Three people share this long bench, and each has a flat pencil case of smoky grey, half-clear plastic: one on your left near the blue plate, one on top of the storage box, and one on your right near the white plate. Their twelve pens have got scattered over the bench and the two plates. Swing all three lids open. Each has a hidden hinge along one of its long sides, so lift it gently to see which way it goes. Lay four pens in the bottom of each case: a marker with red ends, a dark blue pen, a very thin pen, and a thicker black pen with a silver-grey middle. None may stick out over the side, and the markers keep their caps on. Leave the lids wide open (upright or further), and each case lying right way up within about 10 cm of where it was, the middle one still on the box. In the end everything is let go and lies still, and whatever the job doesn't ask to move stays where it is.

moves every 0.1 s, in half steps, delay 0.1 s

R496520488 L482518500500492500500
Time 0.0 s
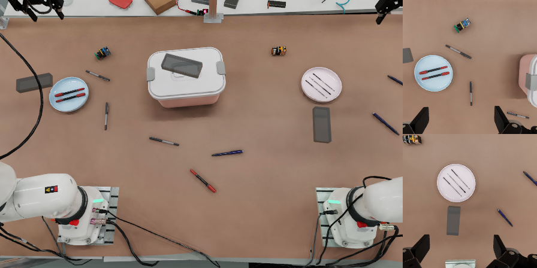C570 R644656395505599486600495498089e637591286 L367658408503600491600497504088e371594295

R492542476 L462534502500486502500
R483586452504502500500 L422572503502464504500
R473620426508504502500 L390602507502444506500
R465642400512506502500 L366624505502422508500
R461650380514508502500 L358634503502410508500
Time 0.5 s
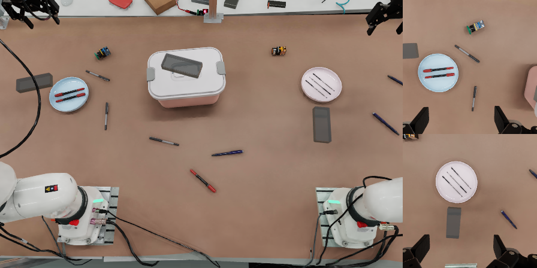C570 R642669392505599485600495498089e637591283 L356668409503600492598499521088e369594296

R459650370516508502500 L358634503502400510500
R461650370516508502500 L362632503504392510500
R461650374518508504500 L364630505504388508500
R461648378518508504500 L364628507504386508500
R461646382516508504500 L364628507504386506500
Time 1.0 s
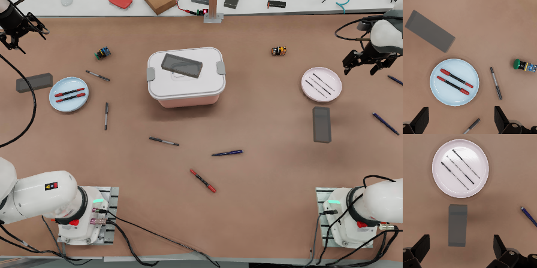C570 R636700374502600491600497493089e638588269 L329694409501600495564503577088e363597301

R459644386516508504500 L364628511506388504500
R463628400514508502500 L368628513508396502500
R465612414512508502500 L368628515508402502500
R473578440508506502500 L382616517506420500500
R480556462506504502500 L394604521506436500500
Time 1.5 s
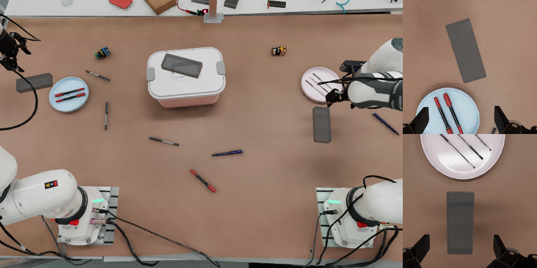C570 R630730354501600498599499490089e638588264 L300722408499600498498502600088e354606312

R486530484506504502500 L424580527504456498500
R488514496 L448560529504470498500
R488506502 L472532528504482498500
R488502504 L486510526504488500500
R488502504 L494496520504492500500
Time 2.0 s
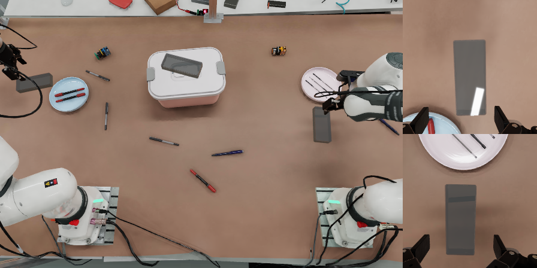C570 R630733352501600499599499490089e638588265 L290735409500600498480502598088e349614319

R488502502 L496490518504494500500
R490504502 L496490516504494500500
R494504500 L498492514504494498500
R496504498 L498494510
L498498506
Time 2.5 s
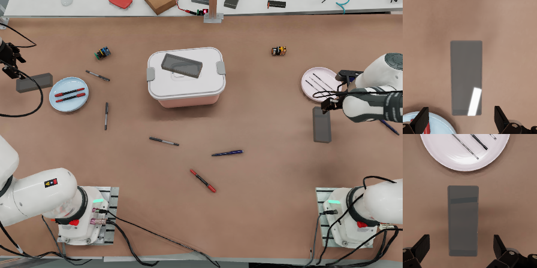C570 R629733352500600500599500488089e638588265 L290734410500600499478501598088e348615320

hold
hold
hold
hold
hold
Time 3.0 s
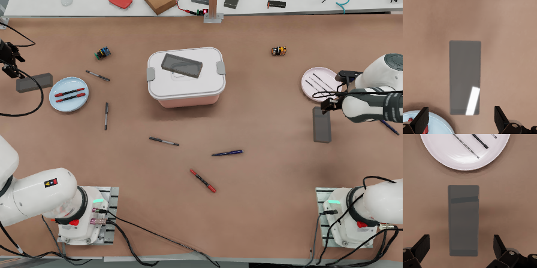C570 R628734352500600500599500488089e638588265 L289733411501600500477500597088e348615320

hold
hold
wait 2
R500514510 L486514496
R500528518 L470530492
R500544530 L448544489
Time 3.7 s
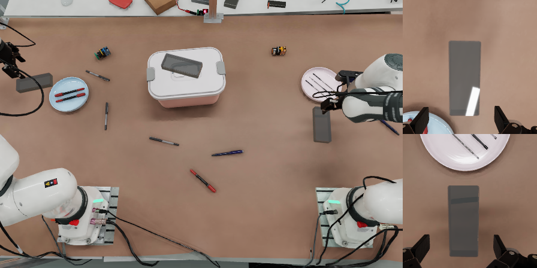C570 R628734353500600501599500488089e638588266 L289734411500600500477500597088e348616321

R502554538 L430552487500504500500
R502572546 L420570489502506500500
R501584554496496500500 L416584491504508500500
R501586550496494500500 L432586495504508500500
R502584542496494498500 L448580501504508500500
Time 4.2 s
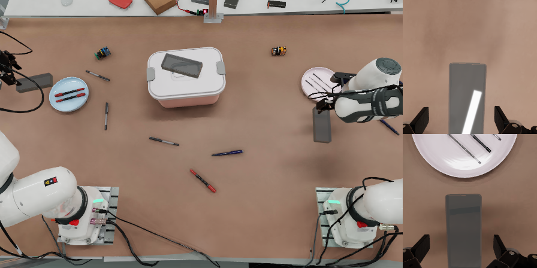C570 R628745358499600502599501487089e635591281 L276747407500600498476502597088e343623324

R502568532496494498500 L472560508504508498500
R500550524 L486542512504506498500
R498530518 L494524512504506498500
R498516516 L496514510506506498500
R496508514 L498508508506506498500
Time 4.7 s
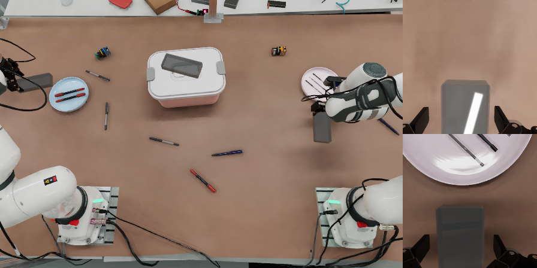C570 R629755360501600500599499487089e633595295 L273756407499600497476502597088e339630327

R496504512 L498506506506506498500
R496502512 L498506506504506498500
R496502512 L500504506504506498500
R496502510 L500504506504506498500
R496502510 L500502504504506498500
R496502510 L500502504504506498500
R496502510 L498502504504506498500
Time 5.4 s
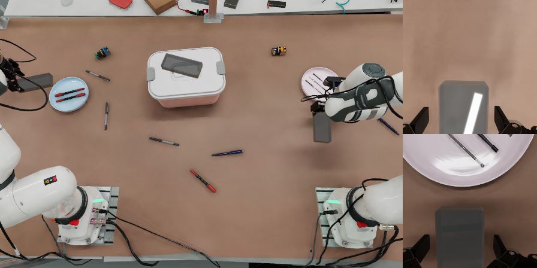C570 R629756361501600500599499488089e632595296 L273756407499600498477502597088e339631327

R496502508
R498500504
hold
hold
R502498496
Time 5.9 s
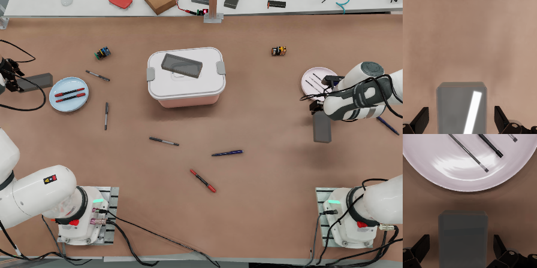C570 R628757362500600500599500490089e632596297 L272757407500600500479500598088e338631327

R502498496
R502498496
R502498496
R502498496
R502498496
R502498496
hold
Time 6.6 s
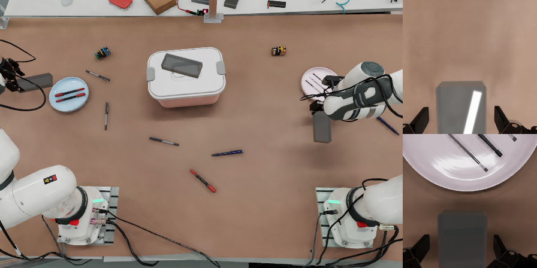C570 R628757362500600500599500489089e632596298 L272757408500600500479500598088e338631327

hold
hold
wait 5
R500496500500500500466 L500500498500500500466
R500496500500500500466 L500500498500500500466
R500496500500500500467 L500500498500500500466
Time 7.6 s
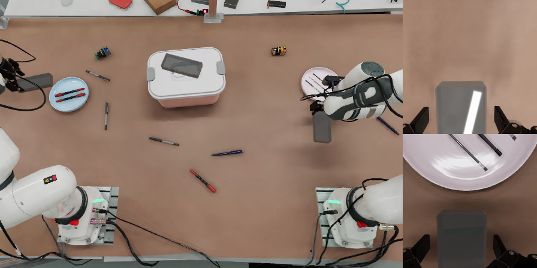C570 R629757362500600500599500489081e632596297 L272757408500600500479500598080e338631327

R500496500500500500483 L500500498500500500482
R500496500500500500488 L500500498500500500487
R500496500500500500488 L500500498500500500487
R500488500500500500488 L500492498500500500487
R500480500 L500484498
R500474502 L500476498
R500468502 L500468498
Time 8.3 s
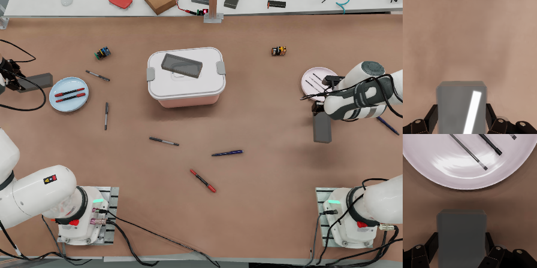C570 R628756361500600499599500489068e632596297 L272757408500600500479500598067e338631327

R500470502 L502464498
R502474500 L502464498
R504482498 L506470494
R504488498 L506476492
R504494496 L508482490
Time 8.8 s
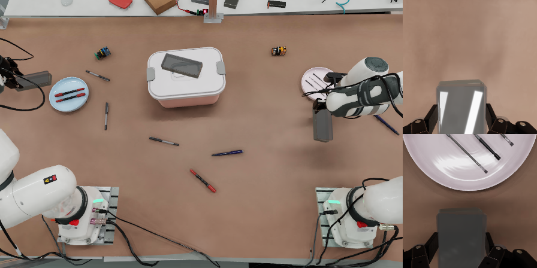C570 R628752362499600499599500489068e633594293 L271754409499600501479499598067e338629326

R506498496 L508484488
R506498496 L508484488
R506498496 L508484488
R506498496 L506484490
R504498496 L506488492
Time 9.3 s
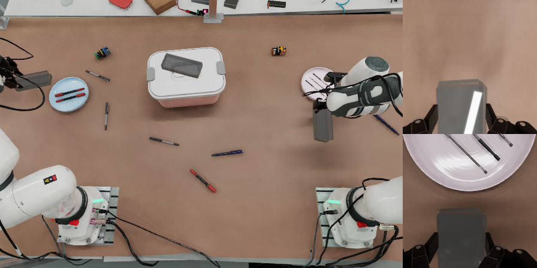C570 R628751362500600499599500490068e633594292 L272752408500600500479500598067e338629326

R502498496 L504494494
R498498496 L504500494
R496498496 L502504496
R496500498 L500504498
R496500500
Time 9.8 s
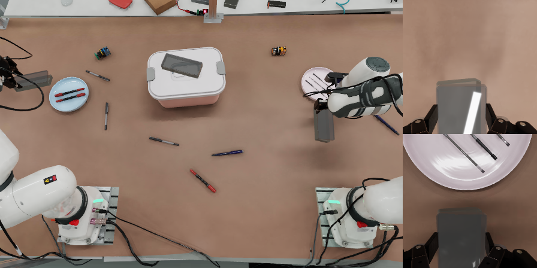C570 R629751362500600499599500490068e634593292 L273751407501600499479501598067e339627325

L496502502
L496500504
L496500504
L496500504
L496500504
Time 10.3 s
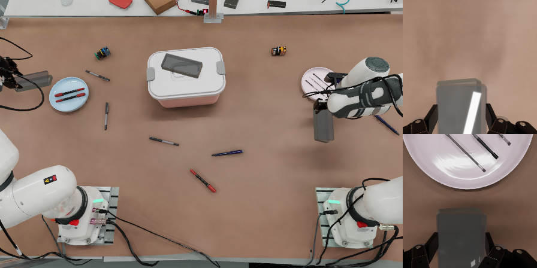C570 R628751361500600499599500490068e633593291 L273751407501600499479501598067e339627325

L496500504
L496500504
L496500502
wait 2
R500498500500500488490 L500498502512502504490
R500496500498500474490 L500494502526504506490
R498490500496502456490 L506490498544510506490
R494484500493502446490 L518484492556514505490
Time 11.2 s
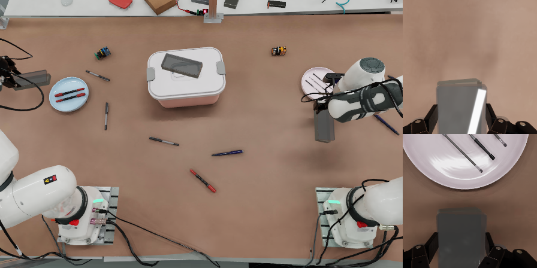C570 R629751361508600500599492490068e633593291 L270751410496600507481493598067e338626324

R492480508493502438490 L522478484564520501490
R494476516493500434490 L522472478566522501490
R494482522493500432490 L518470478568522501490
R492492522491500430490 L516478478560518501490
R492510522491500450490 L508474486550512501490
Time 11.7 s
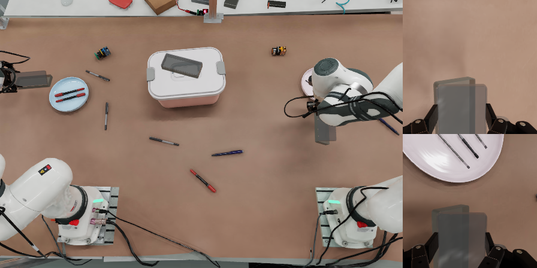C570 R628745359545589496588454489068e627594291 L272749409496589545495454589067e327620309

R490522524490500454490 L502480494548508499490
R494528522490500456490 L498486504548504497490
R498526518492500460490 L498492510542500494490
R492526516492500468490 L496494512536496494490
R490526514494498480490 L494494516524494494490
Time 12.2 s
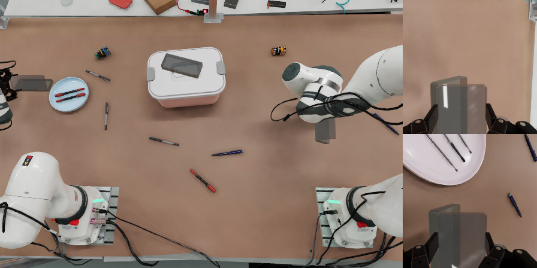C570 R627743360568573493573432490068e617599298 L273747405500575567503433575067e307627286

R494524512494498488490 L498488518516496496490
R496520510494498492490 L498482520510496498490
R498518508494500494490 L496476520508496498490
R498516506494500494490 L492474518508496500490
R496518506494500496490 L492480512506496498490
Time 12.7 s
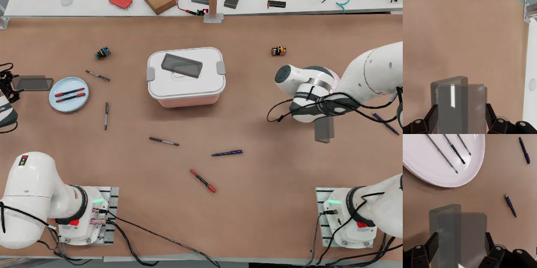C570 R627744361572570493569428491068e614601301 L273748406500570571501429570067e301635280

R496518504 L492490506506498498490
R498514502 L492500500
R502506500 L496504500
L500506502
R502494498 L502504504
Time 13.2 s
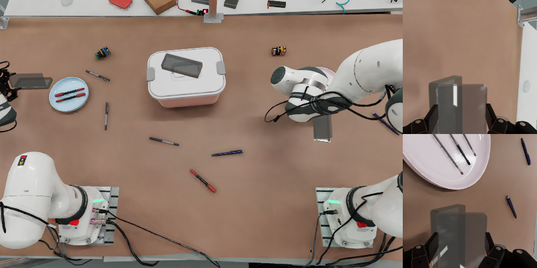C570 R626747362573568492567426493068e611604305 L272746407499568573500427568067e300636278

R500492496 L504500504
R498492496 L504498502
R498492494
R498492494
R498492494
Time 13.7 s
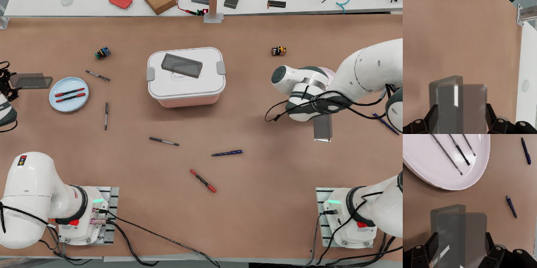C570 R627747362573568491567426493068e612604305 L272746408500568574500426568067e300637278

R498492496
R500494494
R500496494
R500498492
R502500492
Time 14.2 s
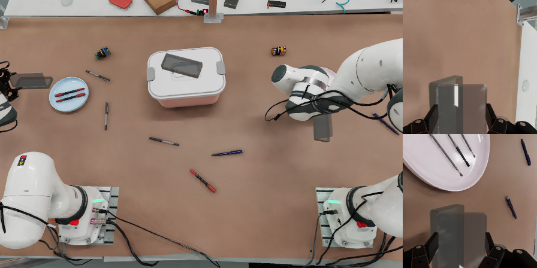C570 R626746363573568492568427493068e612604305 L272746408500568574500426568067e300637278

R502502492
R502502492
R502502496
R500500498 L498500496
L498500496
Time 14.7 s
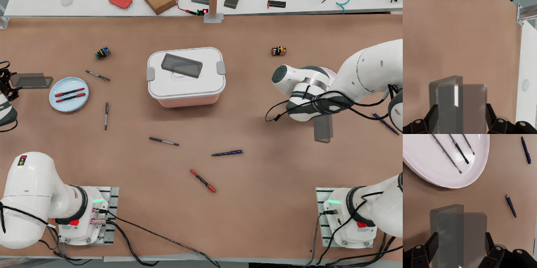C570 R627746361573568491568427493068e612604304 L273746408500568574500426568067e300637278

L498500496
L498500496
L498500496
hold
hold
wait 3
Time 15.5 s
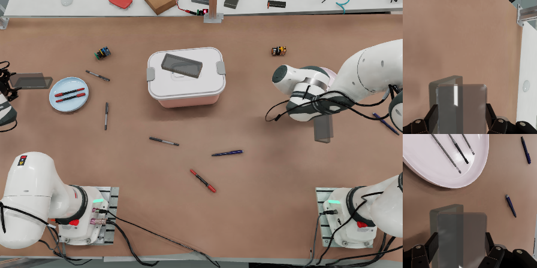C570 R627746362573568491568427493068e612603304 L272746408499568573500427568067e300636278

hold
R498502502502500500522 L502500500500500498521
R498502502502500500522 L502500500500500498521
R498502502502500500522 L502500500500500498521
R498502502502500500512 L502500500500500498513
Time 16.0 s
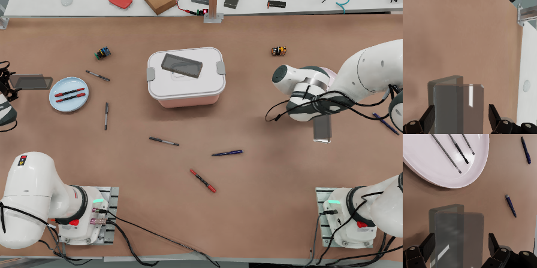C570 R627746362573568491568427493089e613603304 L272746408499568573500427568087e301636279

R488492502502500504500 L502490488496500498500
R478480504502500506500 L500482478492498498500
R476472496504500530500 L508482476470500500500
R482476494504498528500 L510476480468498500500
R492472486504498546500 L516478486456498502500
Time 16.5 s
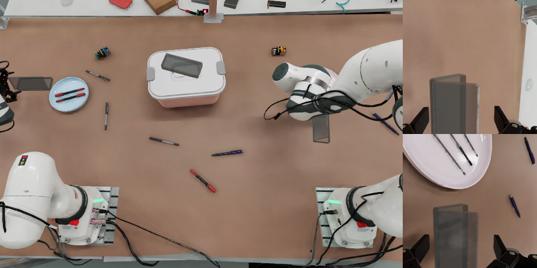C570 R623745362568573492572431491090e614602302 L273747405502572569500431572088e305631282

R506478484502498536500 L508456498462496506500
R512482474503500552500 L514468504456498504500
R514486478504500540500 L512478502458498504500
R512488472505498554500 L520502496440500501500
R512492462505498564500 L526526496428500501500
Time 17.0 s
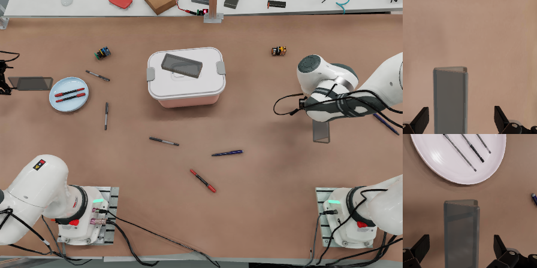C570 R622743360546589495588454489090e625594291 L276738405500587549499451587088e330611301

R512496456507498574500 L532540498418500501500
R520510454509498564500 L528564506426502503500
R524524458509498552500 L518586510438502505500
R516546466508498532500 L502622506456504506500
R510564476504498518500 L486648498468504506500
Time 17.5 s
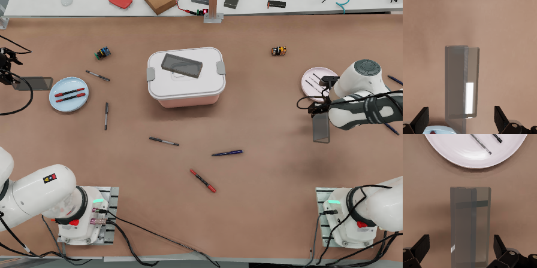C570 R623746352503600499599497488090e634590281 L287736408502600509498491600088e344612315

R504570490502498506500 L476650490478504506500
R502578502 L474640484484504506500
R492558510 L474600476488504506500
R482534514496496496500 L476562470490504508500
R472508520496496496500 L478534462492504506500
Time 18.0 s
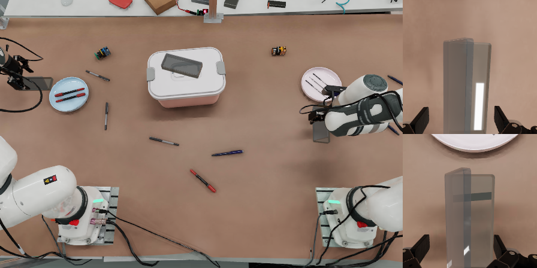C570 R623754348499600501599501488090e632592286 L286750407503600503498497600088e343619321

R462488526 L481518452492504506500
R456478526 L487510440492506506500
R454472522 L493508428492506504500
R450468517 L497508420492508504500
R448466517 L499512414492508504500
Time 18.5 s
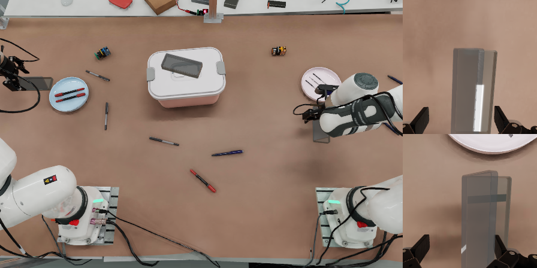C570 R616752350499600501599501488090e630592286 L284746403502600503496497600088e343617319

R442468515 L499516408492510504500
R440472515 L499522406492510504500
R438476515496498498491 L497524404492512504491
R438478517496498498491 L497526406492512506491
R440486517496498496473 L497530408492512506473
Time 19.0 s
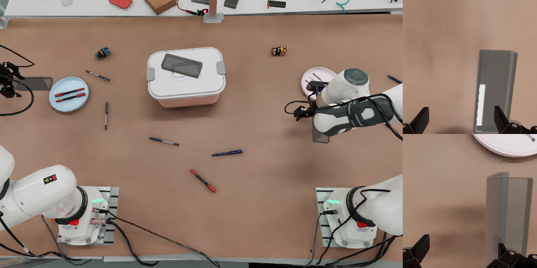C570 R606748351499600501599502489085e630591283 L284743392502600503495497600084e345610313

R442492517496500496482 L499534412492512506482
R446502515496500496466 L499542418492512504466
R450512515496500496482 L499548422494512504482
R458500516496500496482 L497530432494512504482
R466486518494500496500 L499510440494512504500
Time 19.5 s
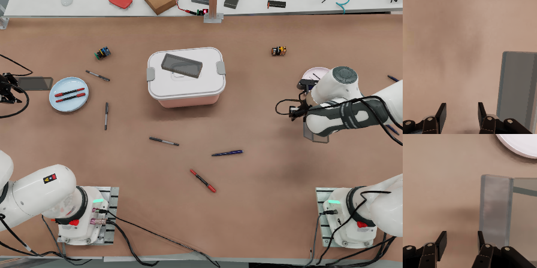C570 R595746352498600503599502489046e628591282 L284744380502600503495498600045e346605307

R476466518494500494500 L498484454494512504500
R482448518494500494500 L498464462494512504500
R490452514496500496500 L500478466492512504500
R494462510 L500498466490512502500
R498476506 L500520468490512502500
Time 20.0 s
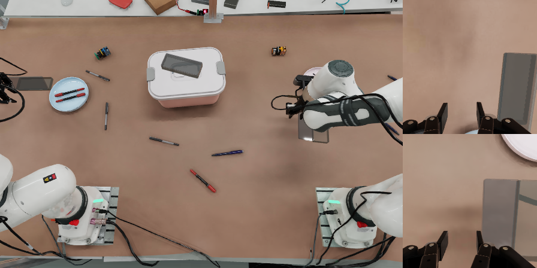C570 R592741353498600501599502489044e629590281 L284735379501600504495496600043e348602303

R502488504 L498534468488510502500
R502494504496500494500 L498540470488510504500
R502496502496500494500 L496538472488510504500
R502494506 L494534478492508502500
R498494508 L492526490494506502500
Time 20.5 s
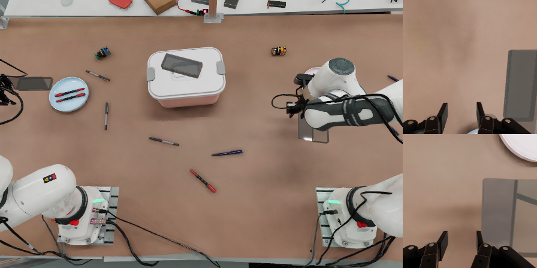C570 R592739353499600500599501489044e630590279 L285736375501600501498499600043e349601302

R498496508 L490518498
R500500506 L490510504
L490504510
R502504500 L492498510
R502504500 L494496510
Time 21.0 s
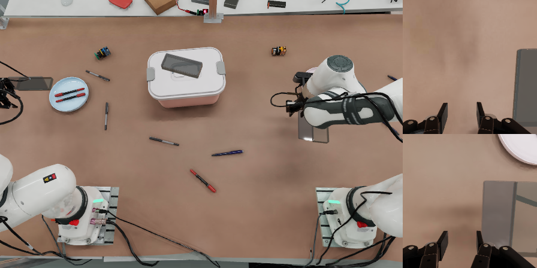C570 R592738354500600500599500489044e630590279 L285739374500600499499501600043e348602303

R502504500 L496496506
R502504500 L500498504
R502504500
R502504500
R502504500 L504502500
R502504500
R502504500
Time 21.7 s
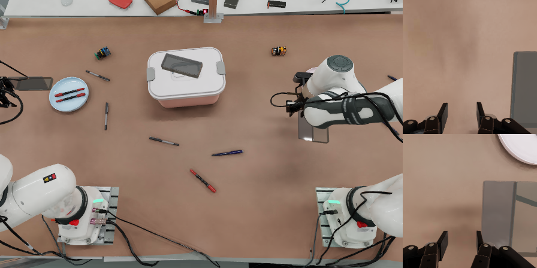C570 R592738354500600500599500489044e630590279 L284739374500600499500501600043e348602303

R502504500
R500504500
R500504500
R500504500
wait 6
L498488502500500500516
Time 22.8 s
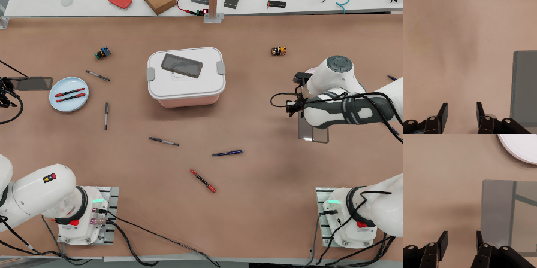C570 R592739354500600499599500489044e629590279 L284739375500600499500501600043e348602303

L496478502500500500516
L498476526500500500538
L500478546500500500525
L501486582500500500529
L501498614500498500516
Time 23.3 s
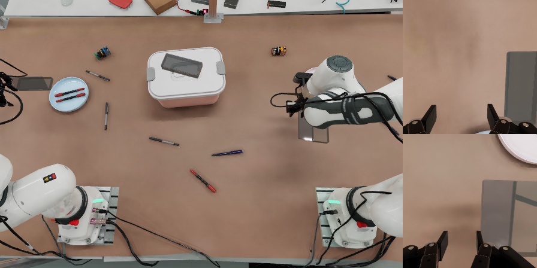C570 R592739354500600499599500489044e629590279 L283736378500600500501500600076e347603304

L501518634498496500507
L498532646
L499556622
L495572594
L495582556
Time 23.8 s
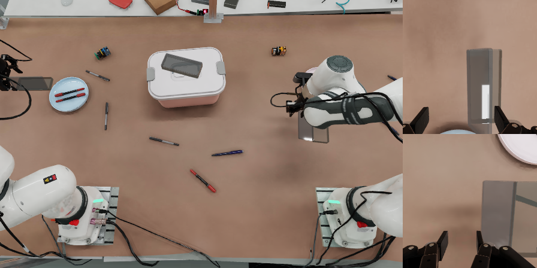C570 R592739354500600500599500489044e629590279 L284738399500600500503500600088e345611314

L496584530500494500500
L496570514502494502500
L498554504502494502500
L500528494504494500500
L500510484504494500500
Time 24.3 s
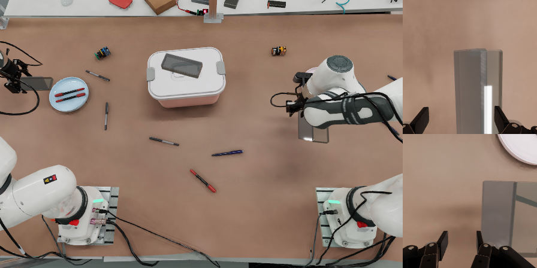C570 R592739354500600500599500489044e629590279 L284752402500600498503502600088e342620321

L500492476504494500500
L504484466504494500500
L508476456504496500500
L511468450
L513464444
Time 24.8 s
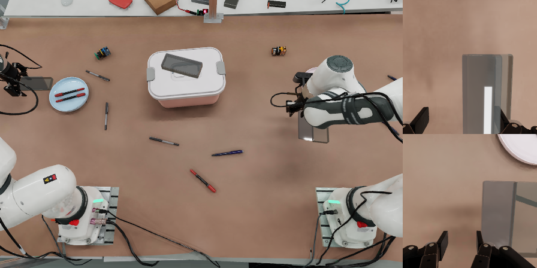C570 R592739354500600500599500489044e629590279 L282753399500600498501502600088e341620321

L513464440
L513470438
L513474438
L513480452
L512484466
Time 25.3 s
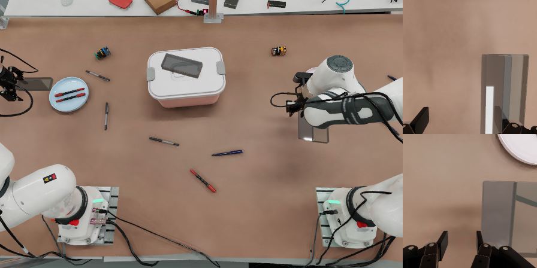C570 R592739354500600500599500489044e629590279 L282750391500600498501502600088e342614316

L510486478
L510486484
L510488488
L508492490
L508494496
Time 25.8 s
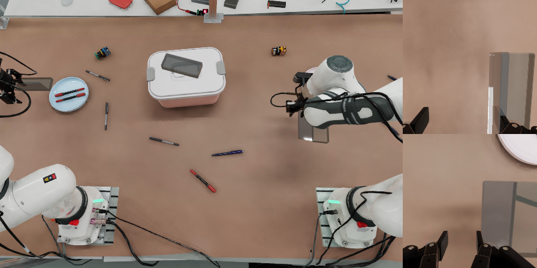C570 R592739354500600500599500489044e629590279 L283749387500600499501501600088e343612314

L504500500
L502502504
L498504504
L496504504
L496504502
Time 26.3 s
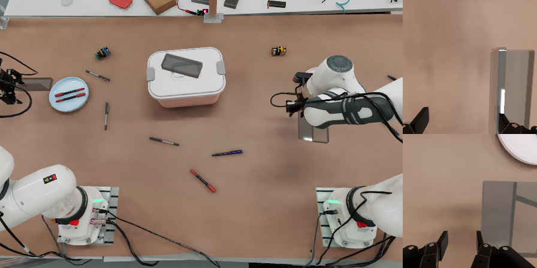C570 R592739354500600500599500489044e629590279 L284748387500600500501500600088e344610313

L496504502
L496504504
L498504504
L498504504
L498504504
L498504504
L498504504
L498504504
L498504504
L496502504
L498502504
L498500504
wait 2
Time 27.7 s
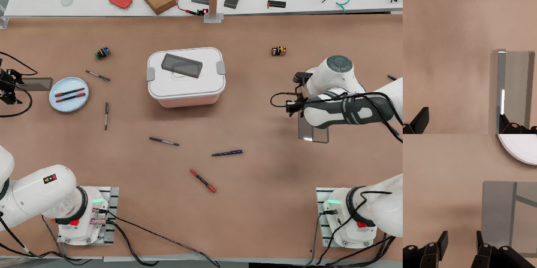C570 R592739354500600500599500489044e629590279 L284748387500600500501500600088e344611313

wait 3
L502498488
L500496480
L500494468500498500490
L502492456500498500490
L505492448500500500476
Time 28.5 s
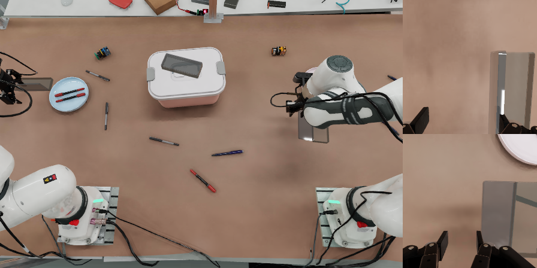C570 R592739354500600500599500489044e629590279 L283748387500600499500501600084e344611313

L507490444502500500485
L509490444502500500474
L511490446502500500486
L513490450502500500482
L512490454502500500492
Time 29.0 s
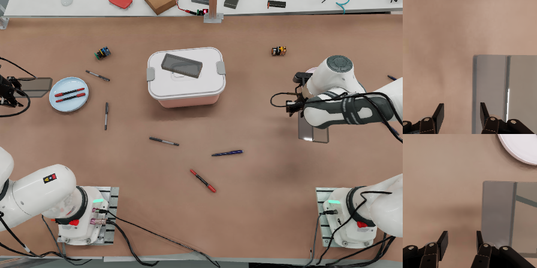C570 R592739354500600500599500489044e629590279 L282750381500600499500501600052e344610312

L512472456502500500492
L512454458
L512428464
L514410466
L516424468
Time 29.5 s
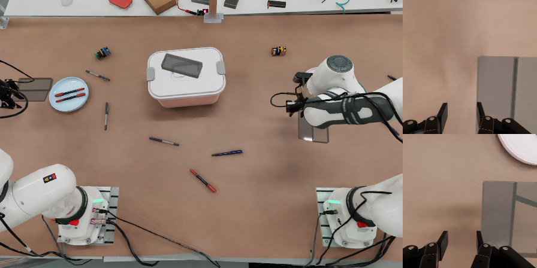C570 R592739354500600500599500489044e629590279 L281747377499600500499500600044e345607309

L516446468
L516470468
L516486470
L514492472
L512490474
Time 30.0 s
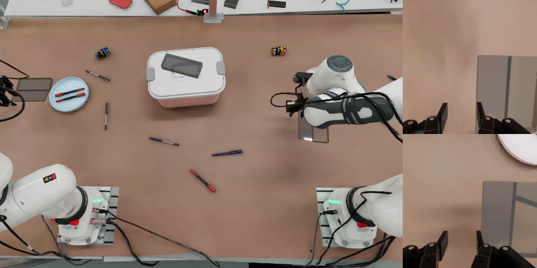C570 R592739354500600500599500489044e629590279 L282740376500600501499499600044e347603305

L510488478
L506486482
L504488488
L500494494
hold
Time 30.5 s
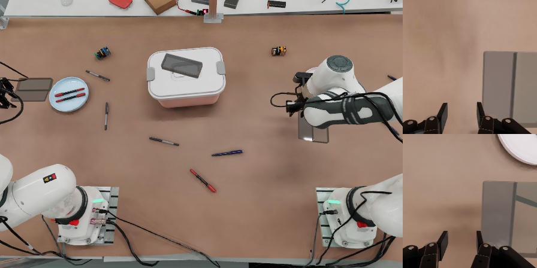C570 R592739354500600500599500489044e629590279 L284738373500600500500500600044e348602303

L498504502
L498506502
L498506504
L498506504
L498506504
L498506504
L498504504
L498504504
L498504504
L496504504
L496504504
L496502504
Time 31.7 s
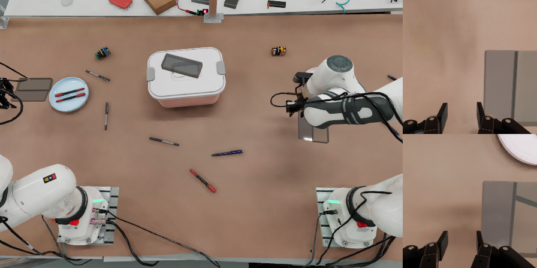C570 R592739354500600500599500489044e629590279 L284739373500600500500500600044e348601302

L494500506
L494500506
L496498504
L496500502
hold
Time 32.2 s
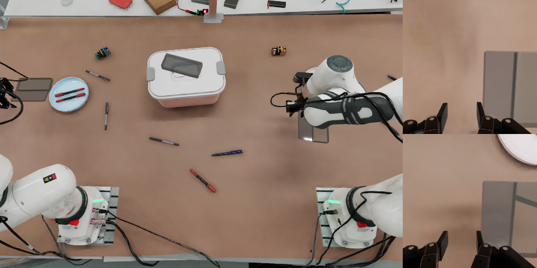C570 R592739354500600500599500489044e629590279 L284739373500600500500500600044e348602303

hold
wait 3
R514500516500494500480 L526500512500498500484
R530502530500488500480 L552502527500494500484
R561504569500468500481 L603504551500486500484
R589506599500452500500 L647506570500478498500
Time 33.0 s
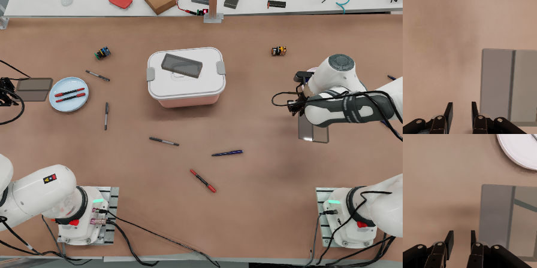C570 R595738357500600500600500496024e630591281 L288739377499600499496501600028e351602304

R609508623500434500500 L677506580500470498500
R617512633498422498500 L691506582502466500500
R615514633498418498500 L675504572502468500500
R607516631496418498500 L655506560502474500500
R591518617496432498500 L610510537502482500500
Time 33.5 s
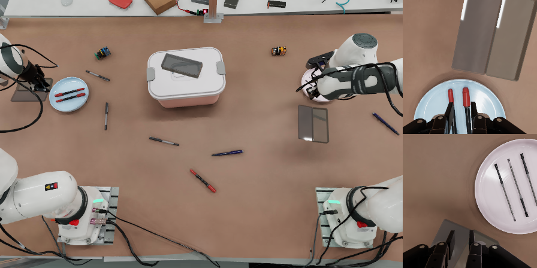C570 R616739378500600502592500539024e630593291 L318740393500600499479501598028e359602308

R577518605496446498500 L574516523502488500500
R551520577496464500500 L534516508502492498500
R531522554496476502500 L514512498
R508516530496488502500 L504506496
R494508514496494502500 L502502496
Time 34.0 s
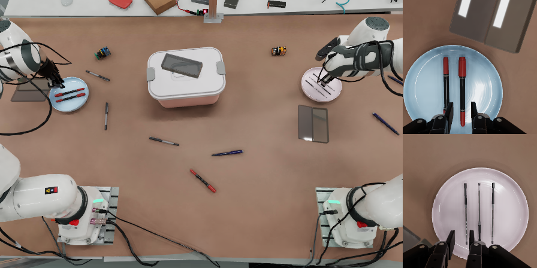C570 R631742395501600501576498565024e629599303 L330743397499600499473501596028e363603311

R488502504 L504500498
R486496500 L504500498
R488496498 L504500496
R490496498 L506500496
R492496498 L506500496
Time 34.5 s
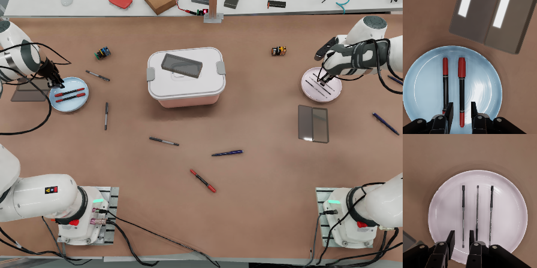C570 R631743396501600500575499566024e629601305 L330743398499600499472501596028e363603311

R496496498 L506498496
L506498496
L504496498
L504496498
L504494498
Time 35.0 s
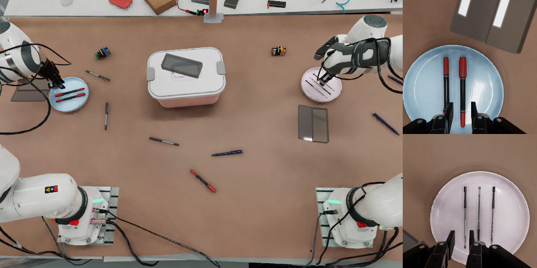C570 R630743396500600499575500566024e629601306 L330743397500600499472501596028e363603311

L504494498
L502494498
L502494498
L502496498
L502496498
hold
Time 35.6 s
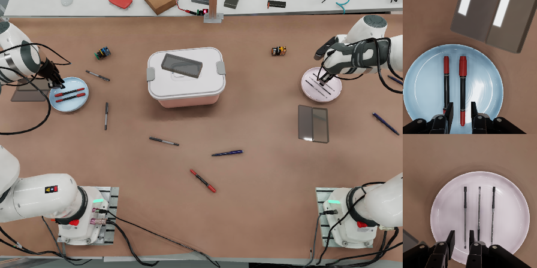C570 R630743396500600499575500566024e629601306 L330743397500600500471500596028e363602310

hold
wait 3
R498518504
R496540508
R494562512
R496582518
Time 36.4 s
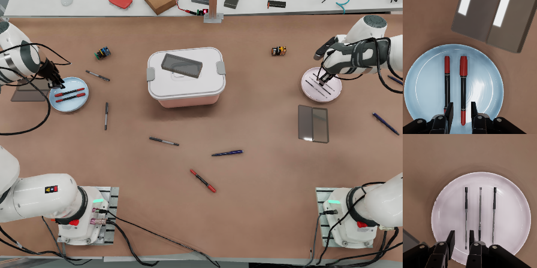C570 R629744395499600499575501566024e629601307 L331742397500600500471500596028e363602310

R500586524
R502582526
R504566526 L498528502
R504552522 L496554502
R504538520 L494574504
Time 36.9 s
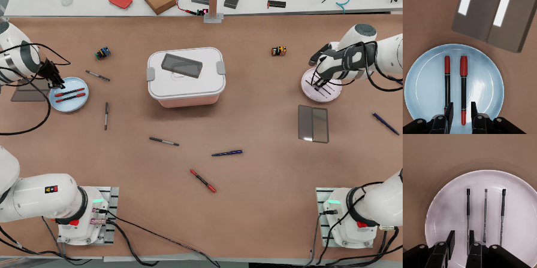C570 R628754395500600498575502566024e628605312 L331743397501600500472501596028e363603310

R504530516 L490590508500502502500
R504526516 L488586510
R504526514 L488572512
R504528514506500500494 L490552514
R504530514504500498494 L490536514
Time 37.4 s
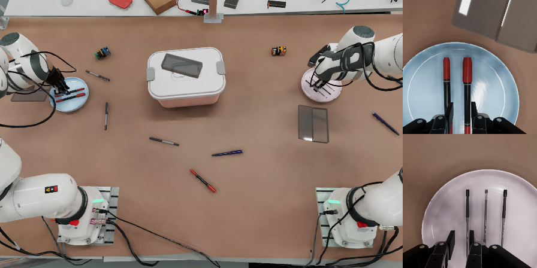C570 R628755395499600498575502566024e627606313 L331754395500600499472501596028e362607316

R506530514504500498493 L492526516
R506530512 L492522514
R506528514 L492520514
R504528514 L492520514
R504526514 L490520514
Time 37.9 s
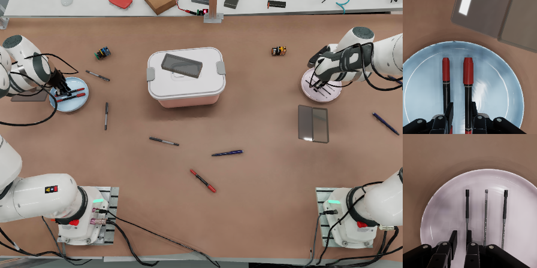C570 R628756395499600498575502566018e627607314 L331756395500600499472501596028e361608317

R504526514 L490520514
R504524514 L492518512
R504524514 L494516508
R504522512 L496510506
R504516510 L498502506
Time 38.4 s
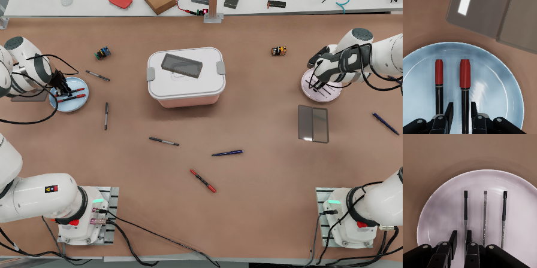C570 R628758396500600499575501566018e627608315 L330759396500600499472501596028e361609319

R502508508 L498496504
R500504504 L500496500
R500504502 L502496498
R500504500 L502494498
R500504500 L502494498
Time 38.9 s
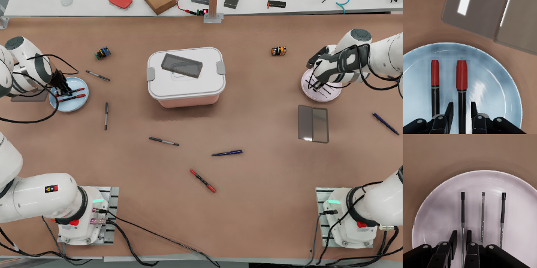C570 R629759397500600500575500566018e627609316 L330759397500600500472500596028e360610320

R500504498 L502494498
R500504498 L502494498
R500504498 L502494498
R500504498 L502494498
R500504498 L502494498
R500504498 L502494498
R500504498 L502496498
R500504498 L502496498
R500504498 L502496496
R500504498 L502496496
R500504498 L502498496
R500504498 L502498494
R500504498 L502500494
R500504498 L500500496
R500504498 L500500496
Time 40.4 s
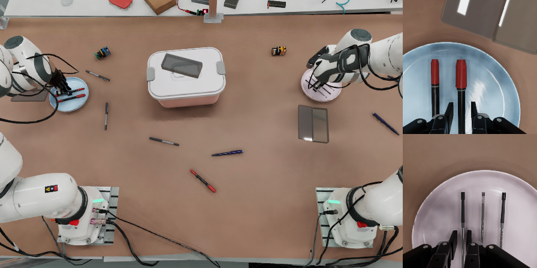C570 R629759397500600500575500566018e627609316 L330759397500600500473500596028e360610319

R500504498500500500483 L500500496500500500472
R500504498500500500483 L500500496500500500472
R500504498500500500484 L500500496500500500472
R498504496 L500500498500500500487
R498496496 L500494498500500500487
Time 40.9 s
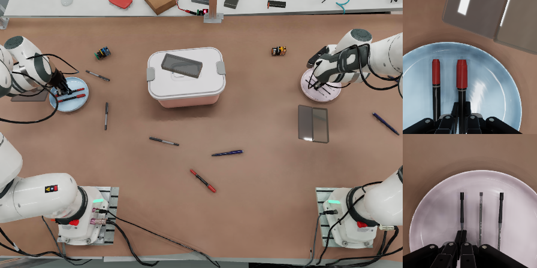C570 R629759398500600500575500566004e627609316 L330759396500600499472501596013e360610319

R498488496 L500488500500502500487
R498464496 L500464500
R498440496 L498444500
R468416476 L466426504500504500490
R438396453498504500497 L432418505500510502490
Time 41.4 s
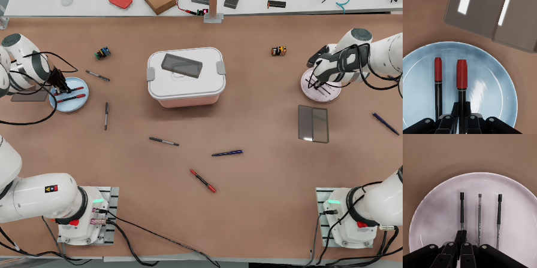C570 R629758399500600501575499566004e627608315 L330755397501600499473501596013e360608317

R391404417498508500497 L378440511500520502490
R357422385498512498497 L336468520500528502490
R337446358496516498497 L310494528500534504490
R336462348496518498497 L302514536498536504490
R342468354498520496497 L322534542498530504490
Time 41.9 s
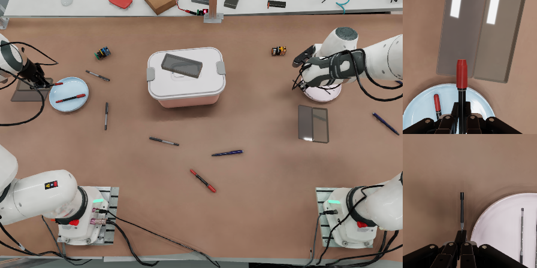C570 R605750389499600500579501561004e622602306 L309742397501600501487499599013e355606312

R351470362502520496497 L344546546496526504490
R355468370504522496497 L388558545496518502490
R355468372504524498497 L424564539496512502490
R357468375504526498497 L456560534498506502490
R357468379504526498497 L474554528
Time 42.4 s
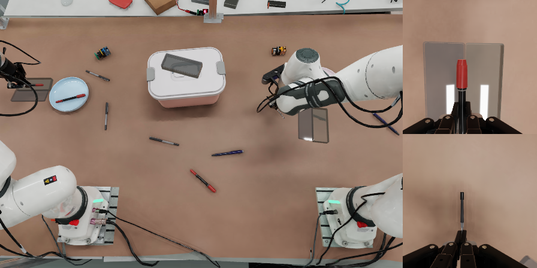C570 R572750367499600498587502550004e614600298 L286747400501600500500500600013e345614318

R359468381504526498497 L482544524
R357470385504526498497 L482538522
R355470390504528498497 L480534520
R351472398506528496497 L478534520
R349480402504528494497 L478532520
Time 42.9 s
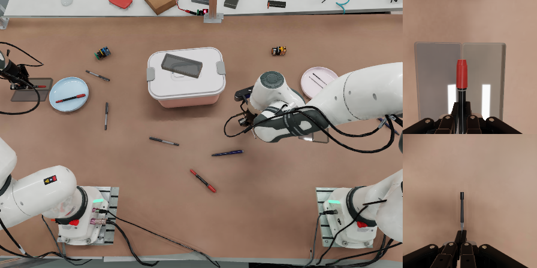C570 R541749344498600498594503534004e605600291 L286751400501600499501501600013e343618320

R349488404502526494497 L478532522
R345494406502526492497 L478528522
R345498410502526492497 L478526522
R343498412502526492497 L480526522
R341496412504524492497 L480524520
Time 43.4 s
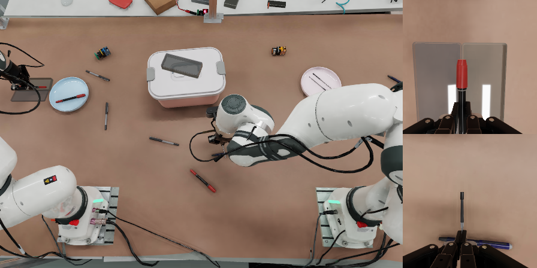C570 R511747324497600498598503518004e594604286 L286752400501600499501501600013e343619321

R339494414504522492497 L482524518
R337492414506522492497 L486518512
R335496416506520492497 L490510508
R335500418506518494497 L496500502
R351514430508516494497 L500494498
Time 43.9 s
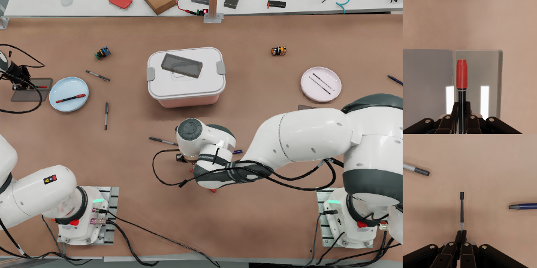C570 R477749302498600496600502504004e577618281 L283756403500600500501500600013e341622323

R367526443508514494497 L502494494
R404532467508510494497 L502496494
R436534487510506494497 L502496494
R466522508510504494497 L502496494
R484510516510504494497 L502496494
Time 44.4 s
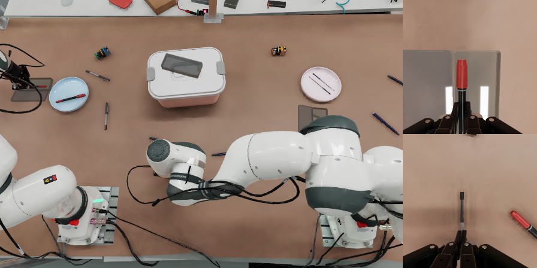C570 R459758291498600495600502499004e565632278 L283756404500600501501499600013e341622323

R494496518510504494497 L502496494
R500488516510502496497 L502496494
R502488514510502496497 L504496494
R504490514510502494497 L504496494
R504492514510502494497 L504496494
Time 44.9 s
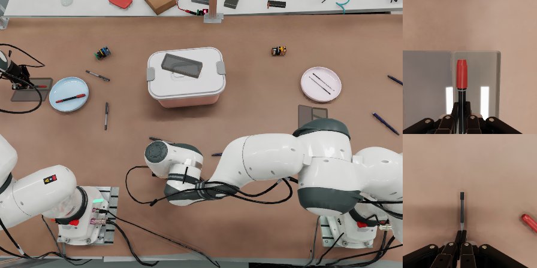C570 R458760291498600495600502498004e563636278 L283756403500600500501500600013e341622323

R504494514510502494497 L504496494
R504494514510502494497 L504496494
R504494514510502496497 L504496494
R504494514510502496497 L504496496
R504494514510502496497 L502498498
R504494512510500496497
R504494510508500496497
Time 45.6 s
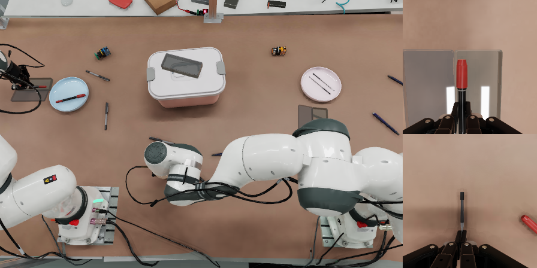C570 R458760292499600497600501498004e563636278 L284755403500600500501500600013e341622322

R504494510506500496497
R502494508
R502494506
R502492504
R500492500
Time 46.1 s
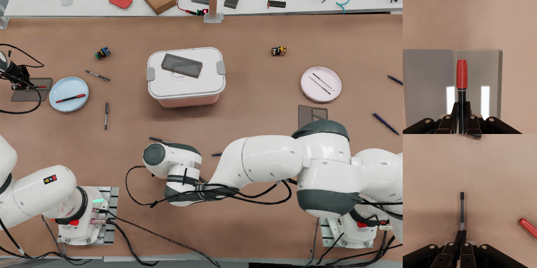C570 R459760294500600500600500498004e563636277 L284755403500600500501500600013e341621322

R500494498
R500494496
R498494496
R500494498
R500494498
R502496498
R502496498
R502496498
R502496498
R502496498
R502496498
R502496498
R502496498
R502496498
R502496498500500500514 L500502500500500500514
R502496498500500500509 L500504500500500500509
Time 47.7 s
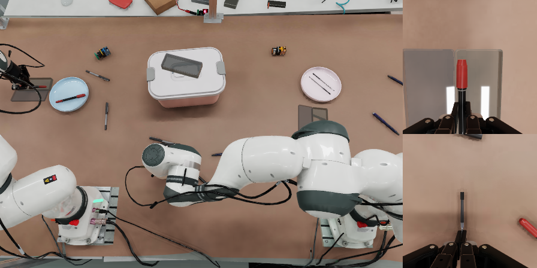C570 R458760293500600500600500498004e563636277 L284755403500600500501500600013e341621322

R502496498500500500509 L500502500500500500509
L500498500
R512470498500496500500 L516468504500502500500
R520442498500492500500 L532440508500504500500
R568422491500460500532 L592434521500512500522
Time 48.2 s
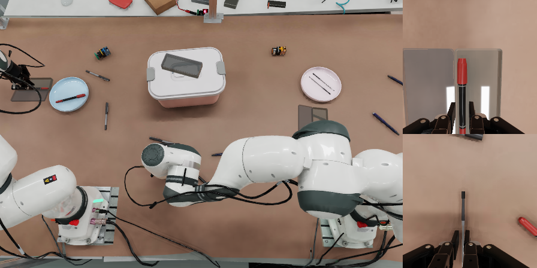C570 R458758293500600500600500498013e564634277 L284754403500600500501500600022e342621322

R614414483498430500532 L644436528500518500522
R652426480498404498531 L688450530500526500521
R670438480498390500518 L708464526498532500509
R664456482498396504506 L708472522500536500500
R652468482498406504500 L698474522502536500500
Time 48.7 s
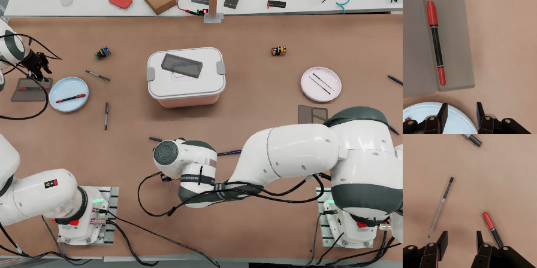C570 R478744290503600500588498548044e576617278 L317746413500600499518501598043e354614321

R620486485500430506500 L690476522502536500500
R590496489500450506500 L684476524502534500500
R552502495500470506500 L666478522504530500500
R526502498500482506500 L650480522504524500500
R506502502500488506500 L608488511502516502500
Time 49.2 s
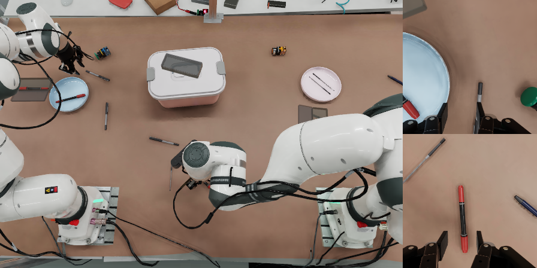C570 R494743288503600500571498571045e588606278 L350744419500600499537501593043e365611321

R498500504500490508500 L574496507502510502500
R496498504500492508500 L534498502
R496498504500494508500 L508498500
R498498504500494506500 L496498498
L492498498
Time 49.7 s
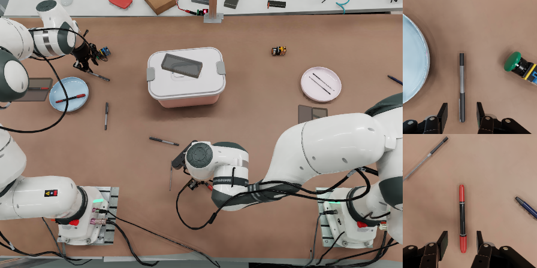C570 R494743288501600500568499573045e588605278 L363744420500600499543501590043e369611322

L492498498
L494498498
L496498498
L498498498
L500496498
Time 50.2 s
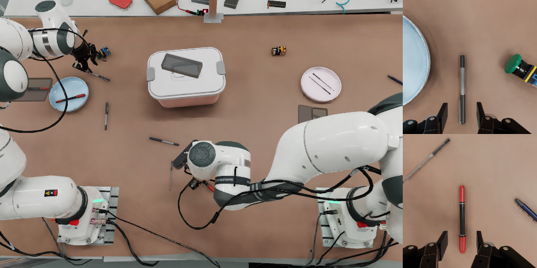C570 R494742288500600500567500574045e589605279 L362744421499600499542501591043e369611322

L500496498
L502494498
L502494498
L502496498
L502496498
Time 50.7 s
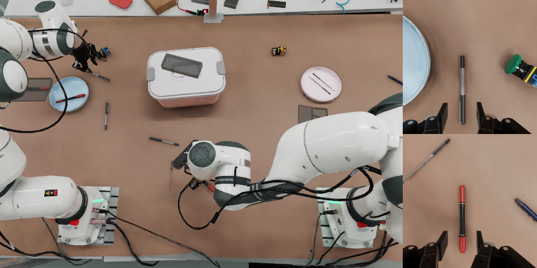C570 R494742288500600500567500574045e589605279 L362744420499600500542501591043e369611322

hold
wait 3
R496528498 L498528502
R492554498 L494554506
R488576498 L490574510
R480592498500498500500 L486590516
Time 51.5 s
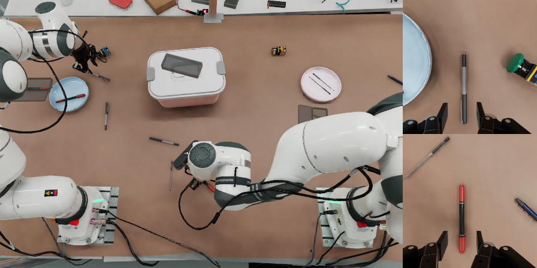C570 R495745288500600500566500575045e588606279 L362746419499600500542501591043e369612322

R480586498 L486584518
R478572498 L488572520
R476550498500502500490 L490552520500500498490
R476534500502504500490 L494536522502500500490
R478524502502504500484 L494526520502500500484
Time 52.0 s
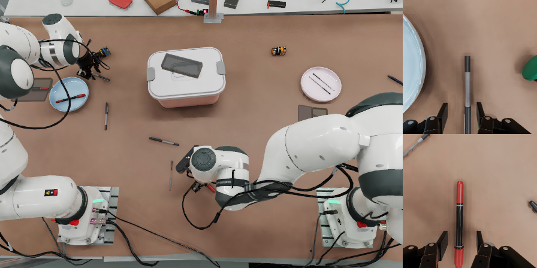C570 R495756287500600499565500576040e583611281 L361756418500600499542501591039e368616326

R482520502502504500493 L496522518502500500493
R482520502502504500490 L496522516500500500490
R482520502 L496522516500500500495
R482520502 L496522516
R480518500 L496522516
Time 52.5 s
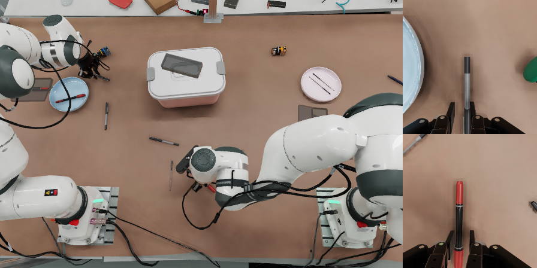C570 R495757287501600499565500576025e582611281 L361757418500600499542501591023e368617327

R480518500 L496520518
R482516500 L496520518
R484512500 L496518518
R490506502 L496514516
R496500502 L496508512
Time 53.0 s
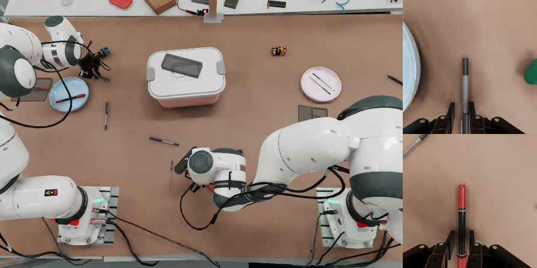C570 R493759287500600500566500575025e580613281 L361759420500600499542501591023e368618328

R500496502 L498502506
R504494502
R504494500 L498498496
R506496500 L498498494
R506496500 L498498494
R506496500 L500498494
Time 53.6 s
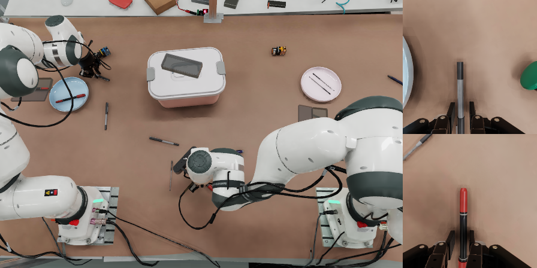C570 R492760288500600500566500575025e579614281 L360760421499600500543500590023e368620329

R506496500 L502498494
R506496500 L502498494
R506496500 L502498494
R506496500 L502498494
R506496500 L502498494
R506496500 L502498494
R506496500 L502498494
R506496500 L502498494
R506496500 L502498494
R506496500 L502498494
R506496500 L502498494
R504496500 L502498494
R504498500 L502498494
L502498496
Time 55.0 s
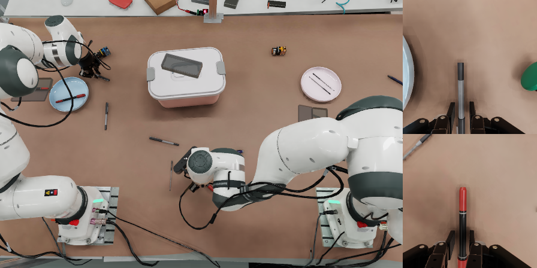C570 R493759288500600500566500575025e580614281 L360760421499600500543500590023e368620329

L502498496
hold
hold
hold
L502498504
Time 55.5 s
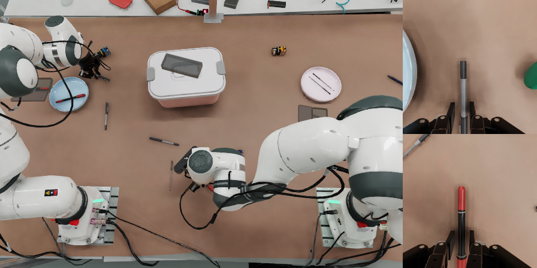C570 R493759288500600500566500575025e580613281 L360760420499600499542501591023e368619329

L502498504
L502498504
R498500498500500500476 L502498504502500498476
R498500498500500500476 L500498504502500498476
R498500500500500500476 L500498504502500500476
R498500500500500500488 L498498502502500500491
R498494500500500500488 L498494502502500500491
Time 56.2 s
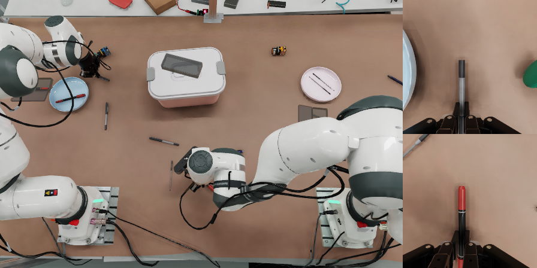C570 R493759287501600500566500575013e581613281 L361760420500600499542501591009e368619328

R498486500500500500488 L498490502502500500491
R498462500 L498466502
R498440502 L498444502
R530422518500504500490 L466424498500496500491
R564414533498508502490 L432414491498494500491
R617436555498518502490 L378434485498486500491
R661462568496524502490 L338460480500478498491
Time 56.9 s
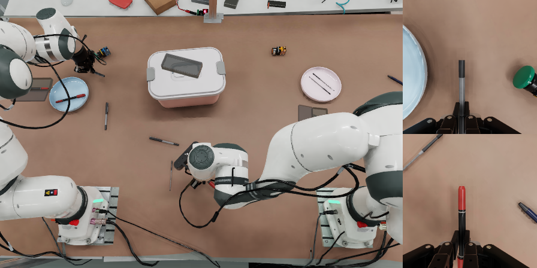C570 R496749291501600501568498573013e587607280 L356750421499600500541500591009e367615325

R687482574496530502490 L314486476500470498491
R691494578498534504490 L308504478498466498491
R687496578498538506490 L312508482498466498491
R681494578500542508490 L316508494498466498491
R677490580500544508490 L318510504500466498491
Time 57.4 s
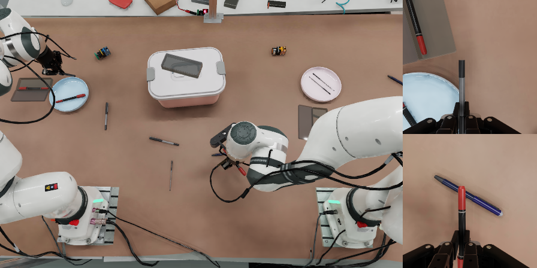C570 R530747307504600500582496557013e604597280 L321745414500600500522500597009e357613321

R673488582500546510490 L316516510500468500491
R671486582502546510490 L332524514498474500491
R669486584502548510490 L348530516498480500491
R669486584502548510490 L390542521498486498491
R667486586504546510490 L424550523500492498491
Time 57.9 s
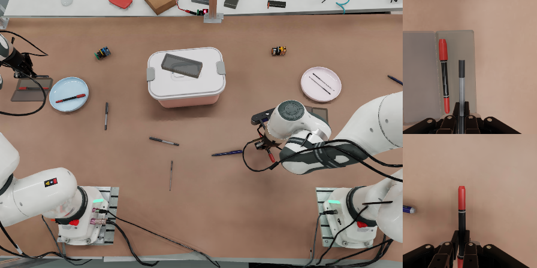C570 R568748324504600498596496527013e620591278 L288745411500600500503500600009e346619323

R665486588504544508490 L458552524
R665488590504542508490 L478548522
R665488592506538508490 L486542522
R665488596508534506490 L486536522
R651494590508528506490 L486530522
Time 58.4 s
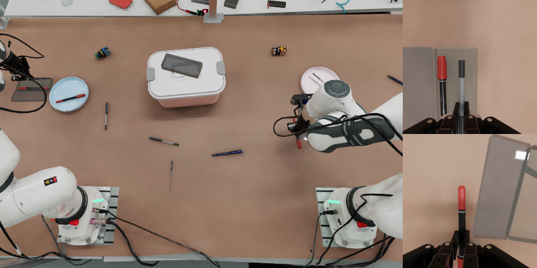C570 R598748338503600497600497502013e630590278 L285751411501600499502501600009e343624325

R635498581508522504490 L486528522
R591510563506512504490 L486526522
R557522551506506504490 L486526522
R526530540506502502490 L486524522
R510536534 L486522522
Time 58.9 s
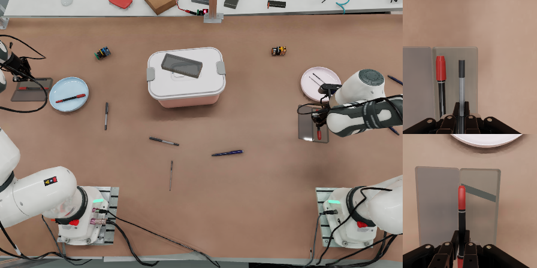C570 R619748347500600498599500489013e635590279 L285752411501600499502501600009e343626326

R506538530 L486520522
R504538530 L486518522
R502532530 L488516520
R500528532 L490512514
R498522534 L494506508
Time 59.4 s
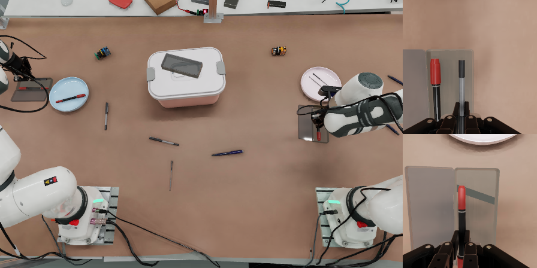C570 R620752347500600498599500489013e633591284 L284755413500600499502501600009e342628327

R498520534 L498500504
R498516534 L500496500
R500514534 L504494498
R500512532 L504494496
R500512532 L504496496
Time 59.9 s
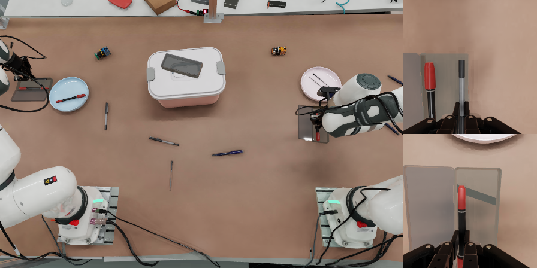C570 R620753347500600498599500489013e631592286 L283756414500600500502500600009e341630328

R500512532 L504496494
R500512528 L504496494
R500512518 L504496494
R500508510 L504496494
R500504502 L504496494
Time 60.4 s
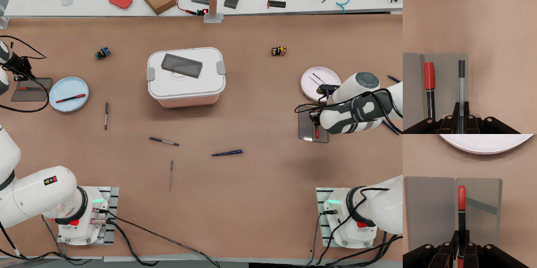C570 R620755351500600500599500489013e630593289 L283756415500600500502500600009e341630328

L504496494
R502494498 L504496494
R502492498 L504496494
R502492498 L504498494
R500492496 L504498494
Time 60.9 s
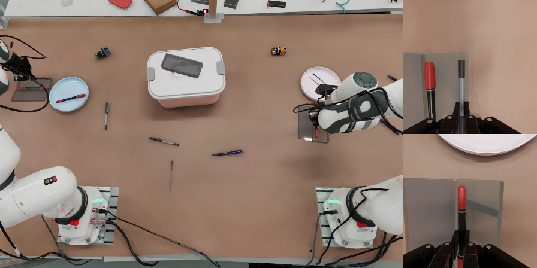C570 R620756351501600500599499489013e629593291 L283755414500600500502500600009e341629328

R498492496 L502500496
R498492496
R498492496
R498492496
R498492496
R498494496
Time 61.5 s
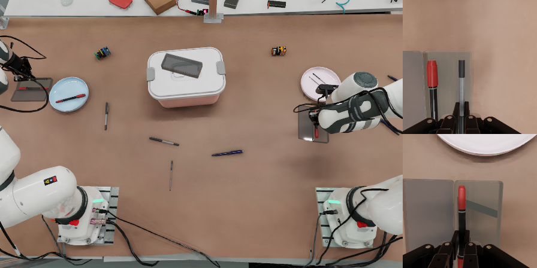C570 R620755351501600500599499489013e629593290 L283755414501600500501500600009e341629327

R498496494
R500498492
R500500490
R500500492
R500500496
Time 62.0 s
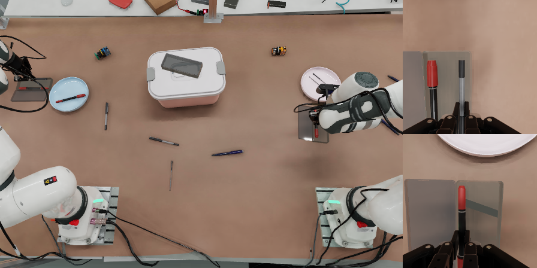C570 R620755351500600500599500489013e629593289 L283755414501600500502500600009e341629327

hold
hold
hold
R500502500498500500514 L498502500498500502514
R500504500498500500509 L498504500498500502509
R500500500500500500509 L498500500498500502509
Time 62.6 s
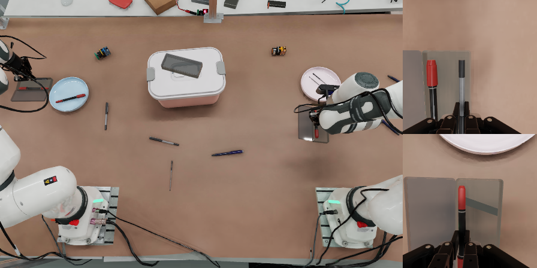C570 R620755350500600500599500489016e630593289 L284755414501600500502500600013e341629327

R500498502 L496498500
R506466520500494500500 L508466498498504502500
R512436536500488500500 L520436496498506502500
R529428596500460500500 L576420493498526502540
R544432652502436500500 L626414485498544502540
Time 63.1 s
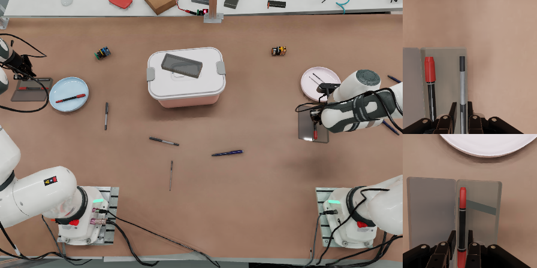C570 R621750353500600499600500496021e631592288 L286750416501600501505499600018e344625326

R560450695502412500500 L670422476498562502540
R570472715500398498500 L692432468498574502540
R568498707498406494500 L694438464500586502540
R564520697496416492500 L686442466500592504533
R542546656494440492500 L680442466502600504519
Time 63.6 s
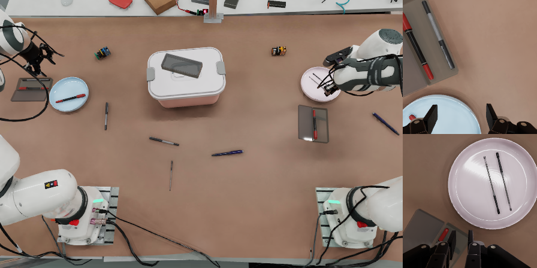C570 R631735381497600503588501547021e633593290 L318738415502600499545500589075e355612319

R527560622492460494500 L676442472502604504507
R511562578494478496500 L674442474504610504500
R503554548494490498500 L672442478504614504500
R500544530 L672442478504618504500
R500534522 L670442478502620504500
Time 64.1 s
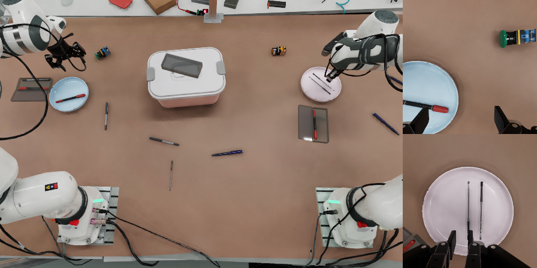C570 R635739397500600501575499566021e630599304 L358727412502600500595498532088e365601309

R500530520 L670442478502622504500
R500530518 L668440482502624506500
R502532516 L668440484502624506500
R502532512 L668440486502622506500
R502526506 L668440490502620504500
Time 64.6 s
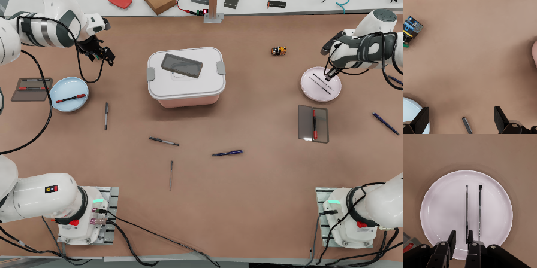C570 R635740399500600501575500566021e630601306 L390719408502600499592498460088e373597304

R502516502 L668438496502618504500
R500504498 L668438504502614504500
R500494498 L670438508502610504500
R498490496 L674440512502604502500
R498490496 L680446516502600500500
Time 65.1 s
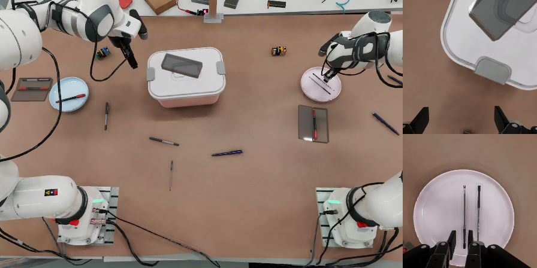C570 R635744401500600499575500566021e629603309 L428706403500600500533500406088e381597302

R500490494 L682452520500592500500
R500490494 L684456524500584500500
R500490494 L670464528498568500500
R500492494 L656470530498556498500
R500494492 L616488531498538498500
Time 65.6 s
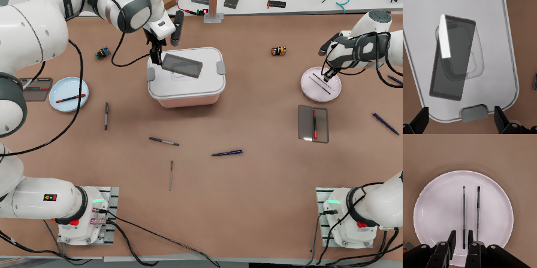C570 R635743401500600500575500566021e629603309 L460696400499600501480500402088e388601308

R500496492 L584504533498526498500
R500498490 L546510534498514498500
R500500490 L522508532500506498500
R500502490 L510504530
R500502494 L504498526
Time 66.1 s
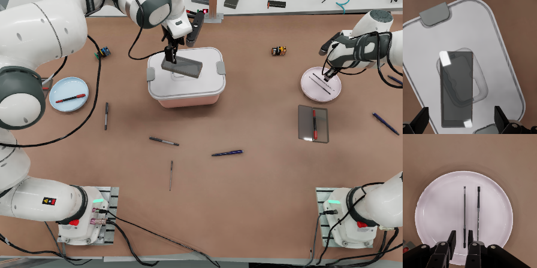C570 R635742400500600500575500566021e629602308 L470697401500600500469499405088e392607314

L504496524
L504496524
L504500520
L506502514
L504504508
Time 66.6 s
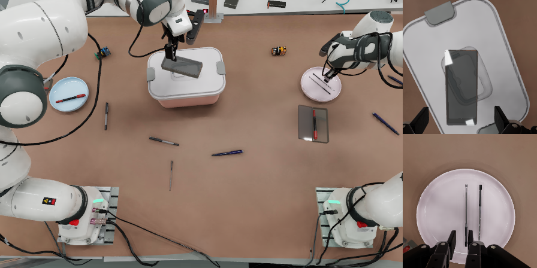C570 R635743399500600499575501566021e629602308 L471696404500600501469501405088e392608315

L502504502
hold
L498498498
L498496496
L498496496
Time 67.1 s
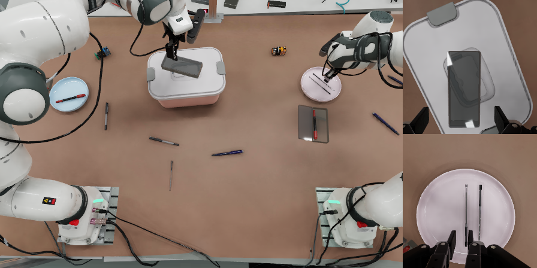C570 R635743399500600499575501566021e629602308 L471697405501600500469500405088e392609316

L496498496
L496498498
L496498498
L496498498
L496498498
L496498498
L496498498
L496498498
L496498498
L496498498
L496500498
L498500498
L498502498
L498502498
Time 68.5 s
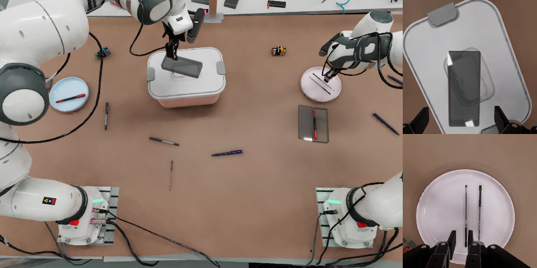C570 R635742400500600500575500566021e629602308 L471697405500600500469500405088e392609316

hold
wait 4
L510510498
L522520496
L538530492
L554536491500502500500
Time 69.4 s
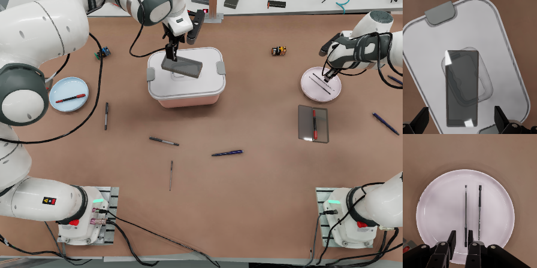C570 R635742400500600500575500566021e629602308 L471697404499600500469500405088e393609316

L566560491
L572584495
L564594501
L552596505
L536578508
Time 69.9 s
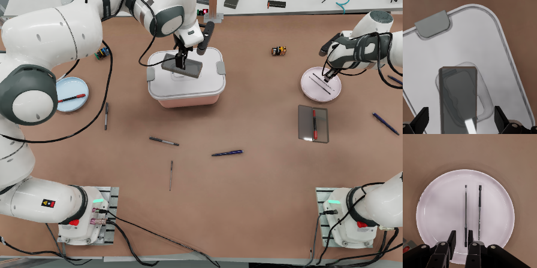C570 R635742400500600500575500566021e629602308 L479708400498600500469500405088e396612318

L526558512
L520538512
L518526510
L518520508
L520520508
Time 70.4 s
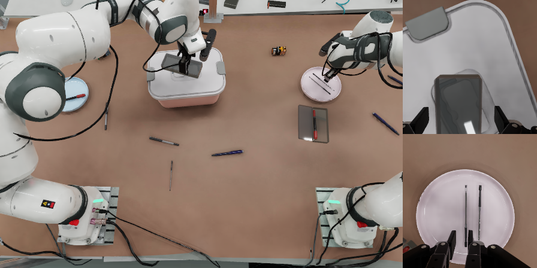C570 R635742400500600500575500566021e629602308 L480715400499600500469499405088e398615321

L518520508
L518518508
L520518508
L520518508
L520518506
L518516506
L514510506
L510502508
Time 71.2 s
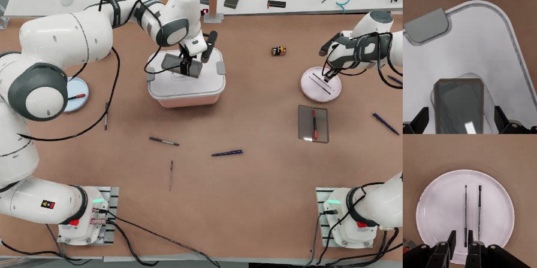C570 R635742400500600500575500566021e629602308 L482717400499600500468500405088e398616321

L506496508
L502494506
L500496502
L498498498
L496500496
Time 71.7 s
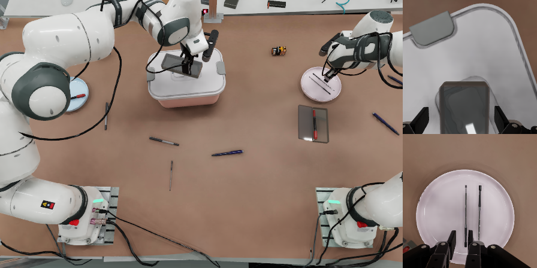C570 R635742400500600500575500566021e629602308 L483717402500600500469500405088e399617322

L496500496
L496500496
hold
hold
hold
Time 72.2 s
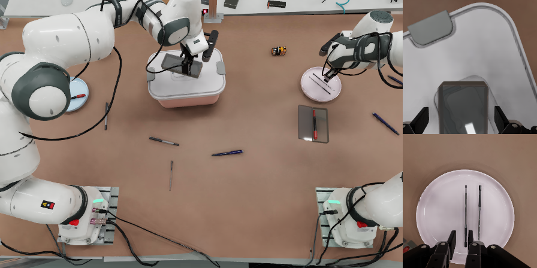C570 R635742400500600500575500566021e629602308 L483717401500600500469500405088e399617322

hold
L500498500500502500466
L500498500500502500466
L500498500500502500466
L500498500500502500482
L500500500500502500487
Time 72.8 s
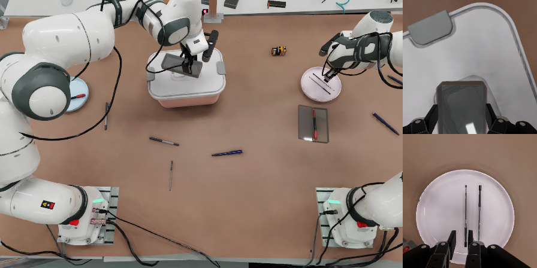C570 R635742400500600500575500566021e629602308 L483717401499600500469500405067e399617322

L500498500500502500487
L500492500500502500487
L500484500
L500476500
L500470498
L500470498
L498472494
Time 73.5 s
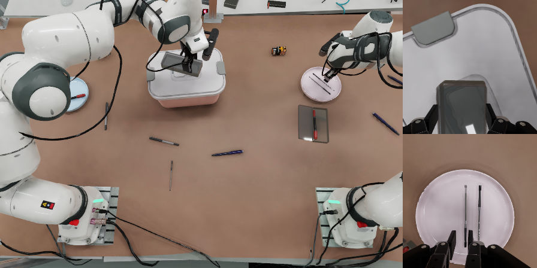C570 R635743400500600500575500566021e629602308 L483715402499600500469500405067e399617322

L498478494
L498482492
L498484490
L498486490
L496486490
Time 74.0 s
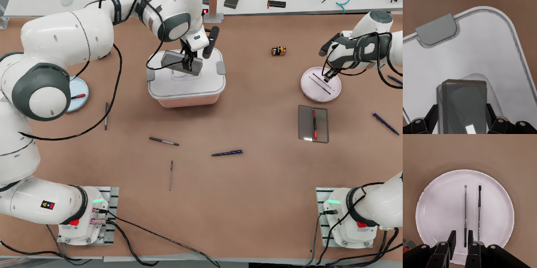C570 R635743400500600500575500566021e629602308 L483713402499600500469500405067e399617322

L496488492
L496492492
L496496492
L498502492
L498504492
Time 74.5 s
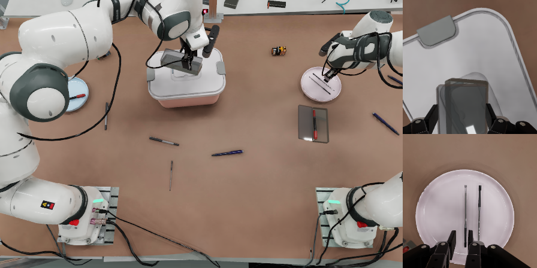C570 R635743400500600500575500566021e629602308 L483711402499600501468501405067e399616321

L498504492
L498502496
hold
hold
hold
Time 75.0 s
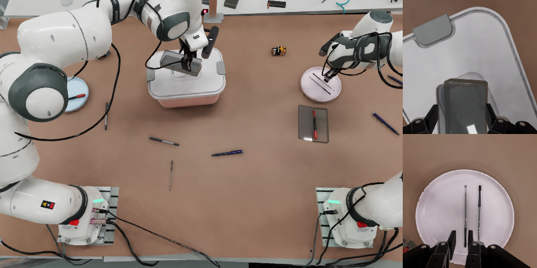C570 R635743400500600500575500566021e629602308 L482712401499600500468499405067e399616321

L504500500
L504502500
L504502502
hold
hold
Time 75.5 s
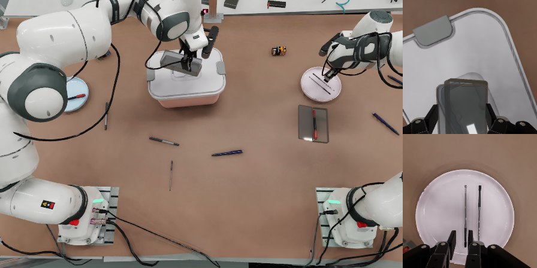C570 R635743400500600500575500566021e629602308 L482712401499600500468500405067e398615321

hold
R498520504 L500498502512500494490
R496540508 L500496500526500490490
R494562514 L494490496542498486490
R492576522 L482484488554496487490
R488574524 L472478484564496489490
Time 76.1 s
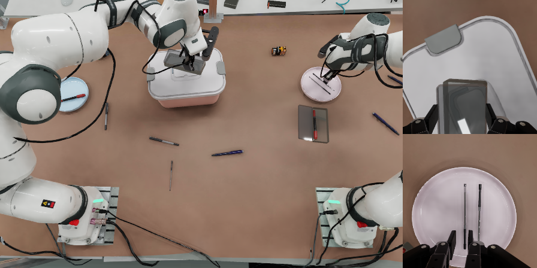C570 R636747400501600499575500566021e628604311 L486712403509599512468514406067e396611317

R488566522 L468476480568496489490
R488548516 L468476478568496487490
R492532512504500506500 L474476478568496483490
R492518506504500506500 L482478478560496483490
R494510504504502508500 L492478480554496483490
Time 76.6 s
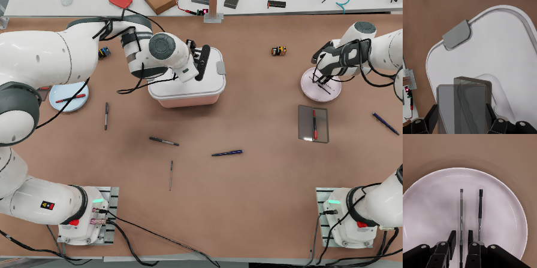C570 R635757402503600498574499567021e626610317 L483710401518584551472554421067e393600304

R492508502502502508500 L500480486542498486490
R494508500502502508500 L504480492532498488490
R494510500502500506500 L508480500520500492490
R492510500502500506500 L506480506512500496490
R492510502504500506500 L504482512510500498490
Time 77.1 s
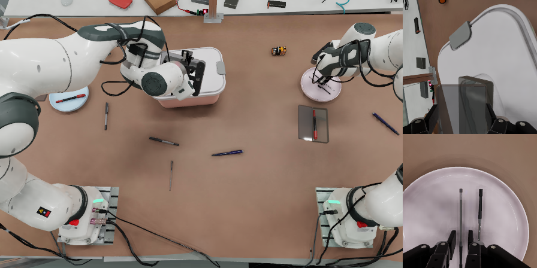C570 R635758401503600498575499566021e626610318 L482709397523571567478570433067e395598298

R492510502504500506500 L502484512508500498490
R492510502504500506500 L506484510508500498490
R492510502502500508500 L508486508506500498490
R494510500502500508500 L510488506
R494508502502500508500 L508492506
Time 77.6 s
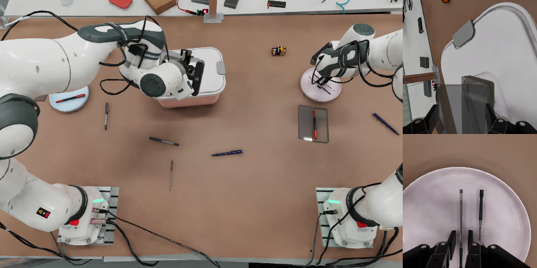C570 R635759401503600499575499566021e626611318 L481707398523569568478572435067e395597297

R494506502504500506500 L506496506
R494504504504500506500 L502500508
R492504502504500506500 L500502506
R494504500502498506500 L500504504
R498504498 L500506502
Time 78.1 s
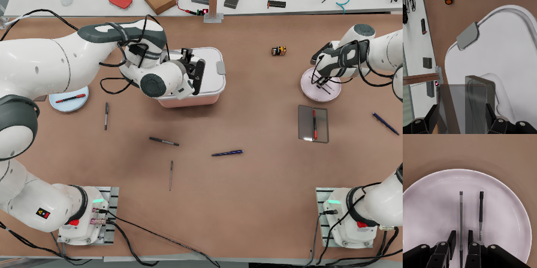C570 R634759402502600500575499566021e627611319 L482706399524568569478573435067e395597297

R500504496 L502506502
R498504496 L502506502
R498504496 L502506500
R498504496 L504506500
R498504496 L504506500
R498504496 L504506500
R498504496 L504504500
R498504496 L504504500
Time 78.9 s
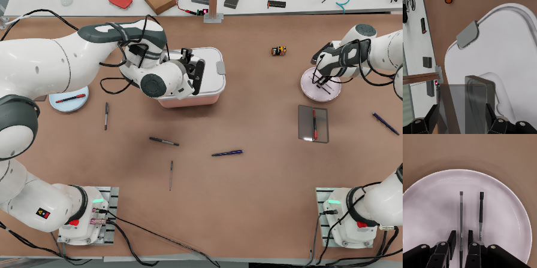C570 R634759402500600500575500566021e627611319 L481707399523568569478573435067e395597297

R498504496
R498504496
R498504496
R498504496
R498504496
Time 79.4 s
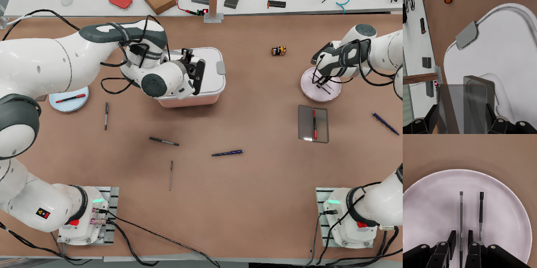C570 R634759402500600500575500566021e627611319 L482707399523568569478573435067e395598298

R498504496
R498504496
R498504496
R498504496
R498504496500500500479 L498498500500500500522
R498504496500500500479 L498498500500500500522
R498504496500500500480 L498498500500500500522
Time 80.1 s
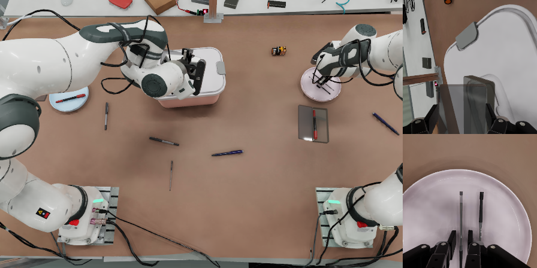C570 R634759402500600500575500566013e627611319 L482707399523568569478573435071e395598298

R498504494500500500495 L498498500500500500513
R498496494 L494488490496500502500
R498488494 L490480478494500504500
R498464494 L486476480482498508500
R498464494 L478474482472500512500
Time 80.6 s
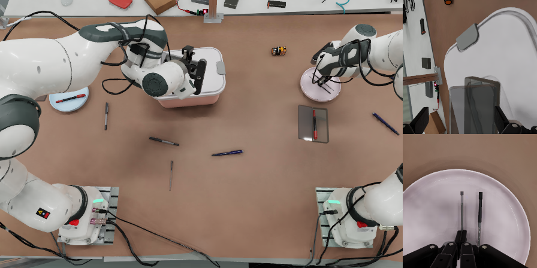C570 R634759402500600500575500566004e627611318 L484706398523570567479571433088e395597297

R498440494 L468472488466500516500
R498440492 L460478488464504516500
R490422454498512500497 L454484492456504520500
R493432450496512500497 L462490486460504516500
R487420412496524500497 L464488492446504519500
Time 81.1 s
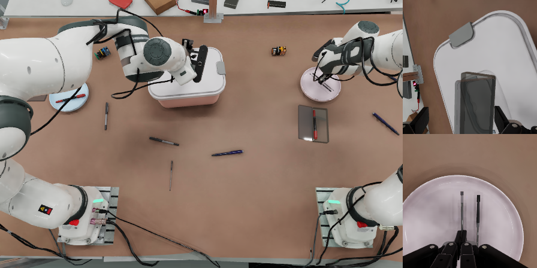C570 R633755403499600501576499565004e628609316 L480703398516585550475552419088e393597297

R477434362496552498497 L466492502436504521500
R468446314496576498497 L468496512426506523500
R460460280498594498497 L482518526434506515500
R454468268500602498497 L496548532442506507500
R456474282502590500497 L508580526458506500500
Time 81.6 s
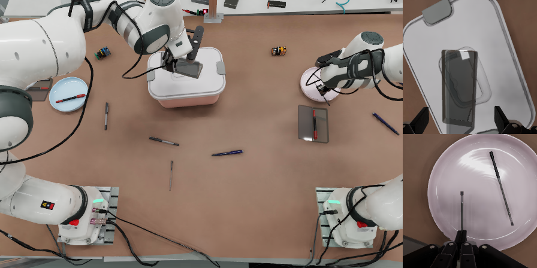C570 R629750381501600499595499530004e628599302 L470700399499599516471515406088e393600303

R460478304504576502497 L512598516468506496500
R470490356504552504497 L514590502480506494500
R479500400504534504497 L512574492486506494500
R489506444504518504497 L508534484492506494500
R492508472504510502497 L504500480496506494500
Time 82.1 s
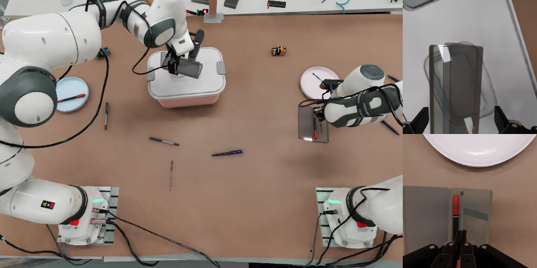C570 R624752352501600499600499491004e632592287 L469717401498600501471500404088e395609315

R492508486502506502497 L498478472498506494500
R490510492 L494470462498506494500
R490512492 L488466454496506496500
R492514494 L483464446496506496500
R494514494 L479466440496506496500
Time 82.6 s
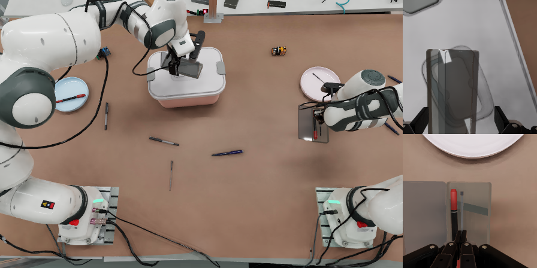C570 R624753351500600500599500488004e631592288 L470715399498600502470501405088e395608314

R494512494 L475468436496504496500
R494508496 L473472434496504496500
R492504496 L473476434496504496500
R492502498 L473480434496506496500
R492500498 L475484434496506494500
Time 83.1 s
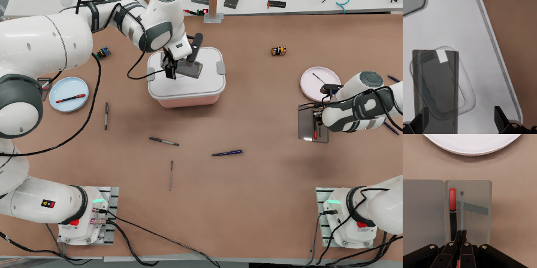C570 R624755351500600499599500488004e630593289 L468710392497600502470501405088e393603308

R494500498 L475488436496506494495
R494500498 L475490438498504494495
R496500498 L475490440498504494486
L475490442498504494491
L475492442498504494478
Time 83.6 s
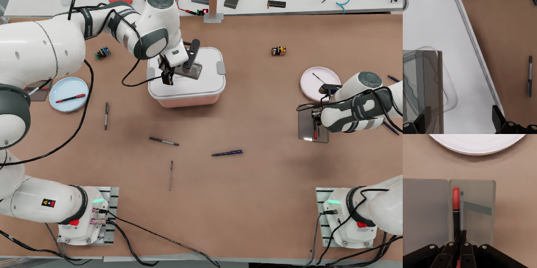C570 R622755351500600500599500489004e630593289 L465708384498600501470500405079e391598301

R504500498 L475496444498504494486
R504500498 L475502444498504494471
L475508442498504494481
L477490448498504494482
L479470452498504494500
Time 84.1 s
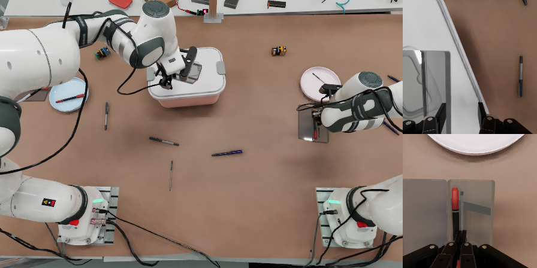C570 R623755351500600500599500488004e630593289 L463709376498600500470499405045e390595294

L480444464500504494500
L482426472500504496500
L482442476
L484462478498506496500
L490482480496506496500
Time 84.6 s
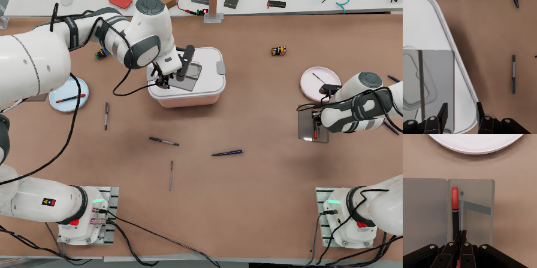C570 R623755350500600499599500488004e630593289 L462701374498600502470501405043e389592288

L492494482494504496500
L492498482494504496500
L492498482494504496500
L492498486496504496500
L492496488
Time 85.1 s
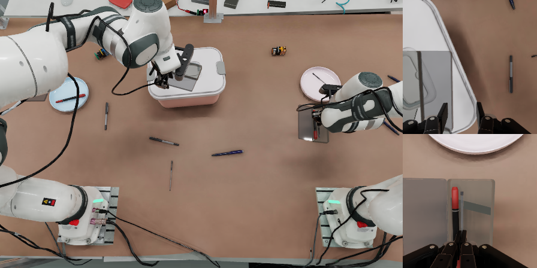C570 R623755350500600499599500488004e630593289 L461700372499600500469500405043e388592287

L494496492
L496494494
L500496498
hold
hold
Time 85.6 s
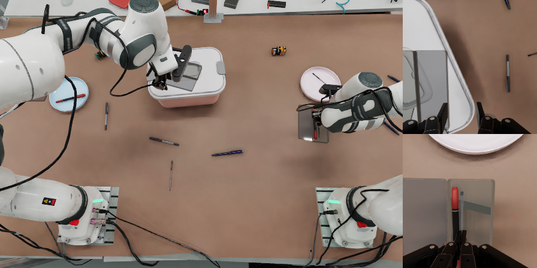C570 R623755350500600499599500488004e630593289 L460699371500600500468500405043e388591285

L502504504
L502504504
L502504504
L504502504
L504502504
L504502504
L504502504
L504502504
L504502502
L504504502
L502504502
L502504502
R500500500500500500514 L502516478500490500482
R500502500500500500509 L502528454500480502482
R500500500500500500509 L501552404500450504482
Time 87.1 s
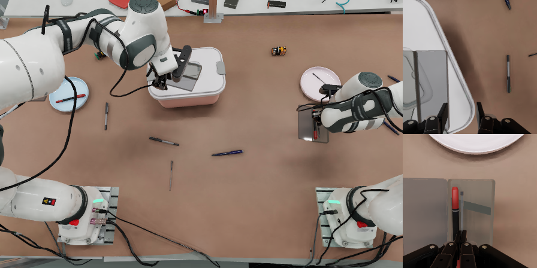C570 R623755350500600500599500488009e630593289 L460700370500600500469500405035e388591284

R500498500 L501570360502424508500
R506468510502496500500 L496578332506398510500
R510440522502494502500 L488576320510384514500
R527432572510474508514 L478568330514378514500
R521440564508478510514 L473540382514408512500
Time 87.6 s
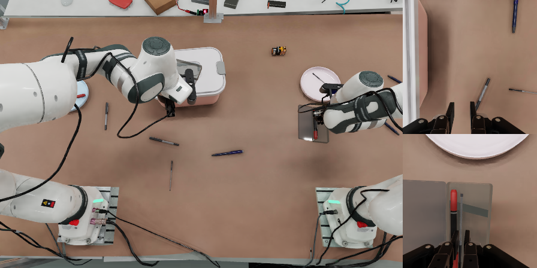C570 R625752353501600502600499493013e631592288 L464717342496600496528498404025e389590278

R537448600510460512513 L473540388514406512500
R547462622514442512500 L477542390516400512500
R537474600512452510500 L481534412514418508500
R543484608514448508500 L485542398516414510500
R535498588510456506500 L483526426514436506500
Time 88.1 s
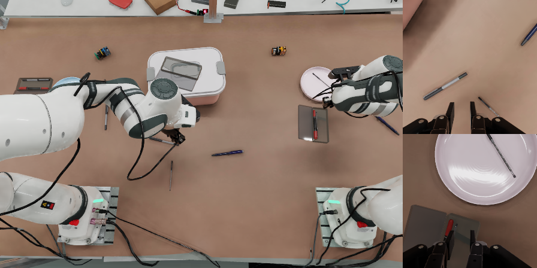C570 R631743368493599512598505518026e634592286 L463726324491600497571504430025e390589271

R537504600512448504500 L483536406516424508500
R525510584508458504500 L485526428514442506500
R529508606514450504500 L485538406516430508500
R519510586510460506500 L487528426514444508500
R523510598512460506500 L487540414514442508500
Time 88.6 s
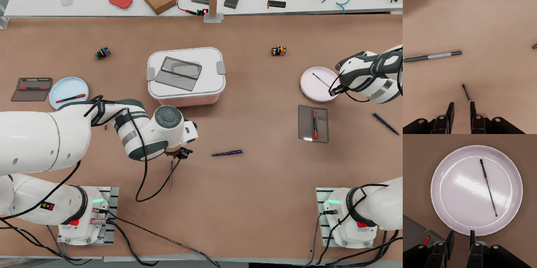C570 R639740385487597520587502549026e634594293 L462735307487599497594511469025e392589269

R527510608512460506500 L489550406514444506500
R521516600510466506500 L491552418512454506500
R515524586508474506500 L493552434510468504500
R503526560504486506500 L496538462506482504500
R494526538500492506500 L498524480504490502500
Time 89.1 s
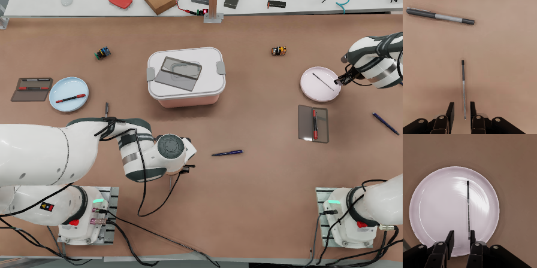C570 R645740397483596524577498563026e634597301 L461742294485599500599515494025e393590269

R486520524498496508500 L498514492
R484514520498496508500 L498506498
R484510518500496508500 L498502504
R486508518500496508500 L498502504
R490508516500498506500
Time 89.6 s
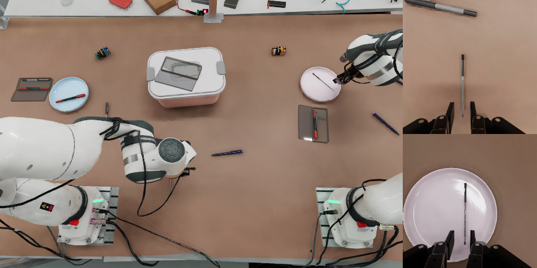C570 R644742400482595524576498565026e634599304 L461744292485599499599515497025e394590272

R496508512
R500508506
R500504502
hold
R498496498
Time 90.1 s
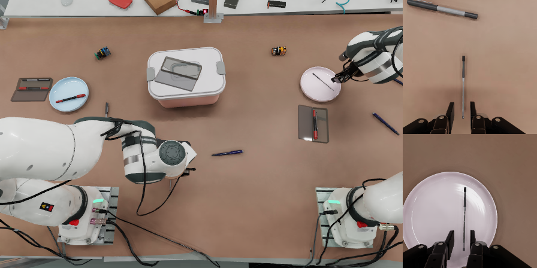C570 R644743401480595523575500566026e634601306 L461744292484599501599516498025e394590272

R498496498
R498496498
R500496496
R500496498
R500496496
R500496496
R500496496
R500496496
R500496496
R500496496
R500496496
R500496496
R500496496
R494516506 L498520506500502500500
R486536516 L496540510
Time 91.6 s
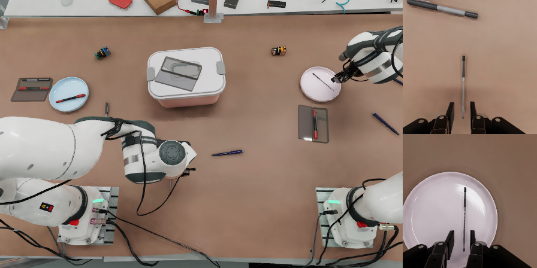C570 R643743402480595523575500566026e634601307 L461744292484599501599516497025e395591274

R482556526 L494562512496502500500
R482574536 L494576506492500500500
R490580540 L496574500490500500500
R496580542 L500562496490498500500
R502570536 L506542496494498500500
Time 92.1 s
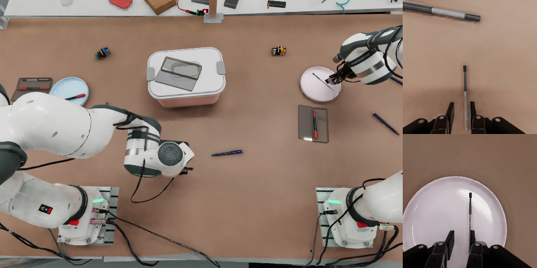C570 R638749403478595523575501566026e633604310 L458756295484599501599516495025e399595288

R504558530 L508524500
R506544524 L510510502
R506534522 L508504504
R506530520 L508500506
R506528518 L506500506
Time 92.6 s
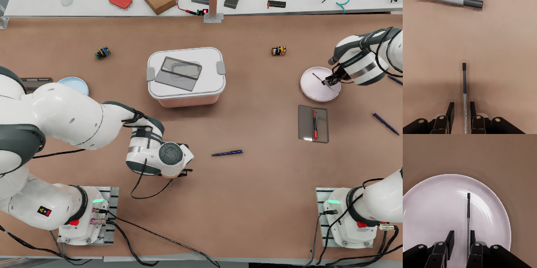C570 R638754404479595523575501566026e633607315 L458760294484599500599516494025e402598294

R506530518500500498492 L506502506502498500492
R506532518500500498492 L506504506502498500492
R506532518500500498492 L506504506502498500492
R504534518 L504506504
R504534520 L504506504
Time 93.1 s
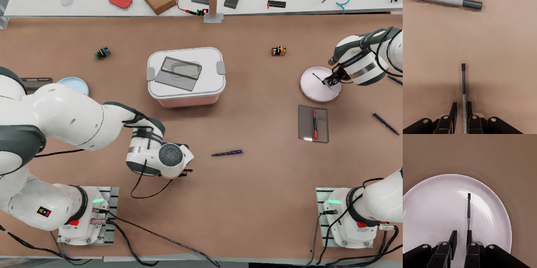C570 R638754404478595523575501566018e633607315 L458760294484599501599516494017e402598294

R504534520 L502508504
R506532520 L502508504
R508530520 L502508504
R508528520 L502508504
R508528518 L502508504
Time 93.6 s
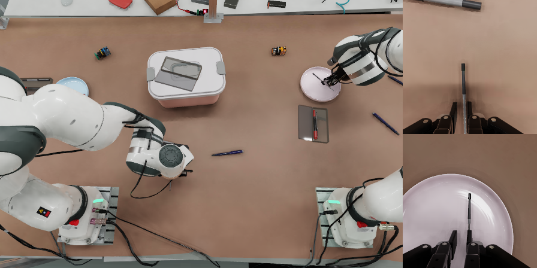C570 R638755405478595523575501566018e633608316 L458760294484599502599516494017e402598293

R506526516 L502508504
R504522512 L502508504
R502512506 L502508504
L502508504
R500500500 L500500500500500500500
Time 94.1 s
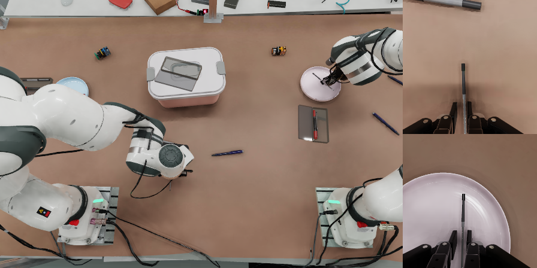C570 R638758407479595523575500566018e633610319 L458760294484599502599516494017e402598293

hold
L496490500
L496488498
R500500496 L496486498
R500500496 L494484498
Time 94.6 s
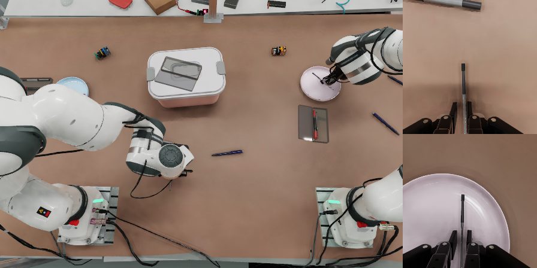C570 R639758408479595524575500566018e633611319 L458760294484599502599516494017e402598293

R500500496 L494484498
R500500496 L494486500
R500500496 L494486502
R500500496 L494486502
R500500496 L494486504
R500500496 L494486506
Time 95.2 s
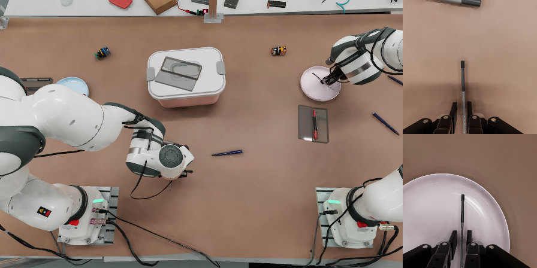C570 R639758408479595524575500566018e633611319 L458759293484599501599516494017e402598293

R500500496 L494488508
R500500496 L494492508
R500500496 L496496504
R500500496
R500500496
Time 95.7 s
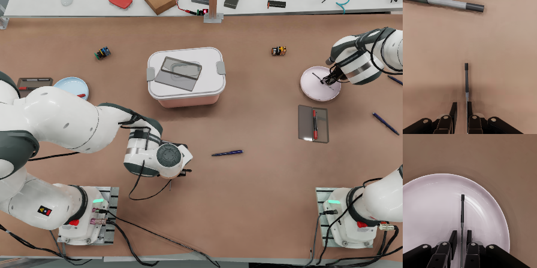C570 R639758408479595524575500566018e633611319 L457758294485599502599515494017e400597291

R500500496 L502502498
R500500496 L502502498
R500500496 L508504498498498500500
R500500496 L514506500498496500500
R500500496 L516510500
R500500496 L518512500
R500500496 L518516500
R500500496 L516518500
R500500496 L514520498
R500500496 L514522498
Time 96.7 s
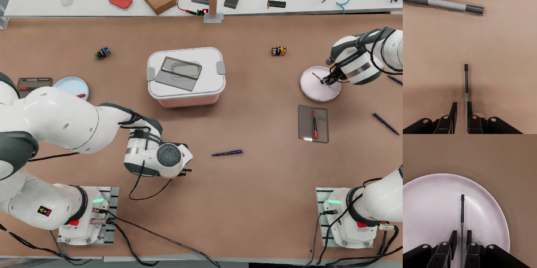C570 R639758408479595524575500566018e633611319 L457758295485599502599515494017e400596291

R500500496 L514524498
R500500496 L516524498
R500500496 L516524496
R500500496 L516524496
R500500496 L516524498
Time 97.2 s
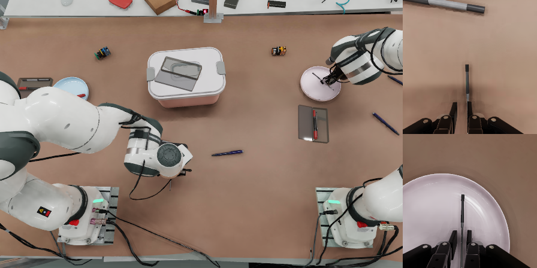C570 R639758408479595524575500566018e633611319 L457758295484599502599516494017e401597291

R500500496 L518522498
R500500496 L518522498
R500500496 L518522498
R500500496 L516522498
R500500496 L514520496
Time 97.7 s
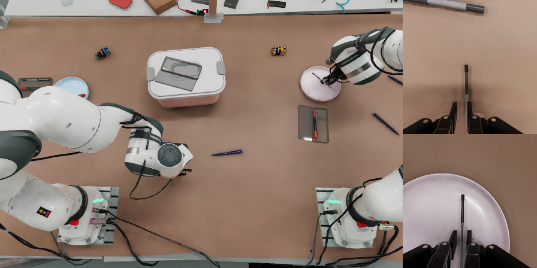C570 R639758408479595524575500566018e633611319 L457759295484599502599516495017e401597291

R500500496 L510518494
R500500496 L506512494
R500500496 L500500500500500500500
R500500496 L500500500
R500500496 L500490500
R500500496 L500490500
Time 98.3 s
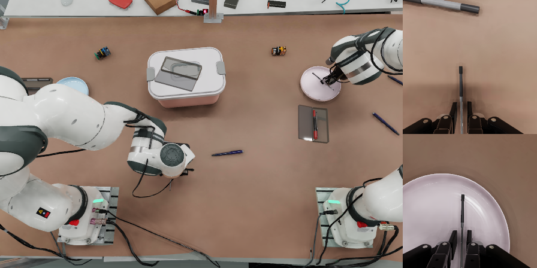C570 R639758408479595524575500566018e633611319 L459760295485599502599515496017e403598293

R500500496 L498490500e492494490
R500500496 L496490498
R500500496 L494492498
R500500496 L494492498
R500500496 L494492498500500500493
R500500496 L492492498500500500493
R500500496 L490492498500500500494
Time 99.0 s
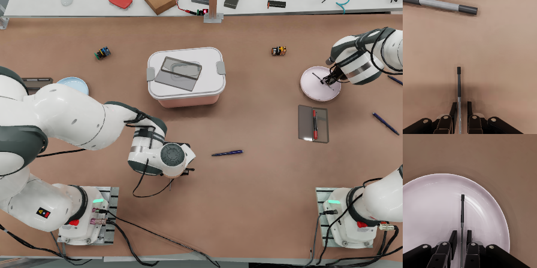C570 R639758408479595524575500566018e633611319 L460760295485599502599515495014e403598294

R500500496 L490494500
R500500496 L488496502
R500500496 L486496502
R500500496 L486496502
R500500496 L488496502
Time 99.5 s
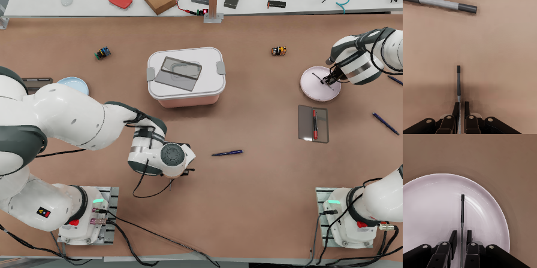C570 R639758408479595524575500566018e633611319 L459760295485599501599515496010e402598293

R500500496 L492494504
R500500496 L496494504
R500500496 L498494504
R500500496 L500494504
R500500496
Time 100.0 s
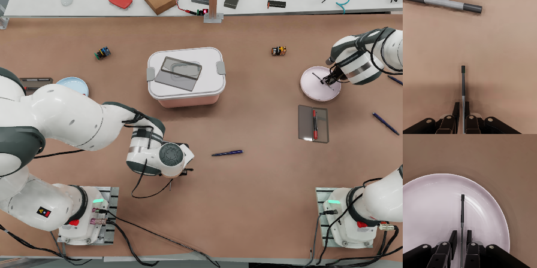C570 R639758408479595524575500566018e633611319 L458759295484599502599516496010e402598293

R500500496
R500500496
R500500496 L502502498
R500500496 L502504496
R500500496 L502504496
R500500496 L502504498
R500500496 L502504498
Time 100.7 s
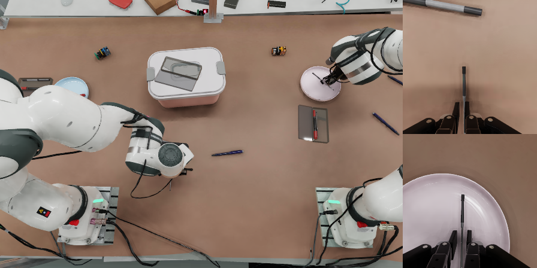C570 R639758408479595524575500566018e633611319 L458758296485599502599515495010e401597292

R500500496 L502502498
R500500496
R500500496
R500500496
R500500496
R500500496
R500500496
R500500496
R500500496
R500500496
R500500496
R500500496 L504504498
R500500496 L504506498
R500500496 L506508498
R500500496 L506508498
R500500496 L506510500
R500500496 L506510502
R500500496 L506508504
R500500496 L506508504
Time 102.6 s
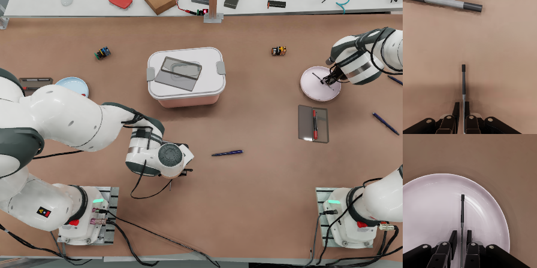C570 R639758408479595524575500566018e633611319 L458759295485599501599515496010e402598292

R500500496 L508506504
R500500496 L508506504
R500500496 L508506506
R500500496 L508506506
R500500496 L508504506
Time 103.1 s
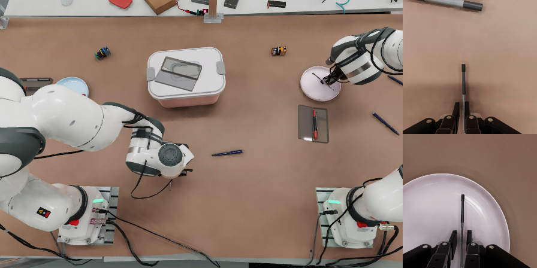C570 R639758408479595524575500566018e633611319 L458760295485599501599515495010e402598293

R500500496 L506502504
R500500496 L502502502
R500500496 L500500500
R500500496
R500500496 L498498500
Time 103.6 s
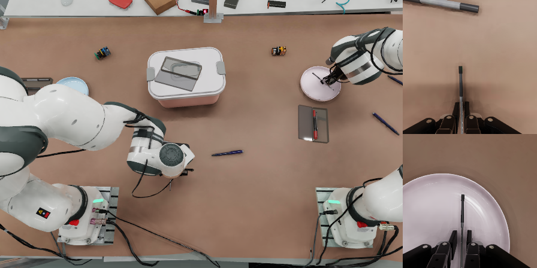C570 R639758408479595524575500566018e633611319 L459760295485599502599515495010e403598293

R500500496
R500500496
R500500496500500500482 L498498500500500500489
R500500496500500500482 L498498500500500500489
R500500496500500500483 L498498500500500500489
R496500496
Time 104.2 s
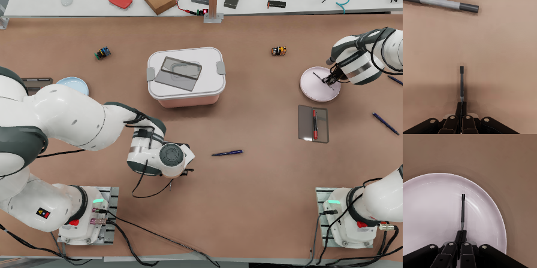C570 R639759408480595523575500566004e633611319 L459760295485599502599515495003e403598293

R496500496
R496500496
R496500496
R496500496
R496500496
R496500496
R496500496
R496500496
R496500496
R496500496
R496500496
R496500498
R496500496
R496500498
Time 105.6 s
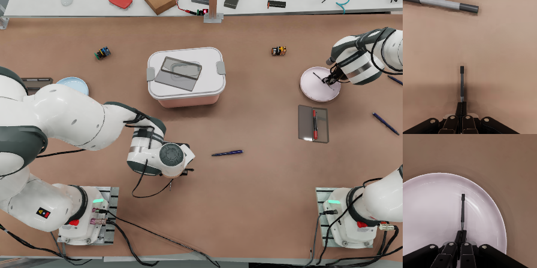C570 R639759408480595523575500566004e633611319 L459760295485599501599515495003e402598293

R496500498
R496500496
R494492498 L498492500
R492486498 L498484500
R492462498 L488448514500498500496
R492438498 L476414530502496500496
R464406498502498500497 L437410585506488500496
R438376501 L397418637514482500496
R386372499506494502497 L364438667518472500496
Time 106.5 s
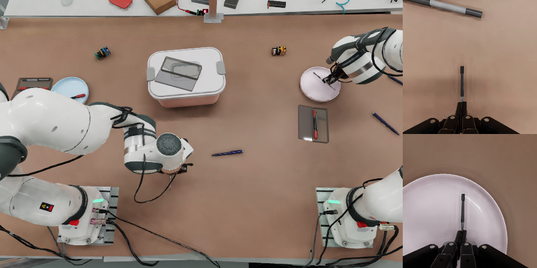C570 R638755407480596521575500566004e632609316 L458752298487599495599513500003e396594286

R346378494506492502497 L352452670516466500496
R322394490504488502497 L354462660514460498496
R318406488504486500497 L362468655512458496496
R322414492504486500497 L366478647510456492496
R328416496504486500497 L367486643508454492496
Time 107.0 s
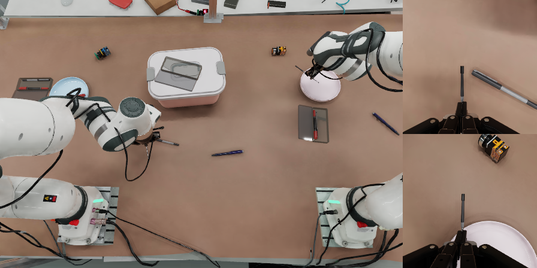C570 R608739405479596520570500571004e625601305 L430744328486599500596513526003e388589272

R330414498504484502497 L361494639506454492496
R328410504504484502497 L357498637506454492496
R324406512506482502497 L357502635506454492496
R320406516506482502497 L359508637504454492496
R314406518506482504497 L357514635502454492496
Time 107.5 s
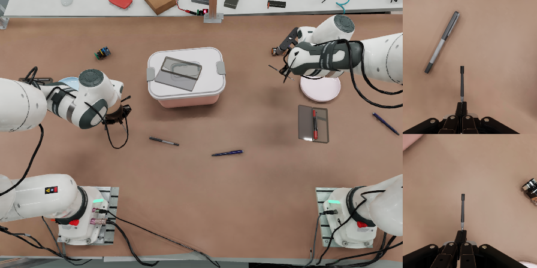C570 R573728401478596518561499580004e618599299 L398742354490599502580507559003e381589279

R314408518504480504497 L355518632500452490496
R312412520504480502497 L349522628500452490496
R310418524504480502497 L343524624500452492496
R306426528504482502497 L335524618500454494496
R302432530506482502497 L329524614498454494496
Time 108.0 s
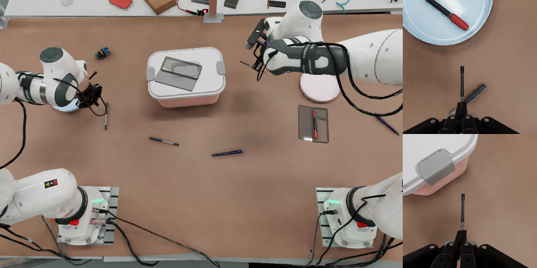C570 R544715398475596515551500586004e612600297 L372742373494600502560502580003e371592290

R298438532506482502497 L321524608498456496496
R294442532506482502497 L319524604496456496496
R290454530504484502497 L315524596496456494496
R286466530504484502497 L315526592496456494496
R284478532504486504497 L313526586496458494496
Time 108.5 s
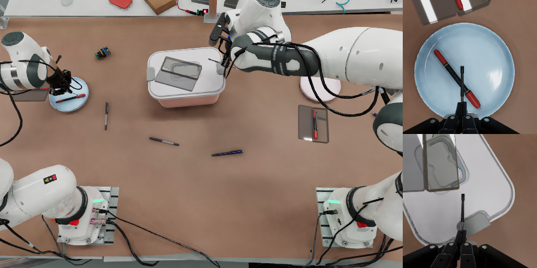C570 R511706397474596512540499592004e601607301 L337742389496600502535500594003e358598302

R282486532504486504497 L311528580496460494496
R304500532506490504497 L309528574496464492496
R324510532506492504497 L305528570498466492496
R372522533506496506497 L319532560498474494496
R412526531506498506497 L335536552498480494496
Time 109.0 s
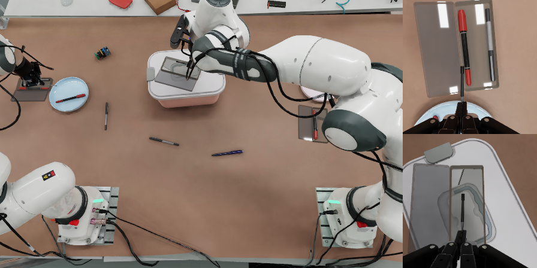C570 R480708396474596510533499595004e585626309 L302743400498600501510499600003e345608310

R446518529504500506497 L384546541496488494496
R466506526504500506497 L422556533496494496496e465574552
R474492520504500506497 L460556526e482560546
R476486518504500506497 L482550520
R478484518504500506497 L492542516
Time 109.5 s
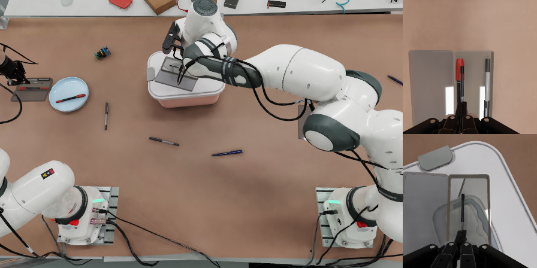C570 R474716398474596510532498595004e580636312 L284749404500600501501499600003e336619316

R476486518504500506497 L492534514
R476486518504500506497 L490528512
R476486518504500506497 L488528512
R476482518504500508497 L488526512
R476480518504500508497 L488526512
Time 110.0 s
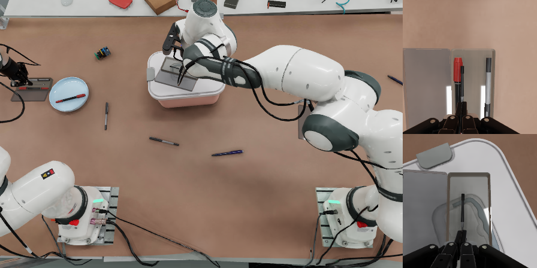C570 R474717398475596510532498595004e580637312 L284752405501600500501500600003e335621318

R476480518504500508497 L488522512
R476480518504500508497 L488520512
R476480518504500508497 L488520512
R478482516504500506497 L488518512
R484484512504500506497 L490518512
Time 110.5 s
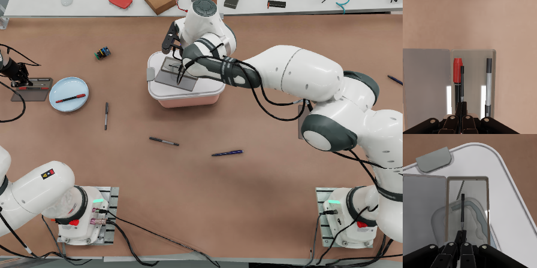C570 R472716399473596511532498595004e579638312 L284753405500600499501501600003e335622318

R490490506 L492514510
R496496502 L496508506
hold
L498496498
L500494496
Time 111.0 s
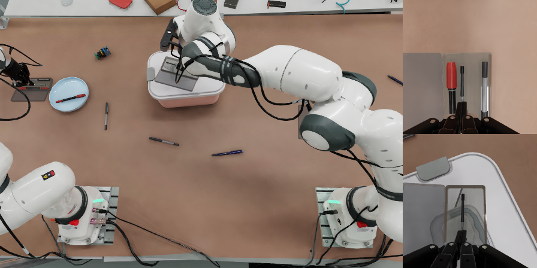C570 R470715400471595512532497595004e579639313 L282755407500600499502501600003e335625321

R504500498 L502494496
R504500498 L502496496
R504500498 L502496496
R504500496 L502496496
R504500496 L502496496
R504500496 L502496496
R504502496 L502496496
R504500496 L502496496
R504500496 L502496494
R504498496 L502496494
R502496498 L504496494
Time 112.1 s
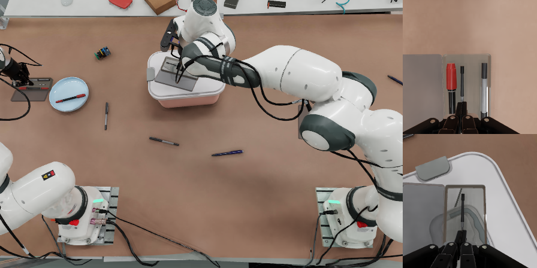C570 R470715400471595512532497595004e579639313 L282755407500600499502501600003e335624321

R502496498 L504498494
R502494498 L506500494
R502494498 L506500496
R502496498 L506500496
R502498496 L504500498
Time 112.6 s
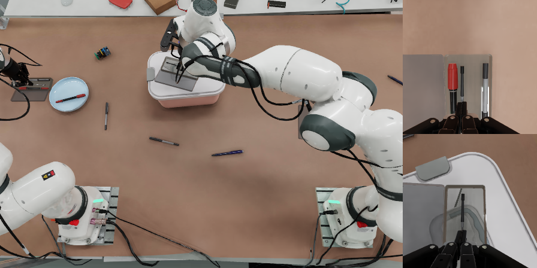C570 R470715400471595513532497595004e579639313 L282755406500600499502501600003e335624321

R504500496
R504502496
R502502498
hold
hold
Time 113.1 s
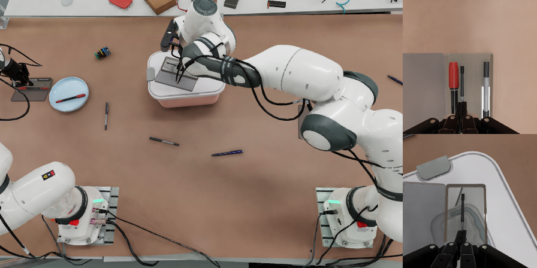C570 R471715400471595512532497595004e579639312 L283755406500600499502501600003e335624320

hold
hold
R498500498
R498500494498498498497
R498500494
R498500492
R498500496
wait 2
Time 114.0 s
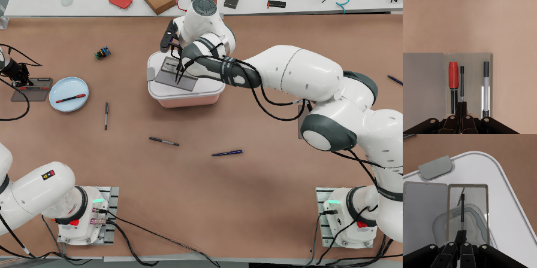C570 R470715399471595512532498595004e579638312 L283755406500600499502501600003e335624320

hold
hold
hold
R496496502
R496498502
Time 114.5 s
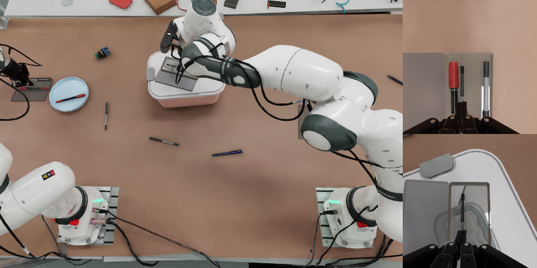C570 R471715398472595511531498595004e579639312 L283755406500600499502501600003e335624320

R498500504
R498502504
R498504504
R498504504
R498504504
R498504504
R498504504
R498504504
R498504504
R498504502
hold
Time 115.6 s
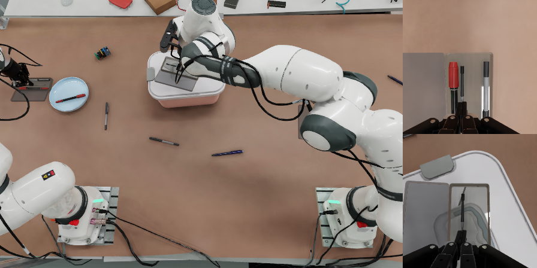C570 R470715399472595511531498595004e579639312 L283755406500600499502501600003e335624320

hold
hold
hold
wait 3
R502500500500500500514 L500502502500500500514
R502502500500500500509 L500502502500500500509
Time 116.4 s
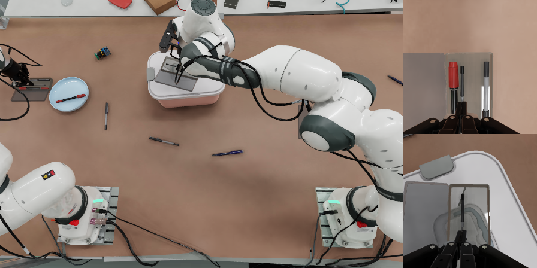C570 R470715399472595511531498595004e579639312 L283755406500600499502501600003e335624320

R502500500500500500509 L500500502500500500509
R500498500 L500498502
R496470486 L510470498
R492444474500498498500 L520442494500498500500
R481448420498498494532 L568434477500490500531
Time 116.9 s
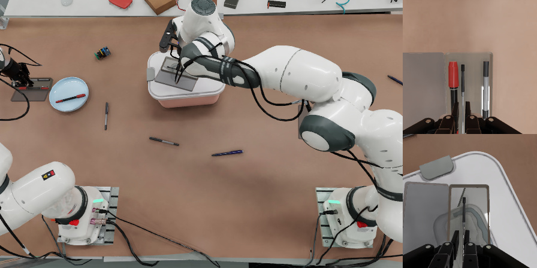C570 R470714399472595512531498595012e579639312 L283754406500600499502501600012e336623320

R471458368494498488532 L616432457502482500531
R466478328492498484531 L661446438500472500531
R468496306490498478518 L683456426500468500518
R476508304490498476506 L687464420502464502506
R484514310490498476500 L681466418504464502500
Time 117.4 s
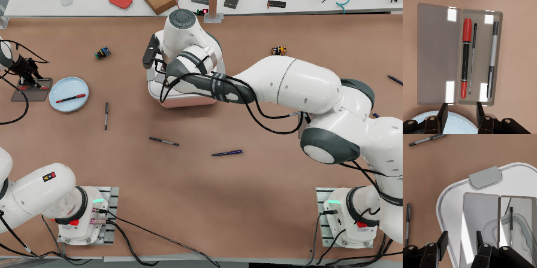C570 R459709375477597508526498597044e575635304 L304745402501600498493502600043e345611314

R490548334492500478500 L657472424504468502500
R494582354492500482500 L635474429504472502500
R497616374494502484500 L597484445504478502500
R495638388494502486500 L568494461504482502500
R489638408496502492500 L538498474504486502500
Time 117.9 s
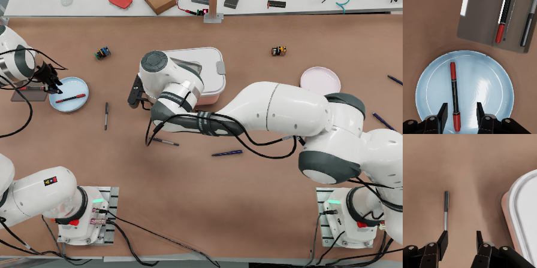C570 R454721344490599503523499597044e569635294 L330742391501600498479502598043e357601306

R485628420 L520498486504490502500
R487596444 L510496492504492502500
R492568460498504500500 L506494496506492502500
R498534478 L506492496506492502500
R498510488 L506492496504492502500
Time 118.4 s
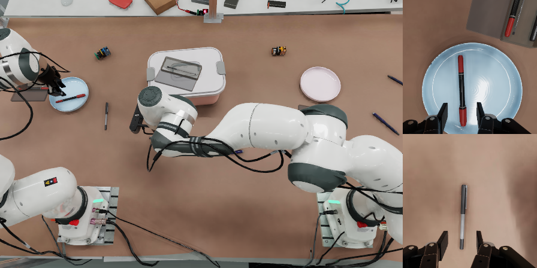C570 R452742332494600502522500598044e564642290 L333743390501600498477502597043e359599304

R496498494 L506492494504494500500
R496496494 L504492496
R496496494 L502494498
R496496494
R498496494
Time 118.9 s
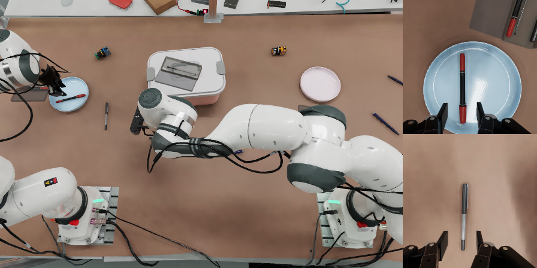C570 R452743332494600502522500597044e564643290 L334742389501600501474500597043e360598303

R500498496
R504498498 L498504502
R506498500 L498504502
R506498500 L498504502
R506498498 L498504502
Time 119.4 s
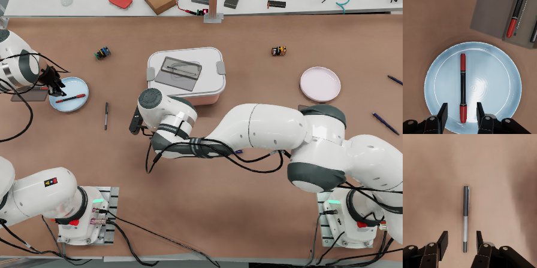C570 R451743331493600501524500597044e564643291 L334742389501600501474500597043e360598302

R506498496 L498504502
R506498496 L500504502
R506498498 L500504502
R504496498 L500504502
R502496500 L500504502
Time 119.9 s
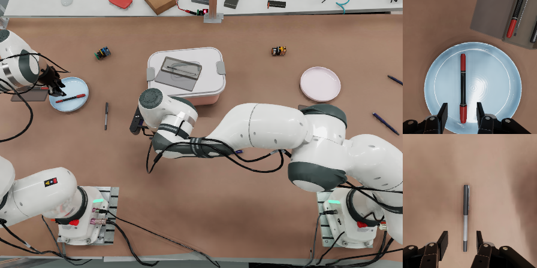C570 R452743331493600501524501597044e565642291 L334742389501600501474500597043e360598302

L500504502
L500504502
L500504502
L500504502
hold
hold
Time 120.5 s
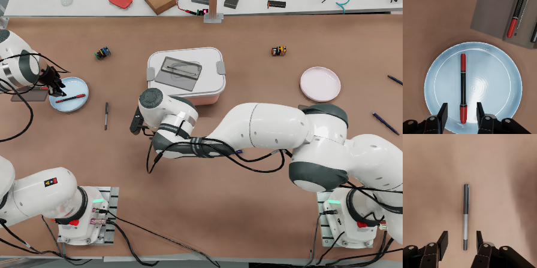C570 R452743331493600501524501597044e565642291 L334742389501600501474500597043e360598303

hold
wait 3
R494528502 L496524504
R488554504 L494550504
R480574506 L492570504
R472588508 L490584502
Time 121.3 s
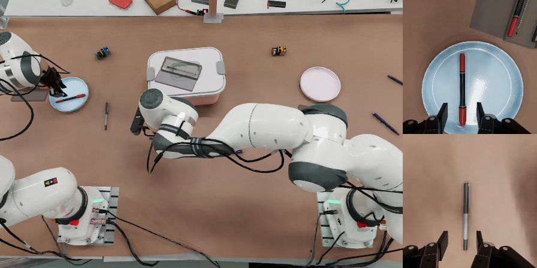C570 R453746331494600501524501597044e564644291 L334746389501600501474499597043e359600305

R466580510 L490572502
R462566512 L490556502
R466546510502500504490 L492536502498502502490
R472530508502500504490 L494520502498502502490
R478518506502500504484 L496510500500504502485
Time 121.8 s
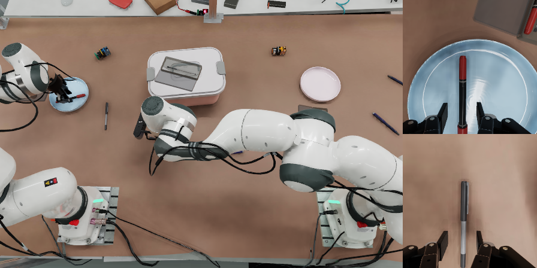C570 R452757331495600501524501597040e562651292 L333757388501600500473500596039e356605312

R482514504502500504494 L496504498500504502493
R482512502502500504490 L496504498500502502490
R482514502 L496504496500502502495
R484514502 L496504496
R484514502 L496502496
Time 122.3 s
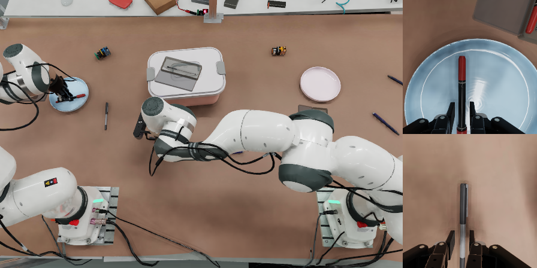C570 R451757331494600501524500597024e562652292 L333758388501600501473500596023e355606313

R484514502 L498502496
R484514502 L498500496
R486512502 L498500496
R486508502 L498500496
R490504502 L498500496
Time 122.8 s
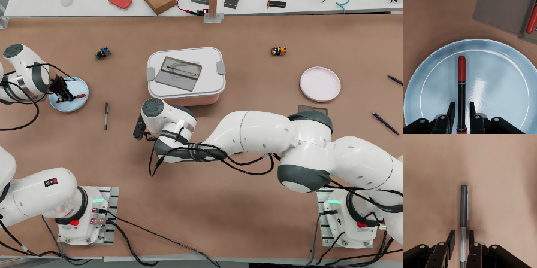C570 R450759331494600501523500597024e562654292 L333758388501600501473500596023e355606313

R494500502 L498500496
R498496502 L498500496
R502496502 L500500496
R504496500
R506498500
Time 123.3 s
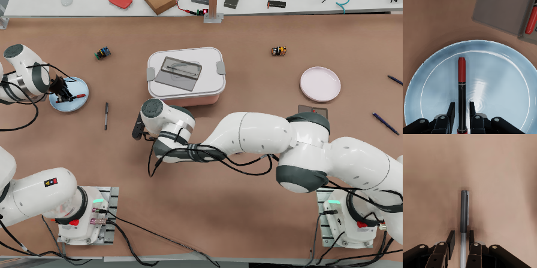C570 R448759332492600502523500597024e561656292 L333758388501600500474500597023e355606313

R506500500
R506500500
R506500500
R506500500
R506500500
R506498500
R504498500
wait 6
R502498498500500500476 L500498500500500500476
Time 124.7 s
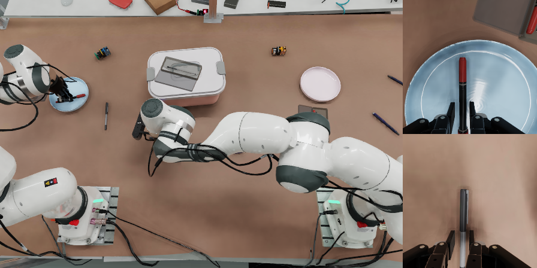C570 R449759332493600502524500597024e561656292 L333759388501600500474500597023e355606313

R502498498500500500476 L500498500500500500476
R502498498500500500477 L500498500500500500476
R502498498500500500492 L500498500500500500487
R502492498500500500492 L500492500500500500487
R502486498500500500492 L500486500500500500487
R518450500500502500492 L500462500
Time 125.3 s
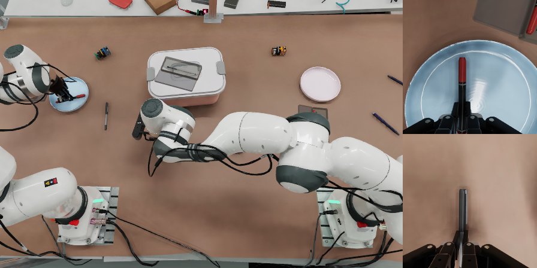C570 R449759332493600502524500597009e561654292 L333758388501600501474500597013e356605312

R536418502500504500492 L500440498
R588418505498512498492 L530408496498502500490
R594436503498512498492 L532420494
R642456505498518498492 L562404493498504500490
R676478504498526500492 L608406493498510498490
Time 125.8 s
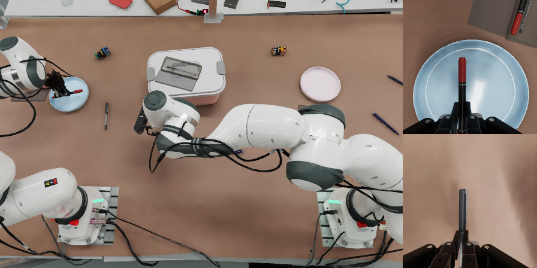C570 R457747334494600503529499596009e567639291 L336747390499600501475498597013e360600306

R706492504498534500492 L650406494496514498490
R726496500496540500492 L680404496496518498490
R730492496496544502492 L690404496498520498490
R726486492496548504492 L686406496498522500490
R720484492496550506492 L680408496498522500490
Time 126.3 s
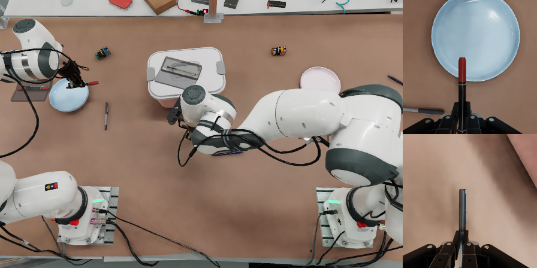C570 R490748339498600504549498587009e580618291 L363732391500600501484499599013e369594296

R714484492498554506492 L676408498498524498490
R710484494498556508492 L676408502498526498490
R706484496498556508492 L680410510498526498490
R702484498500558508492 L686414514496526496490
R700482502500558508492 L696436516496528496490
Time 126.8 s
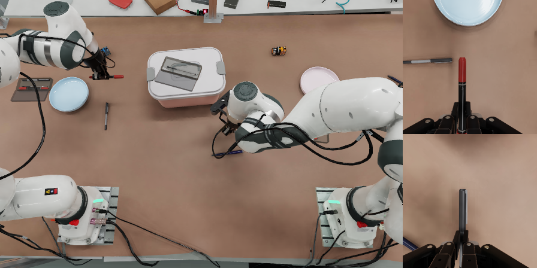C570 R530748342500600504575497566009e598602287 L397715391499600502500498600013e377591287

R696482504502558508492 L702458518496528496490
R692482506504556508492 L706478520494528496490
R692480508506556508492 L708494526494528498490
R690480510506554508492 L710504532492526496490
R690480510506552508492 L714508536492524496490
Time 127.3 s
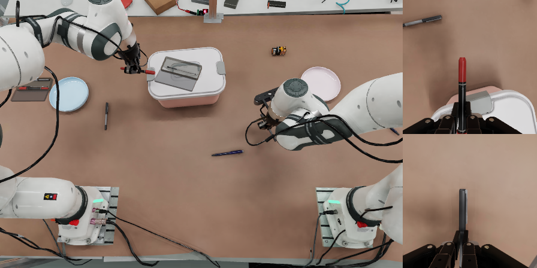C570 R569749344502600504594496534009e615594284 L433706391498600504518496598013e383592290

R688478512506548510492 L696512536490520496490
R686478514508546510492 L680514536490516496490
R684478516508542510492 L634526531490510496490
R680478518510538510492 L594538529492506496490
R660484518510532508492 L552540525492504498490
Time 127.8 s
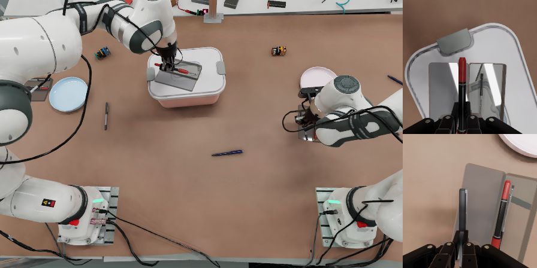C570 R607749347504600503600496503009e631591282 L465707393499600503529497596013e391600304

R642488519510526508492 L528536520492502498490
R596502517508514508492 L516528516494502498490
R562512517508506506492 L514522514e512518522
R526518516508502504492 L514518512
R508522516506500502492 L516516514
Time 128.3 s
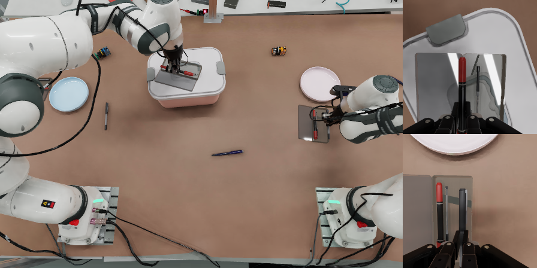C570 R631749347501600505599500487009e639590280 L467713395498600501530499595013e393603309

R502526516506498500492 L518516512
R504528518506496498492 L518516512496500494490
R506526520506496496492 L518514512496500494490
R506524518504496496492 L516514512496500494490
R506520520504496496492 L516512510496500496490
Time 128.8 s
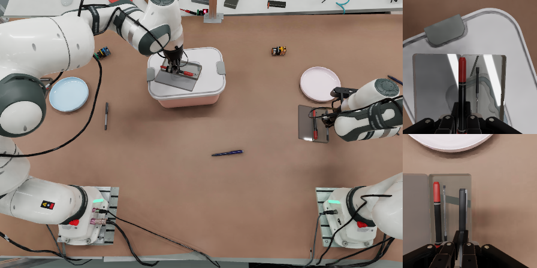C570 R630752347499600505599501486009e636591283 L467714395498600502530499595013e394604309

R506514522506496496492 L516510510496500496490
R508510526506496496492 L516508508496500496490
R512506526506496496492 L516506508
R512504526506496496492 L512504504
R514504528506498496492 L506500500
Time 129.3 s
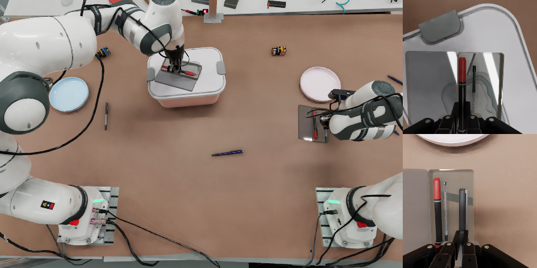C570 R629754346499600504599501487009e633591285 L469715396499600501530499595013e394605311

R514504528506498496492 L502496496
R514504524506498496492 L500494494
R510504518 L496494494
R506504510 L496496494
R502502504 L494496494
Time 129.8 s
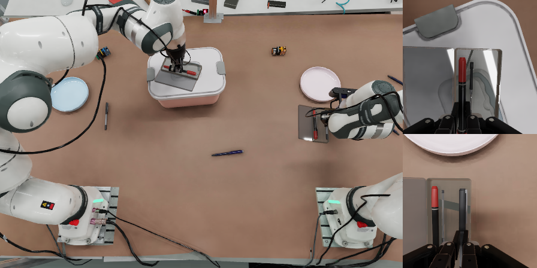C570 R631754349501600507599500488009e632592287 L470716397501600500529500596013e395606312

L494496496
L494496496
R498496498 L494496498
R498496498 L496496498
R498496498 L496496498
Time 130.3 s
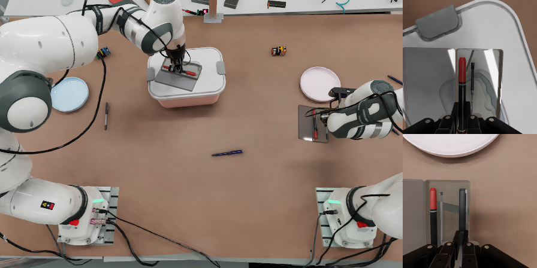C570 R631755350501600507599499488009e631592288 L470716396500600500530500595013e395606312

R498496498 L496496498
R498496498 L498496498
R498496498
R498496498
R498496498 L498502496
R498496498 L498504496
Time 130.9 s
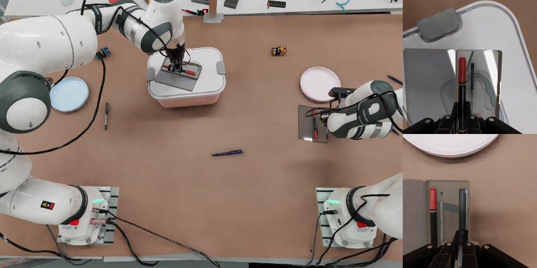C570 R631755350501600507599499488009e631592288 L470715396500600500530500595013e394606311

R498496498 L498504496
R498496498 L498502498
R498496498
R498496498
R498496498
R496496498 L502500502
R496498498 L502502504500502500490
R496498496 L504502506
R498500494 L504502506
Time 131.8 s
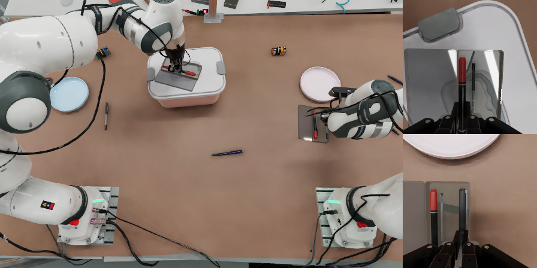C570 R631754350501600508599500488009e631592288 L470715396500600500530500595013e394606311

R498500494 L504502506
R498502494 L504502506
R500500496 L504502506
R500500498 L504502506
L504502506
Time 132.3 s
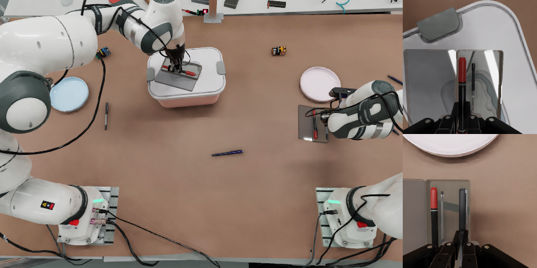C570 R631754349501600508599500488009e632592288 L469715396500600500531500595013e394606311

L504502506
L506502506
L506502506
L504502506
L504504504
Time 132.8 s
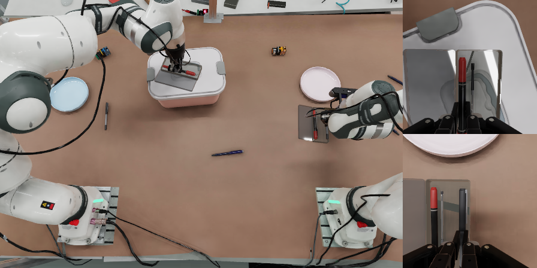C570 R631754349501600508599500489009e632592288 L470715396500600500531500595013e395606311

L502504504
L502504502
hold
hold
hold
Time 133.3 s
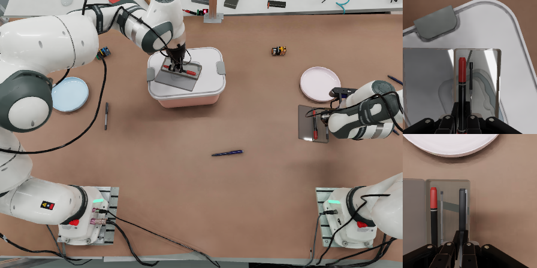C570 R631754349501600508599500489009e632592288 L470716397500600499531501595013e395606312

hold
hold
R498502500498500500514 L498500500502502500514
R498504500498500500509 L498502500502502500509
R498502500498500500509 L498500500502502500509
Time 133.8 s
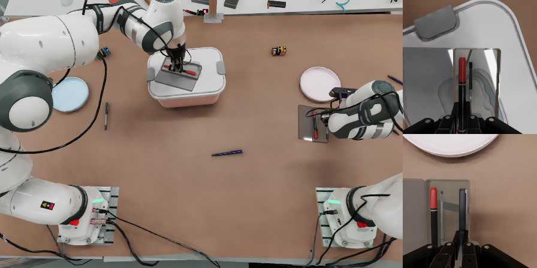C570 R631754349501600508599500488017e632592287 L470715397500600499531501595019e395606312

R498498502 L498498500
R510470502498498500500 L482470494502504500500
R522442502498496500500 L466442488502508500500
R576436503496482502527e603482409 L410444467500522500522
R626434507496468504527e605486407 L359452445500536500522
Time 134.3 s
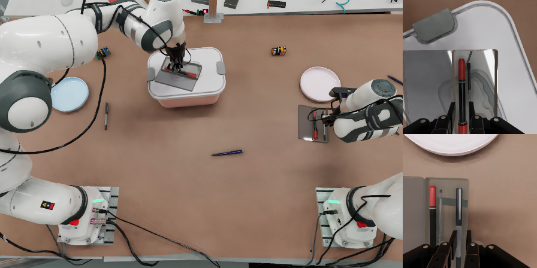C570 R633752349502600506600498491018e636591285 L469713397500600500535500594022e394605310

R668446512496452506526 L315474420500550498521
R688458514494440504514 L293492402500560498509
R696470516494432502500 L287504394502568498500
R696476518492428500500 L291508392504572500500
R694478524492428500500 L303534396506572500500
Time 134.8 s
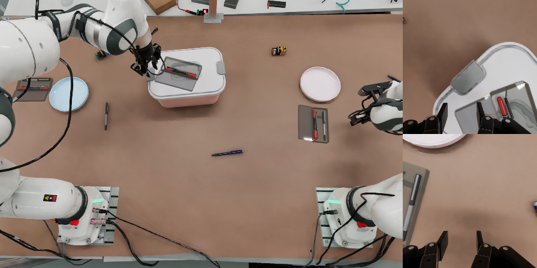C570 R662745347496600503597503523044e651590273 L439709389501600497567502574043e384594296

R696478528492428498500 L313560402508570500500
R690482530492438492500 L323588408508566498500
R694486530492444486500e392526663 L329604412506562498500
R674496526490456480500e400532663 L333610416504556498500
R646510520488468480500 L337610420504550498500
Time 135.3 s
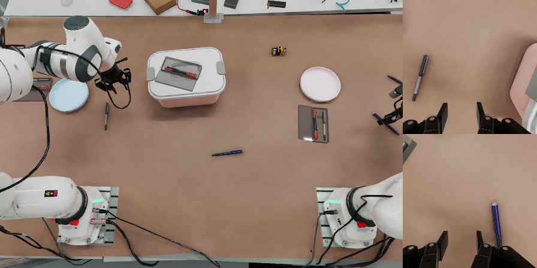C570 R690741349489599503582508557044e649591280 L403725374500600497595501531043e379589282

R596518513486480482500 L355598428504540498500
R558520511488488486500 L373590435506532498500
R536514512492492490500 L409574451504520498500
R528508514496494494500 L438564463504512500500
R528506516498496494500 L466542476
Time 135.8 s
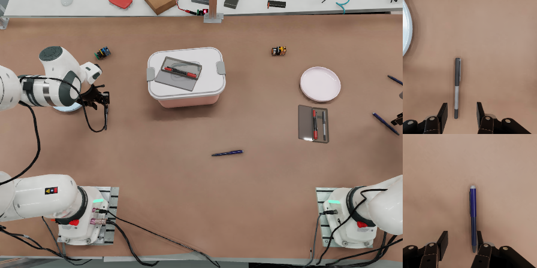C570 R698742349494600497578507562044e642594292 L382739365500600498599500511043e376590283

R530504516498496494500 L482526484
R528506510496496494500 L488514488
R524510502494498494500 L486508490
R516512494494498496500 L486506490
R510510492494500496500 L486506488
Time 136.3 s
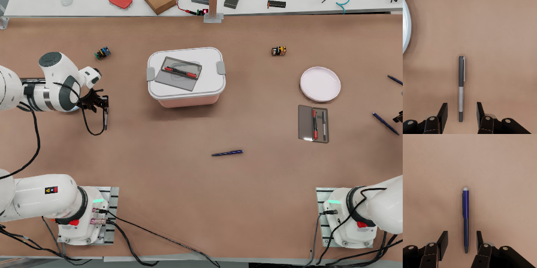C570 R701742352495600498577505564044e641595294 L380743364501600499600499509043e375590286

R504506492 L490504488
L494500492
R496496500 L498496496
R494494502 L502494500
R494494502 L502494500
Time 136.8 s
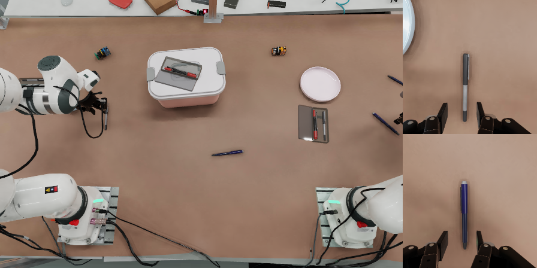C570 R703743350497600495577505564044e639596298 L378744363500600500600500509043e375590286

R494494502 L502494500
R494494502 L502494500
R494494502 L502494500
R494494502 L500494500
R492496504 L500496500
R492496504
R492496504
R492498502 L500500496
R494498498
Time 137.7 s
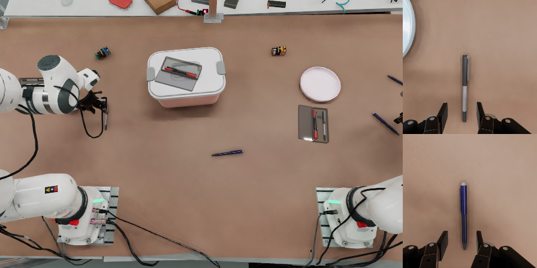C570 R702743351497600496577505563044e640596297 L378743363500600500600500509043e375590286

R496500496
R498502494
R500504494
R500504494
R500504494
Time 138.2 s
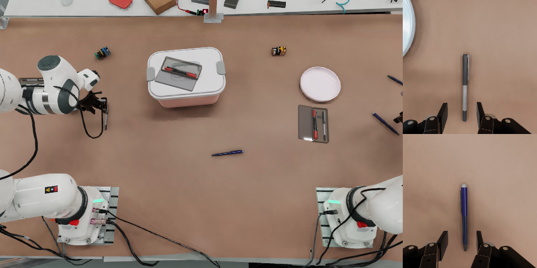C570 R702742351496600496577505563044e640596297 L378743363500600500600500509043e375590285

R500502496
hold
hold
hold
hold
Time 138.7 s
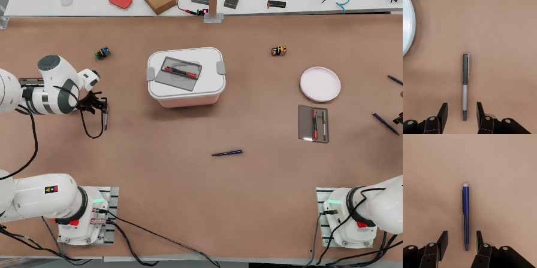C570 R701743350496600496577506563044e640596297 L378743363500600500600500509043e375590286

R502526504 L502526506
R500552508500498498500 L502552512
R500574510 L502574518500502500500
R510590506498494496500 L504594526
R520588496494494494500 L504594526498504496500
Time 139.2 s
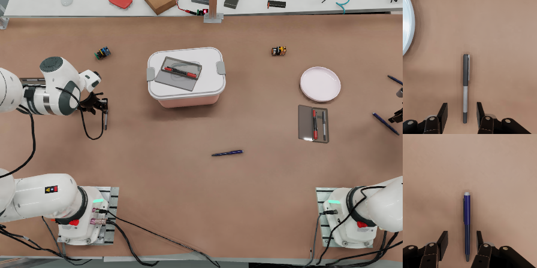C570 R698746353494600499577505564044e640597299 L378746363498600500600502509043e374591288

R526582492492496494500 L502584526
R526566494492496494490 L500566526498502496490
R524552498494498496490 L498550522500502498490
R520542498496498496484 L498538518502500498484
R518538498496498498494 L498532512502500500493
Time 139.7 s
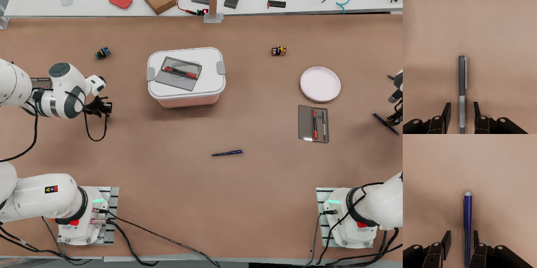C570 R698755352495600497576505565035e639601307 L379755364500600499600500507034e372595299

R518534498496498498490 L498528512502500500490
R520534496 L498528512500500500495
R520532496 L500528510
R520532498 L500528510
R520532498 L500526512
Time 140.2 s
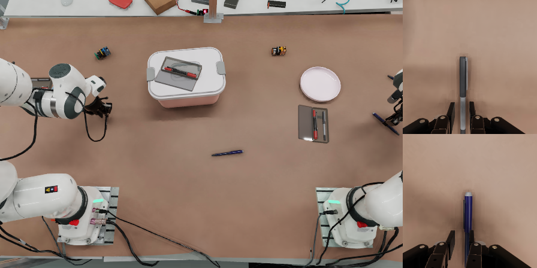C570 R698755352495600498576506565024e639602308 L379756364500600499600500508023e372596300

R520532498 L500526512
R520532496 L502524512
R518528490494500496500 L502520510
R512522488494500496500 L502512506
R506514490 L502504504
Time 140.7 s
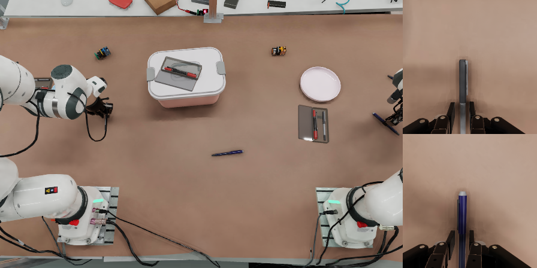C570 R700758352496600497576505565024e639604311 L379759365500600499600500507023e371597303

R500504494
L498492500
R500500500 L500500500
hold
hold
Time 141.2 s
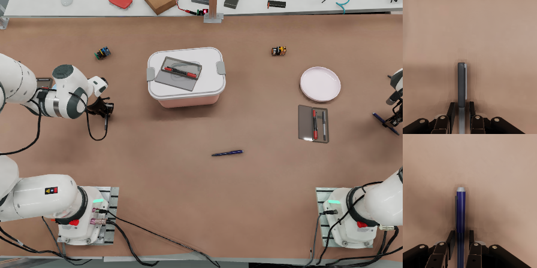C570 R700760352497600496575505565024e639605313 L379760366500600499600500507023e371598305

L500498498
L500496498
L500494496
L500492496
L500490496
L500490494
L500488494
L500486492
L500484492
L500482490
L500480490
R500498500500500500476 L500480490500500500476
R500498500500500500476 L500478490500500500476
R500498500500500500477 L500478490500500500476
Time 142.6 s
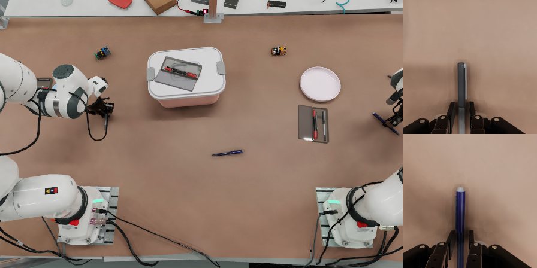C570 R701760352497600496576505565018e639605313 L379760366500600499600500507016e371598305

R498496498500500500489 L498478488500498500490
R498492500500500500489 L498472488500498500491
R498486500500500500489 L498468488500498500491
R484450498500502500490 L506428492
R470416498500506500490 L514390496500496500491
R406410497500522500490 L552354511500486500491
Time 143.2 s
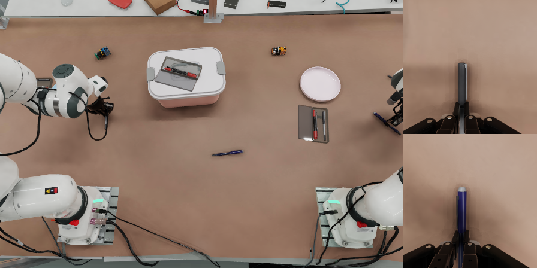C570 R702758352499600495575504565011e638604311 L380759366500600499600500507009e372597303

R332420496504538504490 L584330523500478500491
R272448488508554508490 L612326531500468500491
R244476477510562510490e580424317 L630332535500460500491
R240494471512570512490e624444331 L638342535500454498491
R242500469514578512490e629460359 L638352535500450496491
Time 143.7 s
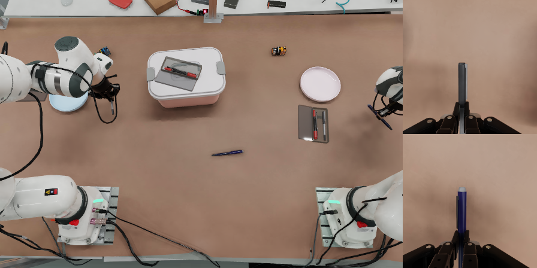C570 R682747354506600493589498545011e632595295 L396733375498600500597502524009e378591287

R236494477516584512490e611472383 L640360537498444496491
R218490483518588512490e581478405 L640364539498440494491
R220492487516582512490e545486432 L654396548496434494491
R232494483514572510490e512490458 L665428554496428494491
R284506480510554508490 L677462562494426496491
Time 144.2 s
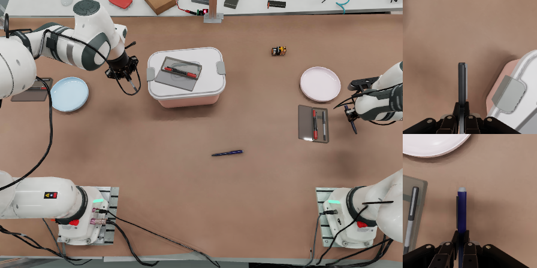C570 R650748353504600497600497509011e640591284 L422709385499600503581499559009e382591284

R344520476506536508490 L681488572492428496491
R416524477504520506490 L683500578492432496491
R470528484502512504490 L683500582492436496491
R496528488 L665500576492448498491
R500526488 L647496568492460498491
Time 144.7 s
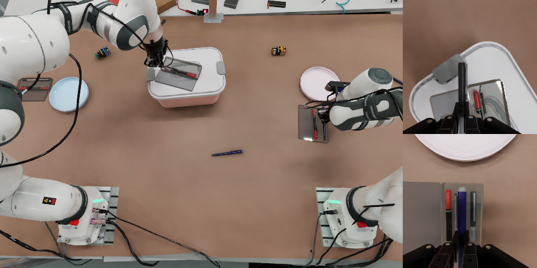C570 R627751351499600500599501488011e633591285 L458707399500600503543498590009e389600304

R496522488 L603504551494474498491
R492520490 L568510537496484500491
R492514492 L532510520496492500491
R494512494 L510506508
R496506496 L502498500
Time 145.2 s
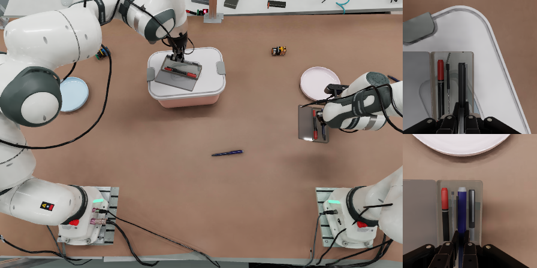C570 R627754350499600500599501488011e628592288 L472713406500600501531499595009e397611317

R496502498 L498492496
R498500498 L502488494
L504488494
L504488494
L504488494
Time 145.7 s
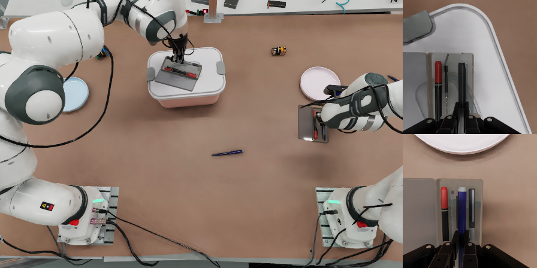C570 R627755350500600500599500488011e627593288 L472715407500600500530500595009e397612318

L504486496
L504484496
L504482496
L504480496
L504480496
L504480496
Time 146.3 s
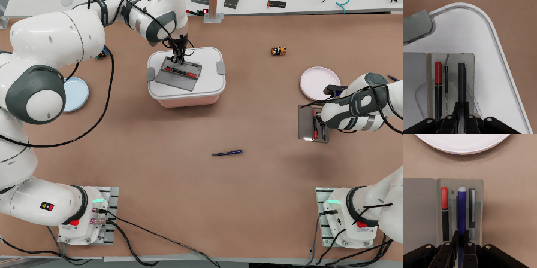C570 R627755350500600500599500488011e627593288 L472715406500600500530500595009e397612318

L504482494
L500486492
L498490490
L496492490
L494496490
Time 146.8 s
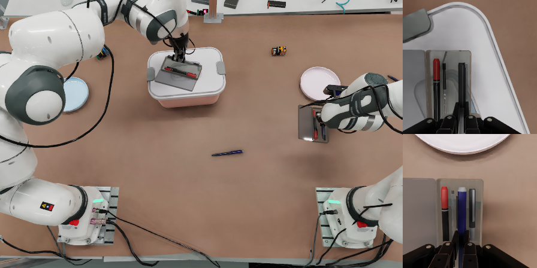C570 R627755350500600500599500488011e627593288 L473713407500600501531499595009e397612318

L494500492
L494502494
L496504496
L496502496
L498502496
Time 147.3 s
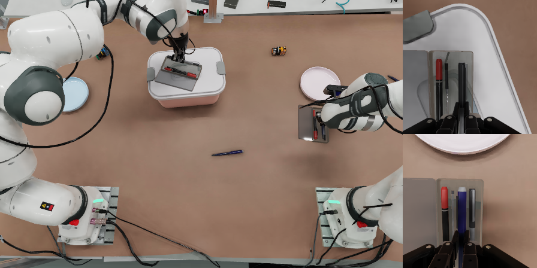C570 R627755350500600500599500488011e627593288 L472713406500600500531500595009e397612317

hold
hold
hold
hold
hold
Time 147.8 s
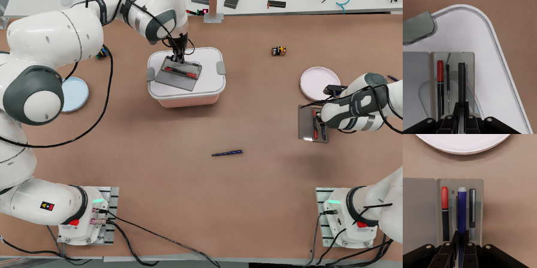C570 R627755350500600500599500489011e627593288 L472713406500600500531500595009e397611317

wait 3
L502506506
L502510512
L502514514
L504518514
L506520512
L506520512
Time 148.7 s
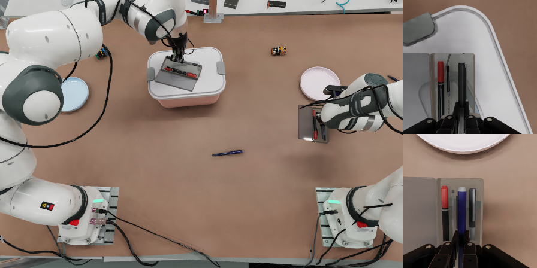C570 R627755350500600500599500489011e627593288 L472713406500600500531500595009e397611317

L508518512
L508518514
L508516514
L508516514
L506514514
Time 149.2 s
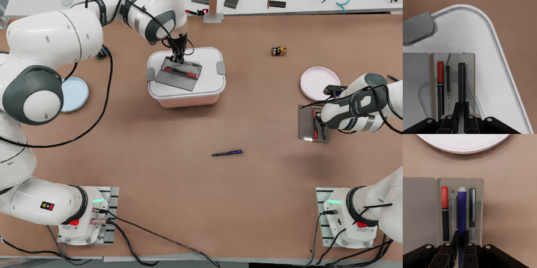C570 R627755350500600500599500489011e627593288 L472714406500600500531500595009e397612318

L504510512
L504504512
L504498510
L504494506
L502496502
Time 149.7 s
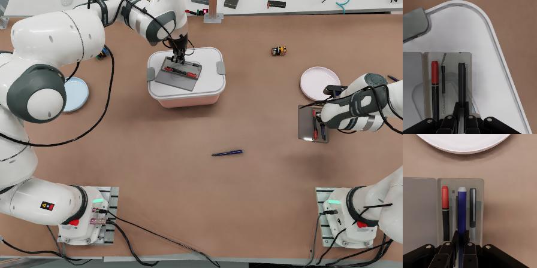C570 R627755350500600500599500489011e627593288 L472716407501600500531500595009e397613319

hold
hold
L496500498
L496500498
L494500500
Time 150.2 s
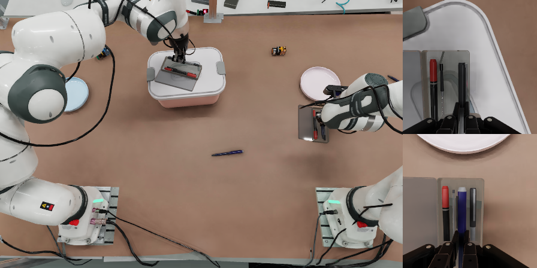C570 R627755350499600500599501488011e627593288 L473716408501600500531500595009e398613319

L496498500
hold
hold
hold
R500502500500500498514 L498502500500502500514
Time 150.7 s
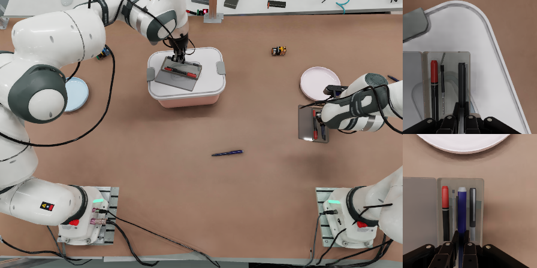C570 R627755350499600500599501488011e627593288 L473715407501600500531500595009e398613319

R500504500500500498509 L498504500500502500509
R500502500500500500509 L498500500500502500509
R500498500 L498498500
R514470508 L504470488500506500500
R528440512500498500500 L510444478500512500500
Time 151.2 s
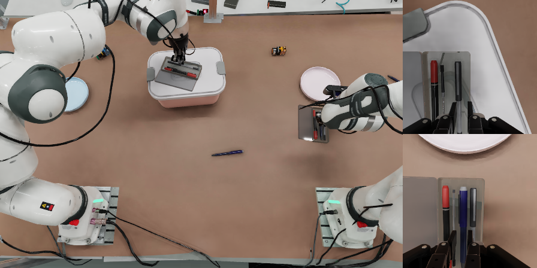C570 R627754350500600500599500490020e629592287 L473715407500600500532500595018e398613319

R574438533502490506524e613484447 L537446428500544500526
R615444549504482512524e590490463 L559456381500574500526
R653456568506472516524 L570476349500598500525
R675470582508464512511 L564494337502612500513
R675478588508458508500e437520571 L550502347504618502500
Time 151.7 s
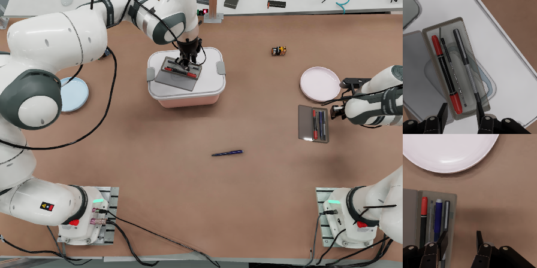C570 R643747355495600504600505500044e641591283 L484709394501600498565501576043e398610315

R645486580506462502500e427522579 L523504396504582500500
R669494588508456496500e423534607 L519504406506584500500
R689500594510450494500 L521506408506592498500
R701506596510444496500 L533506394504610498500
R701512598510442498500 L539522384504616498500
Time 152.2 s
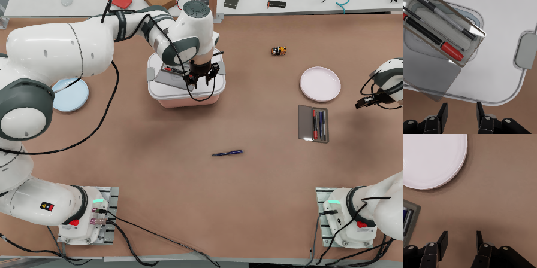C570 R669741367487598513596510525045e639593289 L494710373500600497597501523043e399606309

R697516600512442500500 L539538382504620498500
R687522602512444500500 L541558380504620496500
R679528604512446502500 L545574380502622496500
R673534606512450502500 L553586377500622496500
R671540608512452504500 L561596371500622496500e534530518
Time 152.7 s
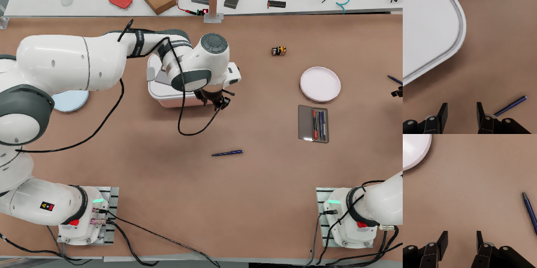C570 R705736381482596520582504557045e644602306 L503717352498600500585502448043e402606308

R655548602510460504500 L571600363498618496500e546540522
R637554595508466506500 L575602357498614496500
R597566581504474506500 L567594369498594496500
R563572569502480508500 L561584383496576496500
R525570554500486508500e552580547 L545566416496550494500
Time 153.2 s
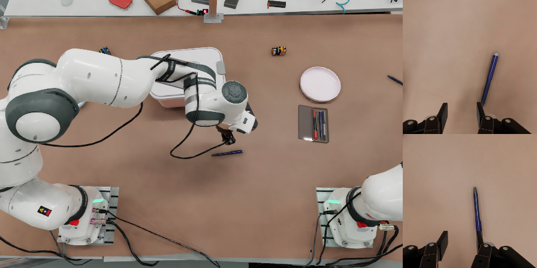C570 R734734393479595523570498572045e658615319 L514735328497600501530502405043e411613311

R502564542500490508500e536562534 L535550444496532494500
R490556532500492508500 L524526474498518494500
R486550522500494508500 L516512490498510494500
R488548518500494508500 L512502496498506494500
R488548516500494508500 L510498496500504494500
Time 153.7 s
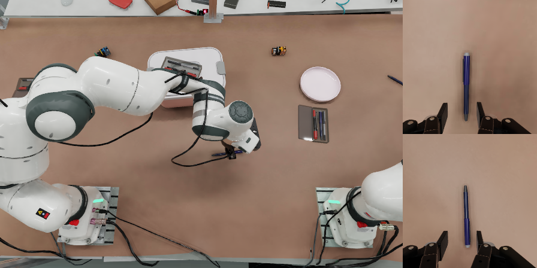C570 R737737397479595523568498574045e662621323 L518743320497600500513500401043e416619313

R490546514498496508500 L510498494500502494500
R496540510498498506500 L508498492
R500530506 L506498492
R500518502 L500500492
R500504500 L498502492
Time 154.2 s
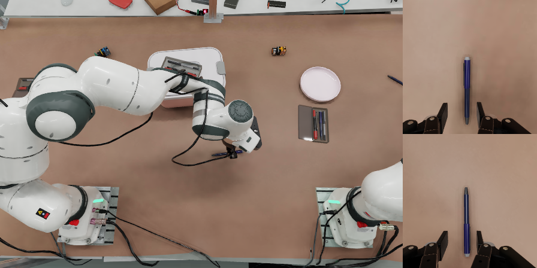C570 R736744399475594521566501575045e664625325 L520743320499600500512500401043e416619313

R498494500 L496502492
R498488498 L496500494
R496490496 L496498498
R496492494 L498496500
R496492494 L498496500
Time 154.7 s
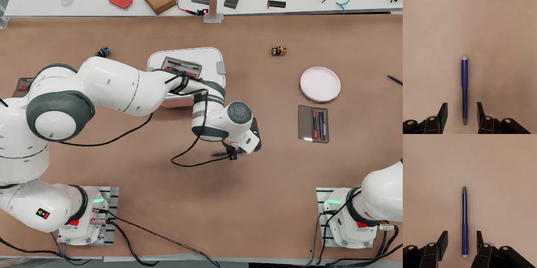C570 R736744399475594521566500575045e664626326 L520743319500600500511500401043e416619313

R494492494 L498496502
R494492496 L496496502
R494492496 L496498502
R494494496 L496498502
R494498494 L496498502
R494500494
R494502494
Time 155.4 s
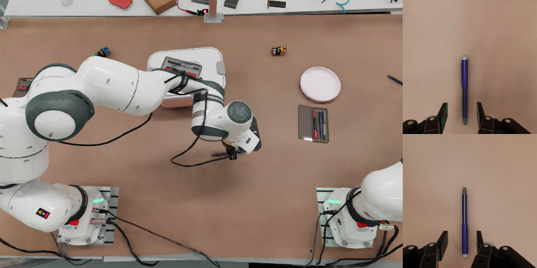C570 R736743399475594522566500575045e664625325 L520743319500600500512500401043e415619313

R496502496
hold
hold
hold
hold
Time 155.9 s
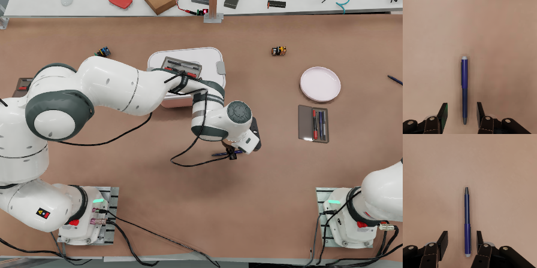C570 R736743398474594522566501575045e664625325 L520743319500600500512500401044e415619313

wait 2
R504502500
R504502500
R498524508500498498500 L502524502
R494548518 L506550502
R490568526500494498500 L512572500
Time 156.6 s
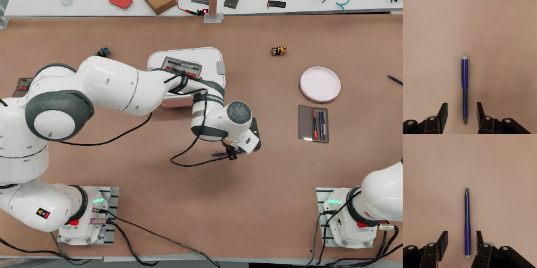C570 R735743399474594522566501575045e664625325 L519743319500600500511500401044e416619313

R490582534500494498500 L520588498
R496580532500494498500 L524586492
R502572528500494498500 L526578492
R508554524502494498490 L526558496496498500490
R512542522502496498490 L524544500498498500490
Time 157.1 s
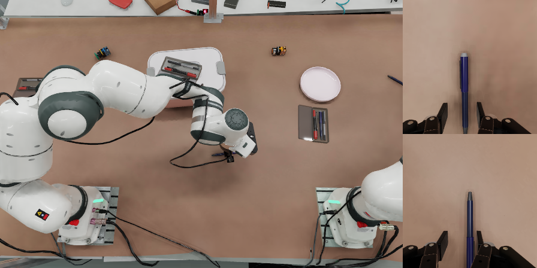C570 R730753401474594520565502576044e663628328 L518754319499600501511501401043e418623315

R512532520502496498484 L522534502498498498484
R512528520502498498493 L520530502498498498493
R512526520504498498490 L520528502498498498490
R512526520 L518528500498498500495
R512526518 L518528500
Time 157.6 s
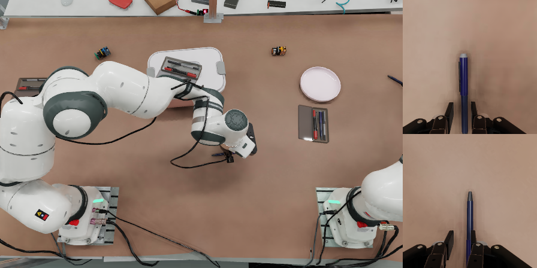C570 R730755401474594520564501576027e663630329 L518756319499600500511500401026e419625316

R512526516 L520526500
R512524514 L520526500
R512522514 L520524500
R512516512 L520522500
R510510510 L516518500
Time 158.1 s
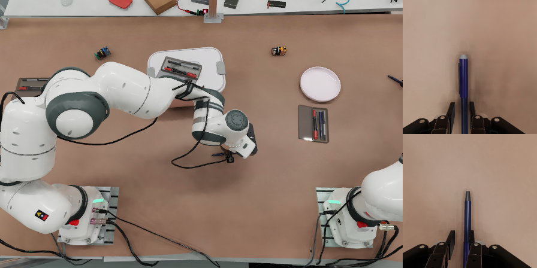C570 R731757402475594521564500577024e664631329 L519758319499600500511500401023e420626316

R506506504 L510510500
R504498502 L504502502
R502492500 L500496502
R498492498 L496492502
R494494498 L494492500
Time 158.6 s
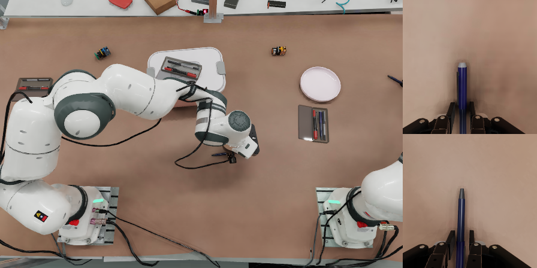C570 R733759403476595521564499577024e665634330 L521760319499600499512499401023e422629317

R492494498 L494494500
R492494498 L494494500
R492494498 L494494500
R494492496 L494494500
R494492496 L494494500
R494492496 L494494500
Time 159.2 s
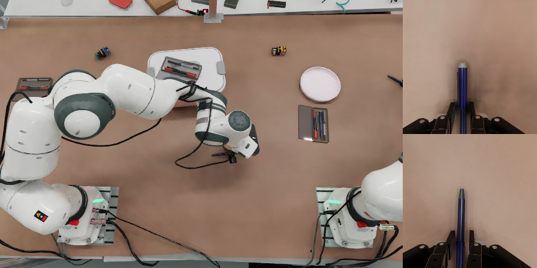C570 R732759403475594521564499577024e665634330 L521760319499600499512499401023e422629317

R496492498 L494494500
R496494498 L494496498
R498494496 L492498498
R498498496 L492498496
R498500494 L494500498
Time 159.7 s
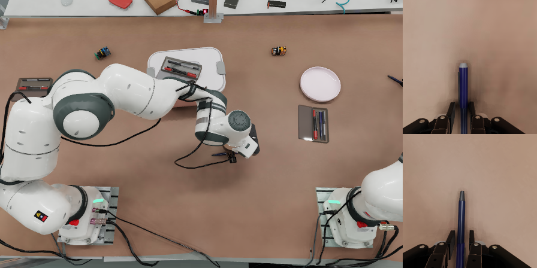C570 R732758404475594522564499577024e665633330 L521759319499600500511500401023e422628316

R498502494 L496500500
R498502494
R498502494
R500500496
hold
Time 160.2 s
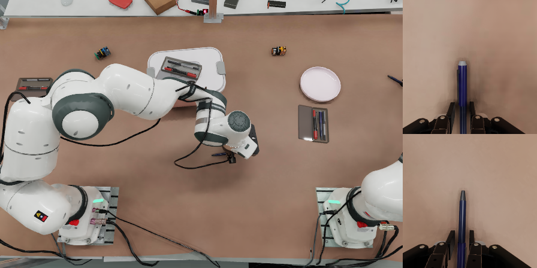C570 R732758403474594521564500577024e665633330 L521759319499600500511500401023e421628316

hold
hold
hold
hold
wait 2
R500502498498498500494 L500500498500500500476
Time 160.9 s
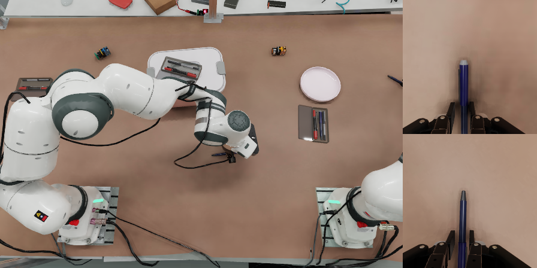C570 R731758403474594522564500577024e665633330 L520759319499600500512500401023e421628316

R500504498498498500494 L500500498500500500476
R500504498498498500476 L502500498500500500476
R500504498498498500482 L502500498500500500489
R500504498498498500483 L502492498500500500489
R500502498498498500490 L502486498500500500489
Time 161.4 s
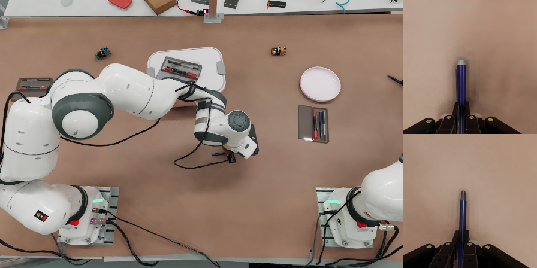C570 R731758403474594522564500577011e665633330 L520759319499600500511500401011e421627316

R500494498498498500490 L486450504
R502484500498500500490 L472414512
R486450500 L416402533
R472416502 L365404551
R412408503500500500490 L321418564500504500490
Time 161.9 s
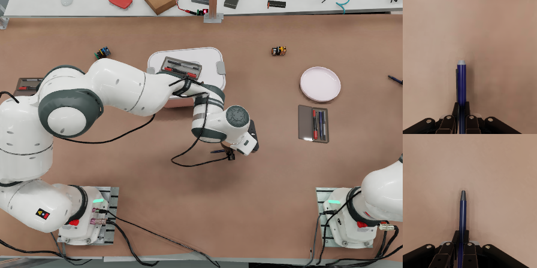C570 R731754403474594521562500578011e662630329 L515748322499600500513501401011e412620315

R356416500500500500490 L299428568
R312434494500498500490 L299434564498506498490
R294450488 L303436560498506498490
R296458482498500496490 L311434560500506498490
R302458480500500494490 L315432564504506496490e440402325
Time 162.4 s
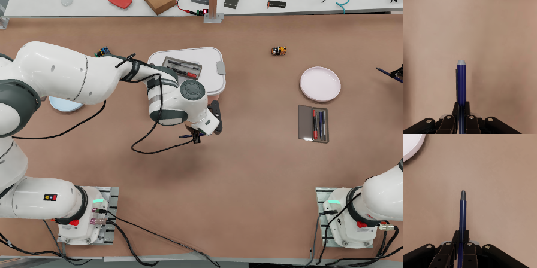C570 R705743405472594520559501581011e651617323 L482738334498600498511498401011e392603308

R310454480500500494490e435414411 L339432562506506496490e502414282
R374462483e463438430 L369450557512506500490
R374458489504502498490 L369454565518506504490
R428468493 L409458555520506504490
R404466497504502496490 L393454567520506502490
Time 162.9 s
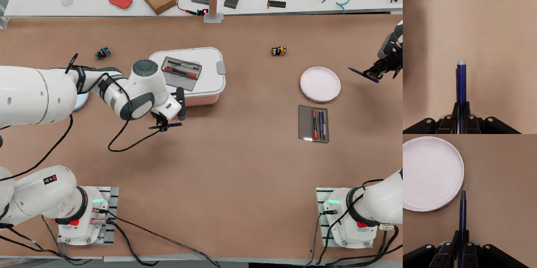C570 R671737403471594518556501583011e638604311 L452730341500600493510493401011e388591280

R376462501504500496490 L369450579516506502490
R338456504504498494490 L347462586512508496490
R314450506504498496490 L337476588508508494490
R308446504504498496490 L339494584506508492490
R312446502506498496490 L343506582504508490490
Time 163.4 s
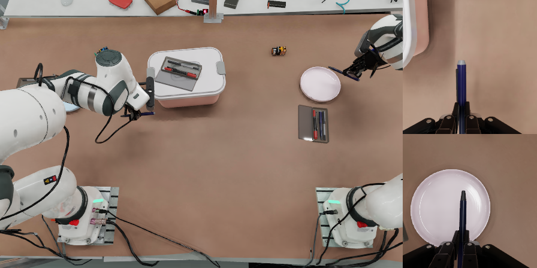C570 R642732402471594516552501586011e633599302 L420727354496600497509498400011e393590266

R318446502506498496490 L341512588506510492490
R322448504508498496490 L339516590506512492490
R322448506508498498490 L341522594504512492490
R322448508508498498490 L343528596502512490490
R322450510506498498490 L345532600502510488490
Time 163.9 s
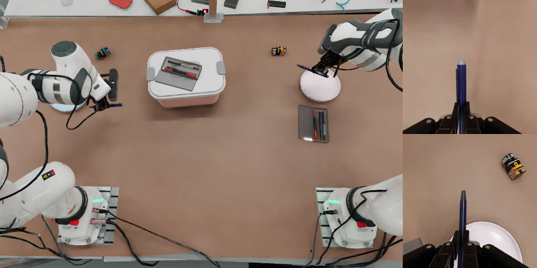C570 R609726401472595515547500589011e627595295 L388729364494600499507499400011e387589273

R320448514506498498490 L345532608502510488490
R316446520508498500490 L343532614502510486490
R312446528508498500490 L339534616502510488490
R310448530508498500490 L335536618504510488490
R310454534506498500490 L331538616504510490490
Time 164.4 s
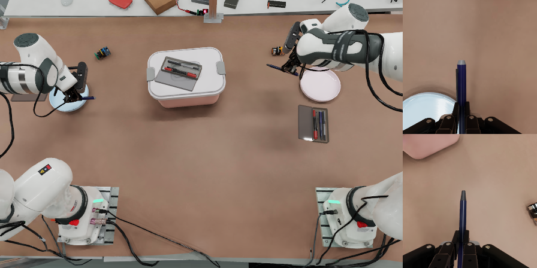C570 R574718398471595514541499591011e621595292 L355734376495600498504499400011e368591288

R306460536506498500490 L327538614502510490490
R304470538504498498490 L321538610502510492490e379574587
R300474540502498498490e417550553 L317540610502508492490e385584583
R296476540502498498490e411560559 L313542610502508496490
R292476542500498498490 L313544608500510498490
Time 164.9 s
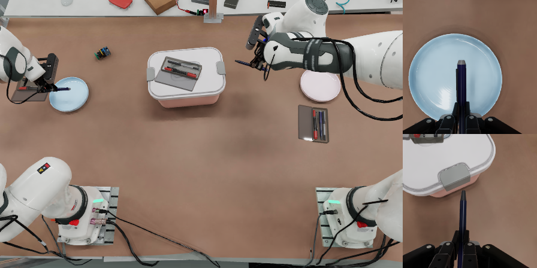C570 R540708397470594515536496593011e612598293 L322739390498600500503500400011e347601299

R292474542 L313546610500510498490
R290480544502500498490 L329550602500510498490
R284486542502500500490 L341554594500508498490
R280498538502500500490 L381560575500508498490
R278508538502500500490 L415562559500508498490
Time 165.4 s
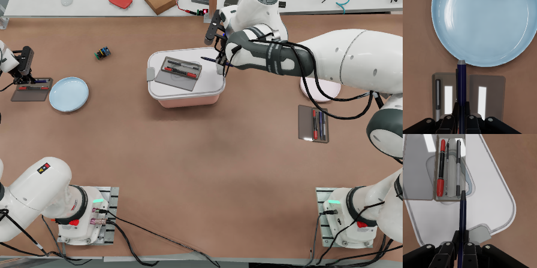C570 R501702397470594514531496595011e596610300 L290745404499600500502500400011e331616309

R298526538 L450556543500508500490
R318540538504502500490 L470548532500508500490
R370554537 L480538524500508502490
R412560533 L482530520500508502490
R448552529 L482526520500508504490
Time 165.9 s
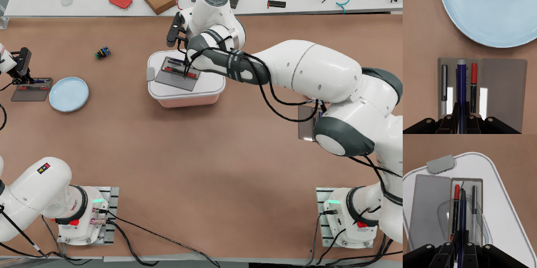C570 R476706398471595513529495596011e582627307 L286751407501600500501500400011e326624313

R470538524502506504490 L482526520500508504490
R478522520502506504490 L482524522502508504490
R480516520502506504490 L482524522502506504490
R480514520502506506490 L482522522502506504490
R480516520502506506490 L480520522502506504490
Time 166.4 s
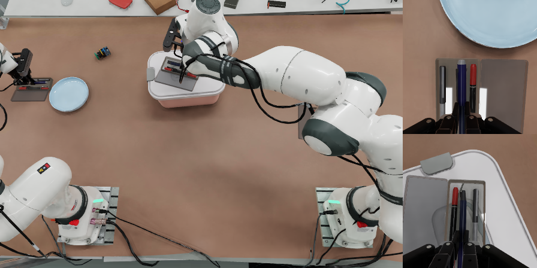C570 R474712399472595513528495596011e579634309 L286753407501600499501499400011e326624313

R480518520502506506490 L480520524502506504490
R478518520502506506490 L480520524502506504490
R478514518502506506490 L484518522502506502490
R476512518502506506490 L490514516
R476510518502506506490 L494508510
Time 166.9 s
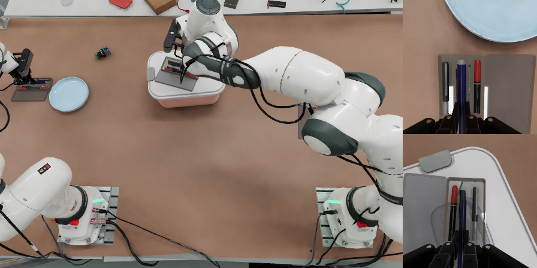C570 R474713399472595513529495596011e579635309 L284755409500600499499499400011e326626315

R476508518502506506490 L496500502
R476508518502506506490 L498496498
R476506518502504506490 L500492496
R480502516502504506490 L502494494
R484494512502502506490 L504494494
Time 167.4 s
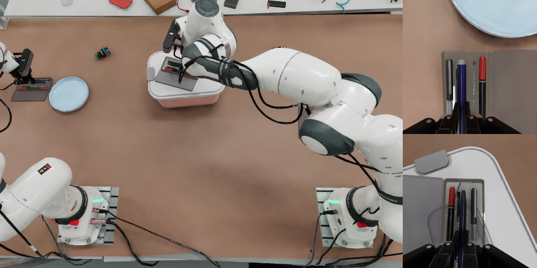C570 R472716401472595514531495595011e578637310 L283756410500600500498500400011e325629316

R490490506 L504494494
R494488500 L504494494
R498490496 L504494494
R502494494 L504494494
R504500494 L504494494
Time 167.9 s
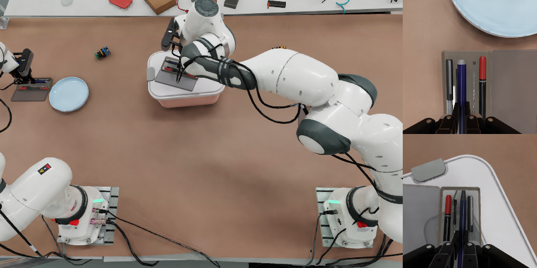C570 R470715403470594515531495595011e577639311 L283756410500600500498500400011e325628316

R506500494 L504496494
R506500494 L504498492
R506500494 L504498492
R506500494 L504500494
R506500494 L502500494
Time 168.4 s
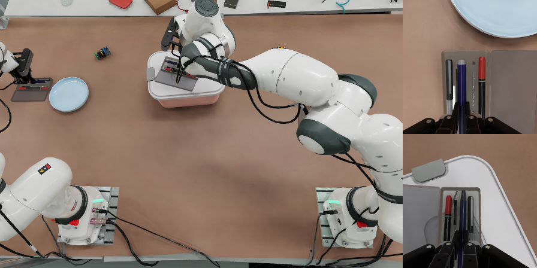C570 R470715403470594515531495595011e577639311 L284755410500600500498500400011e325628316

R506500494
R506500494
R504500494
R504498494
R502496496
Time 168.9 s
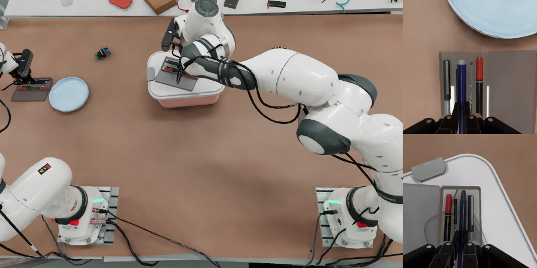C570 R471715402470594515531495595011e578639311 L283755409500600500498500400011e326628316

R502496496
R502496498
hold
hold
hold
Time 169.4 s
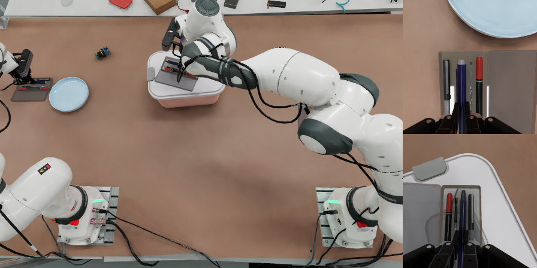C570 R471714402470594515532495595011e578638310 L283755409500600500498500400011e325628316

hold
hold
R498502500502498500514 L502502502500500500514
R498504500502498500509 L502502502500500500509
R498500500502498500509 L500500502500500500509
R498498502 L500498502
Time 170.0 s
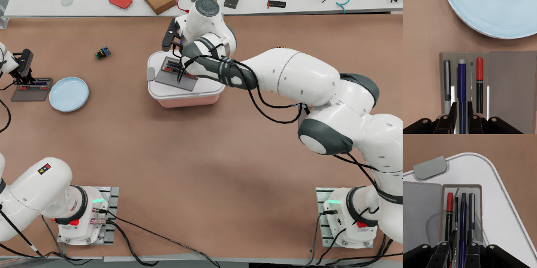C570 R471715402470594514531495595020e578637310 L284755409500600500498500400019e326627315

R510468498 L506462492
R524440496500500498500 L512424482
R576440483500500496540 L537386440500500500540
R580454481498500496540 L535402438500498500540
R628472467498500492540 L557392403500498500540
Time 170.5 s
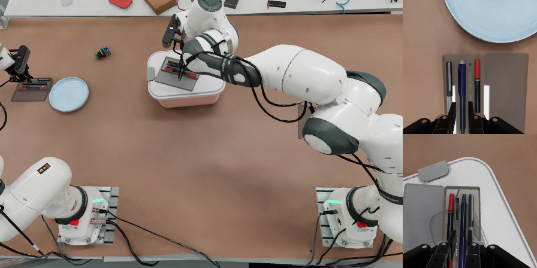C570 R474709401470594515531495595026e580632309 L285747408499600500498500400026e328622312

R660486460496500492540 L565398389500498498540
R689494452496500492540 L575398381500498498540
R705494444496502490531 L561414397500500500531
R709490440496502490518 L547430416502502500518
R707488438496500490505 L529458448502502500505
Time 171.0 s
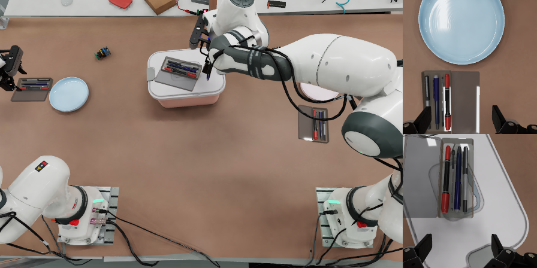C570 R502707396476596512531496595087e594612301 L295729391499600498499498400086e339604298

R703486440496500490500 L516480476
R699486444498498488500 L506494496
R697484450500498488500 L504500506506500496500
R694484454500498486500 L502500510506500496500
R692482456500498486500 L500498512506500496500
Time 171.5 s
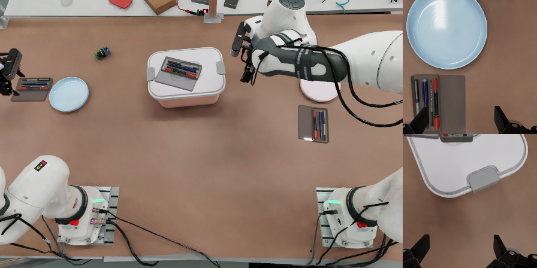C570 R538706385482598506531500595089e613597289 L298725385498600497499497400088e345598294

R692480458500498486500 L498498512506502498500
R692478458498498486500 L498498510
R694476456498498486500 L500498506
R694472458498498486500
R692472458500498488500
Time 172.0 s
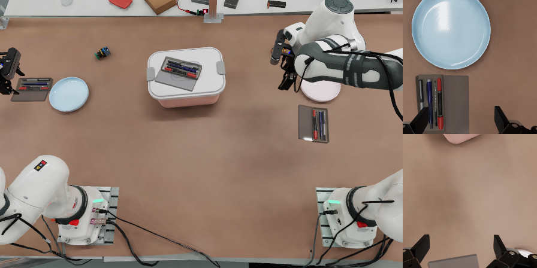C570 R574706376490600502531501595089e631590278 L298725386499600500498500400088e345598293

R692470460500498488500
R690470462500500488500e577498407
R690468464502500490500e569504405
R674468470502500490500
R658470476504500490500
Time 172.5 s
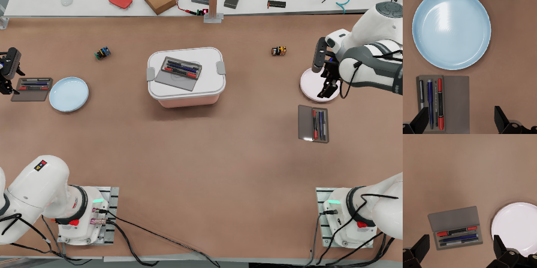C570 R608705366496600498531503595089e645589264 L298725386500600500498500400088e345598293

R620470485504500492500
R590472495506500494500
R558474505506498494500
R538476512506498494500
R526476516504500492500
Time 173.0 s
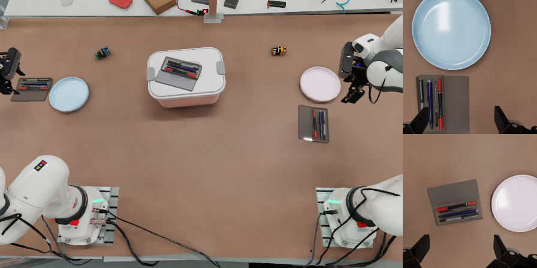C570 R625704361497600498530503595089e651590255 L298725386500600500498500400088e345598293

R524476518504500492500
R524476520504500492500
R524476520506500492500
R520476520504502494500
R514478516504504496500
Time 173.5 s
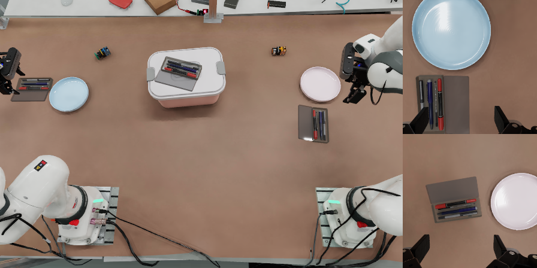C570 R627703361499600499529501596089e651590254 L298725386500600500498500400088e345598293

R510484512
R504492506
hold
hold
R498504500
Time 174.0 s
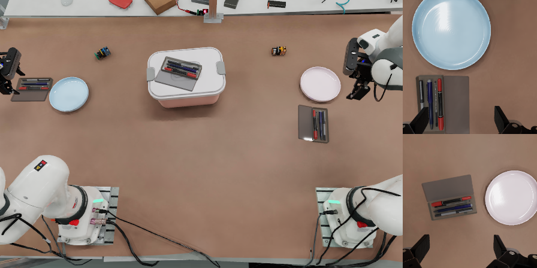C570 R629701363500600500530500595089e652590253 L298725386500600500498500400088e345598293

R498504500
R498504500
R498504500
R498504500
R498504500
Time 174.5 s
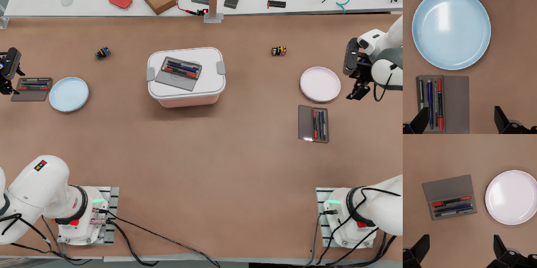C570 R629701363500600500531500595089e652590253 L298725386500600500498500400088e345598293

R498504500
R498504500
R498504500
R498504500
R498504500
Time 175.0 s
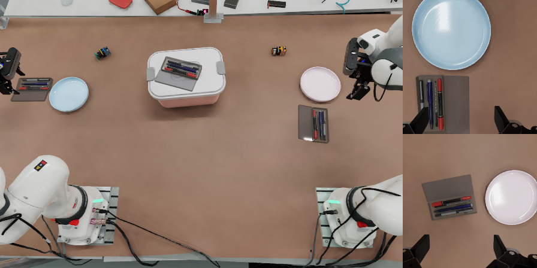C570 R629701363500600500531500595089e652590253 L298725386500600500498500400088e345598293

R498504500
R498504500
R498504500
hold
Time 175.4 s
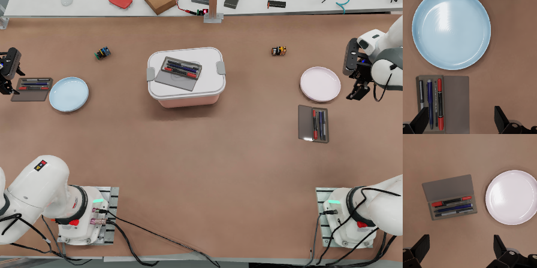C570 R629701363500600500531500595089e652590253 L298725386500600500498500400088e345598293

done
